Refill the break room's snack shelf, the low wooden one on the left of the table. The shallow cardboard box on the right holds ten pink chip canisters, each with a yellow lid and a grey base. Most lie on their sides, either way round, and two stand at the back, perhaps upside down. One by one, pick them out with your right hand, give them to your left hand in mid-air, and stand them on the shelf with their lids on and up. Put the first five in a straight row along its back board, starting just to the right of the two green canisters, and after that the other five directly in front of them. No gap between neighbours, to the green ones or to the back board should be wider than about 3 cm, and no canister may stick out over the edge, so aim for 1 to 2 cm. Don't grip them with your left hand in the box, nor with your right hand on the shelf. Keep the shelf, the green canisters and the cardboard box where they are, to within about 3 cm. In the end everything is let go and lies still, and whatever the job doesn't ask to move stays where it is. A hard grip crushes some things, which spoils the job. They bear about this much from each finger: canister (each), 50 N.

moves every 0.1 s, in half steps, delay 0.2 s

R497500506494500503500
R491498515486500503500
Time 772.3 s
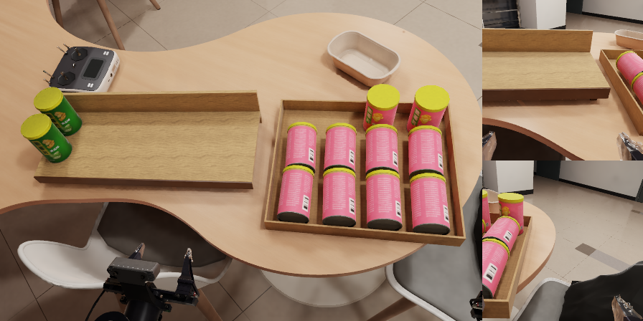C556 R586676305524511597597493477088 L435680322519513597598498481088

R483488532473500509500
R478480544461500514500
R471484555449500519500
R467496557442500521500
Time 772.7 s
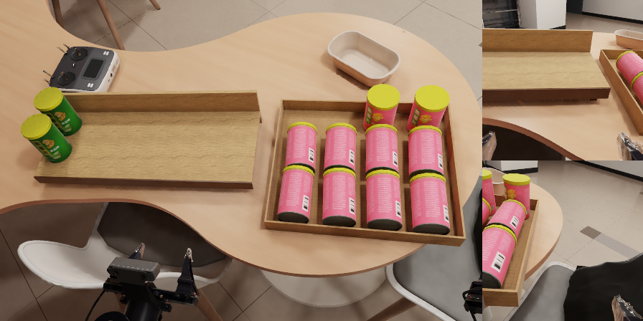C556 R582676311520531593598492481088 L435680322519513597598498481088

R465508557438500522500
R463516554436500522500
R461520552436498522500
R462522550436498520500
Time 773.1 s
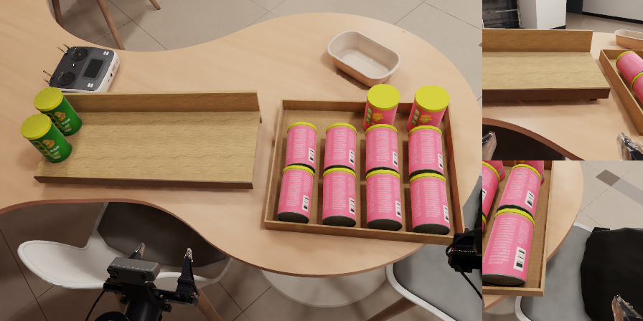C556 R576675323514566574599497484088 L435680322519513597598498481088

R462528546436498520500
R464530543434498520500
R469530533441500517500
R472526525449500515500
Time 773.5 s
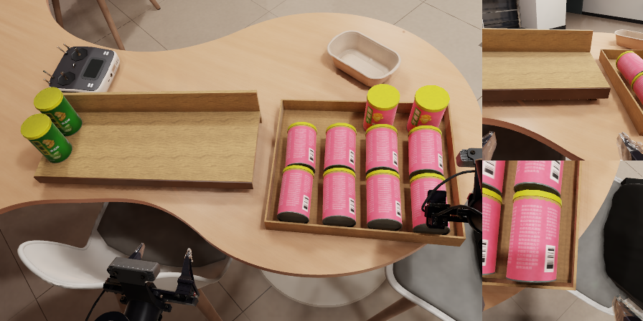C556 R568680335503591542599503486088 L435680322519513597598498481088

R481516510463500511500
R488510503475500508500
R497502494486500503500
R499498494494500503500
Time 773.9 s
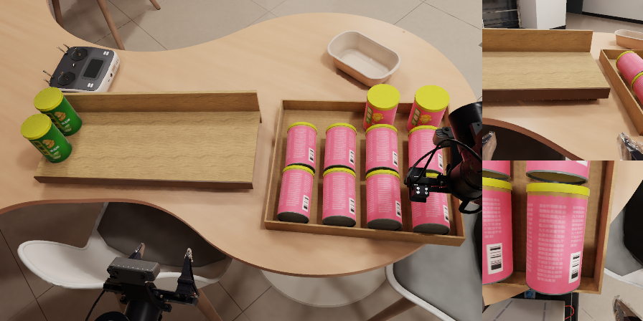C556 R564684341496598518599506485088 L435680322519513597598498481088

R501496492
R501496494
R502496496
R502496496
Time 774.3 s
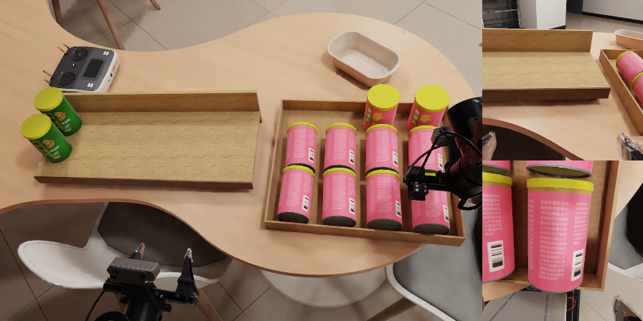C556 R564684340496599517599507485088 L435680322519513597598498481088

R500496496
hold
hold
hold
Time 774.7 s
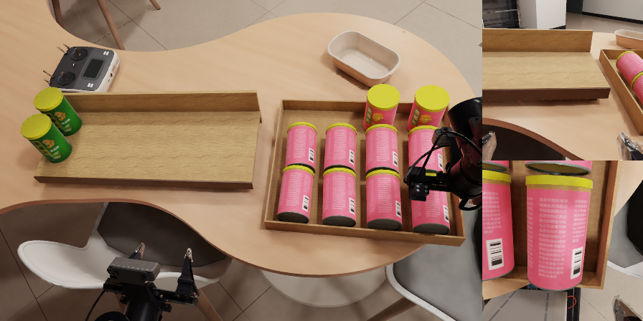C556 R564684340496599516599507485088 L435680322519513597598498481088

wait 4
R500512504500502500490
R501526506500502500490
R499554514500502500494
R500574522
R498578522
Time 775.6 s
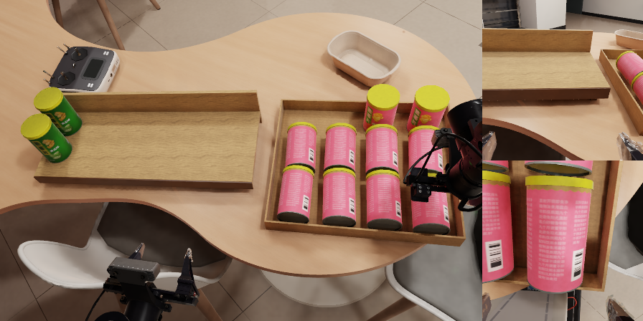C556 R564687340495599516599507485078 L435680322519513597598498481088

R498568520
R498560518
R497560514
R497550510
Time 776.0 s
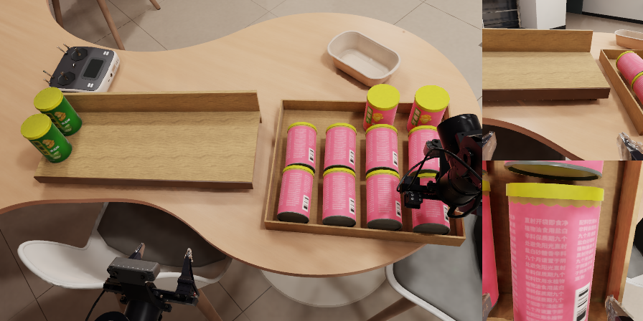C556 R564700344496599516599507484078 L435680322519513597598498481088

R497538508
R497522506
R498514502
R500506500500500498480
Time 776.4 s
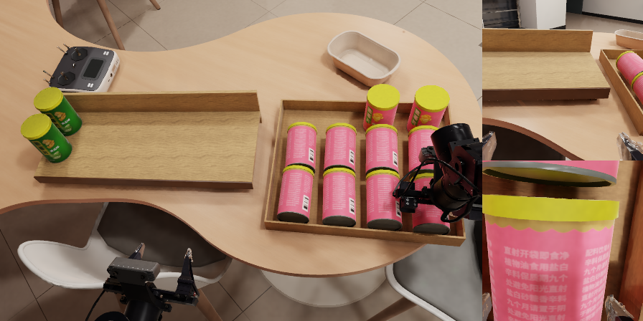C556 R563706345495598517598507484078 L435680322519513597598498481088

R500504498500500498480
R500504498500500498489
R500504498500500498492
R500490498500500498492 L504496504498502498500
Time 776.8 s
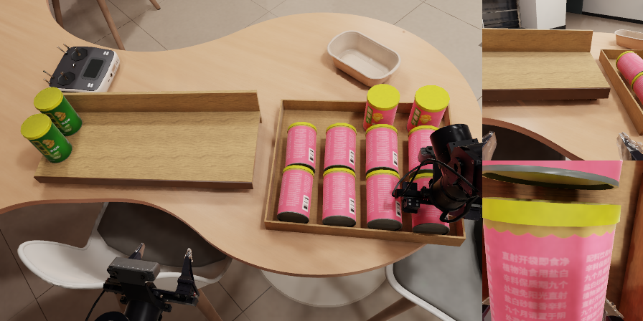C556 R563706345496598517599507484067 L435680322519513597598498481088

R500476498500500500492 L511492507493504495500
R500442496 L524474518489510487500
R498414500 L535450527488516479500
R470414501505488514490 L548434538483522471500
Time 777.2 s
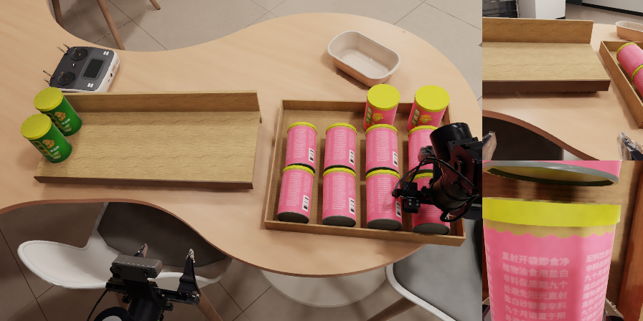C556 R563702345496599516599507485067 L436682323521521596598495480088

R440430499507474528490 L556432541477524466500
R407442498510462541490 L560432545473526464500
R394440504514458545490 L560436543471528465500
R388440506516456549490 L560440543469528465500
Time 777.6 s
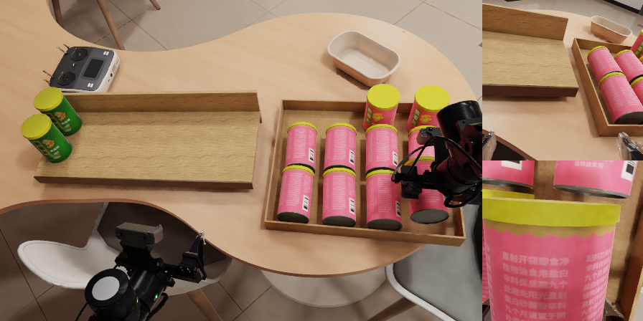C556 R552687346476595519597525499067 L447671331541532586590469468088

R388442508516456549490 L562440541469528465500
R388444508519456551490 L562440539469528465500
R386448508519456551490 L560440539467528465500
R386452506517456551490 L558442537469526467500
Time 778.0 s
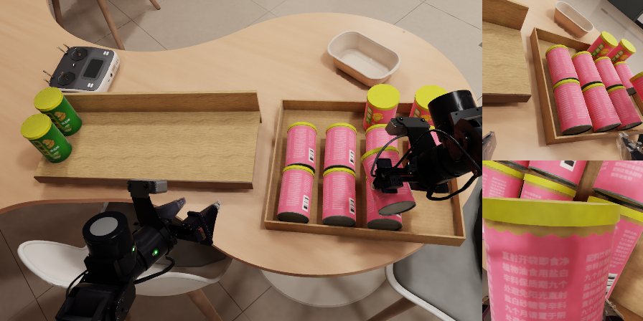C556 R533677347445581518582550526067 L459662339562537569575444464088

R388452506517454551490 L553446533469526469500
R388454504519454551490 L545454526476522474500
R388456504519456553490 L538460521480518478500
R390456502519456553490 L527468512487512485500
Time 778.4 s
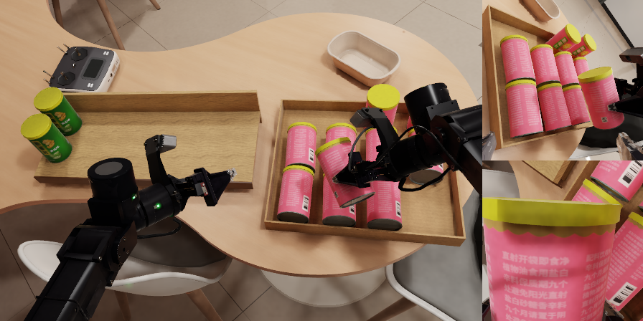C556 R515671348423563508559566546067 L467655346575537554560427467088

R394456502519456553490 L519474506491510489500
R410462500516462547490 L510480501497506494500
R424468499514466541490 L506486499
R450474499511476529490 L504486500
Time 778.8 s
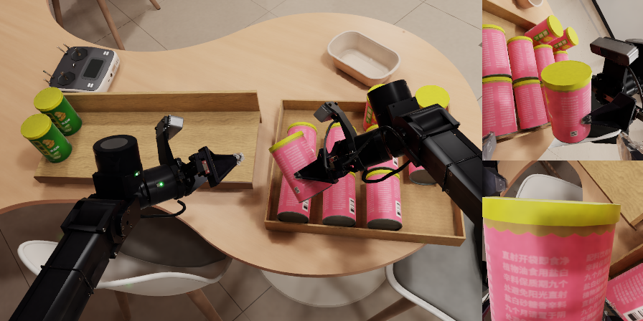C556 R496665349408538492525573563067 L470652348580535548553421470088

R466480497506482522490 L502486500
R484484497505490514490 L502486500
R492488497503494508490 L502486500
R495490494501496506490 L502488500
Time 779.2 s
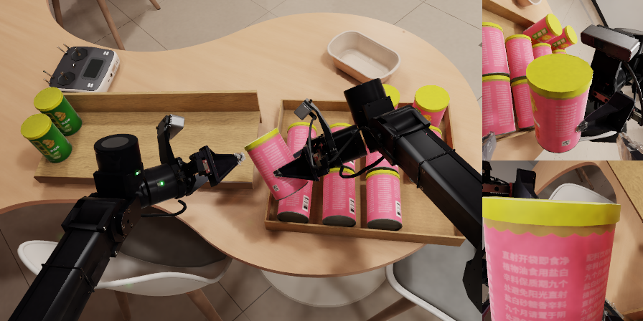C556 R489663350405528485510572568067 L471652348581535547553421469088

R497492494501496506490 L500492500
R497492494501496506490
R497490494501496506490
R498492496
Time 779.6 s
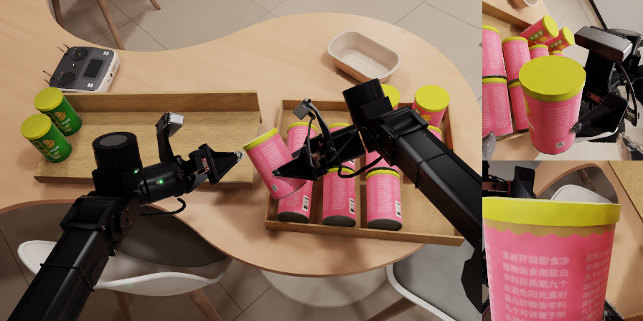C556 R489663350405527485510573568067 L471651348581534547552421468088

R498494496
hold
hold
hold
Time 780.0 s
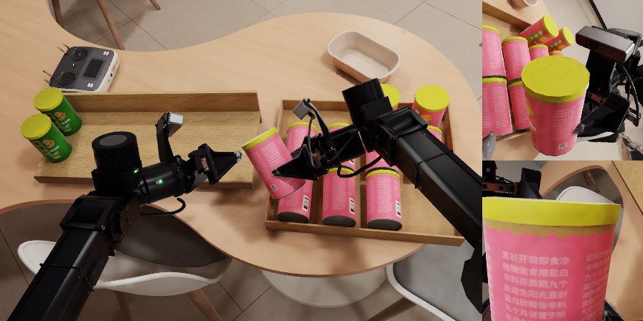C556 R489662349405526483508573568067 L471650348581534547552421469088

hold
L511508507
L521514514
L541524528498502500500
L554532541
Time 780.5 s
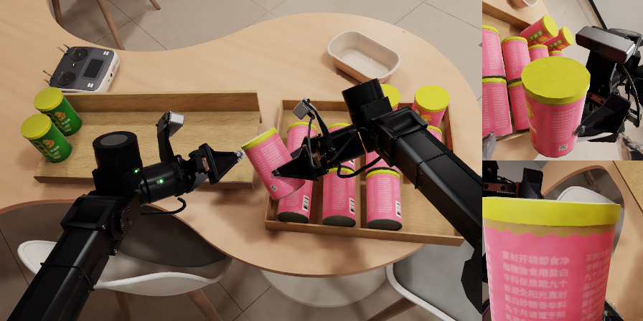C556 R489662349405525483507573568067 L473651348582534546551420468088

L558532543
L556524541
L541514532
L528510526
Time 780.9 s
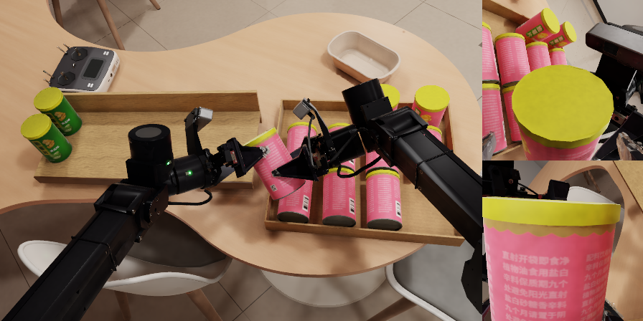C556 R489662349405525483507573568067 L483658354582536544551420469088

L513504515
L505500510
L500498504500498502471
L500498504500498502471
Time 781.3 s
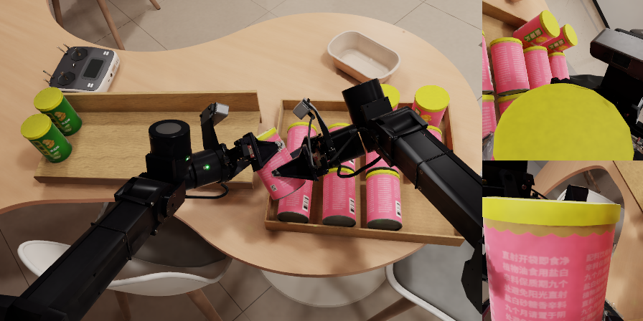C556 R489662349405525483507573568067 L487659357582535545551420469088

L498502502500498502482
L498504502500498502490
R502500502500500500522 L496502502500498502490
R502500502500500500522 L496502500500498502490
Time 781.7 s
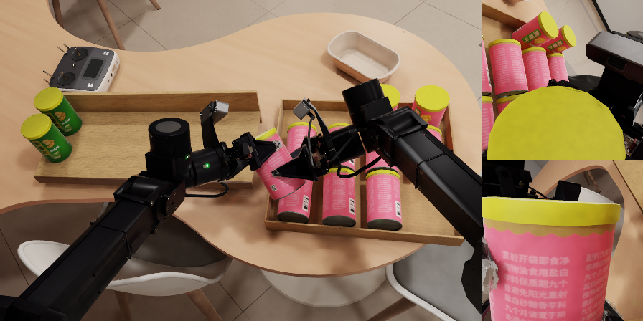C556 R489662349405525483507573568070 L487659357582535545552420469069

R516498505500500500515 L487496493
R531498507 L479488486
R562506514497510488500 L444490503505488508490
R582516521492518479500 L418496522508478517490
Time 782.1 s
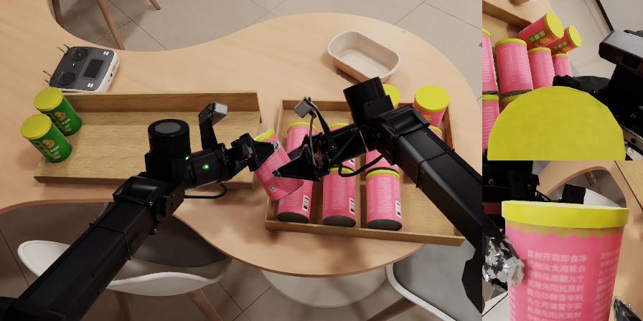C556 R492660349405525484507572569087 L483659357580537547554421471069

R599532527489532463500 L392512546511462529490
R603538529488542455500 L381518559513456535490
R603544529487546449500 L373518564516452539490
R603548531483548449500 L371516562516452539490
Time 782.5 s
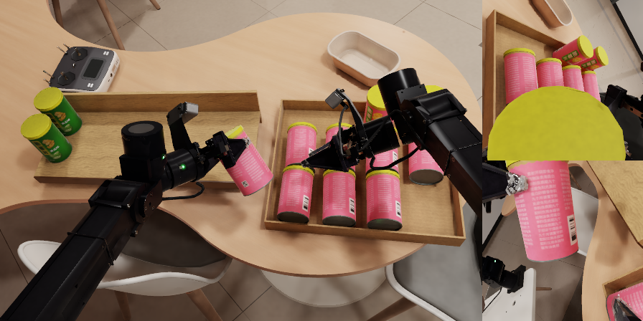C556 R508662353408540497529572563087 L466661364562546563571432480069

R607550528481550447500 L373516558516450539490
R609550528481550447500 L373516556518450539490
R609548528481550447500 L370516552518450539490
R611548528481550449500 L370514550518450539490
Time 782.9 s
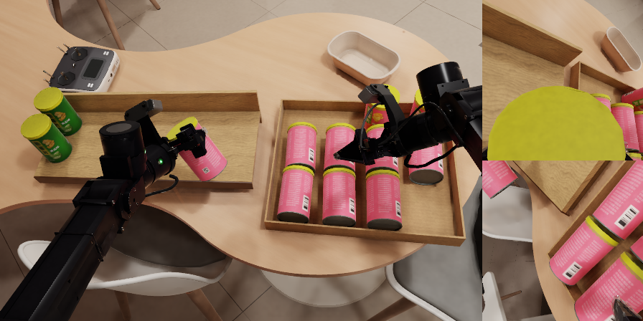C556 R526669359426566517565562543087 L442666374527551582589454500069

R613544526481552449500 L369512544518450541490
R615542526483552449500 L367510540518450541490
R615544524481550449500 L367508536518450539490
R615550524481550449500 L368506532518450539490
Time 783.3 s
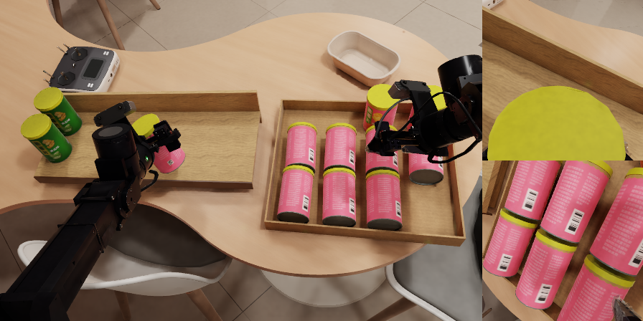C556 R545674364456585529590541515087 L418671382488547588594476526069

R604548517482546453500 L386504522517456535490
R592540514484540459500 L403500517515462531490
R565530508487528471500 L435492512514474521490
R548524502490520479500 L455488508511482515490
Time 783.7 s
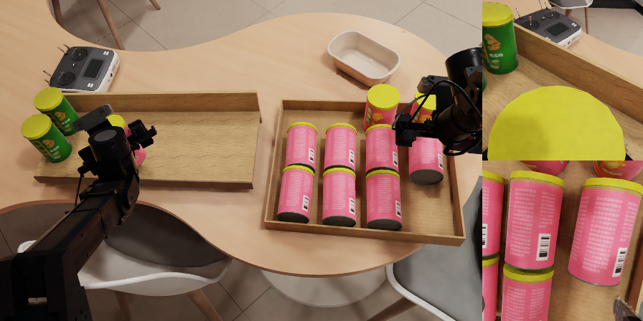C556 R562680368487595528598517488087 L396675386455534582587494550069

R530516497493512487500 L478482506509490507490
R518512498495508490500 L488484503506496503490
R514512499495504492500 L496486502
R512512497495504494500 L496488502
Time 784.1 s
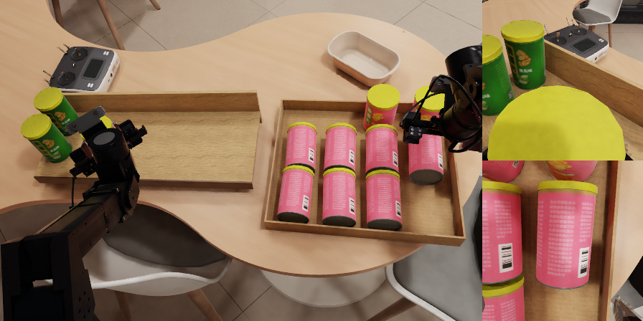C556 R567682369495596527598510481087 L391675387447529580583498556069

R512512497495504494500 L498488502
R512512497495504494500 L498490502
R510510497497502494500 L498490502
R506506499 L498492502
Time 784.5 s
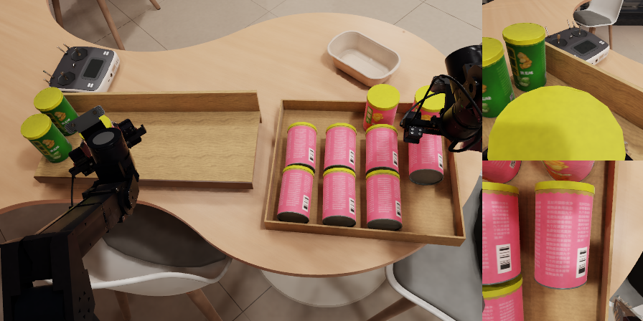C556 R568683369497597525598508480087 L391674387447528580583498556069

L500496500
hold
hold
hold
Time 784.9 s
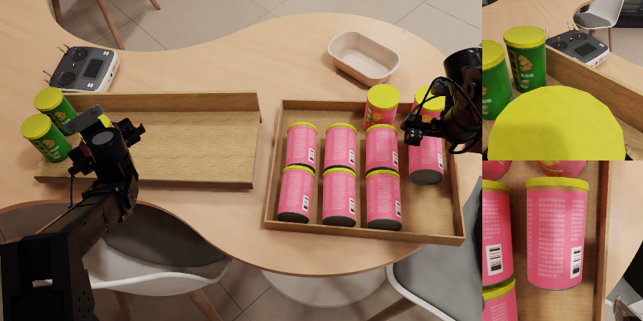C556 R568683368498597525598507479087 L391674387447527580583497556069

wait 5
R500506502500500500491 L493504513
R500516504500500500491 L484506526
R499538512500500500494 L463514556
R500556518500498500500 L447524579
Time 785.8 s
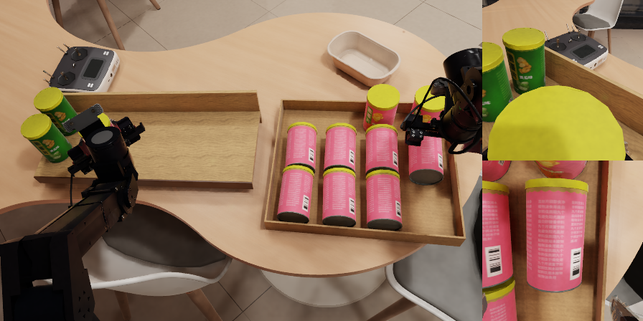C556 R568686369499597525598507479079 L389673391447527581583496556069

R500562522 L440532590498498500490
R498566520 L442534590
R498560518 L449532577
R497554516 L456530564
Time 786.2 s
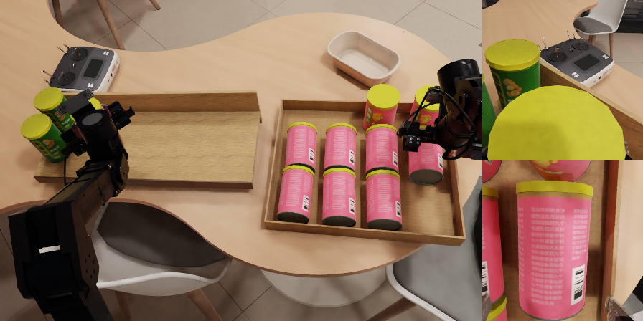C556 R568694372499597525598507480079 L379677406446526580582496557069

R497552516 L466528547
R497552514 L473528537
R499542512 L486528519
R499532508 L493528507
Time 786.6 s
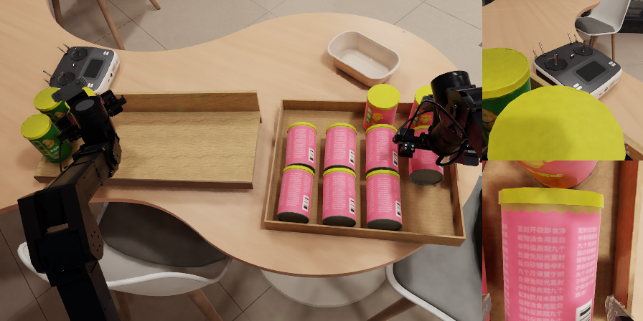C556 R568703374499597525598507480079 L373681416446526580582496557069

R498518504 L498518502
R498512502 L498508502
R498508498498498500480 L498506502500500500514
R498506498498498500480 L498506500500500500511
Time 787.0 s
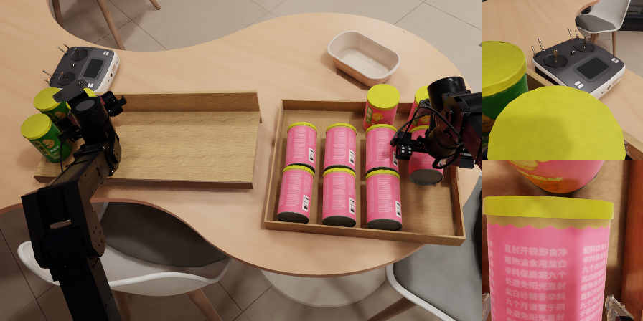C556 R568706375499597526598507480079 L372684417446527580582496557069

R498504498498498500489 L498506500500500500508
R500504498498498500492 L498510500
R500490498498498500492 L507506487
R500478496498498500492 L516502474
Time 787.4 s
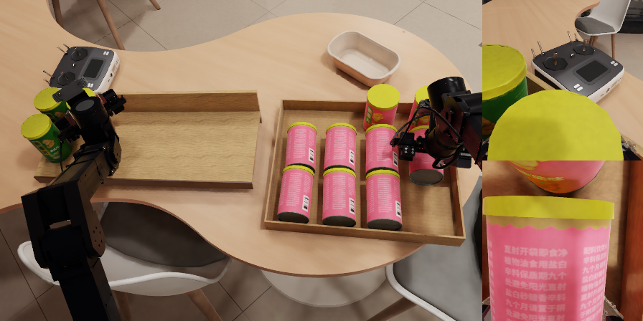C556 R568706375499597526598507480067 L372683417446526580582496557079

R500450498 L541486448498504498509
R498428496 L564466430502506496509
R469422487501488512490 L591452423500524482506
R439434473502476524490 L608452426497538468500
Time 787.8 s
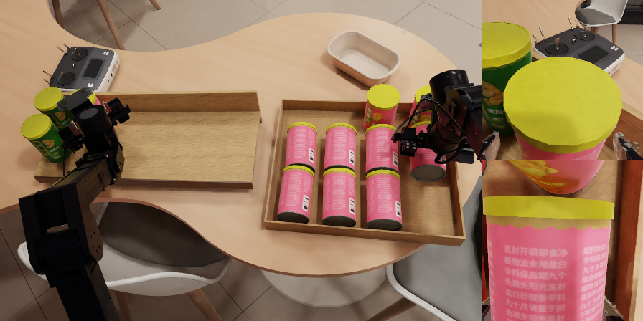C556 R568697376499596526598507480067 L378684408449530581584497555087

R404440465507464537490 L618458427492548459500
R384436464514458543490 L624468426488550457500
R375438467516456547490 L628474424484552457500
R375442467518456547490 L627472422484552457500
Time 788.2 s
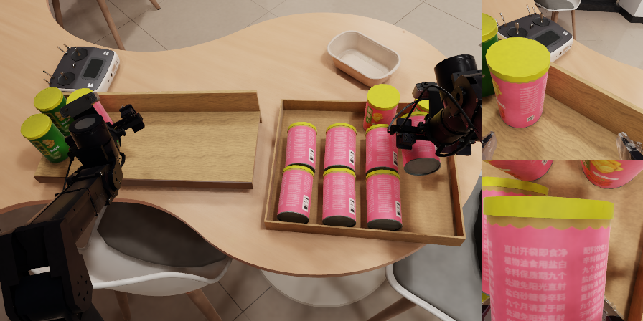C556 R553684369473592528596528500067 L401673393484541590593476528087

R377442467518456547490 L627472420486552457500
R377442467518456547490 L627474418484552457500
R376444465518454549490 L627474418484552459500
R374446463518454549490 L627470416484552459500
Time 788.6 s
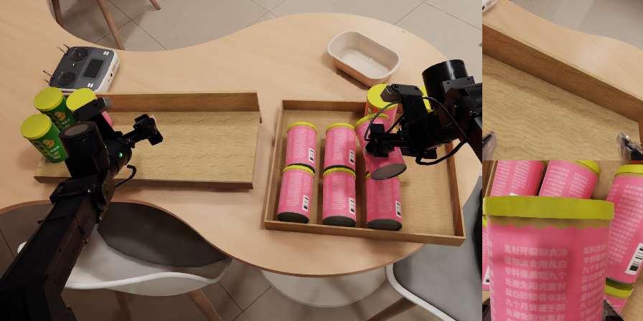C556 R534676364446580526584549523067 L421666381519545587590456503087

R376446463518454549490 L627470416484554457500
R376446461518454549490 L625468414484554457500
R382450461516456549490 L625468414484552457500
R384452460516456549490 L623466415484552459500
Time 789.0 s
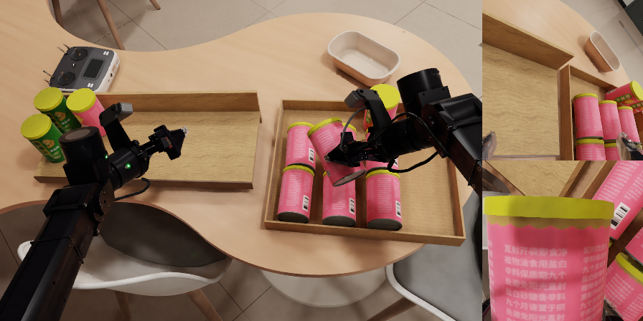C556 R512669357422560515559565547067 L444659367557541571573434480087

R400462465514462543490 L606470424487546463500
R417472469511468537490 L588474434487538469500
R446480479506478526490 L558480457492526479500
R463484485504482520490 L539484470495518484500
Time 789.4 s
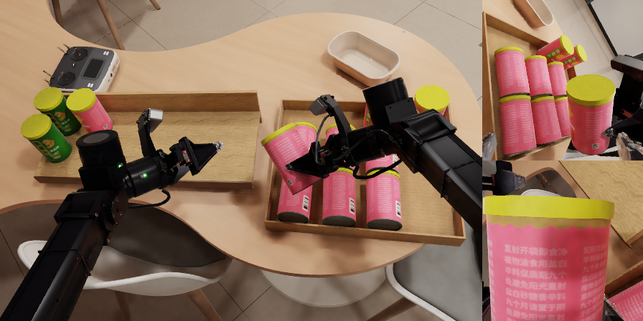C556 R494663351408539501530571563067 L465654353582530549548418469087

R481490490501488512490 L519494484495508492500
R489492493501492508490 L509498491496504496500
R493490495501494506490 L503500494
R493490495501494506490 L503500494
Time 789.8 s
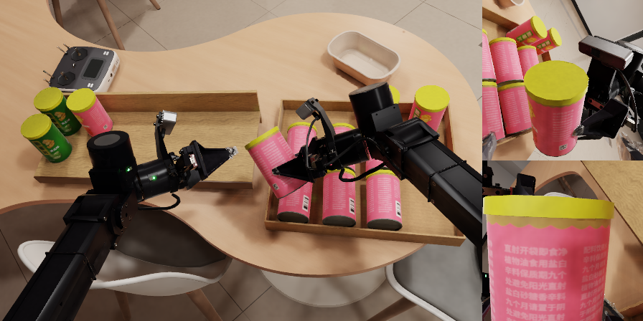C556 R490662350406533497523572566067 L469651350587526543541415467087

R493492495501494506490 L503500494
R493492495501494506490 L504500496
R495494494 L502502496
R498498496
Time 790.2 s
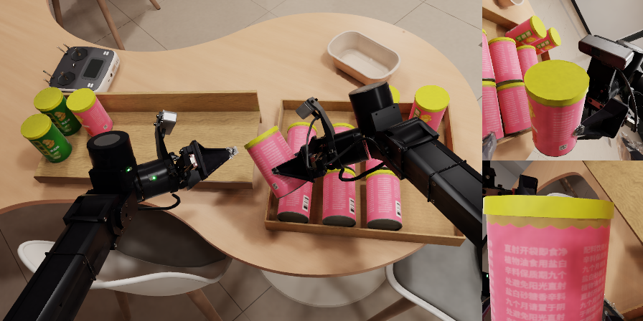C556 R490662350405531496521572566067 L470651350587525542541415467087

hold
hold
hold
hold
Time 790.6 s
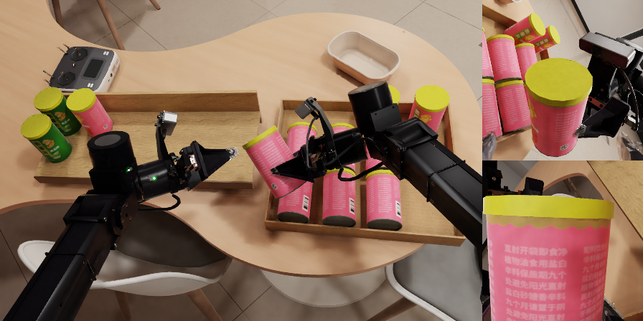C556 R489661349405530495519572567067 L470651349587526542540414468087

L512504505
L525510510502500500500
L548518524
L561524535504498504500
L566524538
L560516539
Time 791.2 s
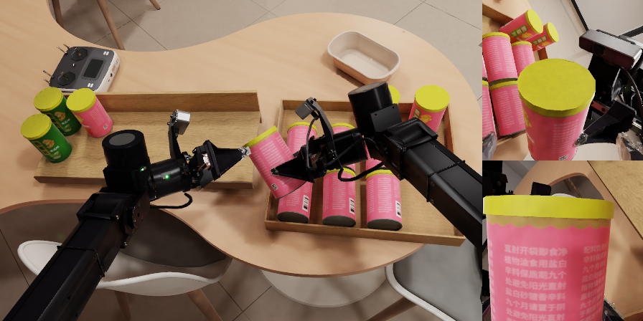C556 R489661349405530495519572567067 L478655352588526540540415467087

L543508532
L530502525
L514498517
L505496510
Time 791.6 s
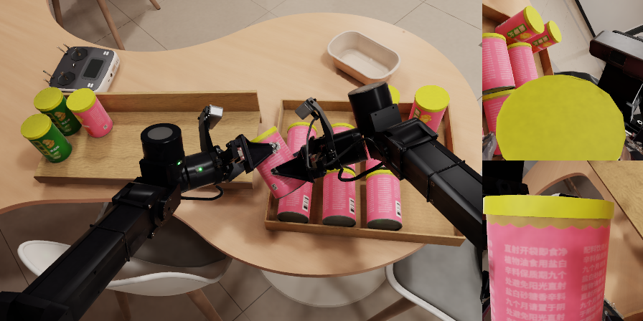C556 R489661349405530495519572567067 L487658356588527540541415467087

L499496508502498500471
L499496506502498500471
L498496504502498500482
L496496504502498500491
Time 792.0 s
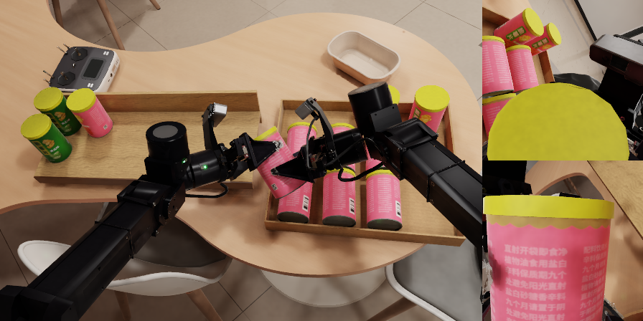C556 R489661349405530495519572567067 L488658357588527540541415466069

R500498500500500500522 L496496504502498500490
R502498500500500500522 L496496504502498500490
R514496503500502498515 L484494497
R528494503 L471490491
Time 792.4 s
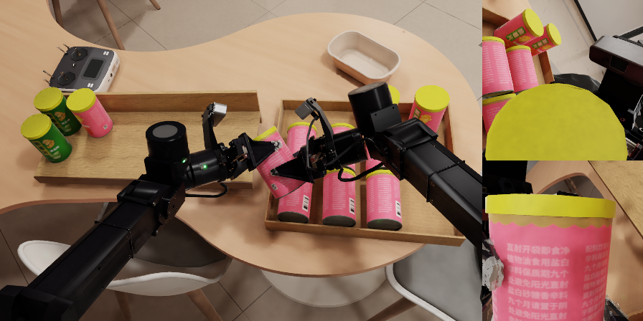C556 R489661349405530494519572567087 L487658357587527541542415467069

R556496503495508490500 L437496510507488511490
R576498501494514482500 L412508530512476523490
R586514496489528469500 L386522555517462537490
R586532494484538459500 L378526567522456542490
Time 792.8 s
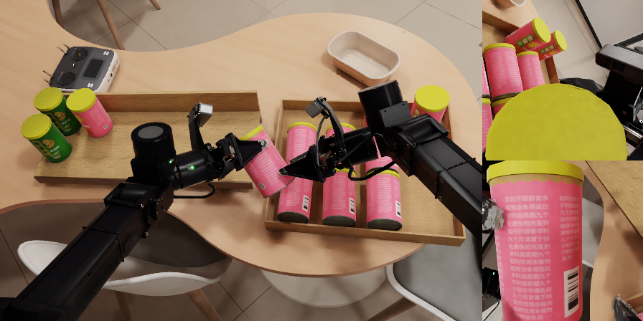C556 R498661349406534497524574563087 L477658359582530549549419468069

R586544492480542454500 L374526570522454546490
R590548494476544452500 L372526568522452546490
R592548494475544450500 L371526562522452546490
R592548492475544450500 L369528558522452546490
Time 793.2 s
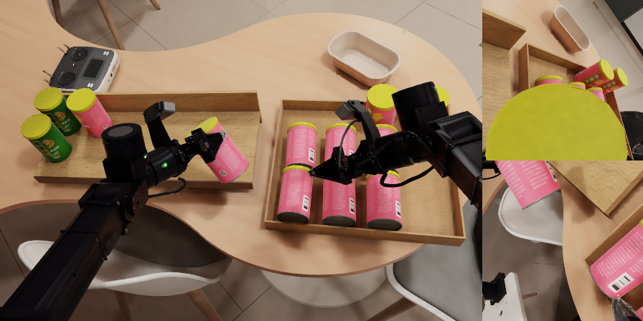C556 R513666348419557512555569546087 L454664371554542573577439478069

R593548489475544450500 L368526552522452546490
R595548489476546452500 L366524550522452546490
R597546489476546452500 L367520544524452548490
R595544487478544452500 L367518538524452548490
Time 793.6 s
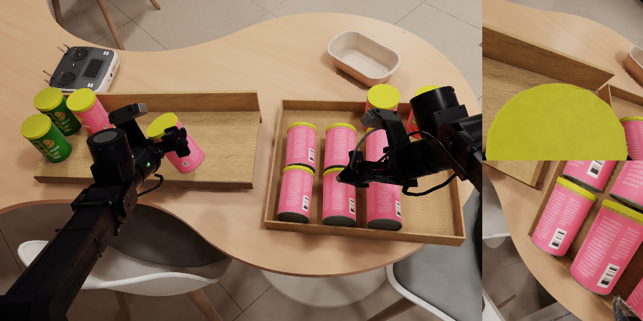C556 R528674347443579521582554520087 L429670381517543589594466499069

R585538488480538458500 L382512529522458542490
R573530489483534463500 L396506524519462536490
R555520491488524473500 L429498514516474525490
R542516494490516479500 L453496508512482517490
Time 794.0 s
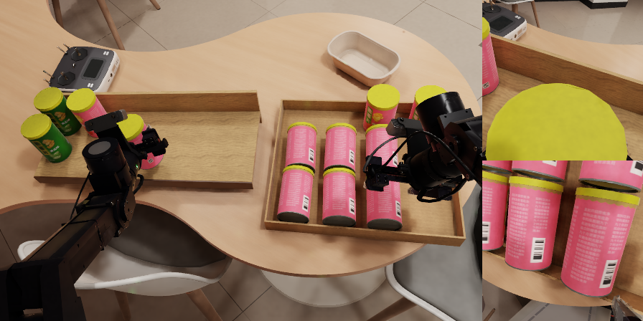C556 R543681345471593520595531493087 L406675387481532593597491523069

R526510496495510486500 L476490506507492509490
R516506497497506490500 L488492503505496506490
R512504497497504494500 L496492500
R512504497497502494500 L496492502
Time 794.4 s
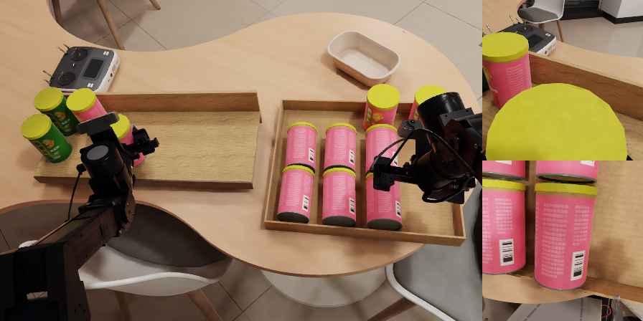C556 R546682344476595519596526488087 L402675387475528593596496528069

R510504495497502494500 L496494500
R510504497497502494500 L496494500
R508504497 L498496500
R506502499
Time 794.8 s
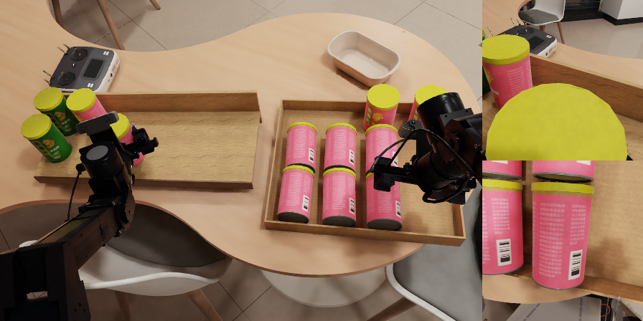C556 R546682344478596519596525487087 L402675388474527593596496528069

hold
hold
hold
hold
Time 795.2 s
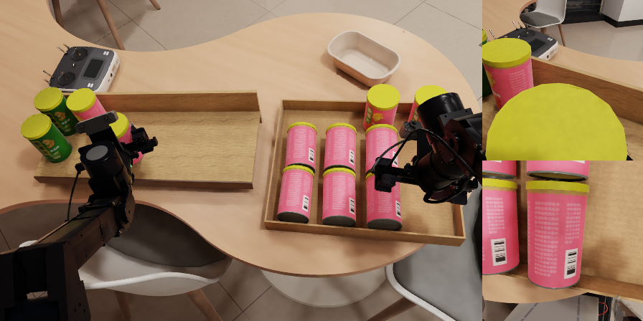C556 R547683344479596518596524487087 L401674388474526593596496528069

R496514502500500500495 L495504516
R494526505500500500495 L491508533
R487556511 L482516570
R480576518502500502500 L475520597
R478576520 L475524599
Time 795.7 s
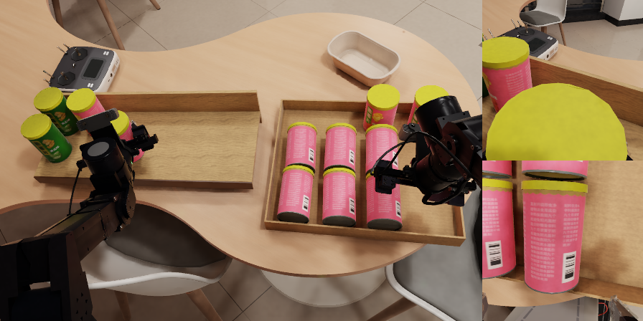C556 R546690345479596517596523486083 L399677397473526593596496529069

R482564520 L478524586
R482554520 L482522568
R482554518 L485522554
R485544513 L493520531
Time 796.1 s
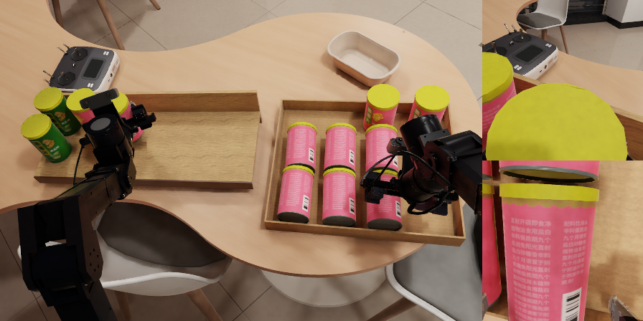C556 R543701347479596518596524486083 L395681411473526593596496529069

R489532509 L497520512
R493516507 L500510504
R496506502 L502506502
R498500500502500500475 L502506502498502500514
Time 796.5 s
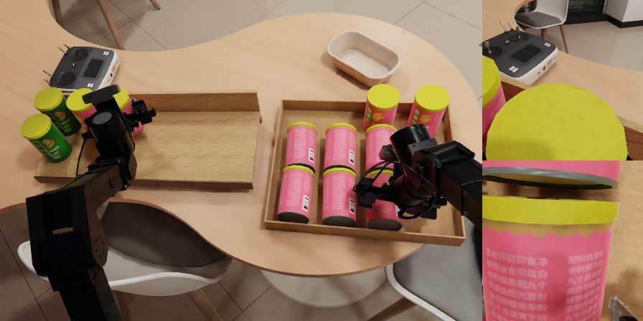C556 R541708349479596518596524487083 L394684415473525593596496529069

R500496498502500500475 L502506500498502500512
R498494498502500500486 L502504500498502500508
R500494498500500500492
R502482498500500500491 L505500486
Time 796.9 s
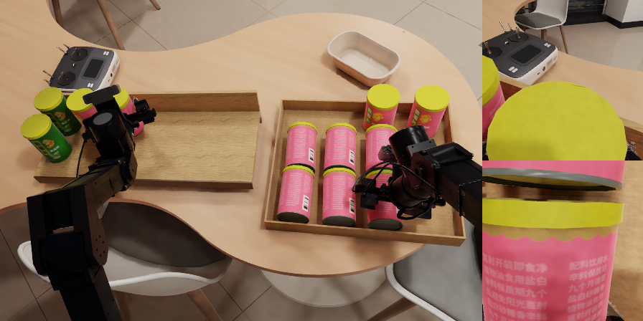C556 R541708349479596519596524486068 L394684415473525593596497529079

R504468498500500500491 L508498473
R504436500 L525482442500502498509
R504410502 L541466418502506496509
R480406500509488513490 L573452415496522482506
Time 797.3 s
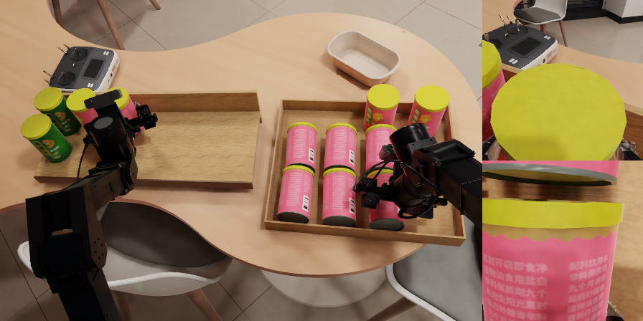C556 R542704348479596517596523486068 L395686409473528592596497528083

R455418496514474527490 L595448419489538469500
R425426495518462539490 L609452420480546460500
R410424500520456544490 L615462417476548458500
R402424503524454546490 L617470415474546458500
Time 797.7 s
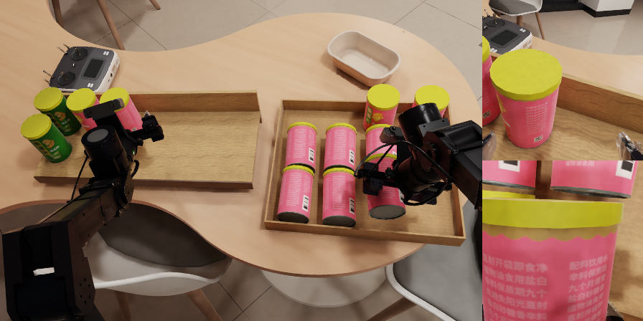C556 R536689349465592520593536497068 L410675394496534594598483510087

R400424501526454548490 L619470413474546460500
R402428501526454548490 L616468411474548460500
R402430501527454550490 L616466409474548458500
R401438499527452550490 L616462409474548458500
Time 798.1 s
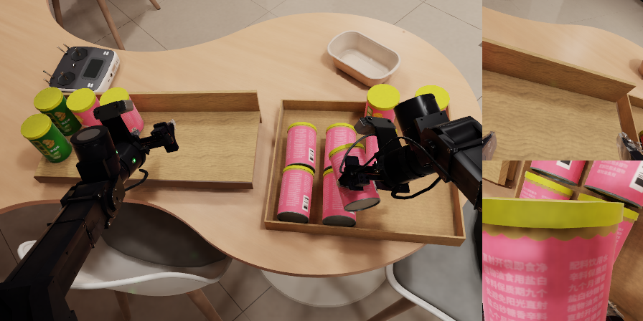C556 R520678349437576518578558525068 L432667379532542585590460486087

R403442497524452548490 L616456411476548458500
R405442497524454548490 L614456411476546460500
R407444494525454550490 L610456412476546460500
R421452493522460544490 L595460421479540466500
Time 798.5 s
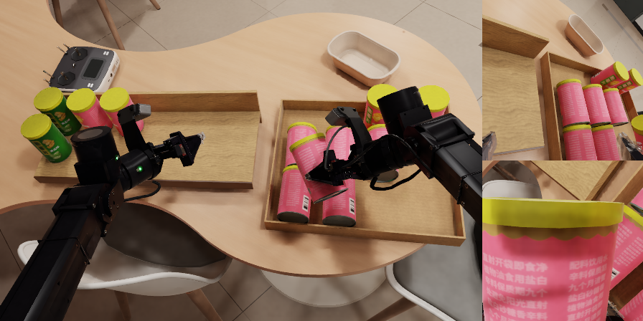C556 R503669350416554507550571550068 L453659364565540565570436470087

R433458492522464538490 L580464432483536469500
R455466492517474529490 L554474453486524479500
R469472493512480521490 L537482468491516485500
R483478493507488513490 L518490482495508492500
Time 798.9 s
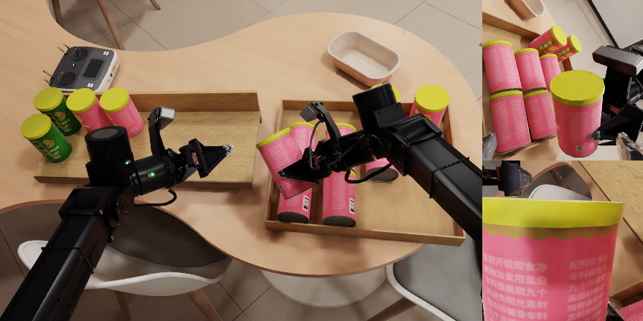C556 R491665350406535494523573564068 L468652352584532545549421464087

R491480493507492509490 L509494489498504496500
R495484492505494508490 L503498494
R495484492505494506490 L503500494
R495486490503494506490 L504500496
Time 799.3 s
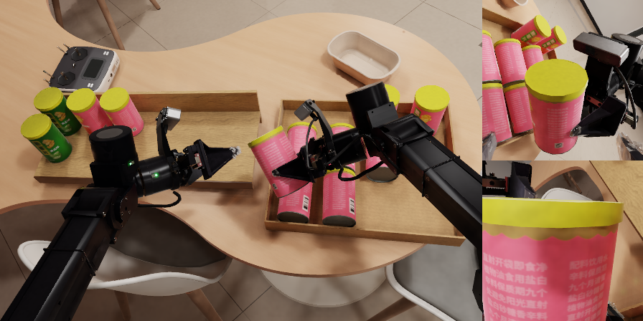C556 R490664350406532493519572566068 L470651351585530543546419464087

R495486490503494506490 L504502496
R495488492503496506490 L502502496
R498492496 L502502496
R500494498
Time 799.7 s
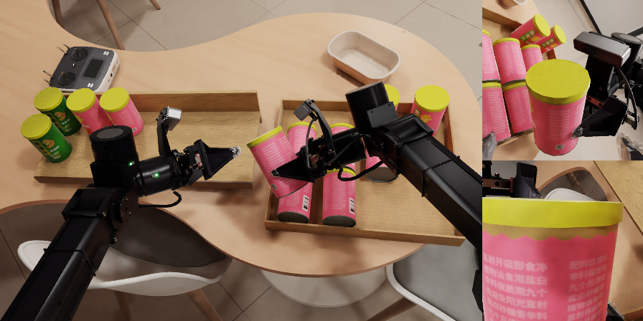C556 R489663349405530491517572567068 L470651350586530542546419464087

R500492498
R500494500
hold
hold
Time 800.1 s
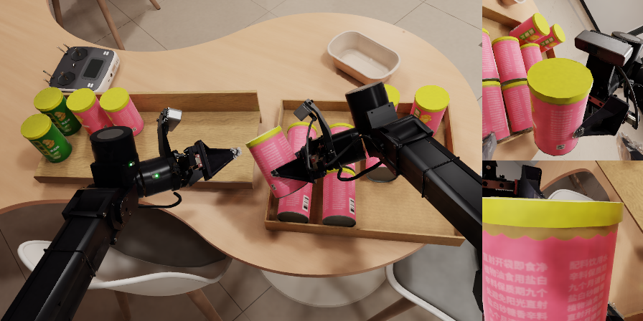C556 R489662349405529491516572568068 L470651350586530542546419464087

hold
L512504505
L525510512
L549520526500502502500
L564528536
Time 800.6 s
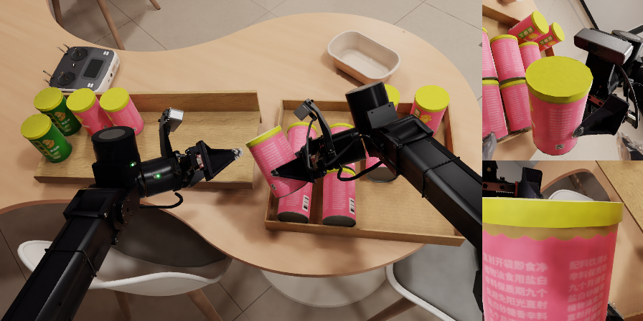C556 R489662349405529491516572567068 L474652350587530540545418464087

L568524540
L562516541
L543508534504496502500
L529506528
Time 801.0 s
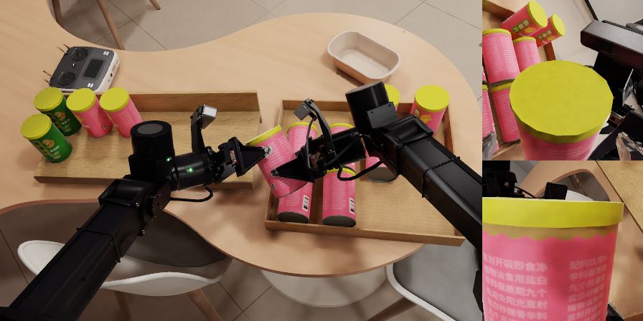C556 R489662349405529491516572567068 L486658355587532538545418464087

L512500519
L503498514
L499494510504498500471
L497494508504498500471
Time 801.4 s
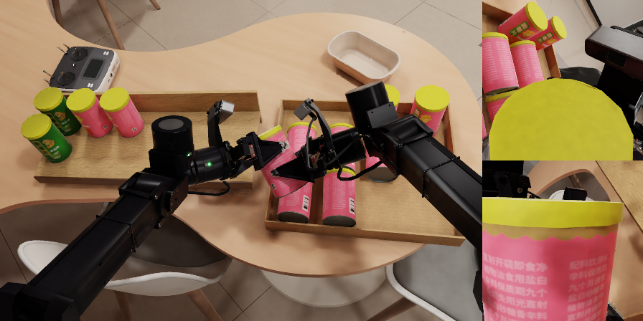C556 R489662349405529491516572567068 L489659357587532538546419464082

L497496508504498500482
L495498509502496500490
R502500498500500500521 L495496507502496500490
R502500500500500500521 L495496507502496500490
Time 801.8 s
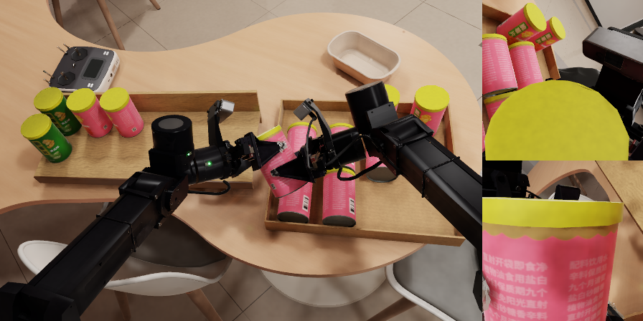C556 R489662349405529491516572567068 L489659357587532538545419464069

R516498501500500498515 L484494499
R531500505 L475488492
R559504513495510488500 L448494507509490509490
R578512519492520481500 L430502522514482519490
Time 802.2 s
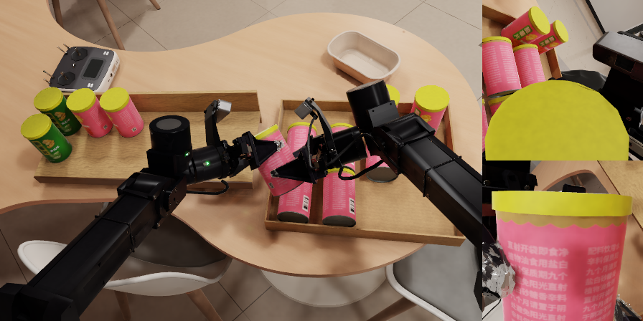C556 R491661349405529490515572568087 L486658358586532541547419465069

R589530528487534467500 L410520548519468532490
R592544536484542459500 L401530561524460538490
R592556538478548454500 L395532564526456542490
R594558538476550452500 L395528562526456542490
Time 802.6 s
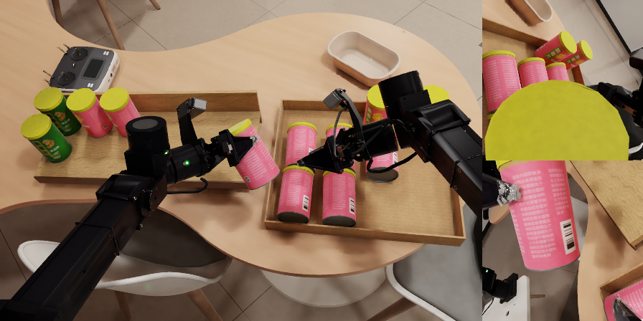C556 R506663354410542504536571560088 L471661365571540558565431467069

R594556536476550452500 L395522558528456542490
R596554535478550452500 L395522556530456541490
R598552535478550452500 L392524550530454541490
R600552535478552452500 L392522546530454541490
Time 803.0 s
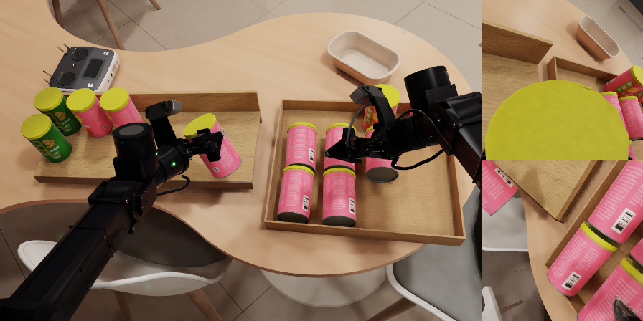C556 R522671361429567521569563536088 L452668375541544580587456480069

R600558535476552452500 L391518540528456540490
R601562531476552452500 L391516534528456540490
R591554524478544458500 L406512527525460536490
R580546519481538464500 L419506519523466532490
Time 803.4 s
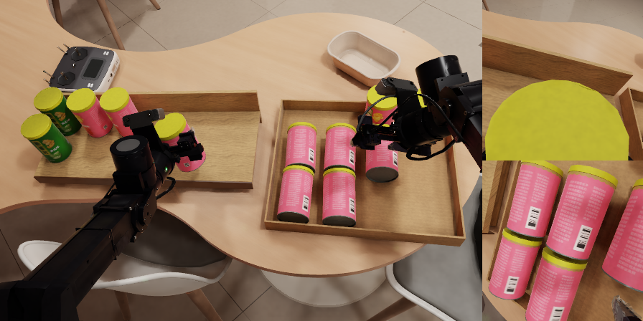C556 R539677368458585530590543506088 L432674382507537593598481501069

R557536511484528473500 L445498513518478522490
R543530504488520479500 L461494508513484515490
R526522500491512487500 L480492504509492507490
R518516498495506490500 L490494503504496504490
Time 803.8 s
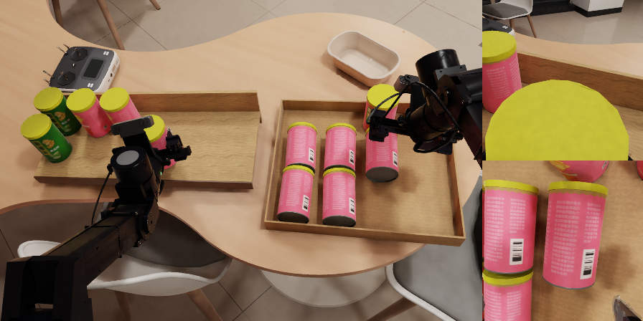C556 R549682372477593529595528487088 L421676385487527595599496515069

R514514495495504494500 L496494500
R514514495495504494500 L496496500
R512510497497504494500 L496494500
R512508499497504494500 L496494500
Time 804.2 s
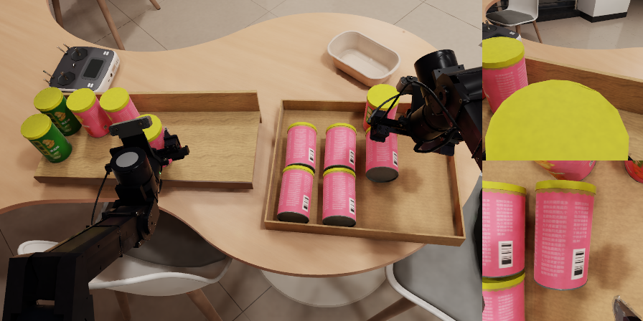C556 R549683371478593528595527486088 L420676385486526595599496515069

R510508499 L498496500
R506506497 L498496500
R502506498
R502504498
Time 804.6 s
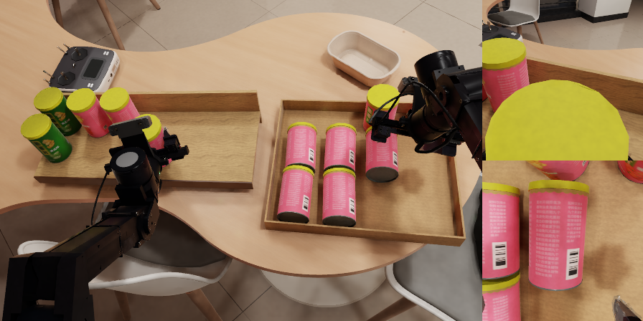C556 R550684372480594528596525484088 L420675385485526595599497516069

hold
hold
hold
hold
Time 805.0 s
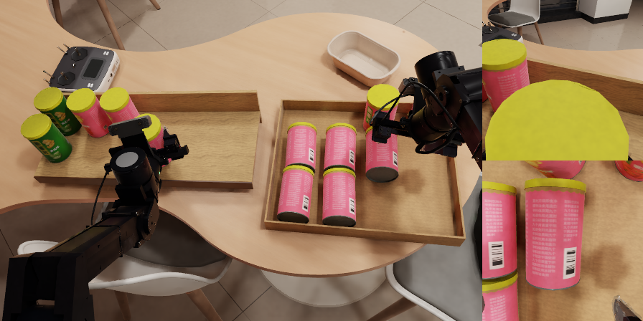C556 R551684371481594528596524484088 L420675385485526595599497516069

R496514504500500500495 L497504516
R493524509500498500495 L495508535
R488552519 L490520571
R482570526500498502500 L489528599
R480570528 L489530599
R482560526 L490526587
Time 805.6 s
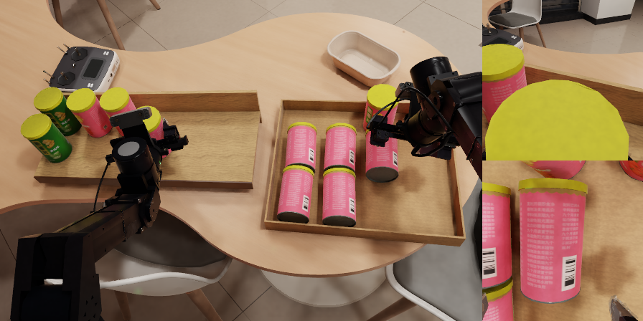C556 R549693373481594527596524484083 L417678397484525595598497518069

R482550522 L494524569
R484550520 L495526557
R486540517 L499528532
R489530515 L501528512
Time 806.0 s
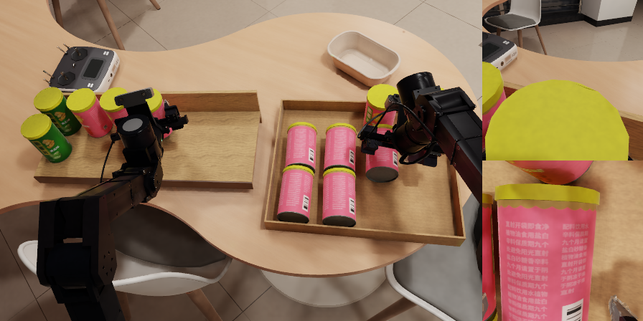C556 R547704377480594527596525484083 L415683411484525596598497518069

R493514509 L504516504
R497502506 L504510502
R498494502502498500475 L504508500498502500514
R498492500500498500475 L504508500498502500511
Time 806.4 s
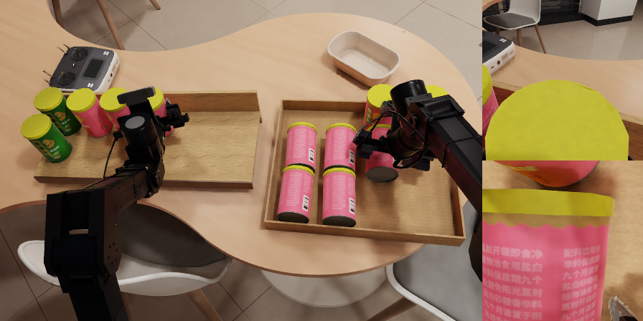C556 R546708378480594527596525484083 L415685413484525596598497517069

R498494500500498500486 L504508500498502500508
R498496500500500500492 L504508500
R500482502502500500491 L505506488
R502468502502500500491 L508502475
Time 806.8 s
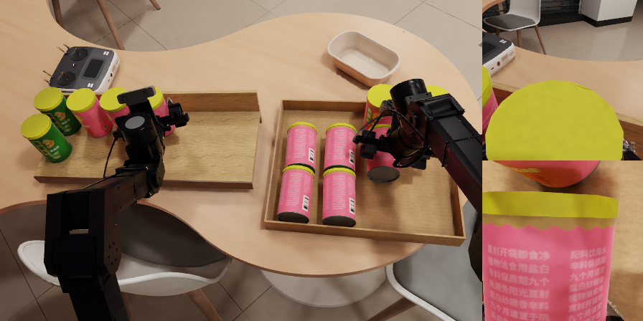C556 R546708378480595526596524484068 L415685413484524596598497517079

R504438500 L515488444498502498509
R506414495 L523468422502502498509
R478410482507486513490 L549454415496518482506
R451420468510472525490 L565450420487530469500
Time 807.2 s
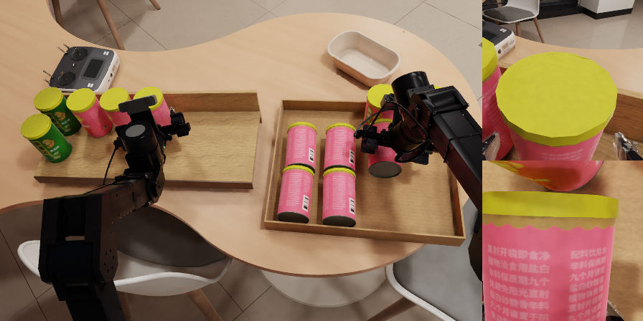C556 R546696378480594527596525484068 L418684401487528595599496514087

R418424459518458539490 L579450420480540460500
R400418461524454544490 L583460418476542458500
R392418460526452546490 L585466416472542458500
R394422459526452546490 L585466414472542458500
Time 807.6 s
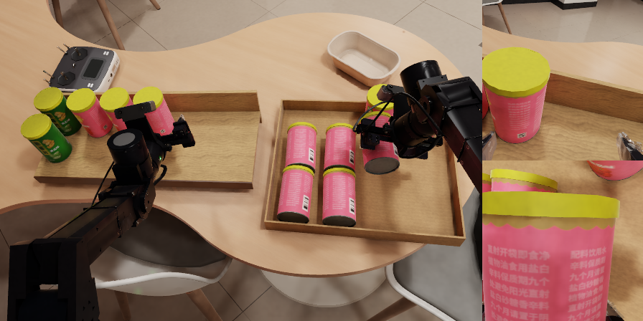C556 R536686371459587527591542503068 L431674389513535593597477495087

R398426457526452548490 L584464412472542458500
R398428455526452548490 L584462412472542458500
R397430453526450548490 L586460412474542458500
R397432451526450548490 L586456412474542458500
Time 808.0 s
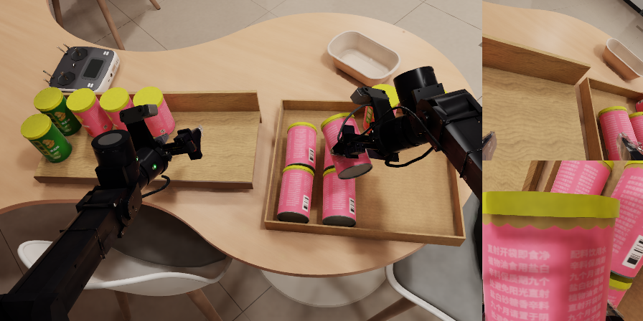C556 R518676363431569521572563531068 L446666374545540580584451477087

R399436449526452548490 L585454414474542458500
R403438449526452548490 L583454414474542458500
R416444455524458544490 L570460425479536464500
R430450460522464538490 L558464436483530471500
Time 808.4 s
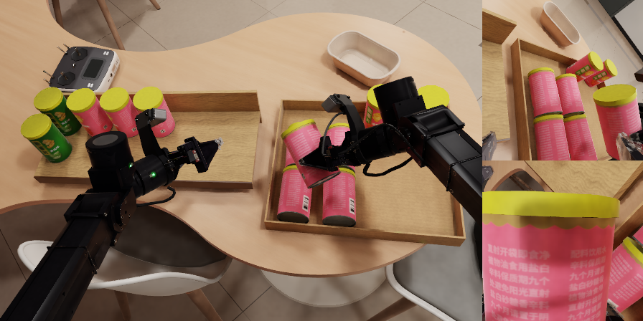C556 R498667354410543505538573557068 L463656357575533557558426466087

R453468472514474527490 L540476456486520481500
R470478481510482519490 L527486467489514487500
R485484489505488512490 L512496483493508493500
R493486493503492508490 L507498489496504496500
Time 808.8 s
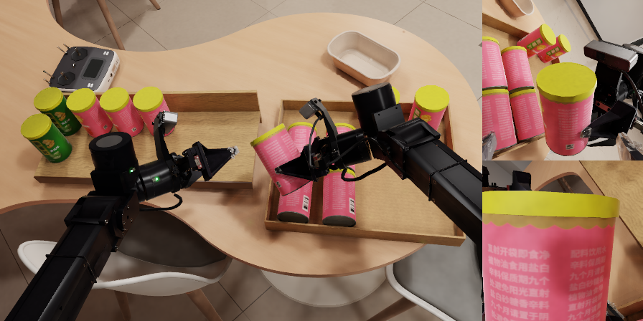C556 R490663350405531496521572566068 L469652351584528546546418465087

R495488492503494506490 L503500494
R497486490503494506490 L502500496
R495486490503494506490 L502500496
R495486490503494506490 L502500496
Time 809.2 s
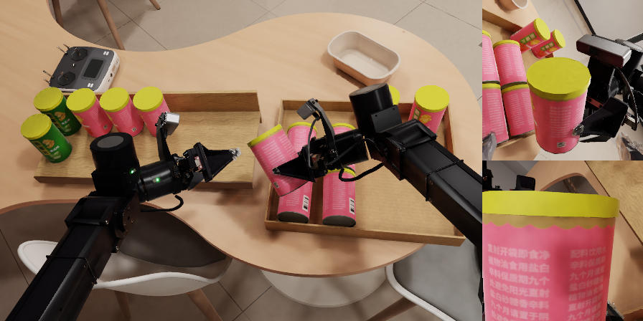C556 R490663351405530495519573566068 L470652350585527545545417466087

R497488494505496506490 L502500496
R500492496 L502500496
R500494498
R500494498
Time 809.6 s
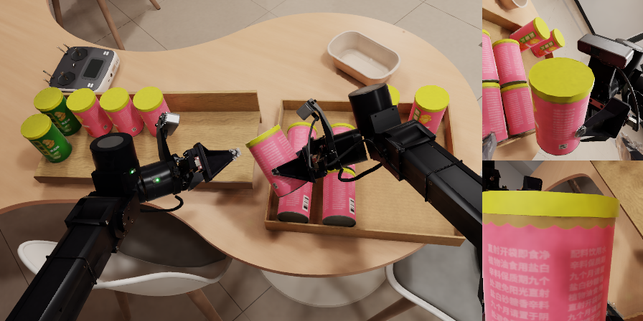C556 R489663350404528493516572567068 L470652350585527545544417466087

R500496500
hold
hold
hold
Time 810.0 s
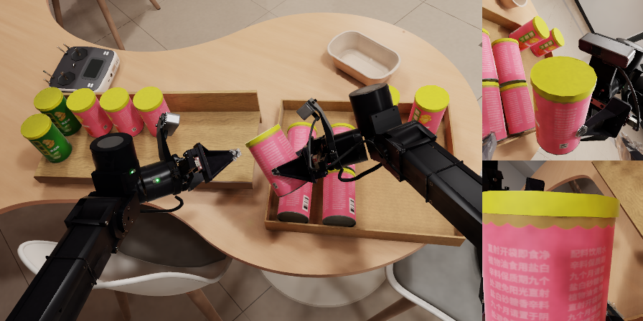C556 R489662350404527493516572568068 L470652349585527544544417466087

L513504507
L525508512500502500500
L549514528500502502500
L566516538502502504500
L568516542
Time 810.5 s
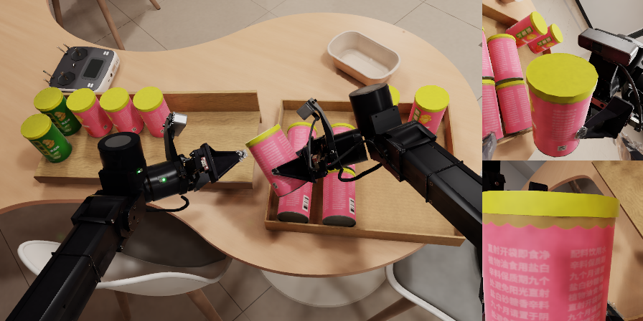C556 R489662350404527493516572568068 L475654351586528542543416466087

L562516543
L543510536504494500500
L531504527504494500500
L512496519
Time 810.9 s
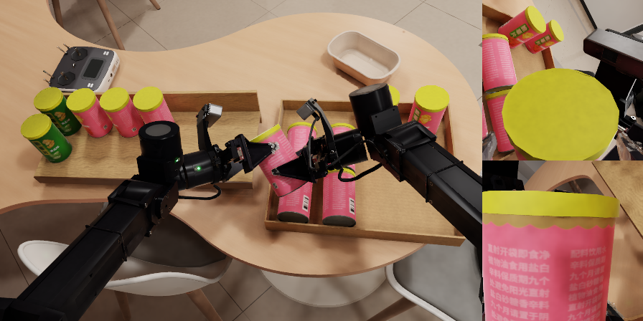C556 R489662350404527493516572568068 L488658356587530540544417466087

L503496514
L497496510502498500471
L497496508502498500471
L497496506502498500482
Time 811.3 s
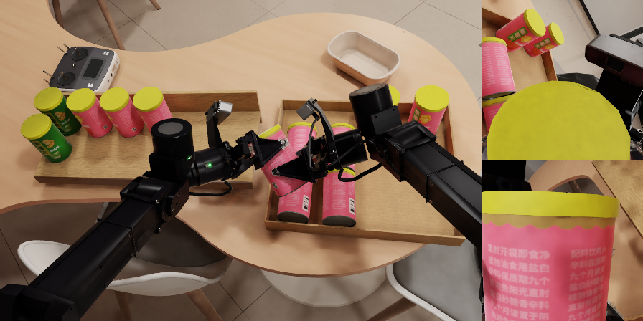C556 R489662350404527493516572568068 L490658357587529541544417466073

L495498507502498500490
R502498500500500500521 L494496505502498500490
R502498500500500500521 L494496505502498500490
R516496501500500498515 L484492497
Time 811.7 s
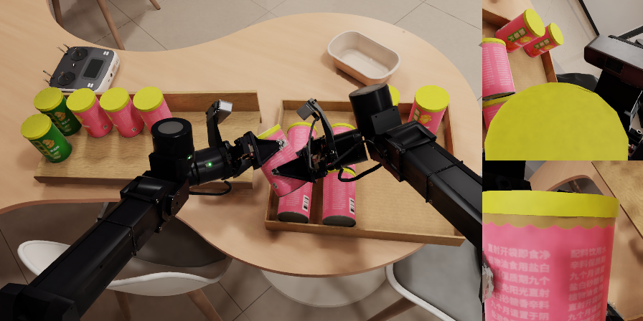C556 R489662349404527493515572568073 L489658358586529541544417466069

R528498503 L477490488
R549502504495508490500 L458496504507490511490
R560508503490516483500 L448506521514480521490
R558526501485528467500 L438520546519468532490
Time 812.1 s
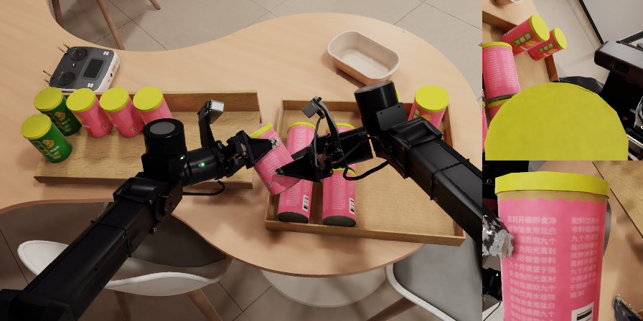C556 R494660350404528494517572567088 L484657358584530544547418466069

R552546501478538456500 L433526558524460538490
R548556500475542450500 L431530560524458542490
R550556501473544450500 L431530560526456544490
R550556499473546450500 L429530557528456544490
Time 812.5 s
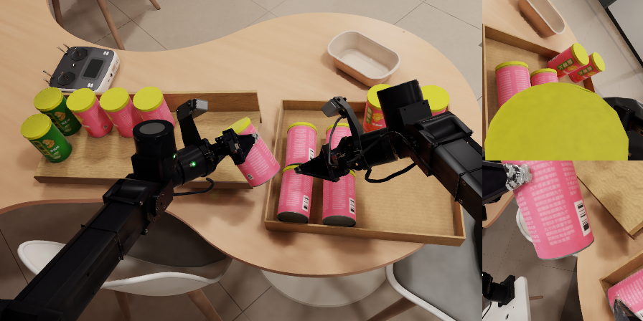C556 R504664349413548508544572554088 L472662367564540566571435471069

R552556497473546450500 L430528551528456542490
R552554497473546450500 L430524545528456542490
R556554497473546450500 L429522541528456542490
R556550497473546450500 L427522535528456542490
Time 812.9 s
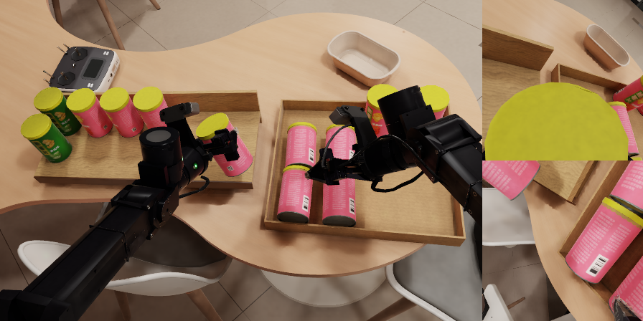C556 R512672349434573519574560529088 L459669376532542585591461486069

R556550495475544450500 L428520531526456542490
R550550495476540454500 L438512522523462536490
R548546494478534460500 L445506515523468532490
R538534495485524471500 L463500509518478522490
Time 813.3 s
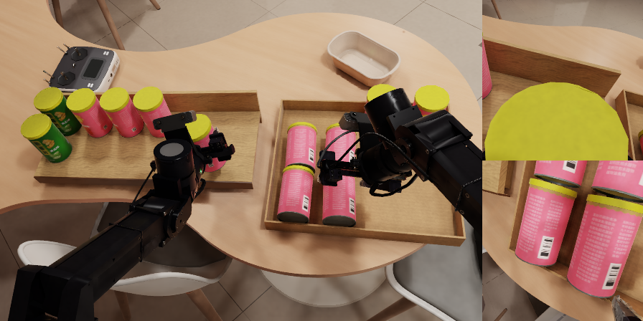C556 R521679348464591521593537499088 L445675382496533594599489508069

R528526495490518479500 L476496506513484515490
R518518498493510487500 L490492503509492507490
R512514499495506490500 L496492500504496502490
R510512499497504492500 L500494500
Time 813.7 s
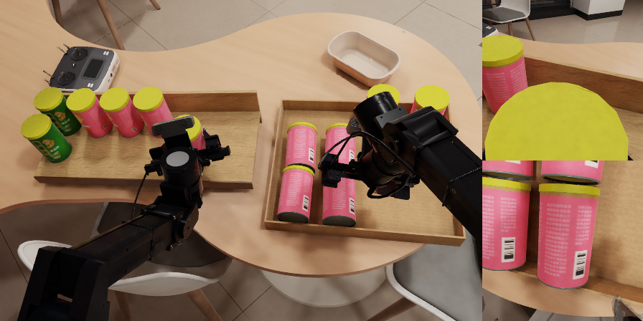C556 R524682348474595519595528489088 L441676383485526595599497516069

R510512499497504492500 L500496498
R510512499497502492500 L500496498
R510512499497502492500 L500496500
R508508499 L500496500
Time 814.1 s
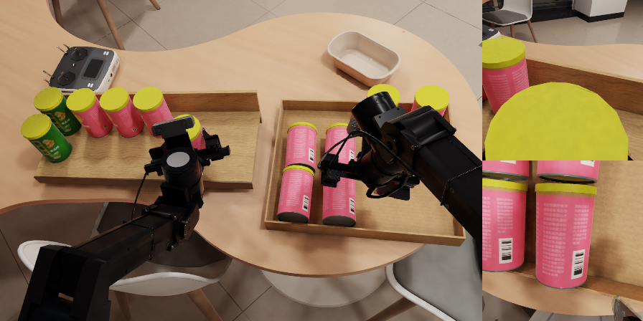C556 R524682347475595519595527488088 L441676383485526595599497516069

R504504500 L500496500
hold
hold
hold
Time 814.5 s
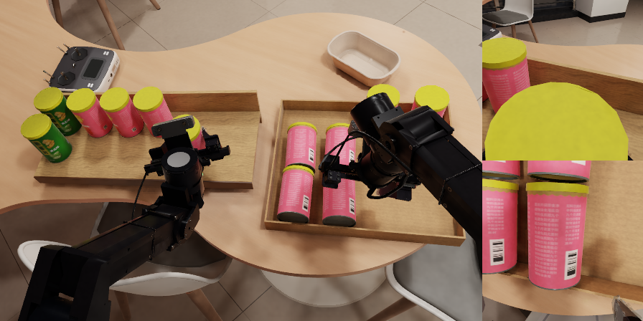C556 R525683347478596518596525488088 L441676383485526595599497517069

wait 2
R496514502 L497502516
R492526505 L497506534
R487556511 L490520571
R481576516504500500500 L487530598
R482576518 L487532600
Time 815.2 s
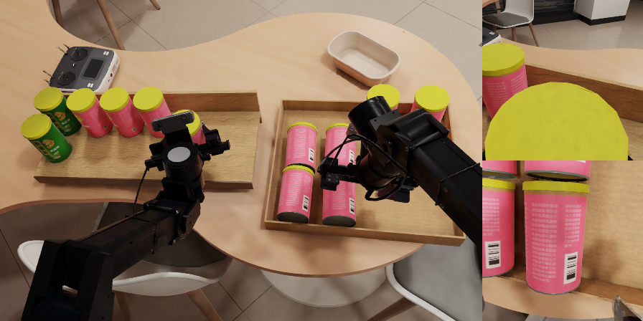C556 R524688348478596518596524488088 L440676390484525596598496517069

R482562520 L490530587
R484552522 L492530569
R486554517 L493530557
R487544513 L495530531
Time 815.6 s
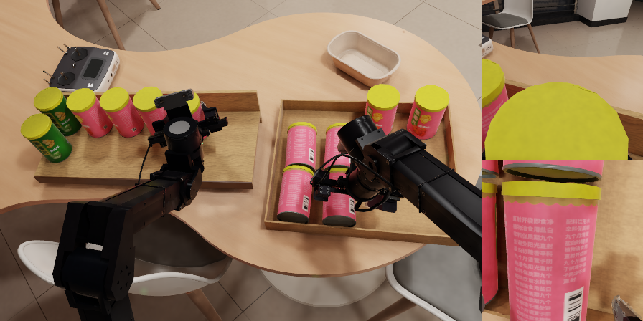C556 R521701350478596519596524488088 L437681407484524596598496518069

R491532511 L499530512
R495514507 L502520504
R498506502 L502510502
R500500500500500500471 L500510500498502502514
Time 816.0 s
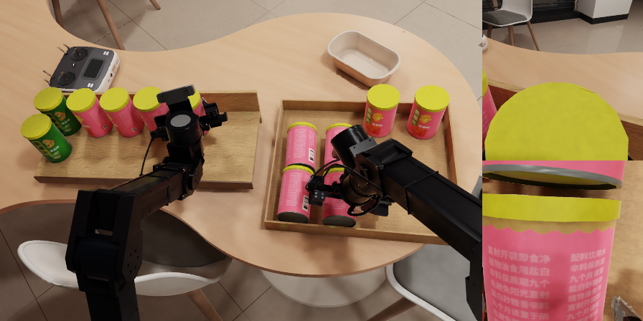C556 R519708352478596519596524488088 L437684411484525596598496518069

R500496500500500500471 L500508500498502502511
R500496500500500500482 L502508500498502500508
R502496500500500500491 L500512500
R502480500502500502491 L503508484
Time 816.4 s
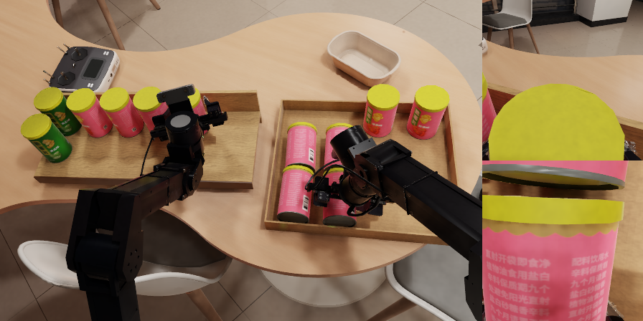C556 R519708352478596518596524488068 L437684411484524596598496517079

R504462500502500502491 L505504467
R506426501 L516484436498504496509
R506398503504498504490 L526462413499508492509
R486396499512482519490 L540446408492524477506
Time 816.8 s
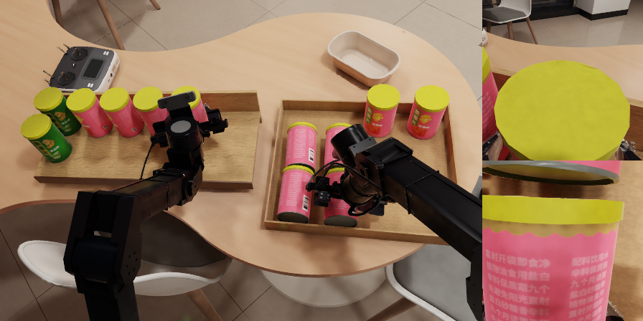C556 R520703351479596518596524488068 L438686405486528595599497516083

R467410493515466535490 L548446413483538465500
R447420493520454546490 L554450415474546458500
R439422495525450550490 L556458413470548457500
R435422496529450552490 L560462408470548457500
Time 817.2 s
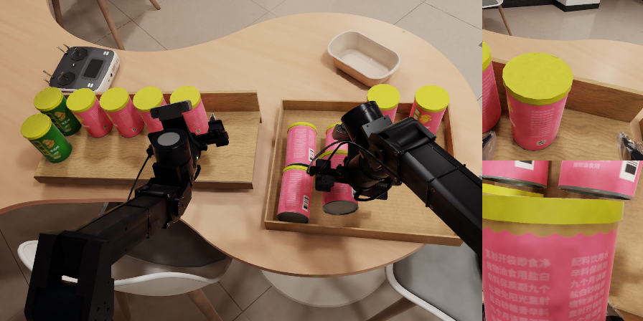C556 R514685351456588520590543507068 L447673387514536592597476494087

R435422496529450554490 L560460406470548457500
R435424496529448554490 L560458406470550459500
R437428494529448554490 L558456406470550459500
R437434492529448554490 L560450408470550457500
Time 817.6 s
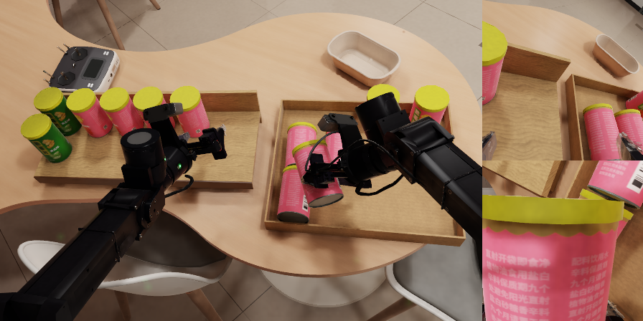C556 R505675351430570516570563534068 L456665373546541579584452476087

R437440492529450556490 L560448406470548457500
R445446491527454550490 L551454415474542462500
R455452492524460544490 L543460426479538468500
R467462491519470532490 L530472449484526477500
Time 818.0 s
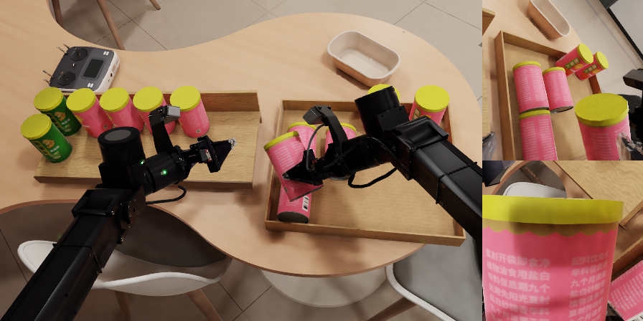C556 R494667350410544501536573558068 L467656357576536555560428465087

R477468490514478525490 L519480466489518485500
R487476493509486515490 L508488481493510491500
R495480494507490511490 L505494489495504494500
R497484494505494508490 L501496494
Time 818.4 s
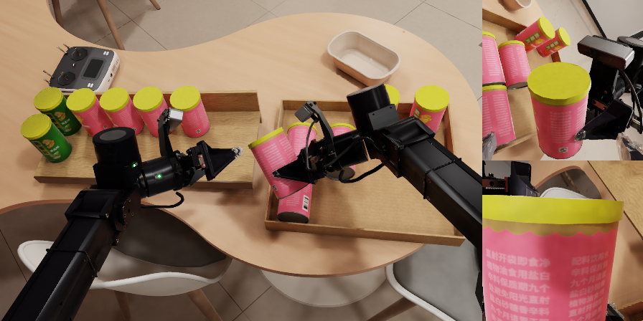C556 R490664350405532493519573566068 L471652351585530543547420464087

R499486494505494506490 L502498496
R499486494505494506490 L502498496
R499486494503494506490 L502500496
R500490496502496504490 L502500496
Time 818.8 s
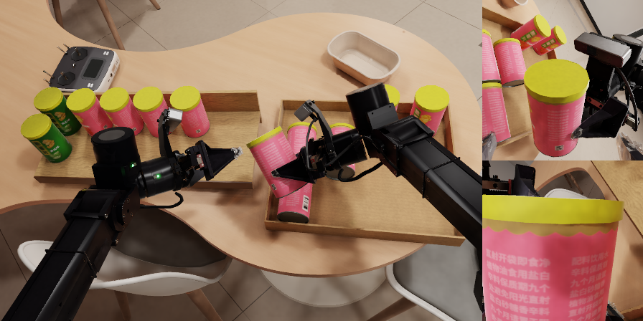C556 R489663350405531492518572567068 L471651350585530543546419464087

R500494498
hold
hold
hold
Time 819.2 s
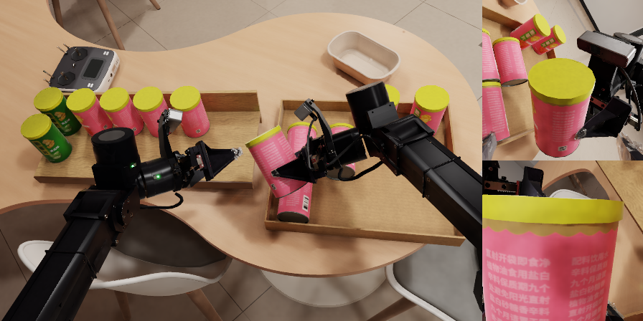C556 R489662349405529491516572568068 L471651350586530543546419464087

L512504505500502502500
L525508512
L546518524500502502500
L562524537498500502500
L566524540
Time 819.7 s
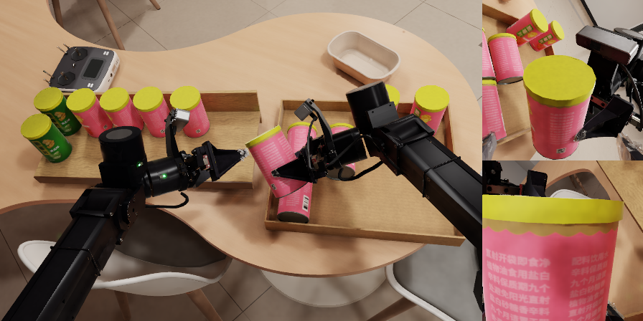C556 R489662349405529491515572568068 L476653351587530540545418464087

L560520539
L543512532
L528506526
L512500519
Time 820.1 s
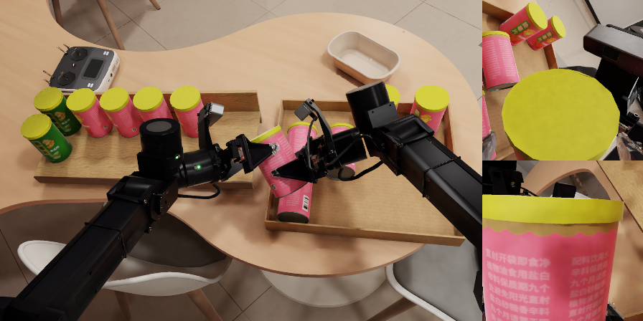C556 R489662349405529491515572568068 L488658356587532538546418465087

L503498512
L499496508504496500471
L497498506502496500471
L497498506502498502482
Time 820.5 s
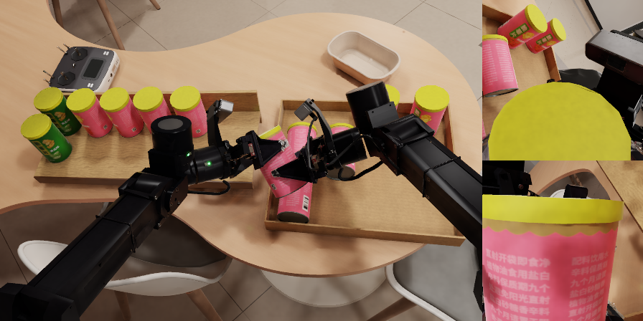C556 R489662349405529491515572568068 L489658357587531539546418464077

L494500505500498502490
R500500500500500502521 L494500505500498502490
R502500500500500502521 L494500505500498502490
R514498503498502500515 L484496497
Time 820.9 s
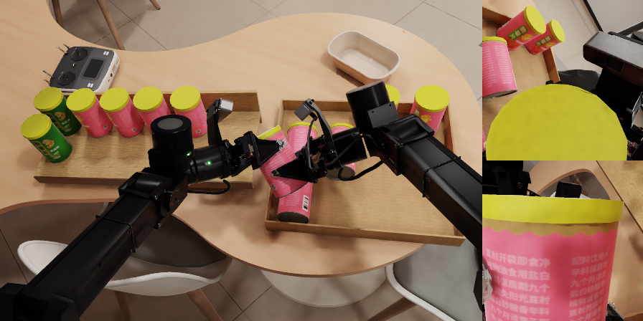C556 R489662349405529490515571568073 L489658357586531539546418464069

R528494503 L475488492
R549498510495510490500 L467494507509488509490
R562502516495518484500 L464504521514480519490
R563522528491534473500 L464520543521466530490
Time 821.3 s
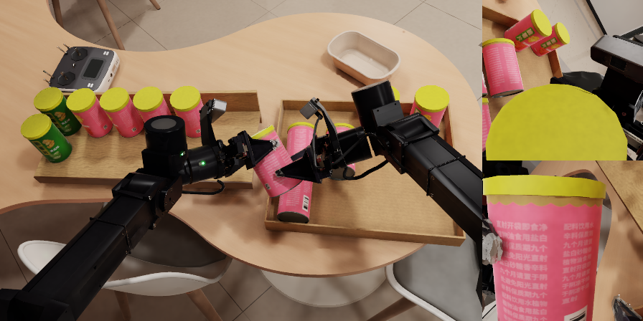C556 R495661350405530493518573566088 L484658359583534545551421465069

R560540539487544465500 L465528557523460536490
R554550543482550459500 L467530559526456538490
R556552545480554460500 L467528559528454540490
R560550543480554460500 L465528555528454540490
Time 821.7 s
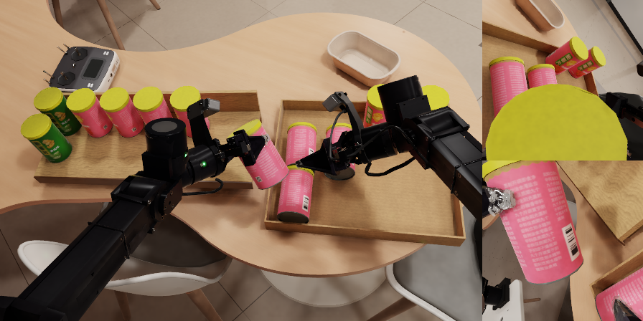C556 R505666356412546510543571555088 L478662366564542564572437470069

R562550543480554460500 L463528552528454540490
R564550540480554460500 L462526546528454540490
R562548541482556459500 L459524540530452539490
R562550541482554459500 L461520532530454537490
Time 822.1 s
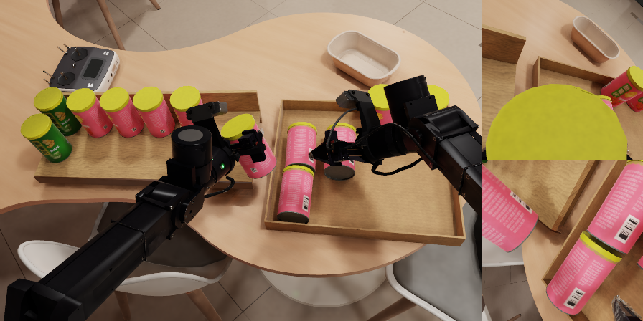C556 R515674363432567528573562530088 L472669375532544584591463485069

R560554539480554460500 L458518528528454538490
R555550531481548464500 L464512521525460534490
R551544526483540467500 L467510515523464528490
R538532517490528477500 L475504508518474518490
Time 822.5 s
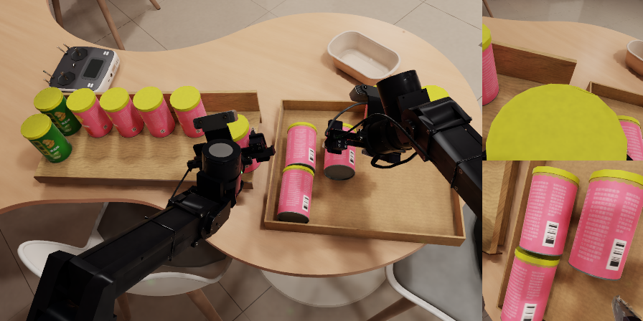C556 R525682371462585538591542497088 L466675380496532595599490507069

R529524509492520483500 L482500504513482513490
R516514505495512490500 L490494503507490505490
R510510501497508494500 L494494501504496502490
R506510499499506494500 L496496500
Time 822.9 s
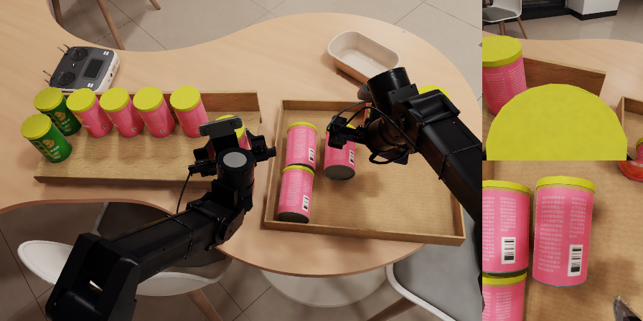C556 R529684372472588537593535486088 L463676381486526595599497516069

R506508499499504494500 L498496500
R506506501499504494500 L498496500
R508504503
R506504501
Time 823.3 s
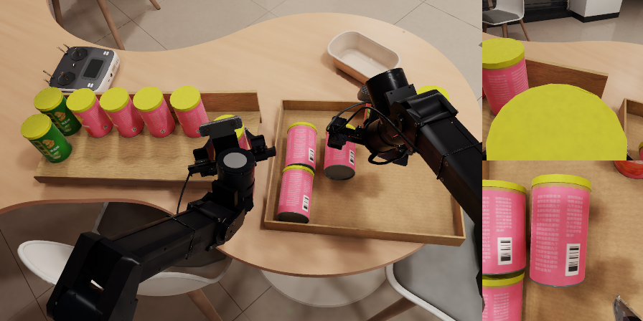C556 R529685372473589537593534485088 L463676381486525596599496516069

R502506500
R500504498
hold
hold
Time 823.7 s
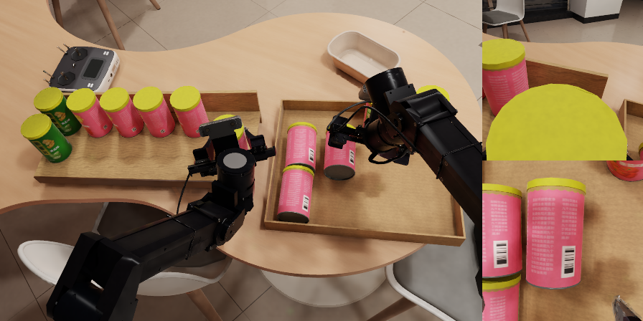C556 R529685372475589537593533484088 L463676381485525596599496516069

hold
R499512506500500500495 L497502516
R495524511500498502495 L495508533
R486548523 L491516573
R481564534 L489524601
R477566534 L487526602
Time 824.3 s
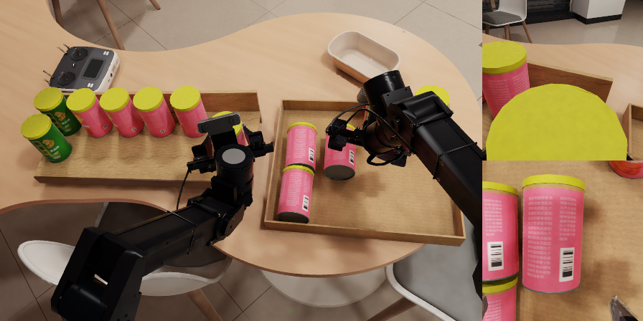C556 R528692374475590536593532484083 L461678390484525596598496518069

R479552532 L490524587
R481538532 L496522569
R481540530 L499522556
R484534524 L501526532
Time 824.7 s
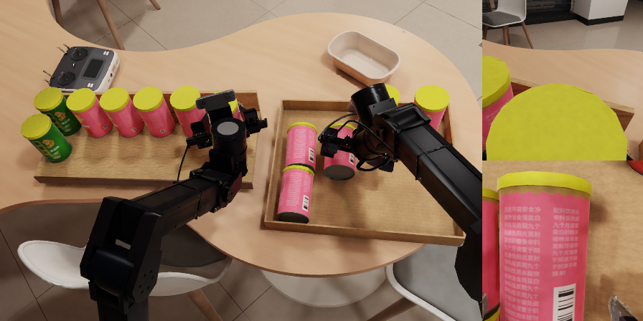C556 R525703379475590536593533484083 L458682406484525596598496518069

R488524517 L503526514
R493506513 L507514505
R497498510 L506510503
R499492506502500502475 L504510502496502502514
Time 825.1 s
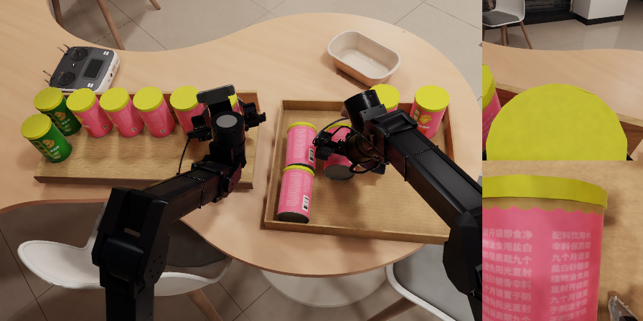C556 R524708381474590536593533484083 L458684409484524596598496517069

R500490504500500502475 L506510499496502502511
R500492502500500500486 L504510500496502500508
R502494500500500500492 L504506500
R504480502502500500492 L505502488
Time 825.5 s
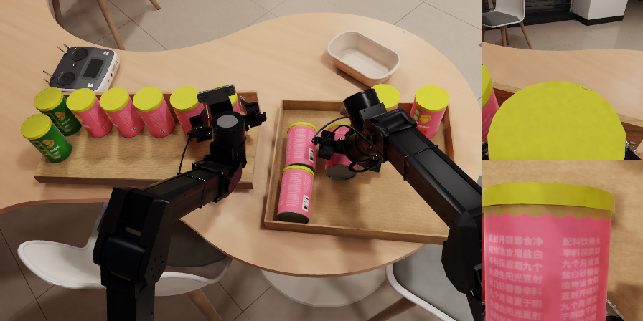C556 R523708382474590536593533485067 L458685409484525596598497517079

R506466501502500502492 L506498477
R510434499 L511486445
R510404499 L513470422
R491394485509486515490 L514452416498512482509
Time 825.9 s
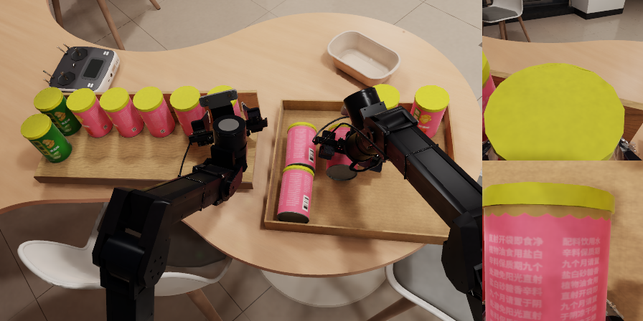C556 R524705381475591534593532484067 L459687404485528595599498516079

R471404470514470525490 L513448422491524469509
R450416458519458534490 L511444425484534459506
R440418457524452540490 L515454422480538458500
R434416458526450544490 L517460420476538458500
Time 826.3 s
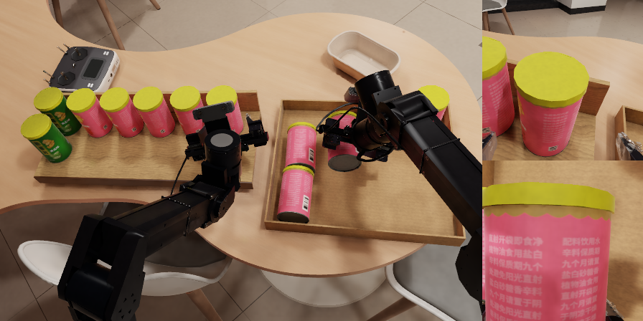C556 R521690376460585534590543496067 L462677389502532595599483503087

R434416458528448546490 L519460420476538458500
R436422454528450546490 L517460418476538460500
R435424452528450546490 L517458418476540460500
R435426450528448546490 L518458416476540458500
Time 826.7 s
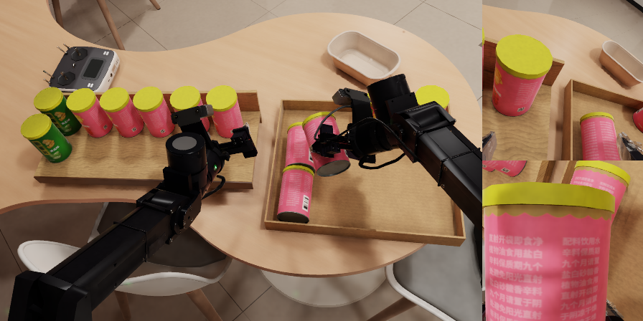C556 R509678366428564526569566529067 L465666373537539584587454483087

R435428446528448546490 L520458416476540458500
R436434442526448546490 L520460416476540460500
R439436443526448546490 L519460418478538462500
R447442451526454540490 L516466428481532468500
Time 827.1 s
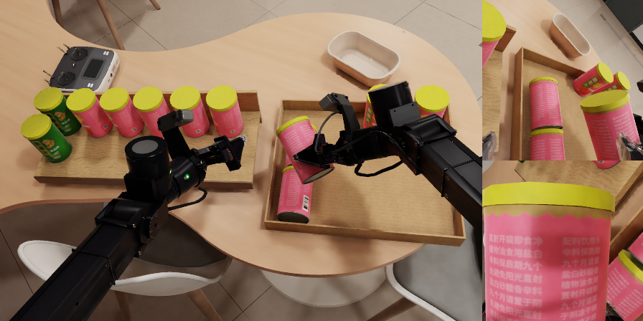C556 R499670358411543512543575551067 L468658360562537570570433473087

R456456456521460534490 L513472441483528471500
R471474467514472525490 L508482459488520479500
R482480476512480517490 L505488471491514487500
R493482487507488511490 L505494484495506492500
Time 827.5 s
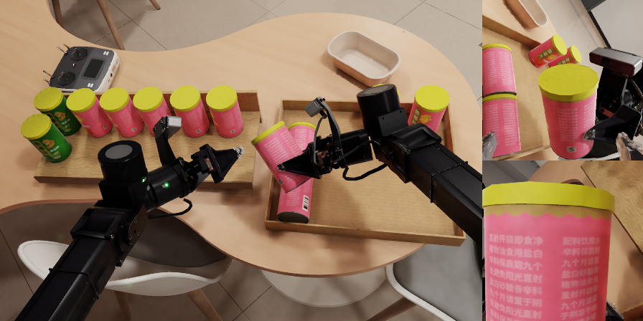C556 R491663351403524494514574566067 L470652349579529554550419470087

R497486492505492508490 L501498492
R499488494505494506490 L502500496
R499488494503496506490
R499488494503496506490 L502498496
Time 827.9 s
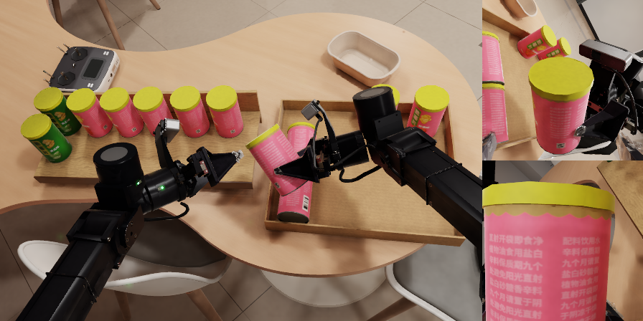C556 R490663350403522492511573567067 L471652348580528552548417471087

R499488494504496504490 L502498496
R499488494504496504490
R500490496
R500492498
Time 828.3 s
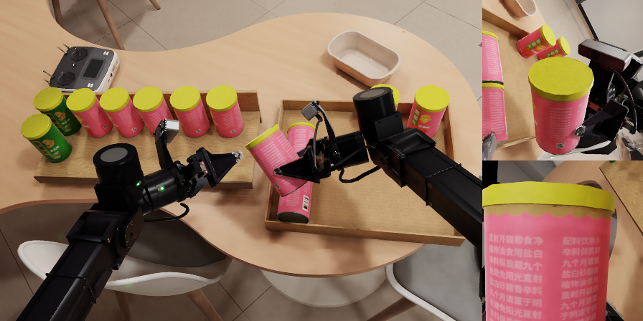C556 R490662350403520491509573568067 L471652348581528552548417470087

R500494500
R500496500
hold
hold
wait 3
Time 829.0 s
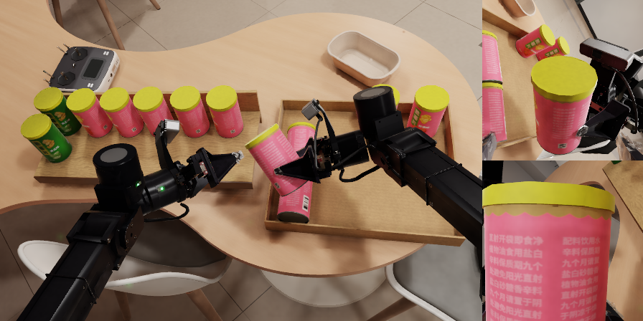C556 R490662350402520491508573568067 L471652348581528552548417470087

L513504507500502502500
L523506514
L547514530500502502500
L562516543500500502500
L564520546
L558518547
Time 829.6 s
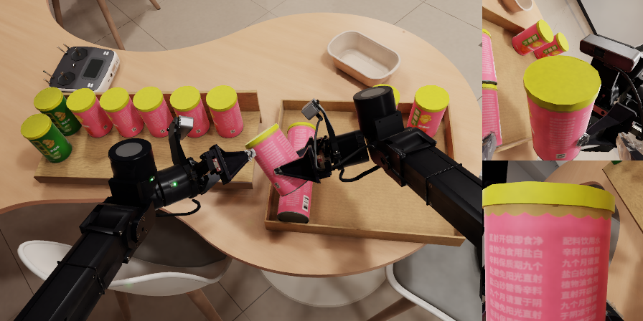C556 R490662350402520491508573568067 L481655352582529548547417470087

L542512538
L529506528
L512500517
L503498512
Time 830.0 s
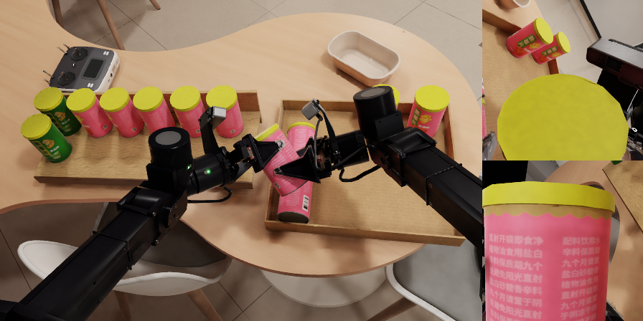C556 R490662350402520491508573568067 L489658357582530549548418470087

L499496508502498500471
L497496506502498500471
L496498504500498502482
L494500505500498502490
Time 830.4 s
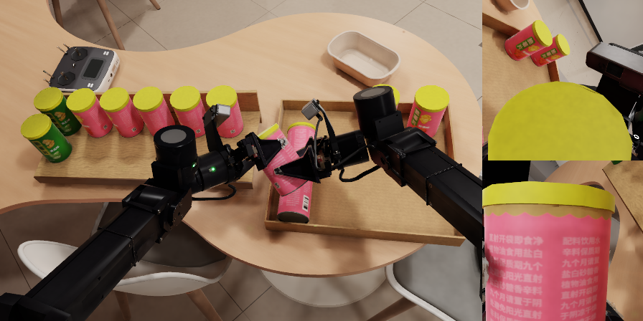C556 R490662350402520491508573568067 L489658358582529549547418469069

R502500500500500500522 L494500505500498502490
R502500500500500500522 L494500503500498500490
R514500501498500498515 L482496496
R524502504 L473488486
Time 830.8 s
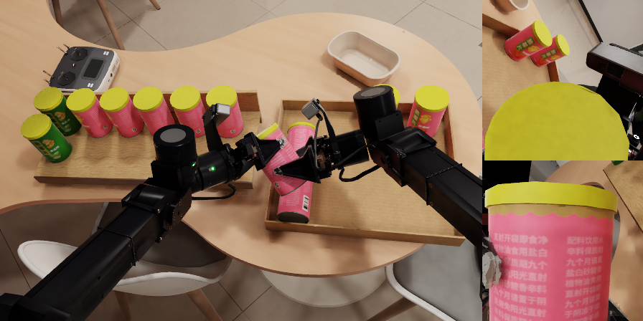C556 R490661349402519490507572569086 L489658358582530549548418470069

R541506504493508493500 L434494498505490512490
R549510504491512487500 L401504513510482521490
R537524505484524473500 L370522532513470531490
R520540504477534464500 L361532539515466535490
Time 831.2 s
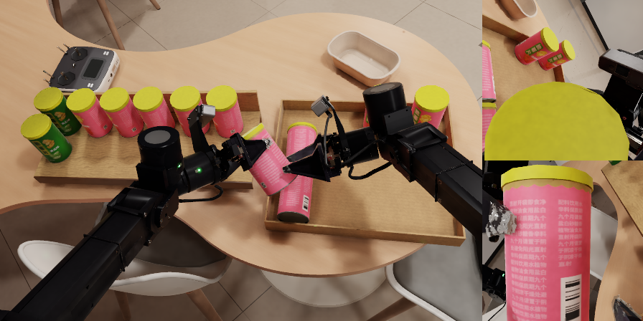C556 R497660350403523494514573567088 L474658360574534558557423472069

R510548503474540458500 L359532541518464539490
R508552503470542457500 L357528539518464539490
R511554505470544457500 L355526535518464539490
R512554503470544457500 L354526531518464539490
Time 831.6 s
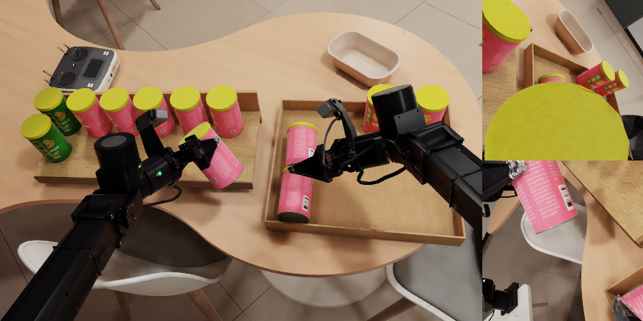C556 R499666350412546510544574551088 L446664367549542576579441482069

R514554503470544457500 L354522529520464540490
R516552503470544457500 L352520528520464540490
R518550502472544456500 L350522526520464540490
R520552502470544457500 L349520522520464540490
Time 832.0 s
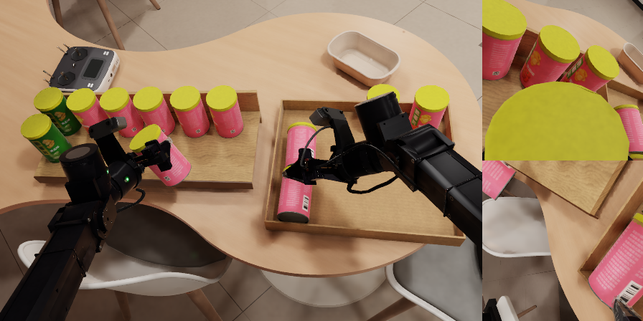C556 R500672350430568521571565526088 L418669372519542589593462498069

R520558500470544457500 L351518518520464540490
R522558498470544457500 L351516514520464540490
R520550496474538460500 L368510508519468536490
R520544494479532466500 L386506506517472533490
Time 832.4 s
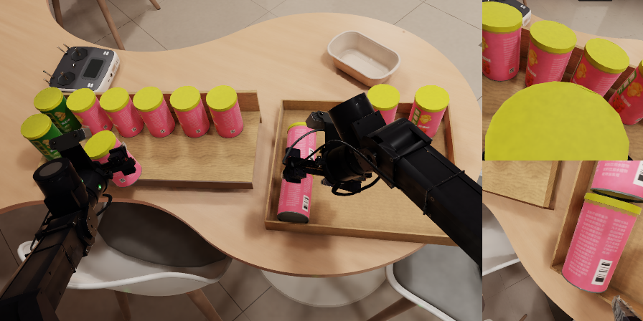C556 R501678351451584524586550502088 L393674375492536593597482516069

R520536494484524475500 L424498505514482523490
R518530496488518481500 L450496503510488517490
R514522499493512487500 L478492502507494509490
R512518497495508490500 L490494501505498506490
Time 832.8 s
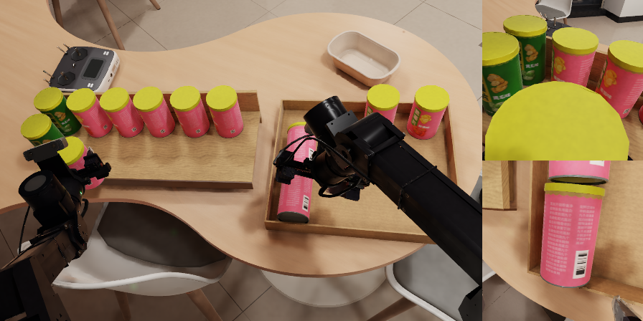C556 R503682350466591522592538486088 L377676375475527593596495528069

R510516497495504492500 L496494500
R510516499497504494500 L498496498
R510516499497504494500
R508512499497504494500
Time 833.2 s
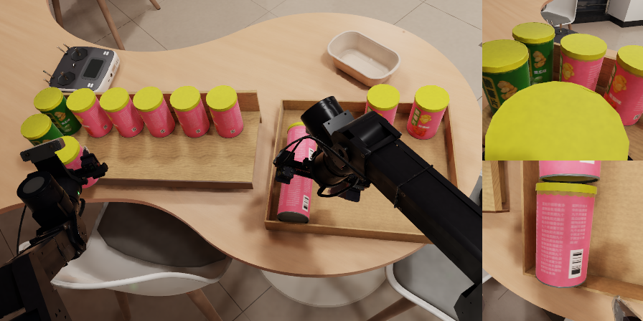C556 R503682350468592521592536485088 L376676375473526593596496528069

R504506500 L498496500
R502504500
hold
hold
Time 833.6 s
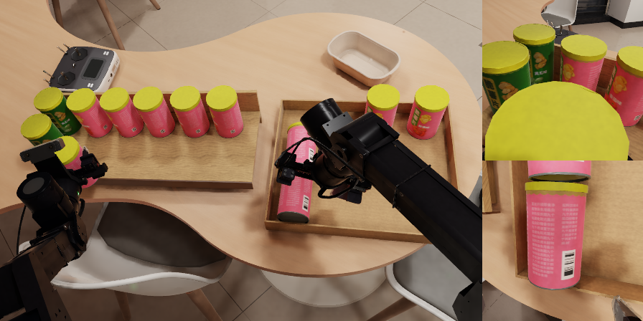C556 R504684350470593521593534483088 L376676375473525593596497529069

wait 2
R496512502500498500495 L497504514
R493526507500498500495 L494508527
R483554514 L487516553
R476574518 L481520574500502500490
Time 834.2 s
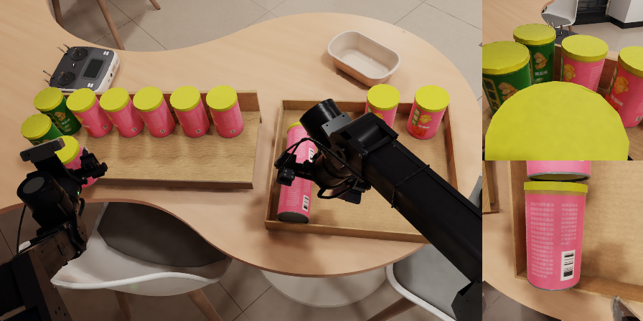C556 R504686351470593520593533483083 L375677377473526593596496528069

R474574518 L479522576
R476562518 L480520570
R480550520 L485518556
R480550520 L488518543
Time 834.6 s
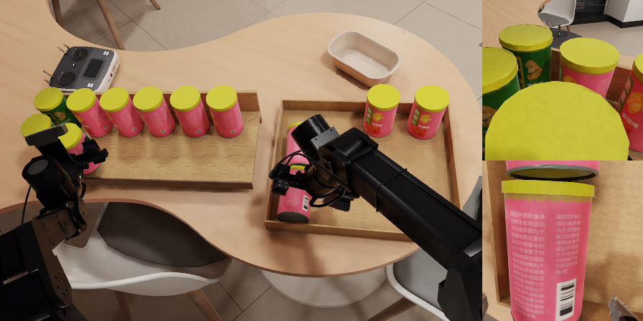C556 R499699353471594519593533483083 L371681391475525593596497527069

R485542513 L494518523
R487532511 L499520510
R493512509 L500510504
R496504504 L500506502
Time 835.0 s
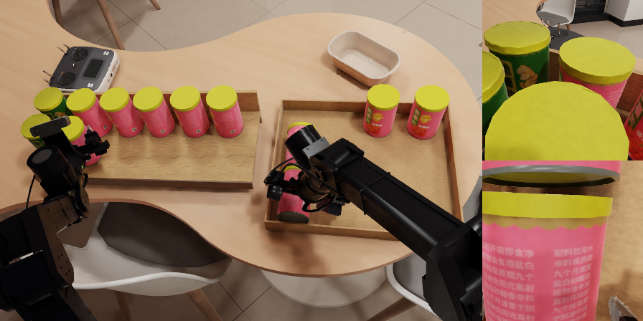C556 R497708355471594520593533483083 L370684396475525593596497527069

R498494502502500502475 L502506502498498498514
R500492502502500502475 L502506502498498498511
R500492502502500502486 L502504502498498498508
R502492500502500500492
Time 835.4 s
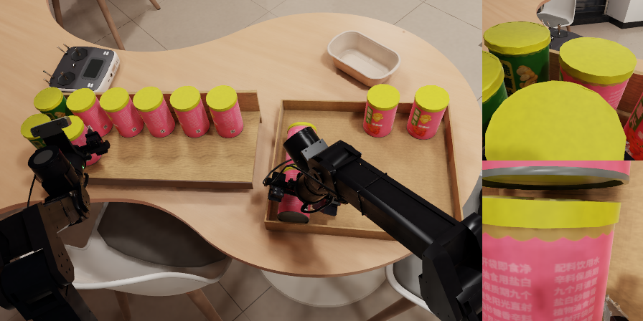C556 R496708355470593520593533483067 L370685396474525593596497527079

R504482500502500500492 L505502486
R506470499502500500492 L508500473
R510440499 L527488443498502496509
R512414501 L541474420498504496509
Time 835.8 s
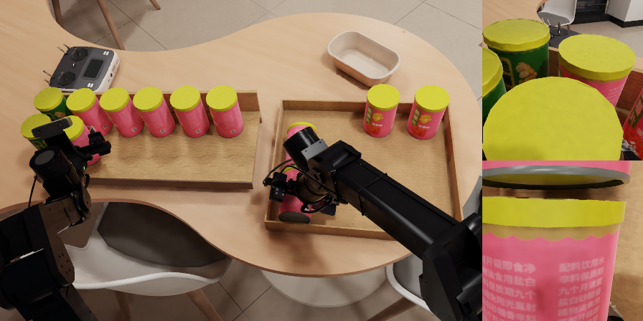C556 R497708355471594519593532483067 L371686394474526593596497528079

R510406499507492511490 L578460427493520485506
R506416495512482517490 L607458444488532473500
R495426492517470529490 L630466452481540466500
R485428493521462536490 L638476449477540464500
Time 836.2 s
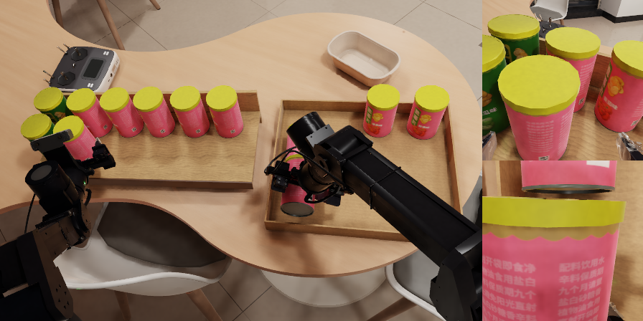C556 R499693354464591521592538489067 L386676381489531594598489516087

R480426496526456540490 L636478447476538462500
R478424496528456542490 L634476446476538462500
R477428494528454542490 L634474446475540464500
R477430494528454542490 L634468446477540464500
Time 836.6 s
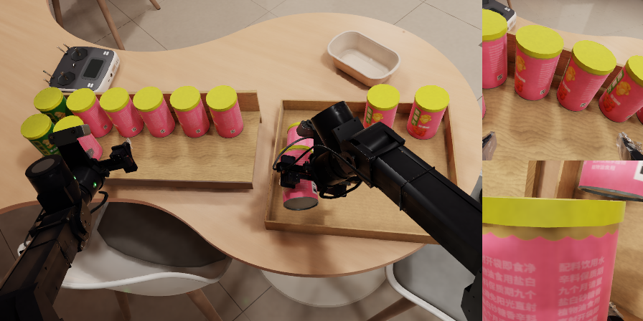C556 R497683353443580520582556511067 L407670373515540591596471497087

R479434492528454542490 L634466446477540464500
R479436488528454544490 L633468444477538464500
R481438486528454544490 L633466442477538464500
R481438486528454544490 L631462442477540464500
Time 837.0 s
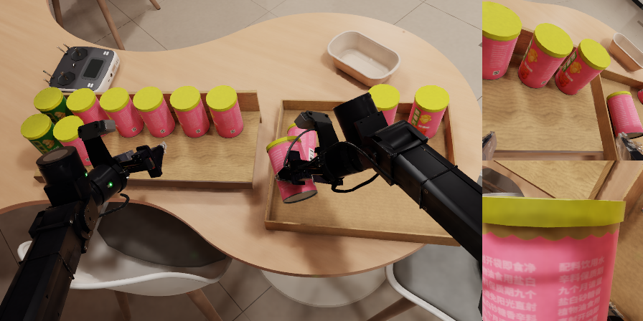C556 R494675352422561513561570538067 L432663364545543578584451478087

R483444486526454544490 L629460444477540466500
R485454485526456542490 L627462444477538466500
R489460485523462536490 L610466450479532470500
R491462487521468532490 L592470455484528473500
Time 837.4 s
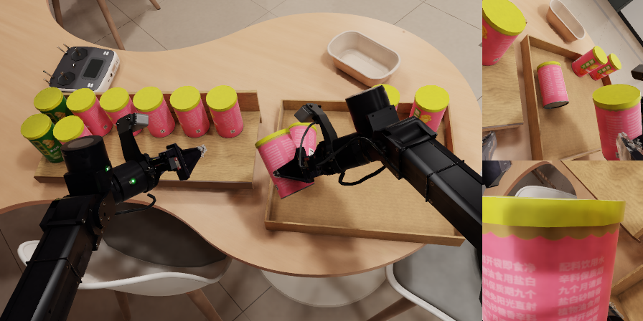C556 R491667351408540498532575559067 L456655355571539559565432467087

R493470489514476525490 L562478470488518481500
R497476490512482517490 L540484480491512487500
R499482492507490511490 L519492490493506495500
R501484494505492510490 L509496493496504496500
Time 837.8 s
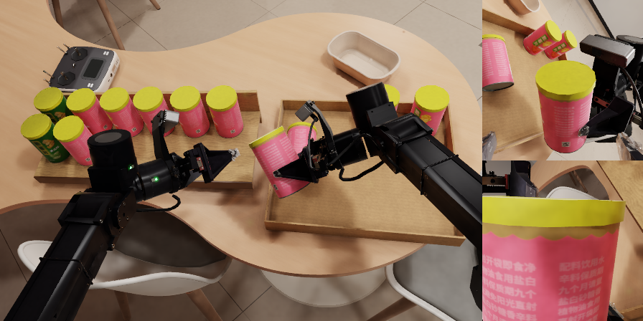C556 R490664350405529489514572568067 L469651350582533547552422465087

R502486496503494508490 L504500496
R501484494503494508490 L503502494
R499488494503496506490 L504502496
R500490496 L504502496
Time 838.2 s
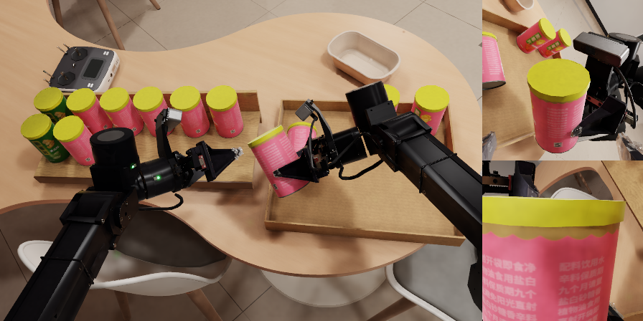C556 R490663350405527487511572568067 L470650349583533546551421465087

R500492498 L502502496
R502492498 L502502496
R502494498
R500496498
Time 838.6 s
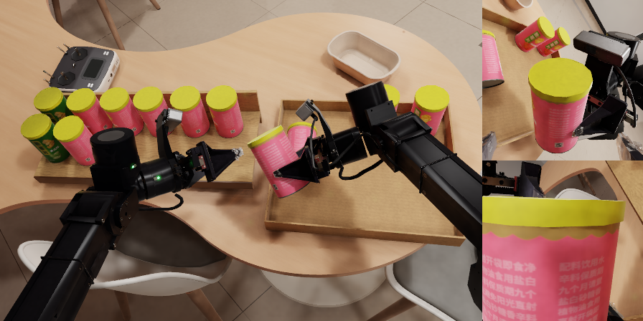C556 R489663349404526486509572569067 L471650349583533545550421465087

hold
hold
hold
hold
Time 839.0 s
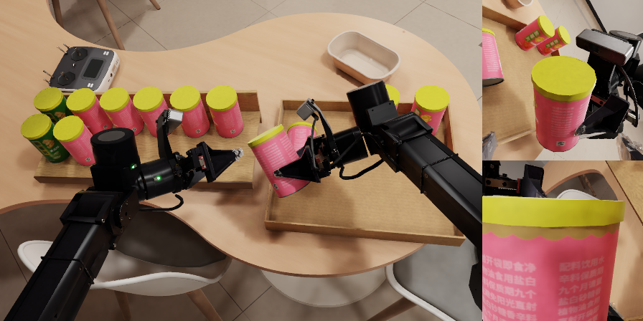C556 R490662349404525486509571569067 L471650349583533545550421465087

L515506507
L527510512502502502500
L551520528
L566524538504500504500
L568524542
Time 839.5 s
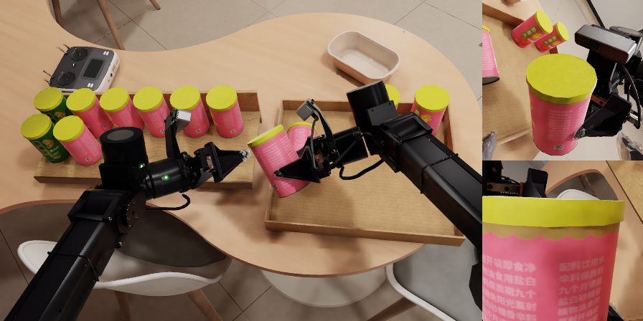C556 R490662349404525486509571569067 L476653350584533543550421465087

L560520543
L543512536504494500500
L531506527504494500500
L514498519
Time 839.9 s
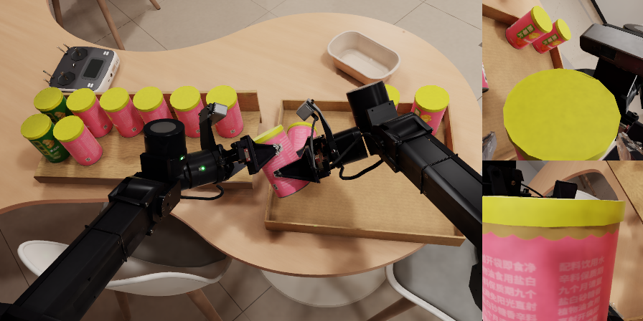C556 R490662349404525486509572569067 L488658356584535542550421464087

L503496512
L497494508504498500471
L497496506504498500471
L495494507504498500482
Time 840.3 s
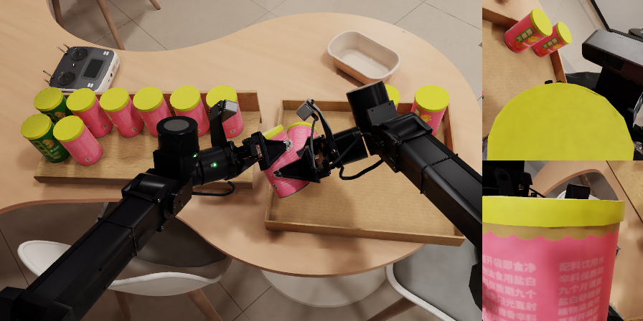C556 R490662349404525486509572569067 L490659357584534542550421464073

L495496507502496500490
R502498502500500500522 L494496505502498500491
R502498502500500500522 L492496505502498500490
R518496502500500500515 L482492498
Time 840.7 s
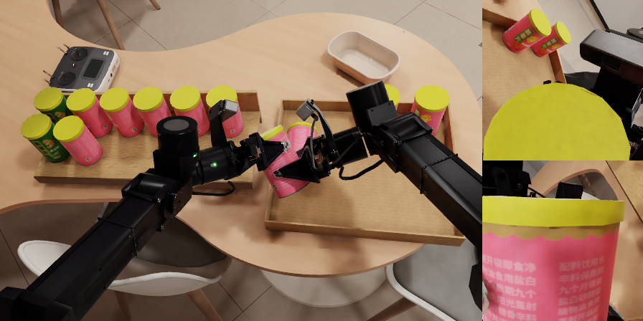C556 R489662349404525486509571569079 L490658357584534543550421464069

R533496505 L473486490
R543504514497512492500 L438494502509488511490
R546514522496524482500 L407504516514476521490
R533534533495542470500 L379520537519462530490
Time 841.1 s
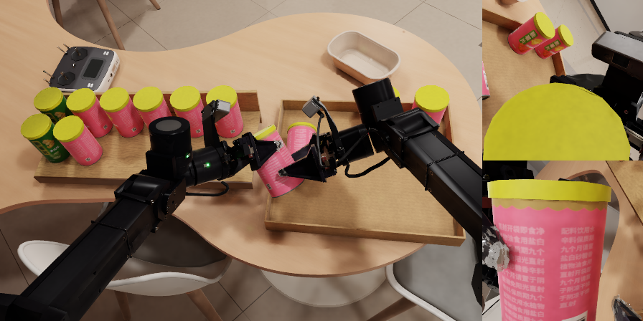C556 R494661350404525488510572569087 L485657357582535545552423464069

R522546542495554464500 L368528546521458536490
R514550547495562462500 L362530547522454540490
R512550547494562460500 L359528543522454542490
R514550547494564460500 L357526539524454542490
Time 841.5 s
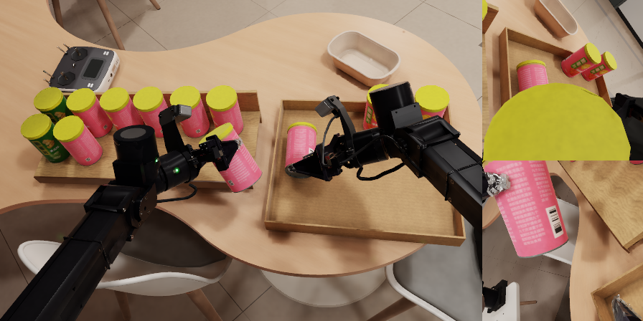C556 R499668355413547516547567557087 L457663365555545570578442476069

R518552547494564460500 L355522537528452542490
R520552546495564462500 L354520531528452542490
R524550546495564462500 L352516528528452542490
R526552544492564461500 L351512522528452544490
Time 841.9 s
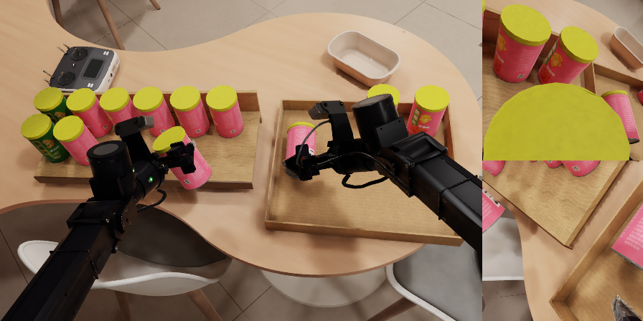C556 R501676362437566542578553533087 L431670371520545587594466496069

R526556542492564461500 L353514515528452544490
R527556534493558465500 L372510510524458538490
R527548530493550468500 L388504506521464532490
R524534522496538476500 L424496505518476522490
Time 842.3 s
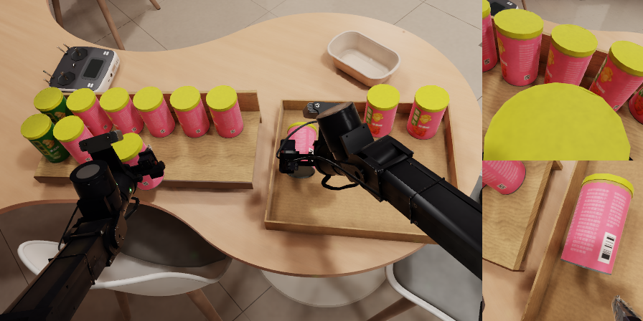C556 R502683367466576555593537506087 L408675372489536593598487517069

R521526514496528482500 L448494503514482517490
R517518509499516488500 L474488502509492509490
R513512507499510492500 L486488499507494505490
R511510505499506494500 L494490499504496504490
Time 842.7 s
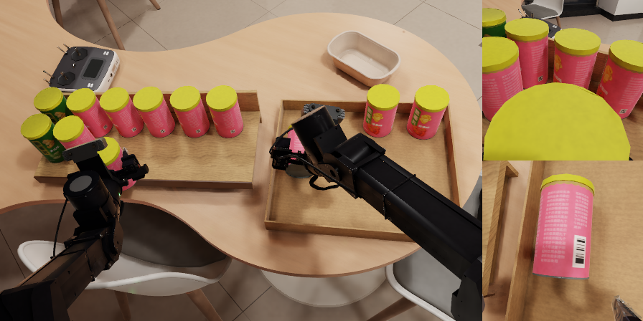C556 R504686370482580557596528491087 L398676373476528593596496527069

R510510503499506494500 L496492500
R510512503499506494500 L496492500
R511510505501504494500 L496492500
R506508503 L496496500
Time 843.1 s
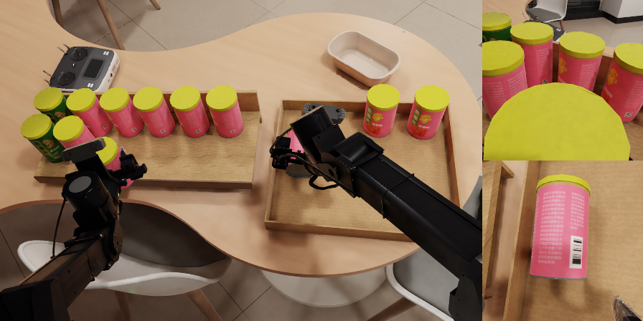C556 R505686370484580557596527489087 L397675373475527593596496527069

R504504502
hold
hold
hold
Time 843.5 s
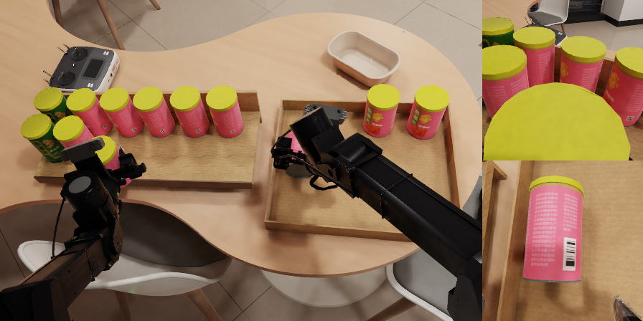C556 R506687370486580558596525488087 L397675373474526593596497528069

hold
R497510508500500500495 L497504512
R495520516500500500495 L492510525
R491540533 L485518554
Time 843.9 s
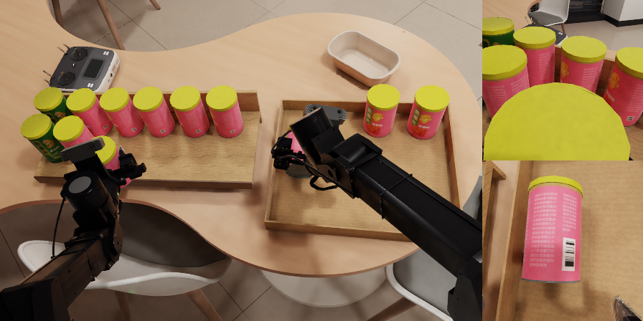C556 R506688371486580558596525488086 L397676373474526593596497528069

R488552547 L479522576
R488554547 L479522580
R490546541 L480518572
R490536539 L485512558
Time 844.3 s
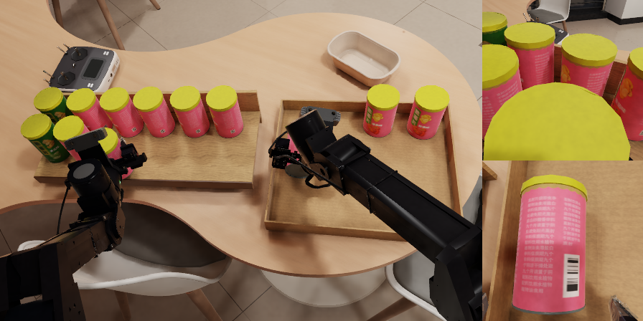C556 R504698377487581557596524487083 L393681386473527592596497529069

R489536537 L488512545
R493530529 L494512525
R494522521 L497512510
R495506512 L500508504
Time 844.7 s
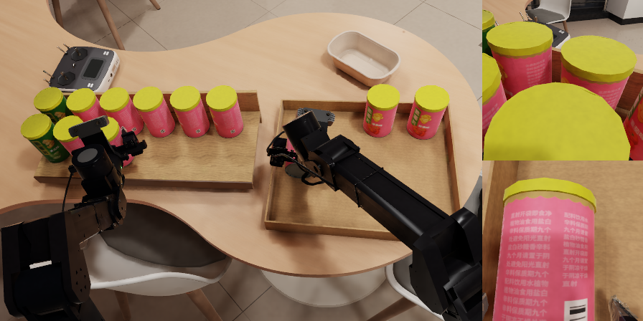C556 R502706384487581558596524487083 L391685394473526593596497529069

R499498506 L500506502
R500492500500500502475 L502506500496502498514
R500490498500500502475 L502506500496502498511
R500490498500500502486 L502506500496502498508
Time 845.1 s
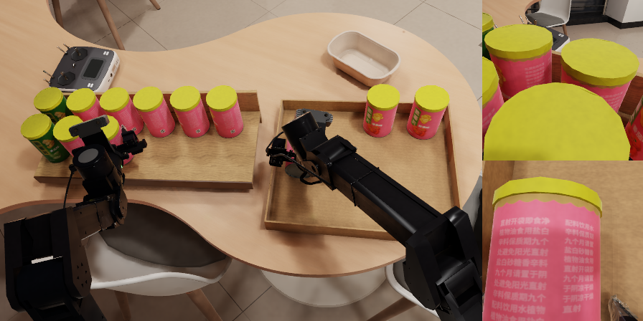C556 R502708385487581558596525487072 L391684395473525593596497529071

R502490498500500500492 L502502500
R504476498500500500492 L505500486
R506464497500500500491 L508496473
R510430495 L523486444500502498509
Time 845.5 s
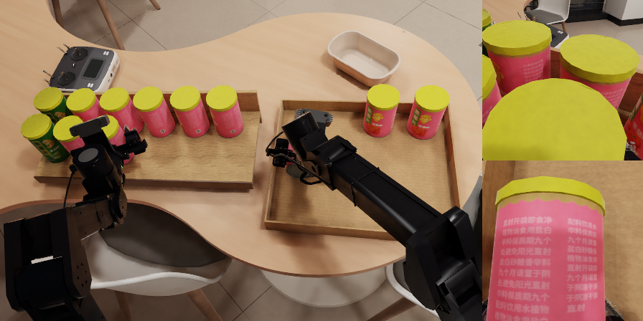C556 R502708385487581558596525487067 L391685394474526593596497528079

R510398497 L537476422500504496509
R503390486507486515490 L572462425498518478506
R495402468510470525490 L597458437493532463500
R482414457513456535490 L615464443486542451500
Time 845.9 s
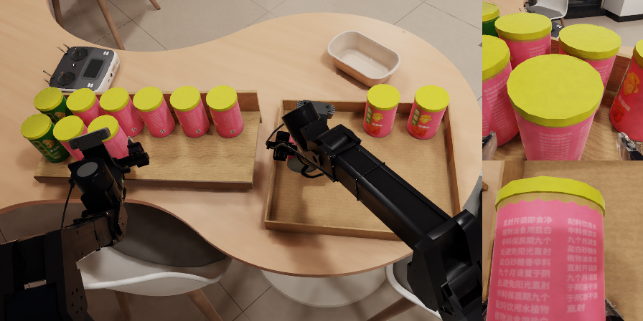C556 R503695383485581557596526489067 L398681382478528593597493525087

R474414456516452541490 L619472443481542449500
R465412451518448543490 L621474441479542450500
R465414449518446543490 L621474439479542450500
R467418447518446545490 L621470439481542449500
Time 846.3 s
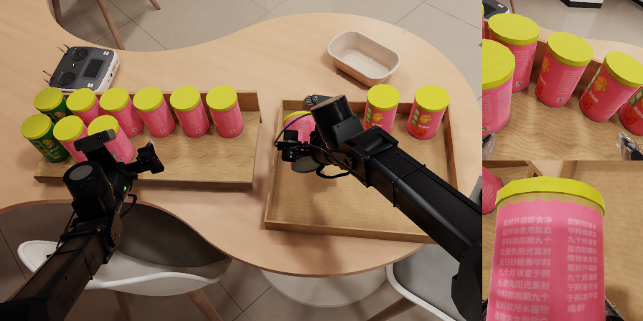C556 R500682373449569551585549518067 L421671370516537592593462499087

R469422445518446545490 L621464439483542449500
R471426442520446544490 L619460439483540449500
R470428438520446544490 L617458439483540449500
R472432436518446543490 L615456439484540451500
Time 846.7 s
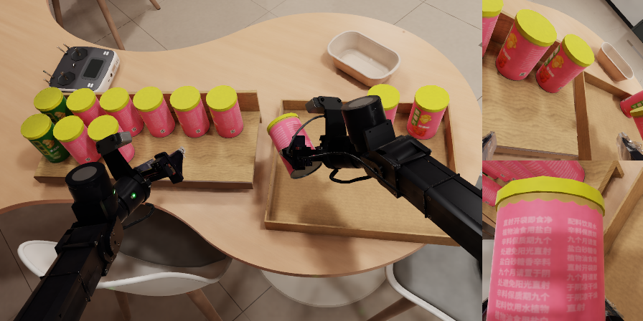C556 R496673363420549536560566545067 L444664360549534580574435482087

R474434436518446543490 L615456439484542451500
R479442444518452539490 L598464447484536457500
R483448449515458535490 L582468456487530463500
R491464465510470523490 L556476471492520475500
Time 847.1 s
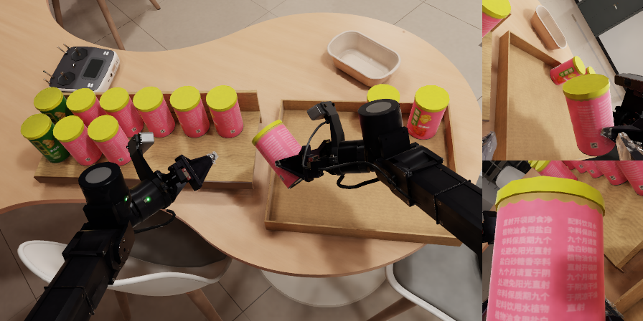C556 R491664354404525514528572563067 L463657350575523563548416474087

R494478474505478516490 L536482479494514482500
R499486484503488510490 L517494488497506492500
R501488490503494506490 L508500495
R501490494 L504500498
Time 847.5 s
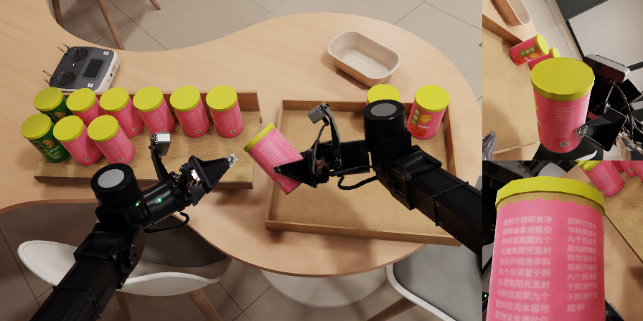C556 R490662350402517505516572567067 L469654347581517556538411473087

R501488494
R501488494
R501490494
R501490494
R502492496
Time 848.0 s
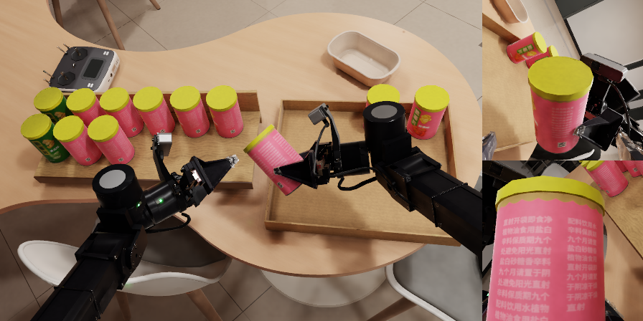C556 R490662350402517505515572568067 L470654347581517556537411473087

R500492498
R500496500
hold
hold
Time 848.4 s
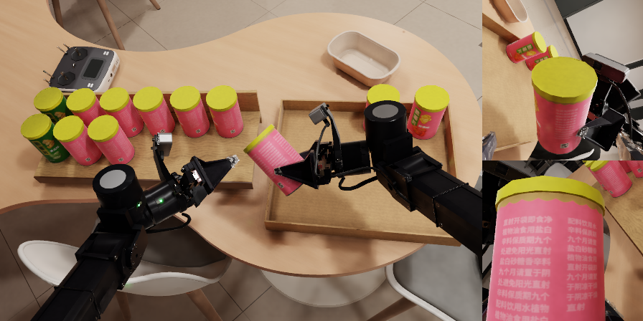C556 R490661349401516504514572568067 L470654347581517556537411473087

L513502507
L525504514
L549508532500500500500
L564508544502500502500
L566508546
L558508545
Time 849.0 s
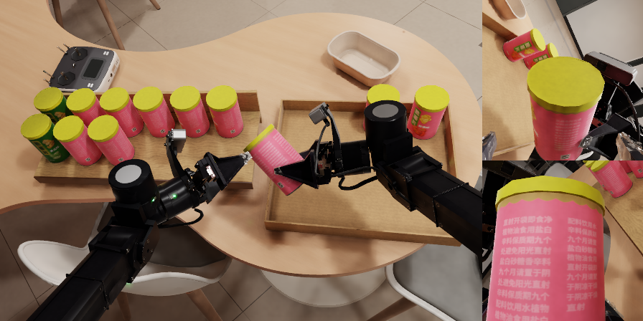C556 R490661350401516504514572568067 L479656351582518554537411473087

L541504536
L529502530
L514498517
L505498510
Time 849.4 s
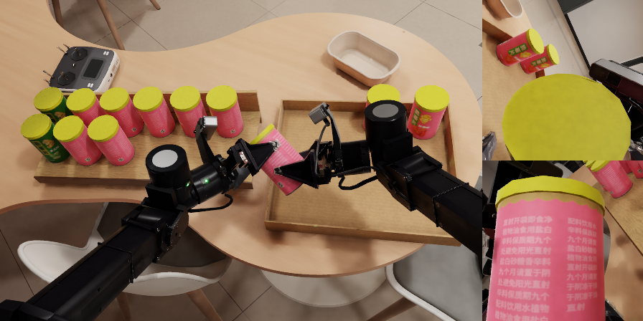C556 R490661350401516504514572568067 L488658357582518554538412473087

L498496504500498500471
L498496504500500500471
L498496502500500500482
L494502505498498500490
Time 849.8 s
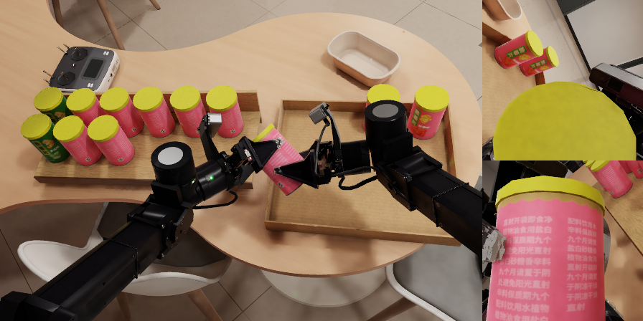C556 R490661350401516504514572568067 L489658357582518554537412472069

R502498500500498500521 L494502503498498500490
R502498500500498500521 L494502503498498500490
R514500499500500500515 L486500497
R528506497 L479494490
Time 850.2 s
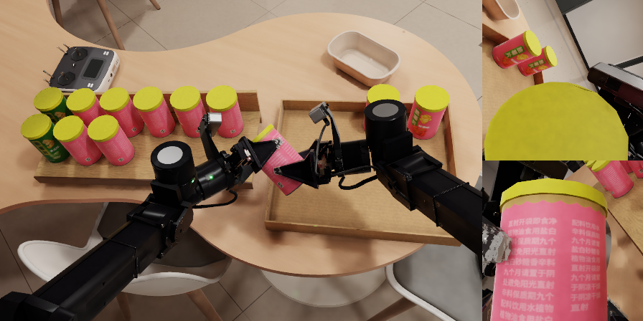C556 R490659350401515503513571569086 L488658357582518555538411473069

R565508508503504494500 L457496494505494508490
R594510520509508487500 L440498501510488517490
R618524537514512479500 L420514521513478531490
R623534545520516474500 L409524536516470541490
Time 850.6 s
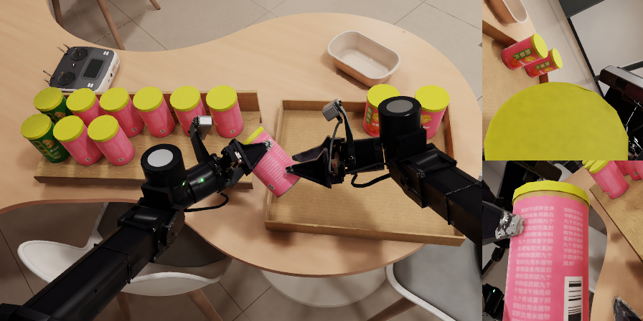C556 R501660352402518507517569570088 L481658357578521558542413474069

R625542547519516470500 L403530541516466545490
R625550551519518468500 L401526541518466547490
R627552551519518468500 L401524535518466547490
R627550551519516470500 L398526531518466547490
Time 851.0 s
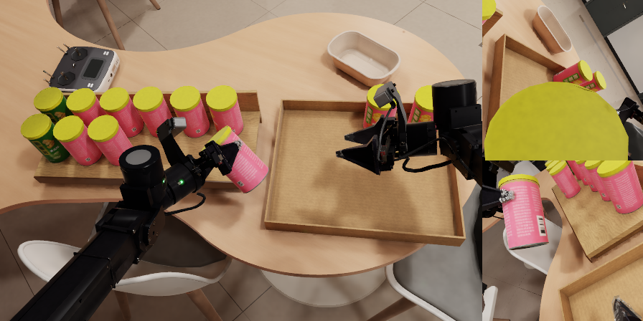C556 R528664363408533523538552577088 L461664365555534577571433479069

R627548551519516470500 L400524525518466547490
R625546551519518470500 L398520525520466546490
R625544551519518470500 L398514521520466546490
R627544553519518470500 L397512517520466546490
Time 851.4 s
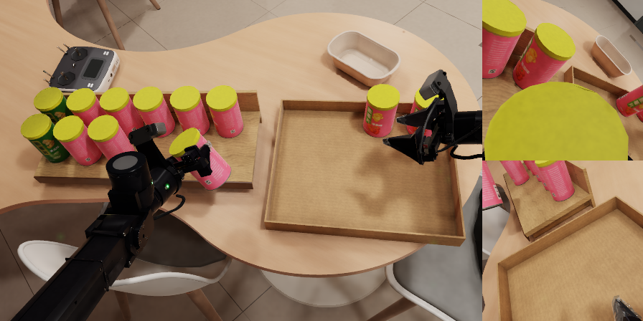C556 R553671374419543540555532577088 L442670369527539588590457491069

R627544553517518470500 L399514513520466546490
R625544551518518472500 L403516511520468544490
R606538543514514477500 L416508508518472539490
R592534538512512479500 L430502504517478533490
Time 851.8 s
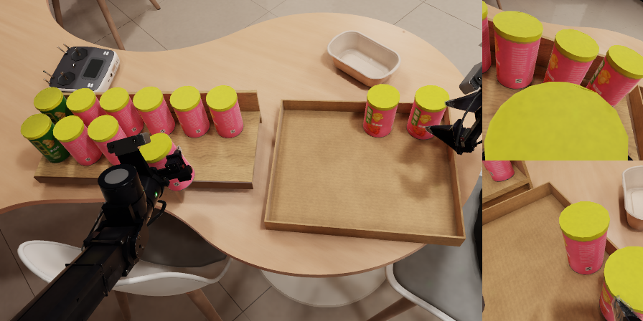C556 R576676384433550555567511573088 L424675370498533594598484507069

R560526525509508485500 L454494502512486523490
R538520517505506489500 L468494503509490515490
R517514509 L484492503507494507490
R506512503 L492494503504496504490
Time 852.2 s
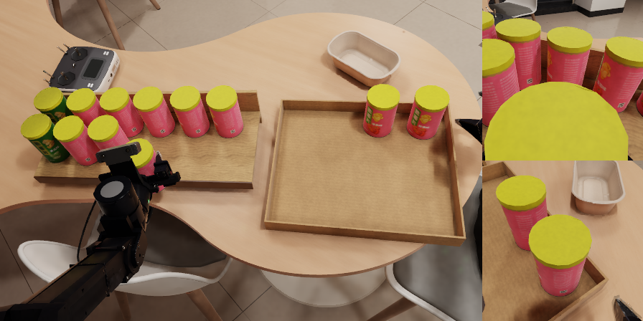C556 R587679388440551561571500570088 L417676370487528595599495515069

R502512498 L496492502
R502512498 L498494502
R502512498 L498494502
R502512498 L498494502
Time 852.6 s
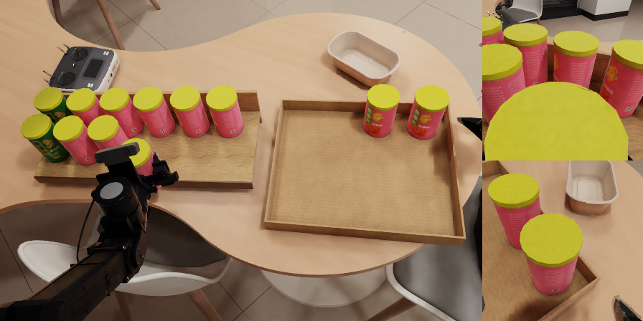C556 R587679389440551562571498570088 L416676370485527595599496516069

R502512498 L498494500
R502510498 L500496500
R500506498
hold
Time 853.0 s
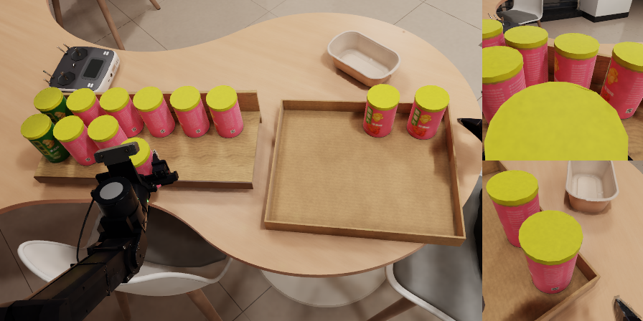C556 R588680389441552562572499570088 L416675370485526595599497516069

hold
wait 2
R491506507 L497504514
R483510516 L496510526
R463524534 L493520555
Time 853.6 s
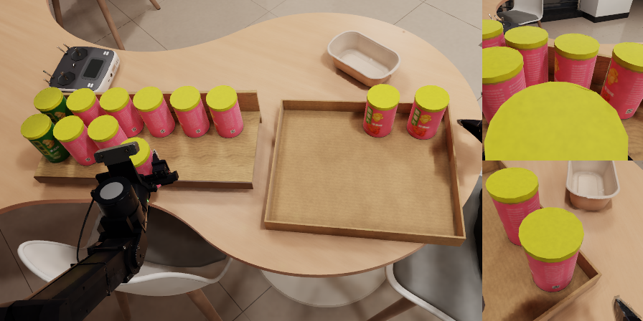C556 R588681389441552561572499570088 L416675371485526595599497516069

R446532547502502502500 L491526577
R446530549 L489526581
R456524544 L489522575
R468522541 L491516557
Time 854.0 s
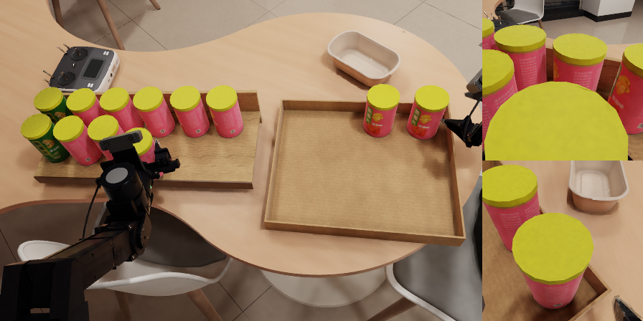C556 R578688396440552561571500570088 L414681385484526595598497517069

R470520541 L492516545
R473516533 L496518524
R476512526 L499518510
R490502517 L500510504
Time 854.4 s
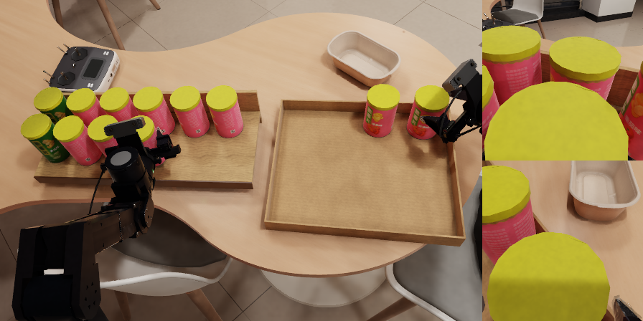C556 R572693402441552561572500570088 L412684392484526595598497517069

R497496508 L500506502
R502492504502502502471 L502506500498502500514
R504490502502502502471 L500506500498502500511
R502490500502500500482 L500506500498502500508
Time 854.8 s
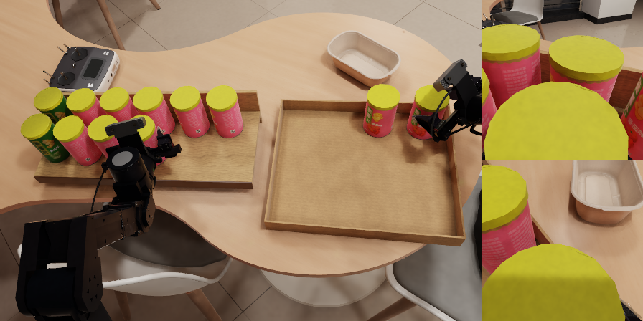C556 R571694403441552562572500569076 L412685393484525596598497517071

R502490500502500500490 L500504500
R502476498500500500490 L503502490
R502462496500500500490 L504500478
R501428492 L510492451
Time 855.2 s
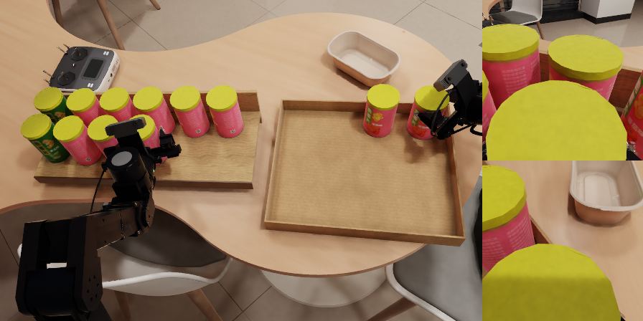C556 R572694403441553561572501569069 L412685392485525596599497516079

R499398492 L514482432
R499376490508500499490 L524464413502518502509
R497378486506500499490 L529454403501532506509
R469396469504490502490 L539448404501546508506
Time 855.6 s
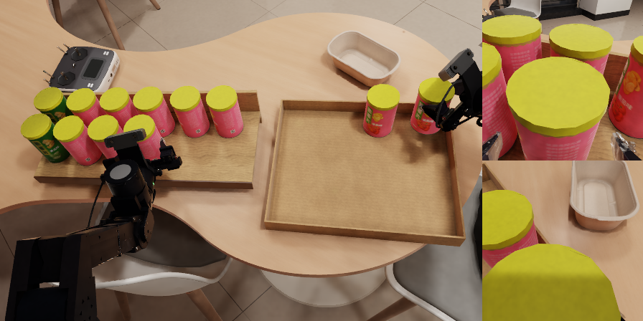C556 R572678402441553562573500569069 L415681378491525596599498510085

R443408453504480502490 L548456407497554510500
R408418438508466503490 L554464413495556511500
R385420428512458505490 L561470416495558511500
R376428423513454507490 L568478426493558511500
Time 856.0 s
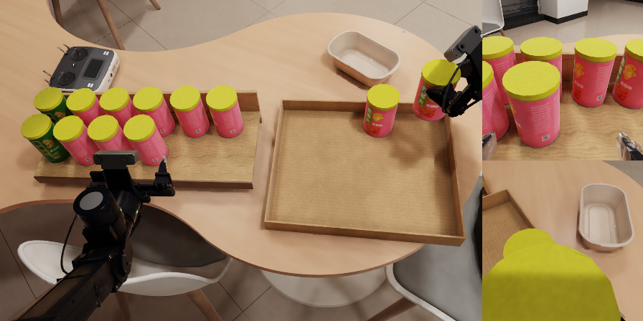C556 R562664393435552555564499577069 L423669362520524595598503479087

R378436421513454507490 L570482431493558511500
R380448419512454505490 L575484443495556511500
R380454417512454505490 L580484449497556510500
R378464415513452507490 L584490456497556510500
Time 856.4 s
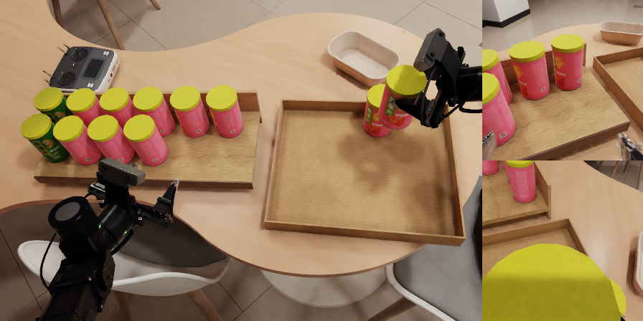C556 R543655382422548540544496590069 L434665352547527584586508450087

R378472415513452507490 L589492462497558510500
R378482415513452507490 L594496471495558509500
R378488415513454507490 L597500479495556509500
R382498414511454509490 L599504487497554508500
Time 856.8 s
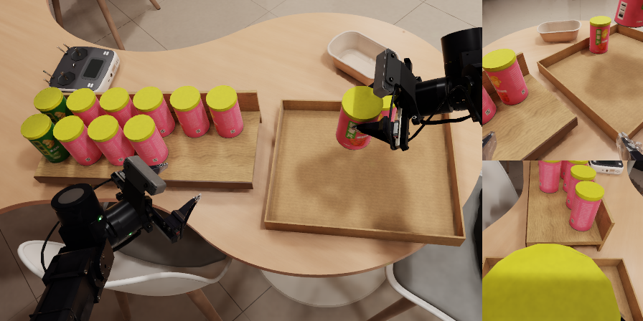C556 R517653365412545517514491599069 L452661346574531560559513420087

R384504416511454509490 L598506493497552508500
R403506428509460509490 L582508497497544506500
R416512439507466507490 L568508496498536504500
R446510461505478506490 L546506494498524502500
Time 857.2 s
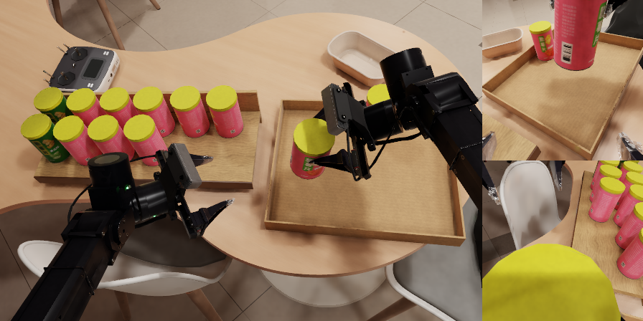C556 R497656351409542496489485598069 L469662347586536536532514407087

R463500473505484506490 L532504493498516502500
R483492486503492506490 L515500493496510500500
R491492491501494506490 L507502493496506500500
R495490492499496506490 L503502492
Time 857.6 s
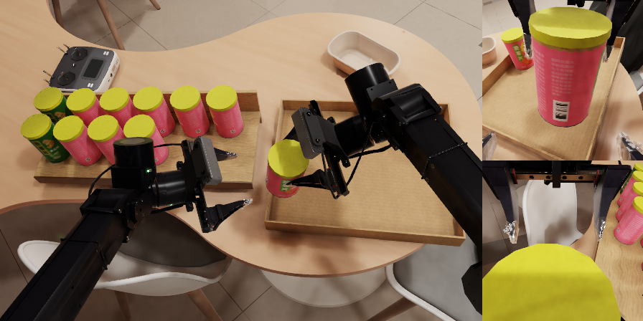C556 R492658347410542490482483597069 L474663347588537528524515404087

R495488494499496506490 L503500494
R495488494499496506490 L503500494
R495488492499496506490 L503500494
R497492494 L503500494
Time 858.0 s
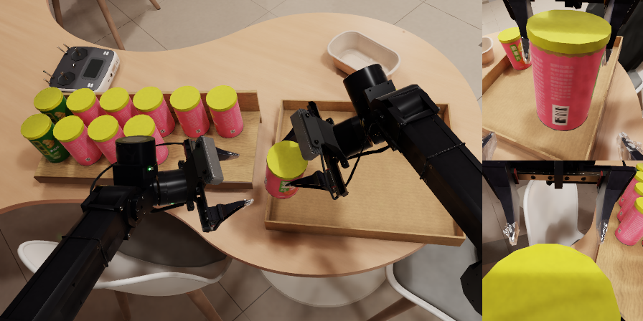C556 R491657347410541489481483597069 L474663347588538528524515404087

R498494496 L502500496
R498496498
hold
hold
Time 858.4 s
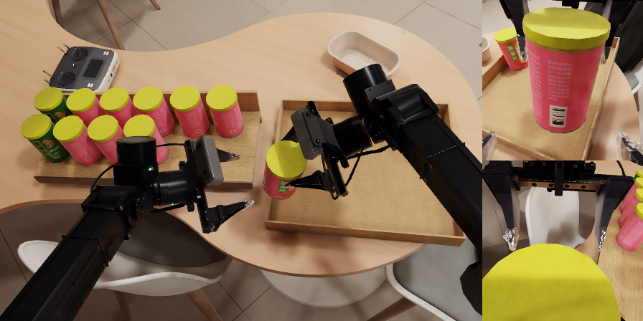C556 R491657347409540488480483597069 L475663346589538526523514404087

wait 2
L514502503
L527504508
L550510516
L564516524
L569520528
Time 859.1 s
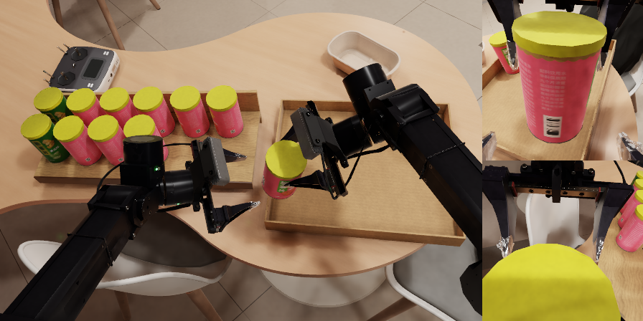C556 R491656347409540488480483597069 L480664346589538525521513403087

L563520528502494502500
L544514524504494502500
L528508522504494500500
L511502515
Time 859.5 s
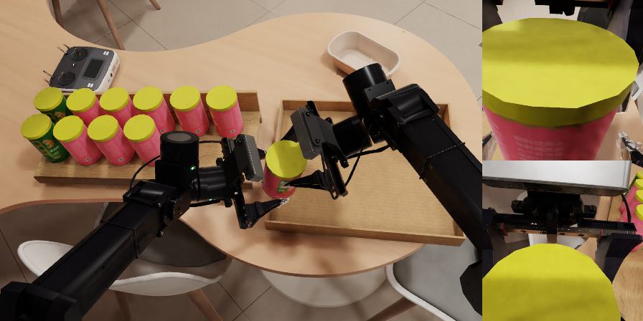C556 R491656347409540488480483597069 L493668349589538524521514403087

L503500512
L499498508502496500471
L497498506500496502471
L497498506500496502482
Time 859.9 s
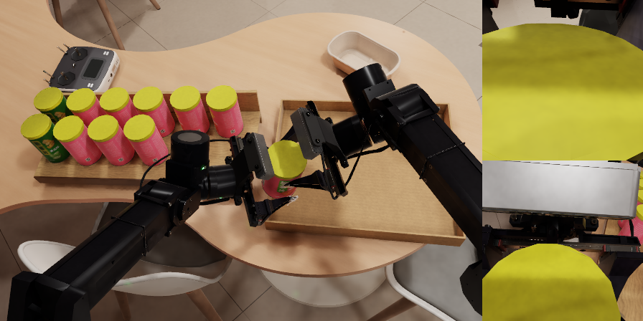C556 R491656347409540488480483597069 L494669350589538525521514403077

L498500502500498500491
R502502502502502500520 L496500502500498500491
R502502502502502500520 L496498502500498500491
R514494503502502500514 L486494499
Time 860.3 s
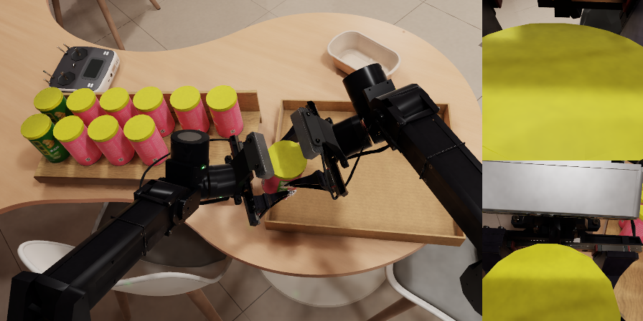C556 R491657346409539488480483597074 L494669351589538526522514403068

R528486503 L475488494
R556494515500512500500 L456492504502486498490
R575508525498524502500 L445498513501474494490
R582532543497544506500 L437510534503456490490
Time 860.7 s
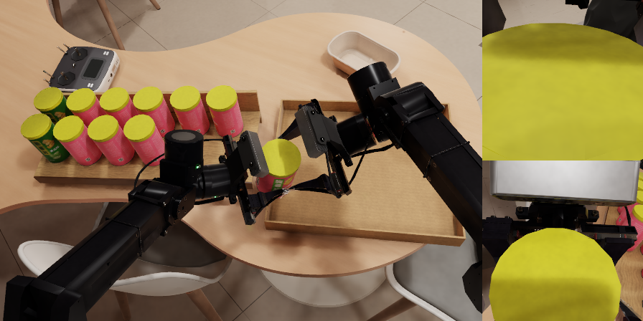C556 R495656347408539490482483597088 L489668351587539529526514404068

R579546555499558510500 L434512548505444488490
R576554565501566510500 L432514552505438488490
R577552573501568510500 L428510553505438488490
R581552573499568510500 L428510547507438485490
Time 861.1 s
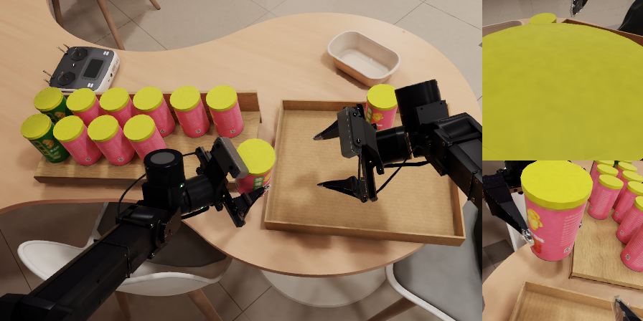C556 R512666355409535522518486597088 L475674358573535559559511420068

R583552571499570510500 L426512543507436485490
R587552568499570512500 L425512539507436485490
R589550568501572512500 L425512535507436487490
R588550566501572512500 L426516529505436488490
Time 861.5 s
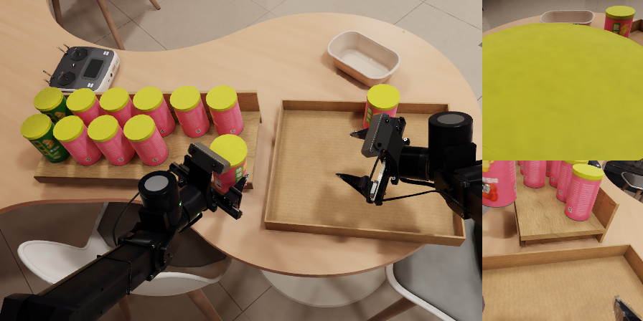C556 R525677365420532551551490586088 L463678364550530581584508446068

R592558566499572512500 L426516523505436488490
R592558564499570512500 L423516519505436486490
R594556560499570512500 L423516513505438486490
R585548551499562510500 L432514508505446489490
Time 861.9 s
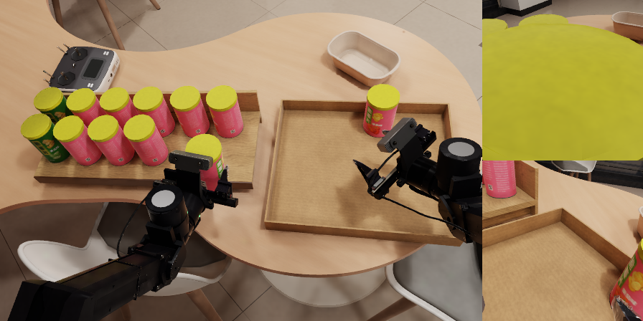C556 R541690377449529581584495554088 L448684368512528595599502487068

R574540541501554510500 L442512505505454491490
R555526529501540508500 L460506504505468493490
R540512520503530506500 L472502503506478495490
R525500512504518502500 L486494501504488498490
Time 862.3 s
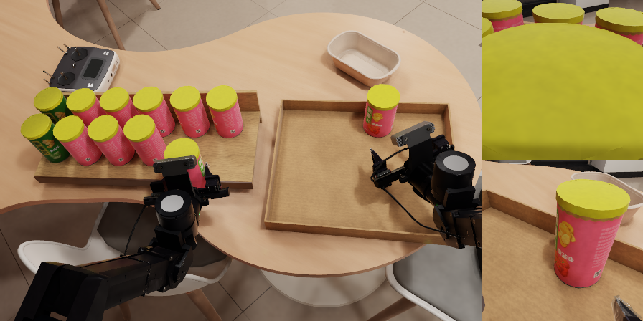C556 R552698383472529592596500529088 L439687368489527596599498512068

R517500507502510502500 L494494501504494498490
R510500503502506500500 L498494502
R510500501502506500500 L498494502
R510500501502506500500 L498494502
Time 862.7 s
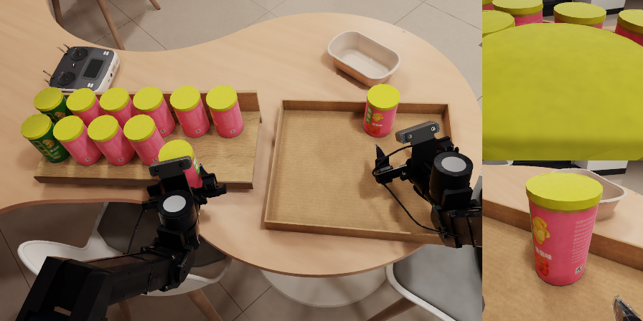C556 R553697384475528593596500526088 L438687368486527595599497515068

R510500501502506500500 L498494502
R508502499 L498494500
R506502499 L498496500
R504502500
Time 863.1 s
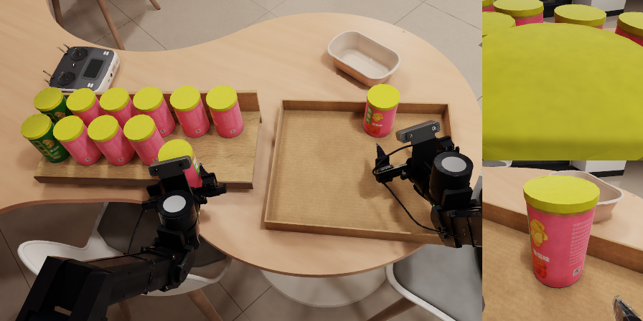C556 R554697384476527593597500525088 L438687368486526596599496516068

hold
hold
R499504512 L497504514
R494506525 L497508528
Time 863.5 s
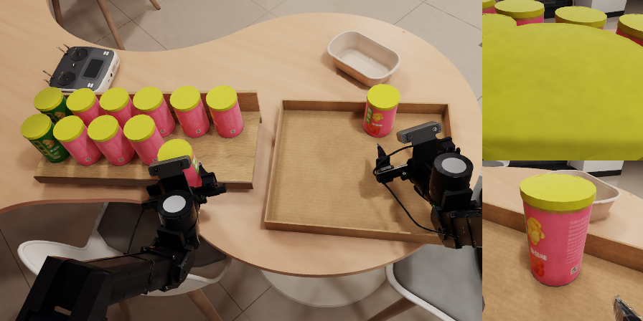C556 R554698384477527593597500524088 L437686368486525596599496516068

R489514551 L491516557
R482522572 L489522577
R480526570 L489524581
R481524558 L491524573
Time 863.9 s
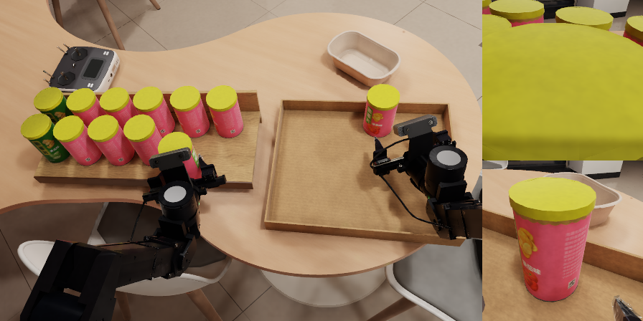C556 R553700394477526594597499524088 L436689378485525595598496517068

R483518552 L493520557
R483518552 L494520545
R486514541 L498520524
R489512531 L501520510
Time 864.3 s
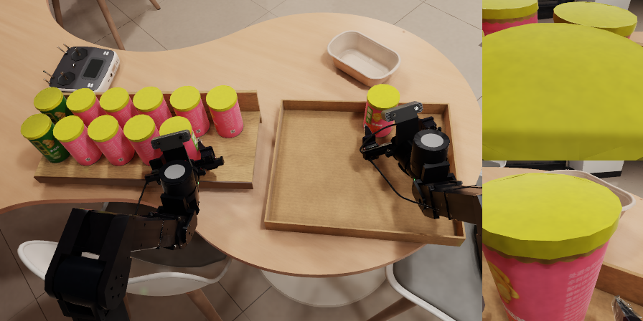C556 R549704405477526594597499524088 L434694390485526595598496517068

R493506517 L502510502
R494502505 L502508500
R496500498498500502471 L502506500498502502514
R498498496498500502471 L502506500498500502512
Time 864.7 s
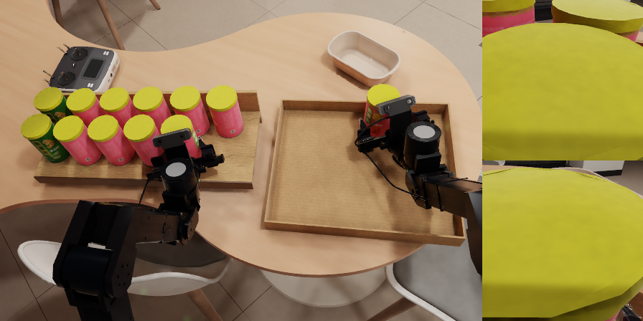C556 R549705408477527594597500524082 L434695391485524596599496517069

R498498496498500500482 L502504500496500502509
R500498496498500500492 L500506498
R500480496498500500492 L503504484
R498466496498500500492 L505500467
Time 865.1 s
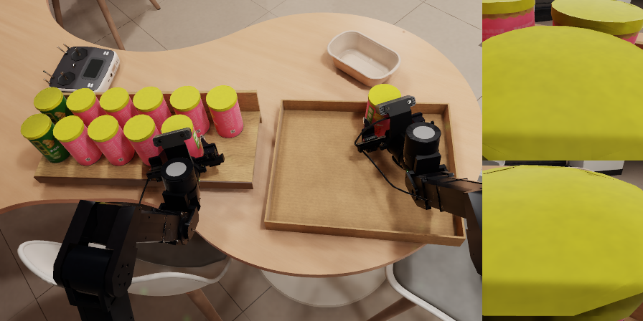C556 R549705408477527594597500524067 L434695391485525596599496517079

R493430495500498500490 L514488438500506500509
R489396493 L524476415502512500509
R459394466506472495490 L539456424506534499506
R428416436503450494490 L549446439508554501500
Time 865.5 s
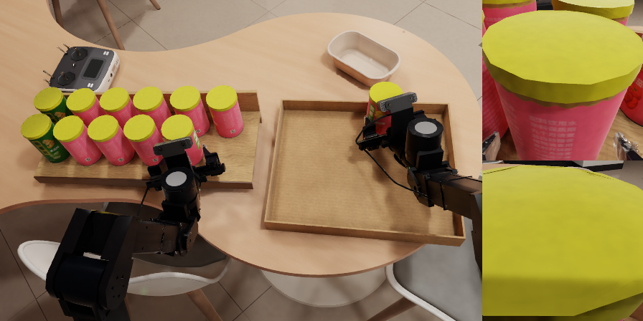C556 R549697407477529593597501523067 L436693381487525596599497514087

R404440414501432490490 L556444449508568503500
R399444407503428490490 L559448446507570505500
R395440405505426489490 L563452444505570506500
R397444403505426489490 L563456440503570506500
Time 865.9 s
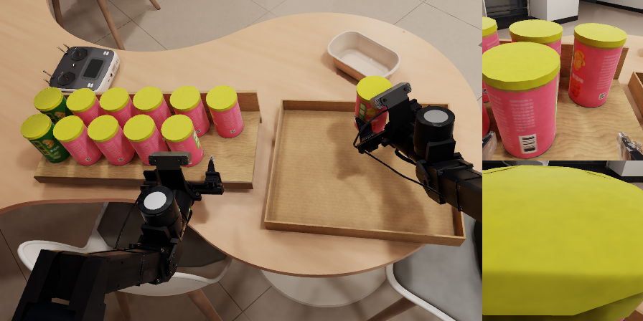C556 R533684392444530577581497559067 L446680370527518595596497473087

R398452399505426489490 L561460440503570506500
R400454399505426489490 L561460438505572506500
R400454397505426491490 L559456438505572506500
R402458394505426491490 L558454436504570504500
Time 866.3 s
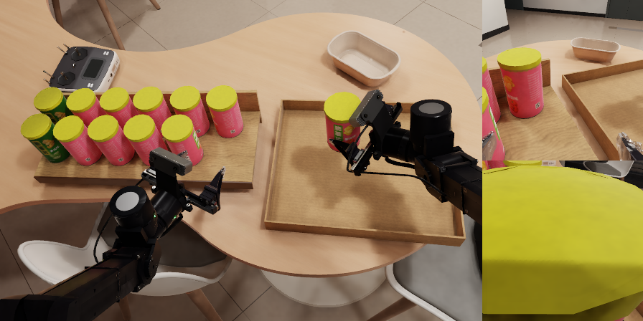C556 R515676375418533547548493588067 L456669361564515576577501436087

R406464392503426492490 L558454434504570504500
R408470392503426492490 L556456435502570504500
R421486401499436492490 L547462440502562504500
R434492410497444494490 L539470446500552502500
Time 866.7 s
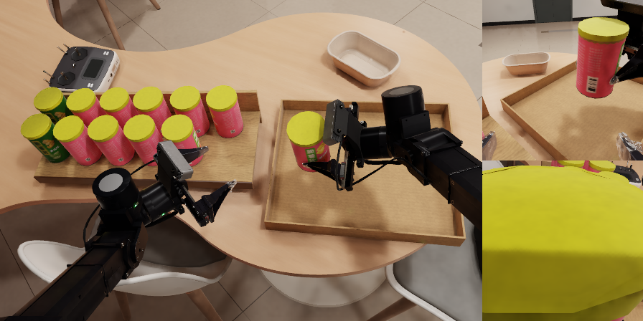C556 R499669361408537515511488599067 L466660352587513548548506412087

R456490434498458498490 L528486459498536502500
R473490450498470500490 L519494470498526500500
R487490469496484502490 L509500483496514500500
R494488480496490504490 L505502489496508498500
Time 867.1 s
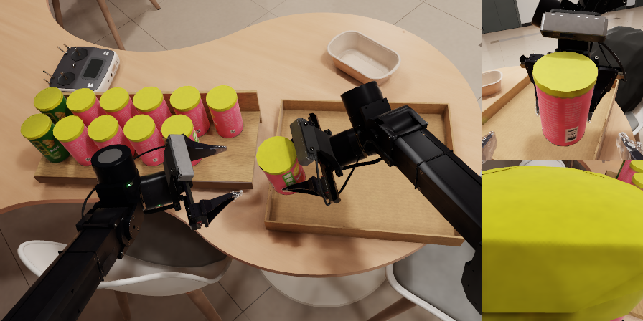C556 R490670350410542490484489598067 L471655346596513526525509404087

R497486486497494506490 L503504492496506498500
R497486486497494506490 L503502492496506498500
R497486486497494506490 L501502492496504498500
R497486486497494506490 L501502492
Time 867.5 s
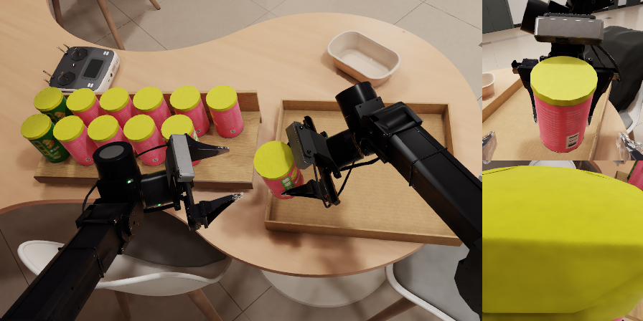C556 R489670349410543489483489598067 L472655346596513525523509403087

R497490490499496506490 L501502494
R497494494 L502502496
R500496498
R500494498
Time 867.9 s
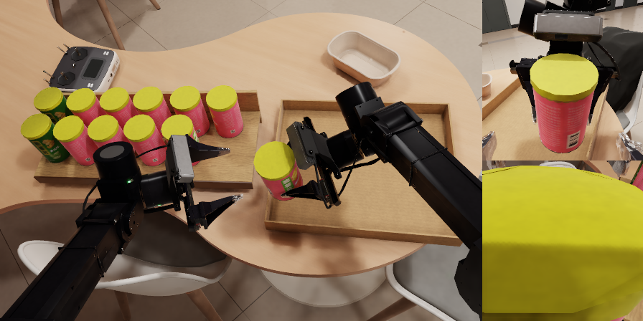C556 R489669348409540487481490598067 L472655345596513523522508403087

R500494498
R500496500
hold
hold
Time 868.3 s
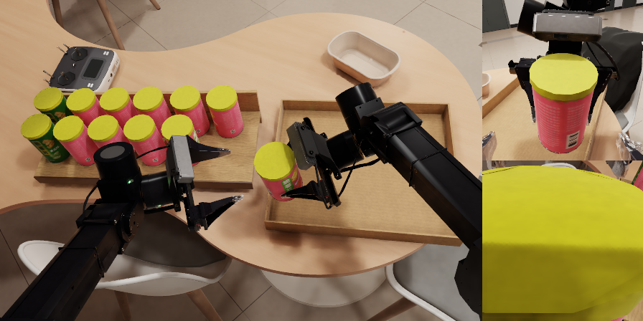C556 R489669348409539486481490598067 L472655345596513523522508403087

hold
L512502503
L527502506
L553504513498498500500
L570506520496496500500
L574506523
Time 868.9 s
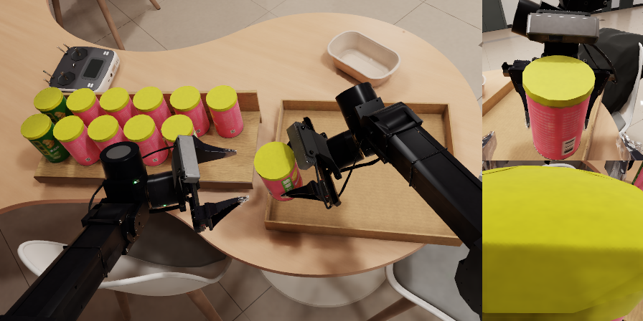C556 R489668348409539486481490598067 L477655345597513521520506402087

L567504528502494498500
L549500526504494498500
L534498521504494500500
L515494515504494500500
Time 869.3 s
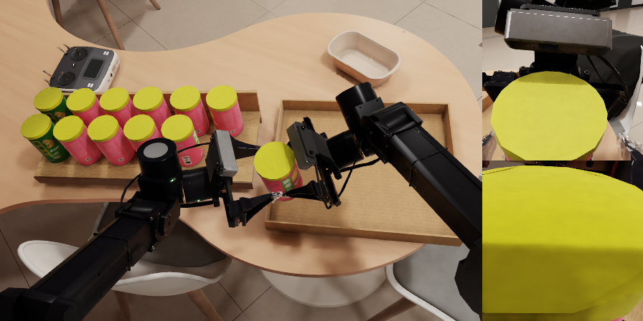C556 R489668348409539486481490598067 L491658347597513521520504402087

L505496512
L499496510502496500471
L497496508502498500471
L497496506502498500482
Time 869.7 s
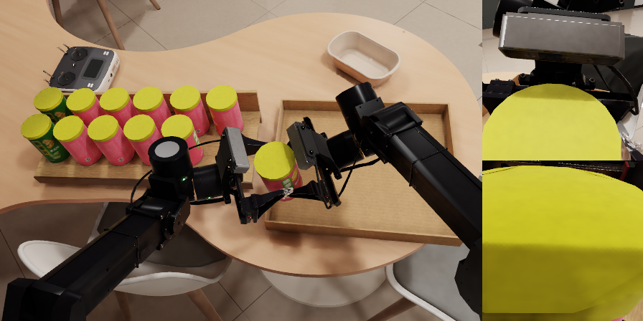C556 R489668348409539486481490598067 L493658348597513522521504402077

L498498502502500500490
R500500502500502498522 L496498502502500500490
R502500502500502498522 L496496502502500500490
R508498501500502498515 L484496499
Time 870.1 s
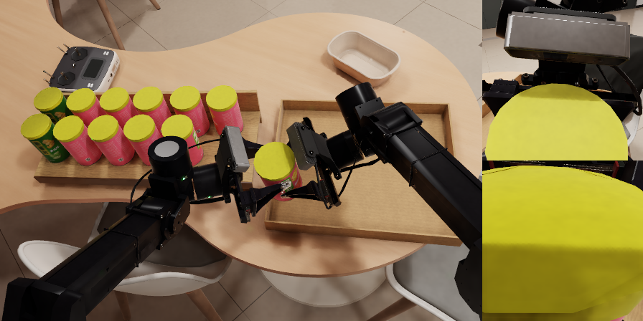C556 R489668348409539487481489597079 L492658348596513523522504403069

R514500503 L474494496
R532496503 L463498507500484500490
R549490504 L457504518500470500490
R568498492496516498500 L457512540498452498490
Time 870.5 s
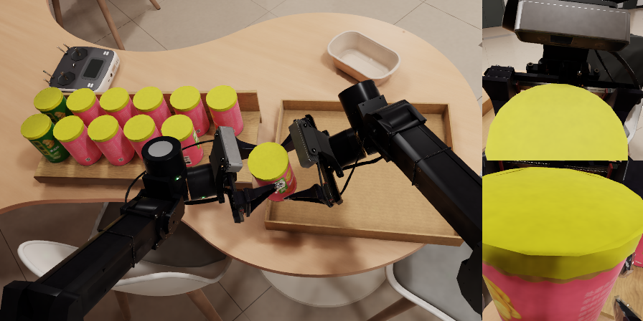C556 R491666348409539488482488598087 L488658348596514525524504403069

R576508479494530499500 L461514554498440498490
R581510481496542500500 L461514556496434498490
R581510487498548500500 L461512552498434496490
R577516489496546498500 L458512548498432496490
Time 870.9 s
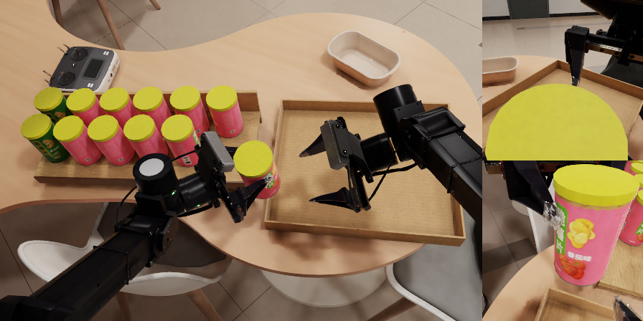C556 R506665344408538500496491600087 L481663355583517554554500416069

R570516492496542496500 L456512544498432496490
R556514495496536496500 L453510538498432496490
R548514498496530496500 L453512534498432496490
R532514501496522498500 L450512529498432496490
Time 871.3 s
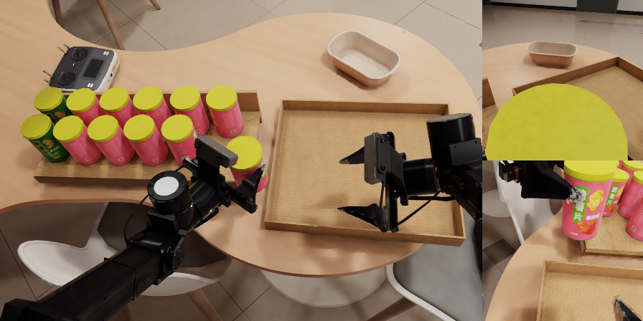C556 R519666340410538522521493598087 L474668362556520581583498444069

R522514502496516498500 L450516525496432496490
R512514505498510496500 L449518519496432496490
R507512505498506496500 L449518517496432496490
R505512506 L455514510498442498490
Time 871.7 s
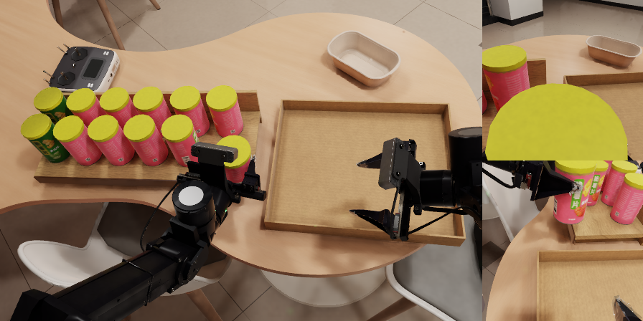C556 R523666339412538529529494595087 L466673365520524595598497480069

R505512506 L458512506498450498490
R505514506 L468504503500464498490
R505514506 L476500502500474498490
R502512504 L486496501502484500490
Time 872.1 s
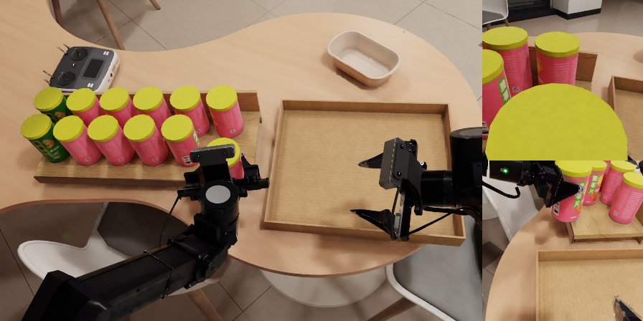C556 R523666340413538530530493595088 L460676366490526596599497511069

R502510502 L490496501502490500490
R500506502 L494494501502494500490
L494492501
L494492501
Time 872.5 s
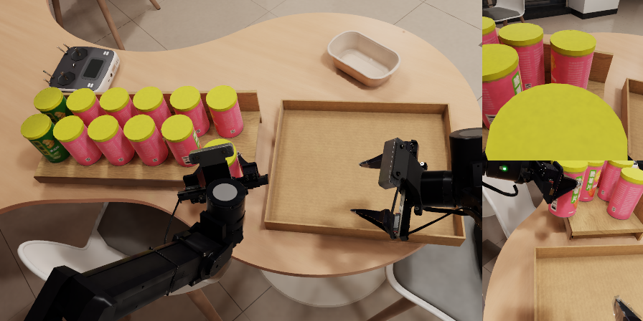C556 R523667340413539531531494595088 L459676366487527595599497514069

L494492501
L494494501
L496496500
hold
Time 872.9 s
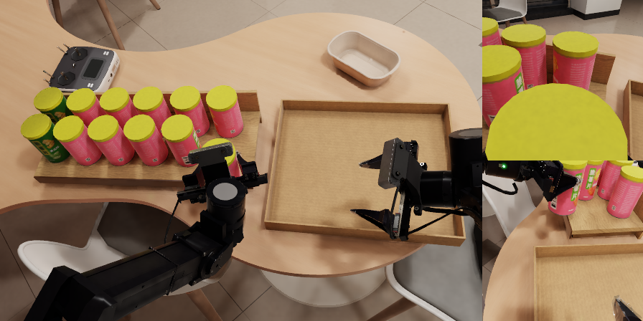C556 R524668340413540531531494595088 L459676366485526595599497516069

hold
hold
L499502512
L496506526
L493518555
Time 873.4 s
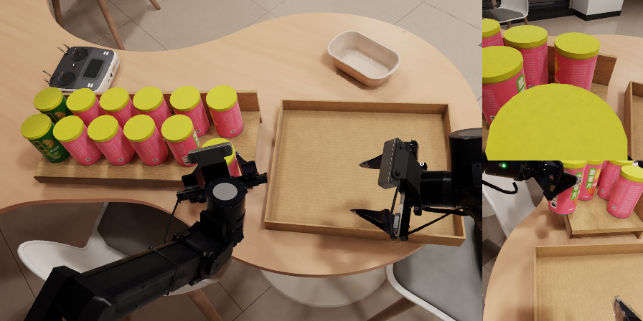C556 R524668340413540531531494595088 L458676368485526595599497517069

L493528575
L491530579
L493526575
L495520559
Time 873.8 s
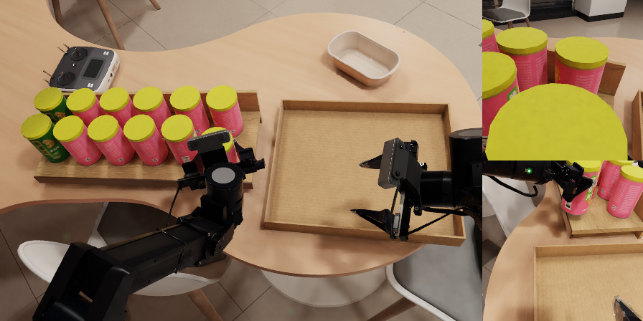C556 R524668340413540531531494595088 L456680379484526595598496518069

L498520544
L500520524
L501522510
L502514504
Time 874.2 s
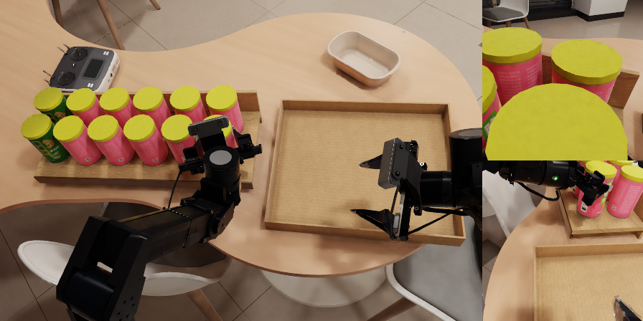C556 R524668340413540531531494595088 L455684388484526595598496517069

L502508502
L502508500500502502514
L502506500500502502511
L500508498498502502508
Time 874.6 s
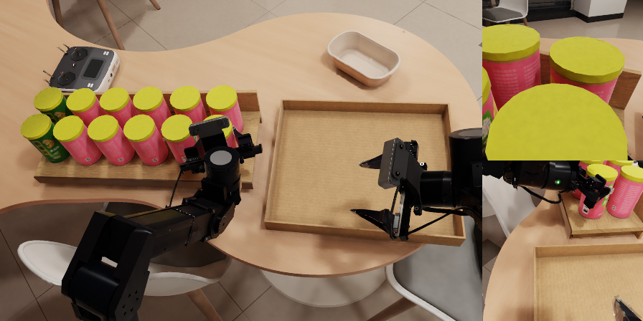C556 R524668340413540531531494595088 L456684388484525596598496517071

L500512498
L500510498
L500508498
L500506498
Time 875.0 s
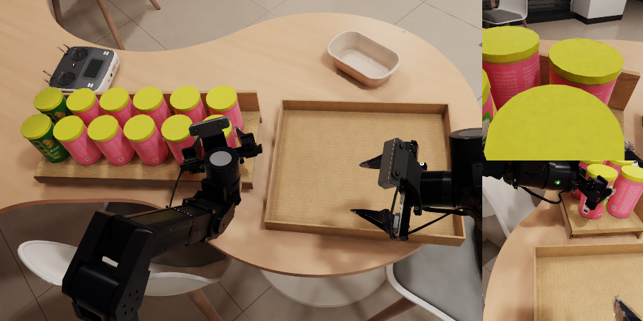C556 R523668340413540531531494595088 L456684388485525596599496517079

hold
hold
hold
L503498488
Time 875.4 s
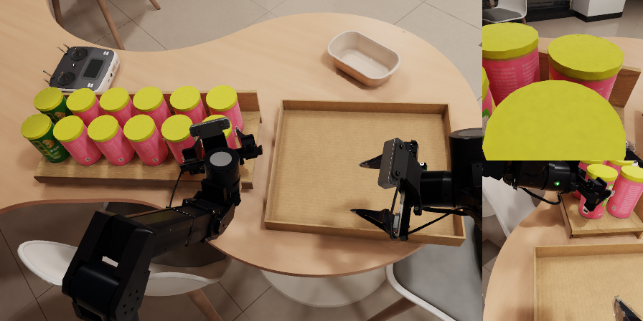C556 R523668340413540531531494595088 L456685388485526595599497516079

L506496473
L508480437502500498509
L510466411504498498509
L504446393504498498506
L496438386
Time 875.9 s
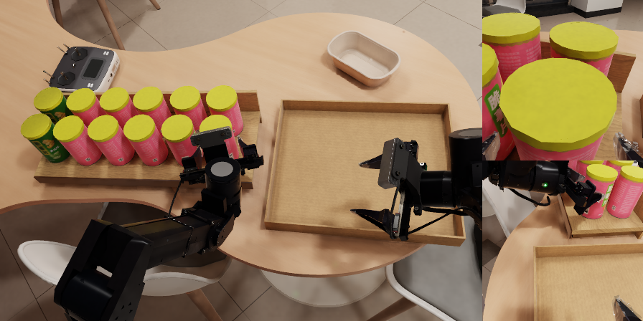C556 R523668340413540531531494595088 L457682375486526596599498515087

L489440401
L488454417
L491472443
L492482461
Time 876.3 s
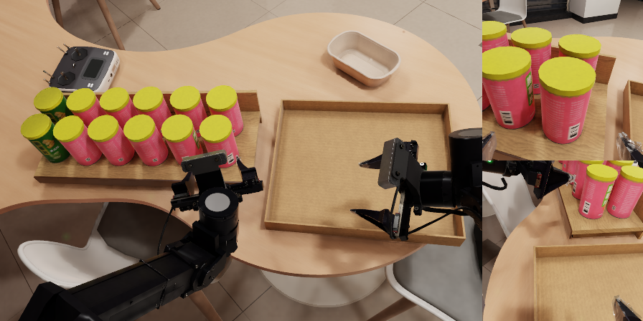C556 R523668340413540531531494595088 L457672359487525596599497515087

L494494480
L495498492
hold
hold
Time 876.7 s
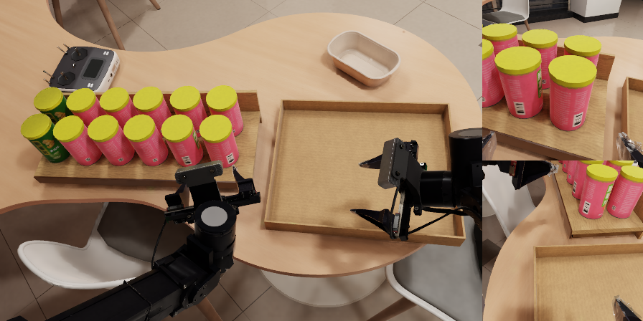C556 R523668340413540531531494595088 L456670354486525596599497515087

hold
hold
hold
hold
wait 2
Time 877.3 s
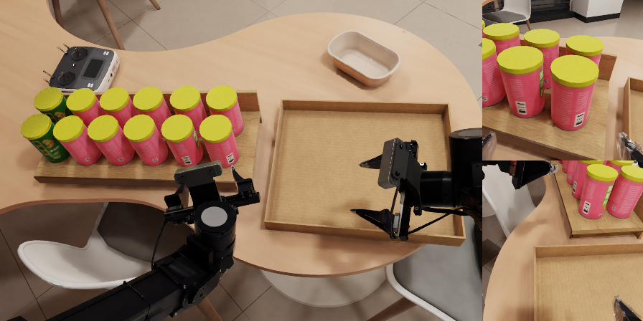C556 R523668340413540531531494595088 L456670354485525596599497516087

hold
hold
hold
hold
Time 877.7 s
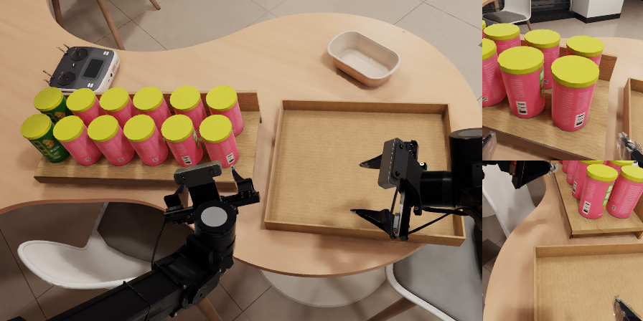C556 R523668340413540531531494595088 L456670354485525596599497516087

hold
hold
hold
hold
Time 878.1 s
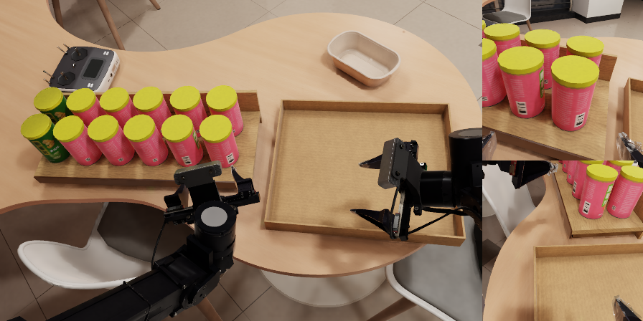C556 R523668340413540531531494595088 L456670354485525596599497516087

hold
hold
hold
hold
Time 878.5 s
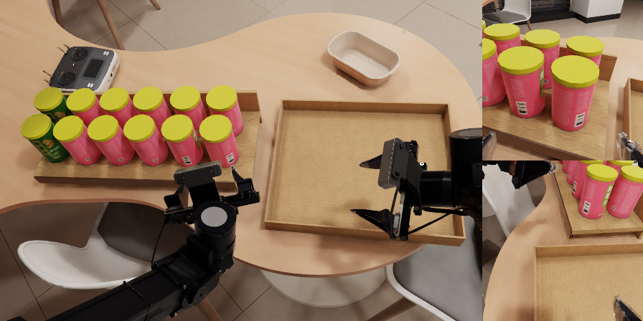C556 R523668340413540531531494595088 L456670354485525596599497516087

done
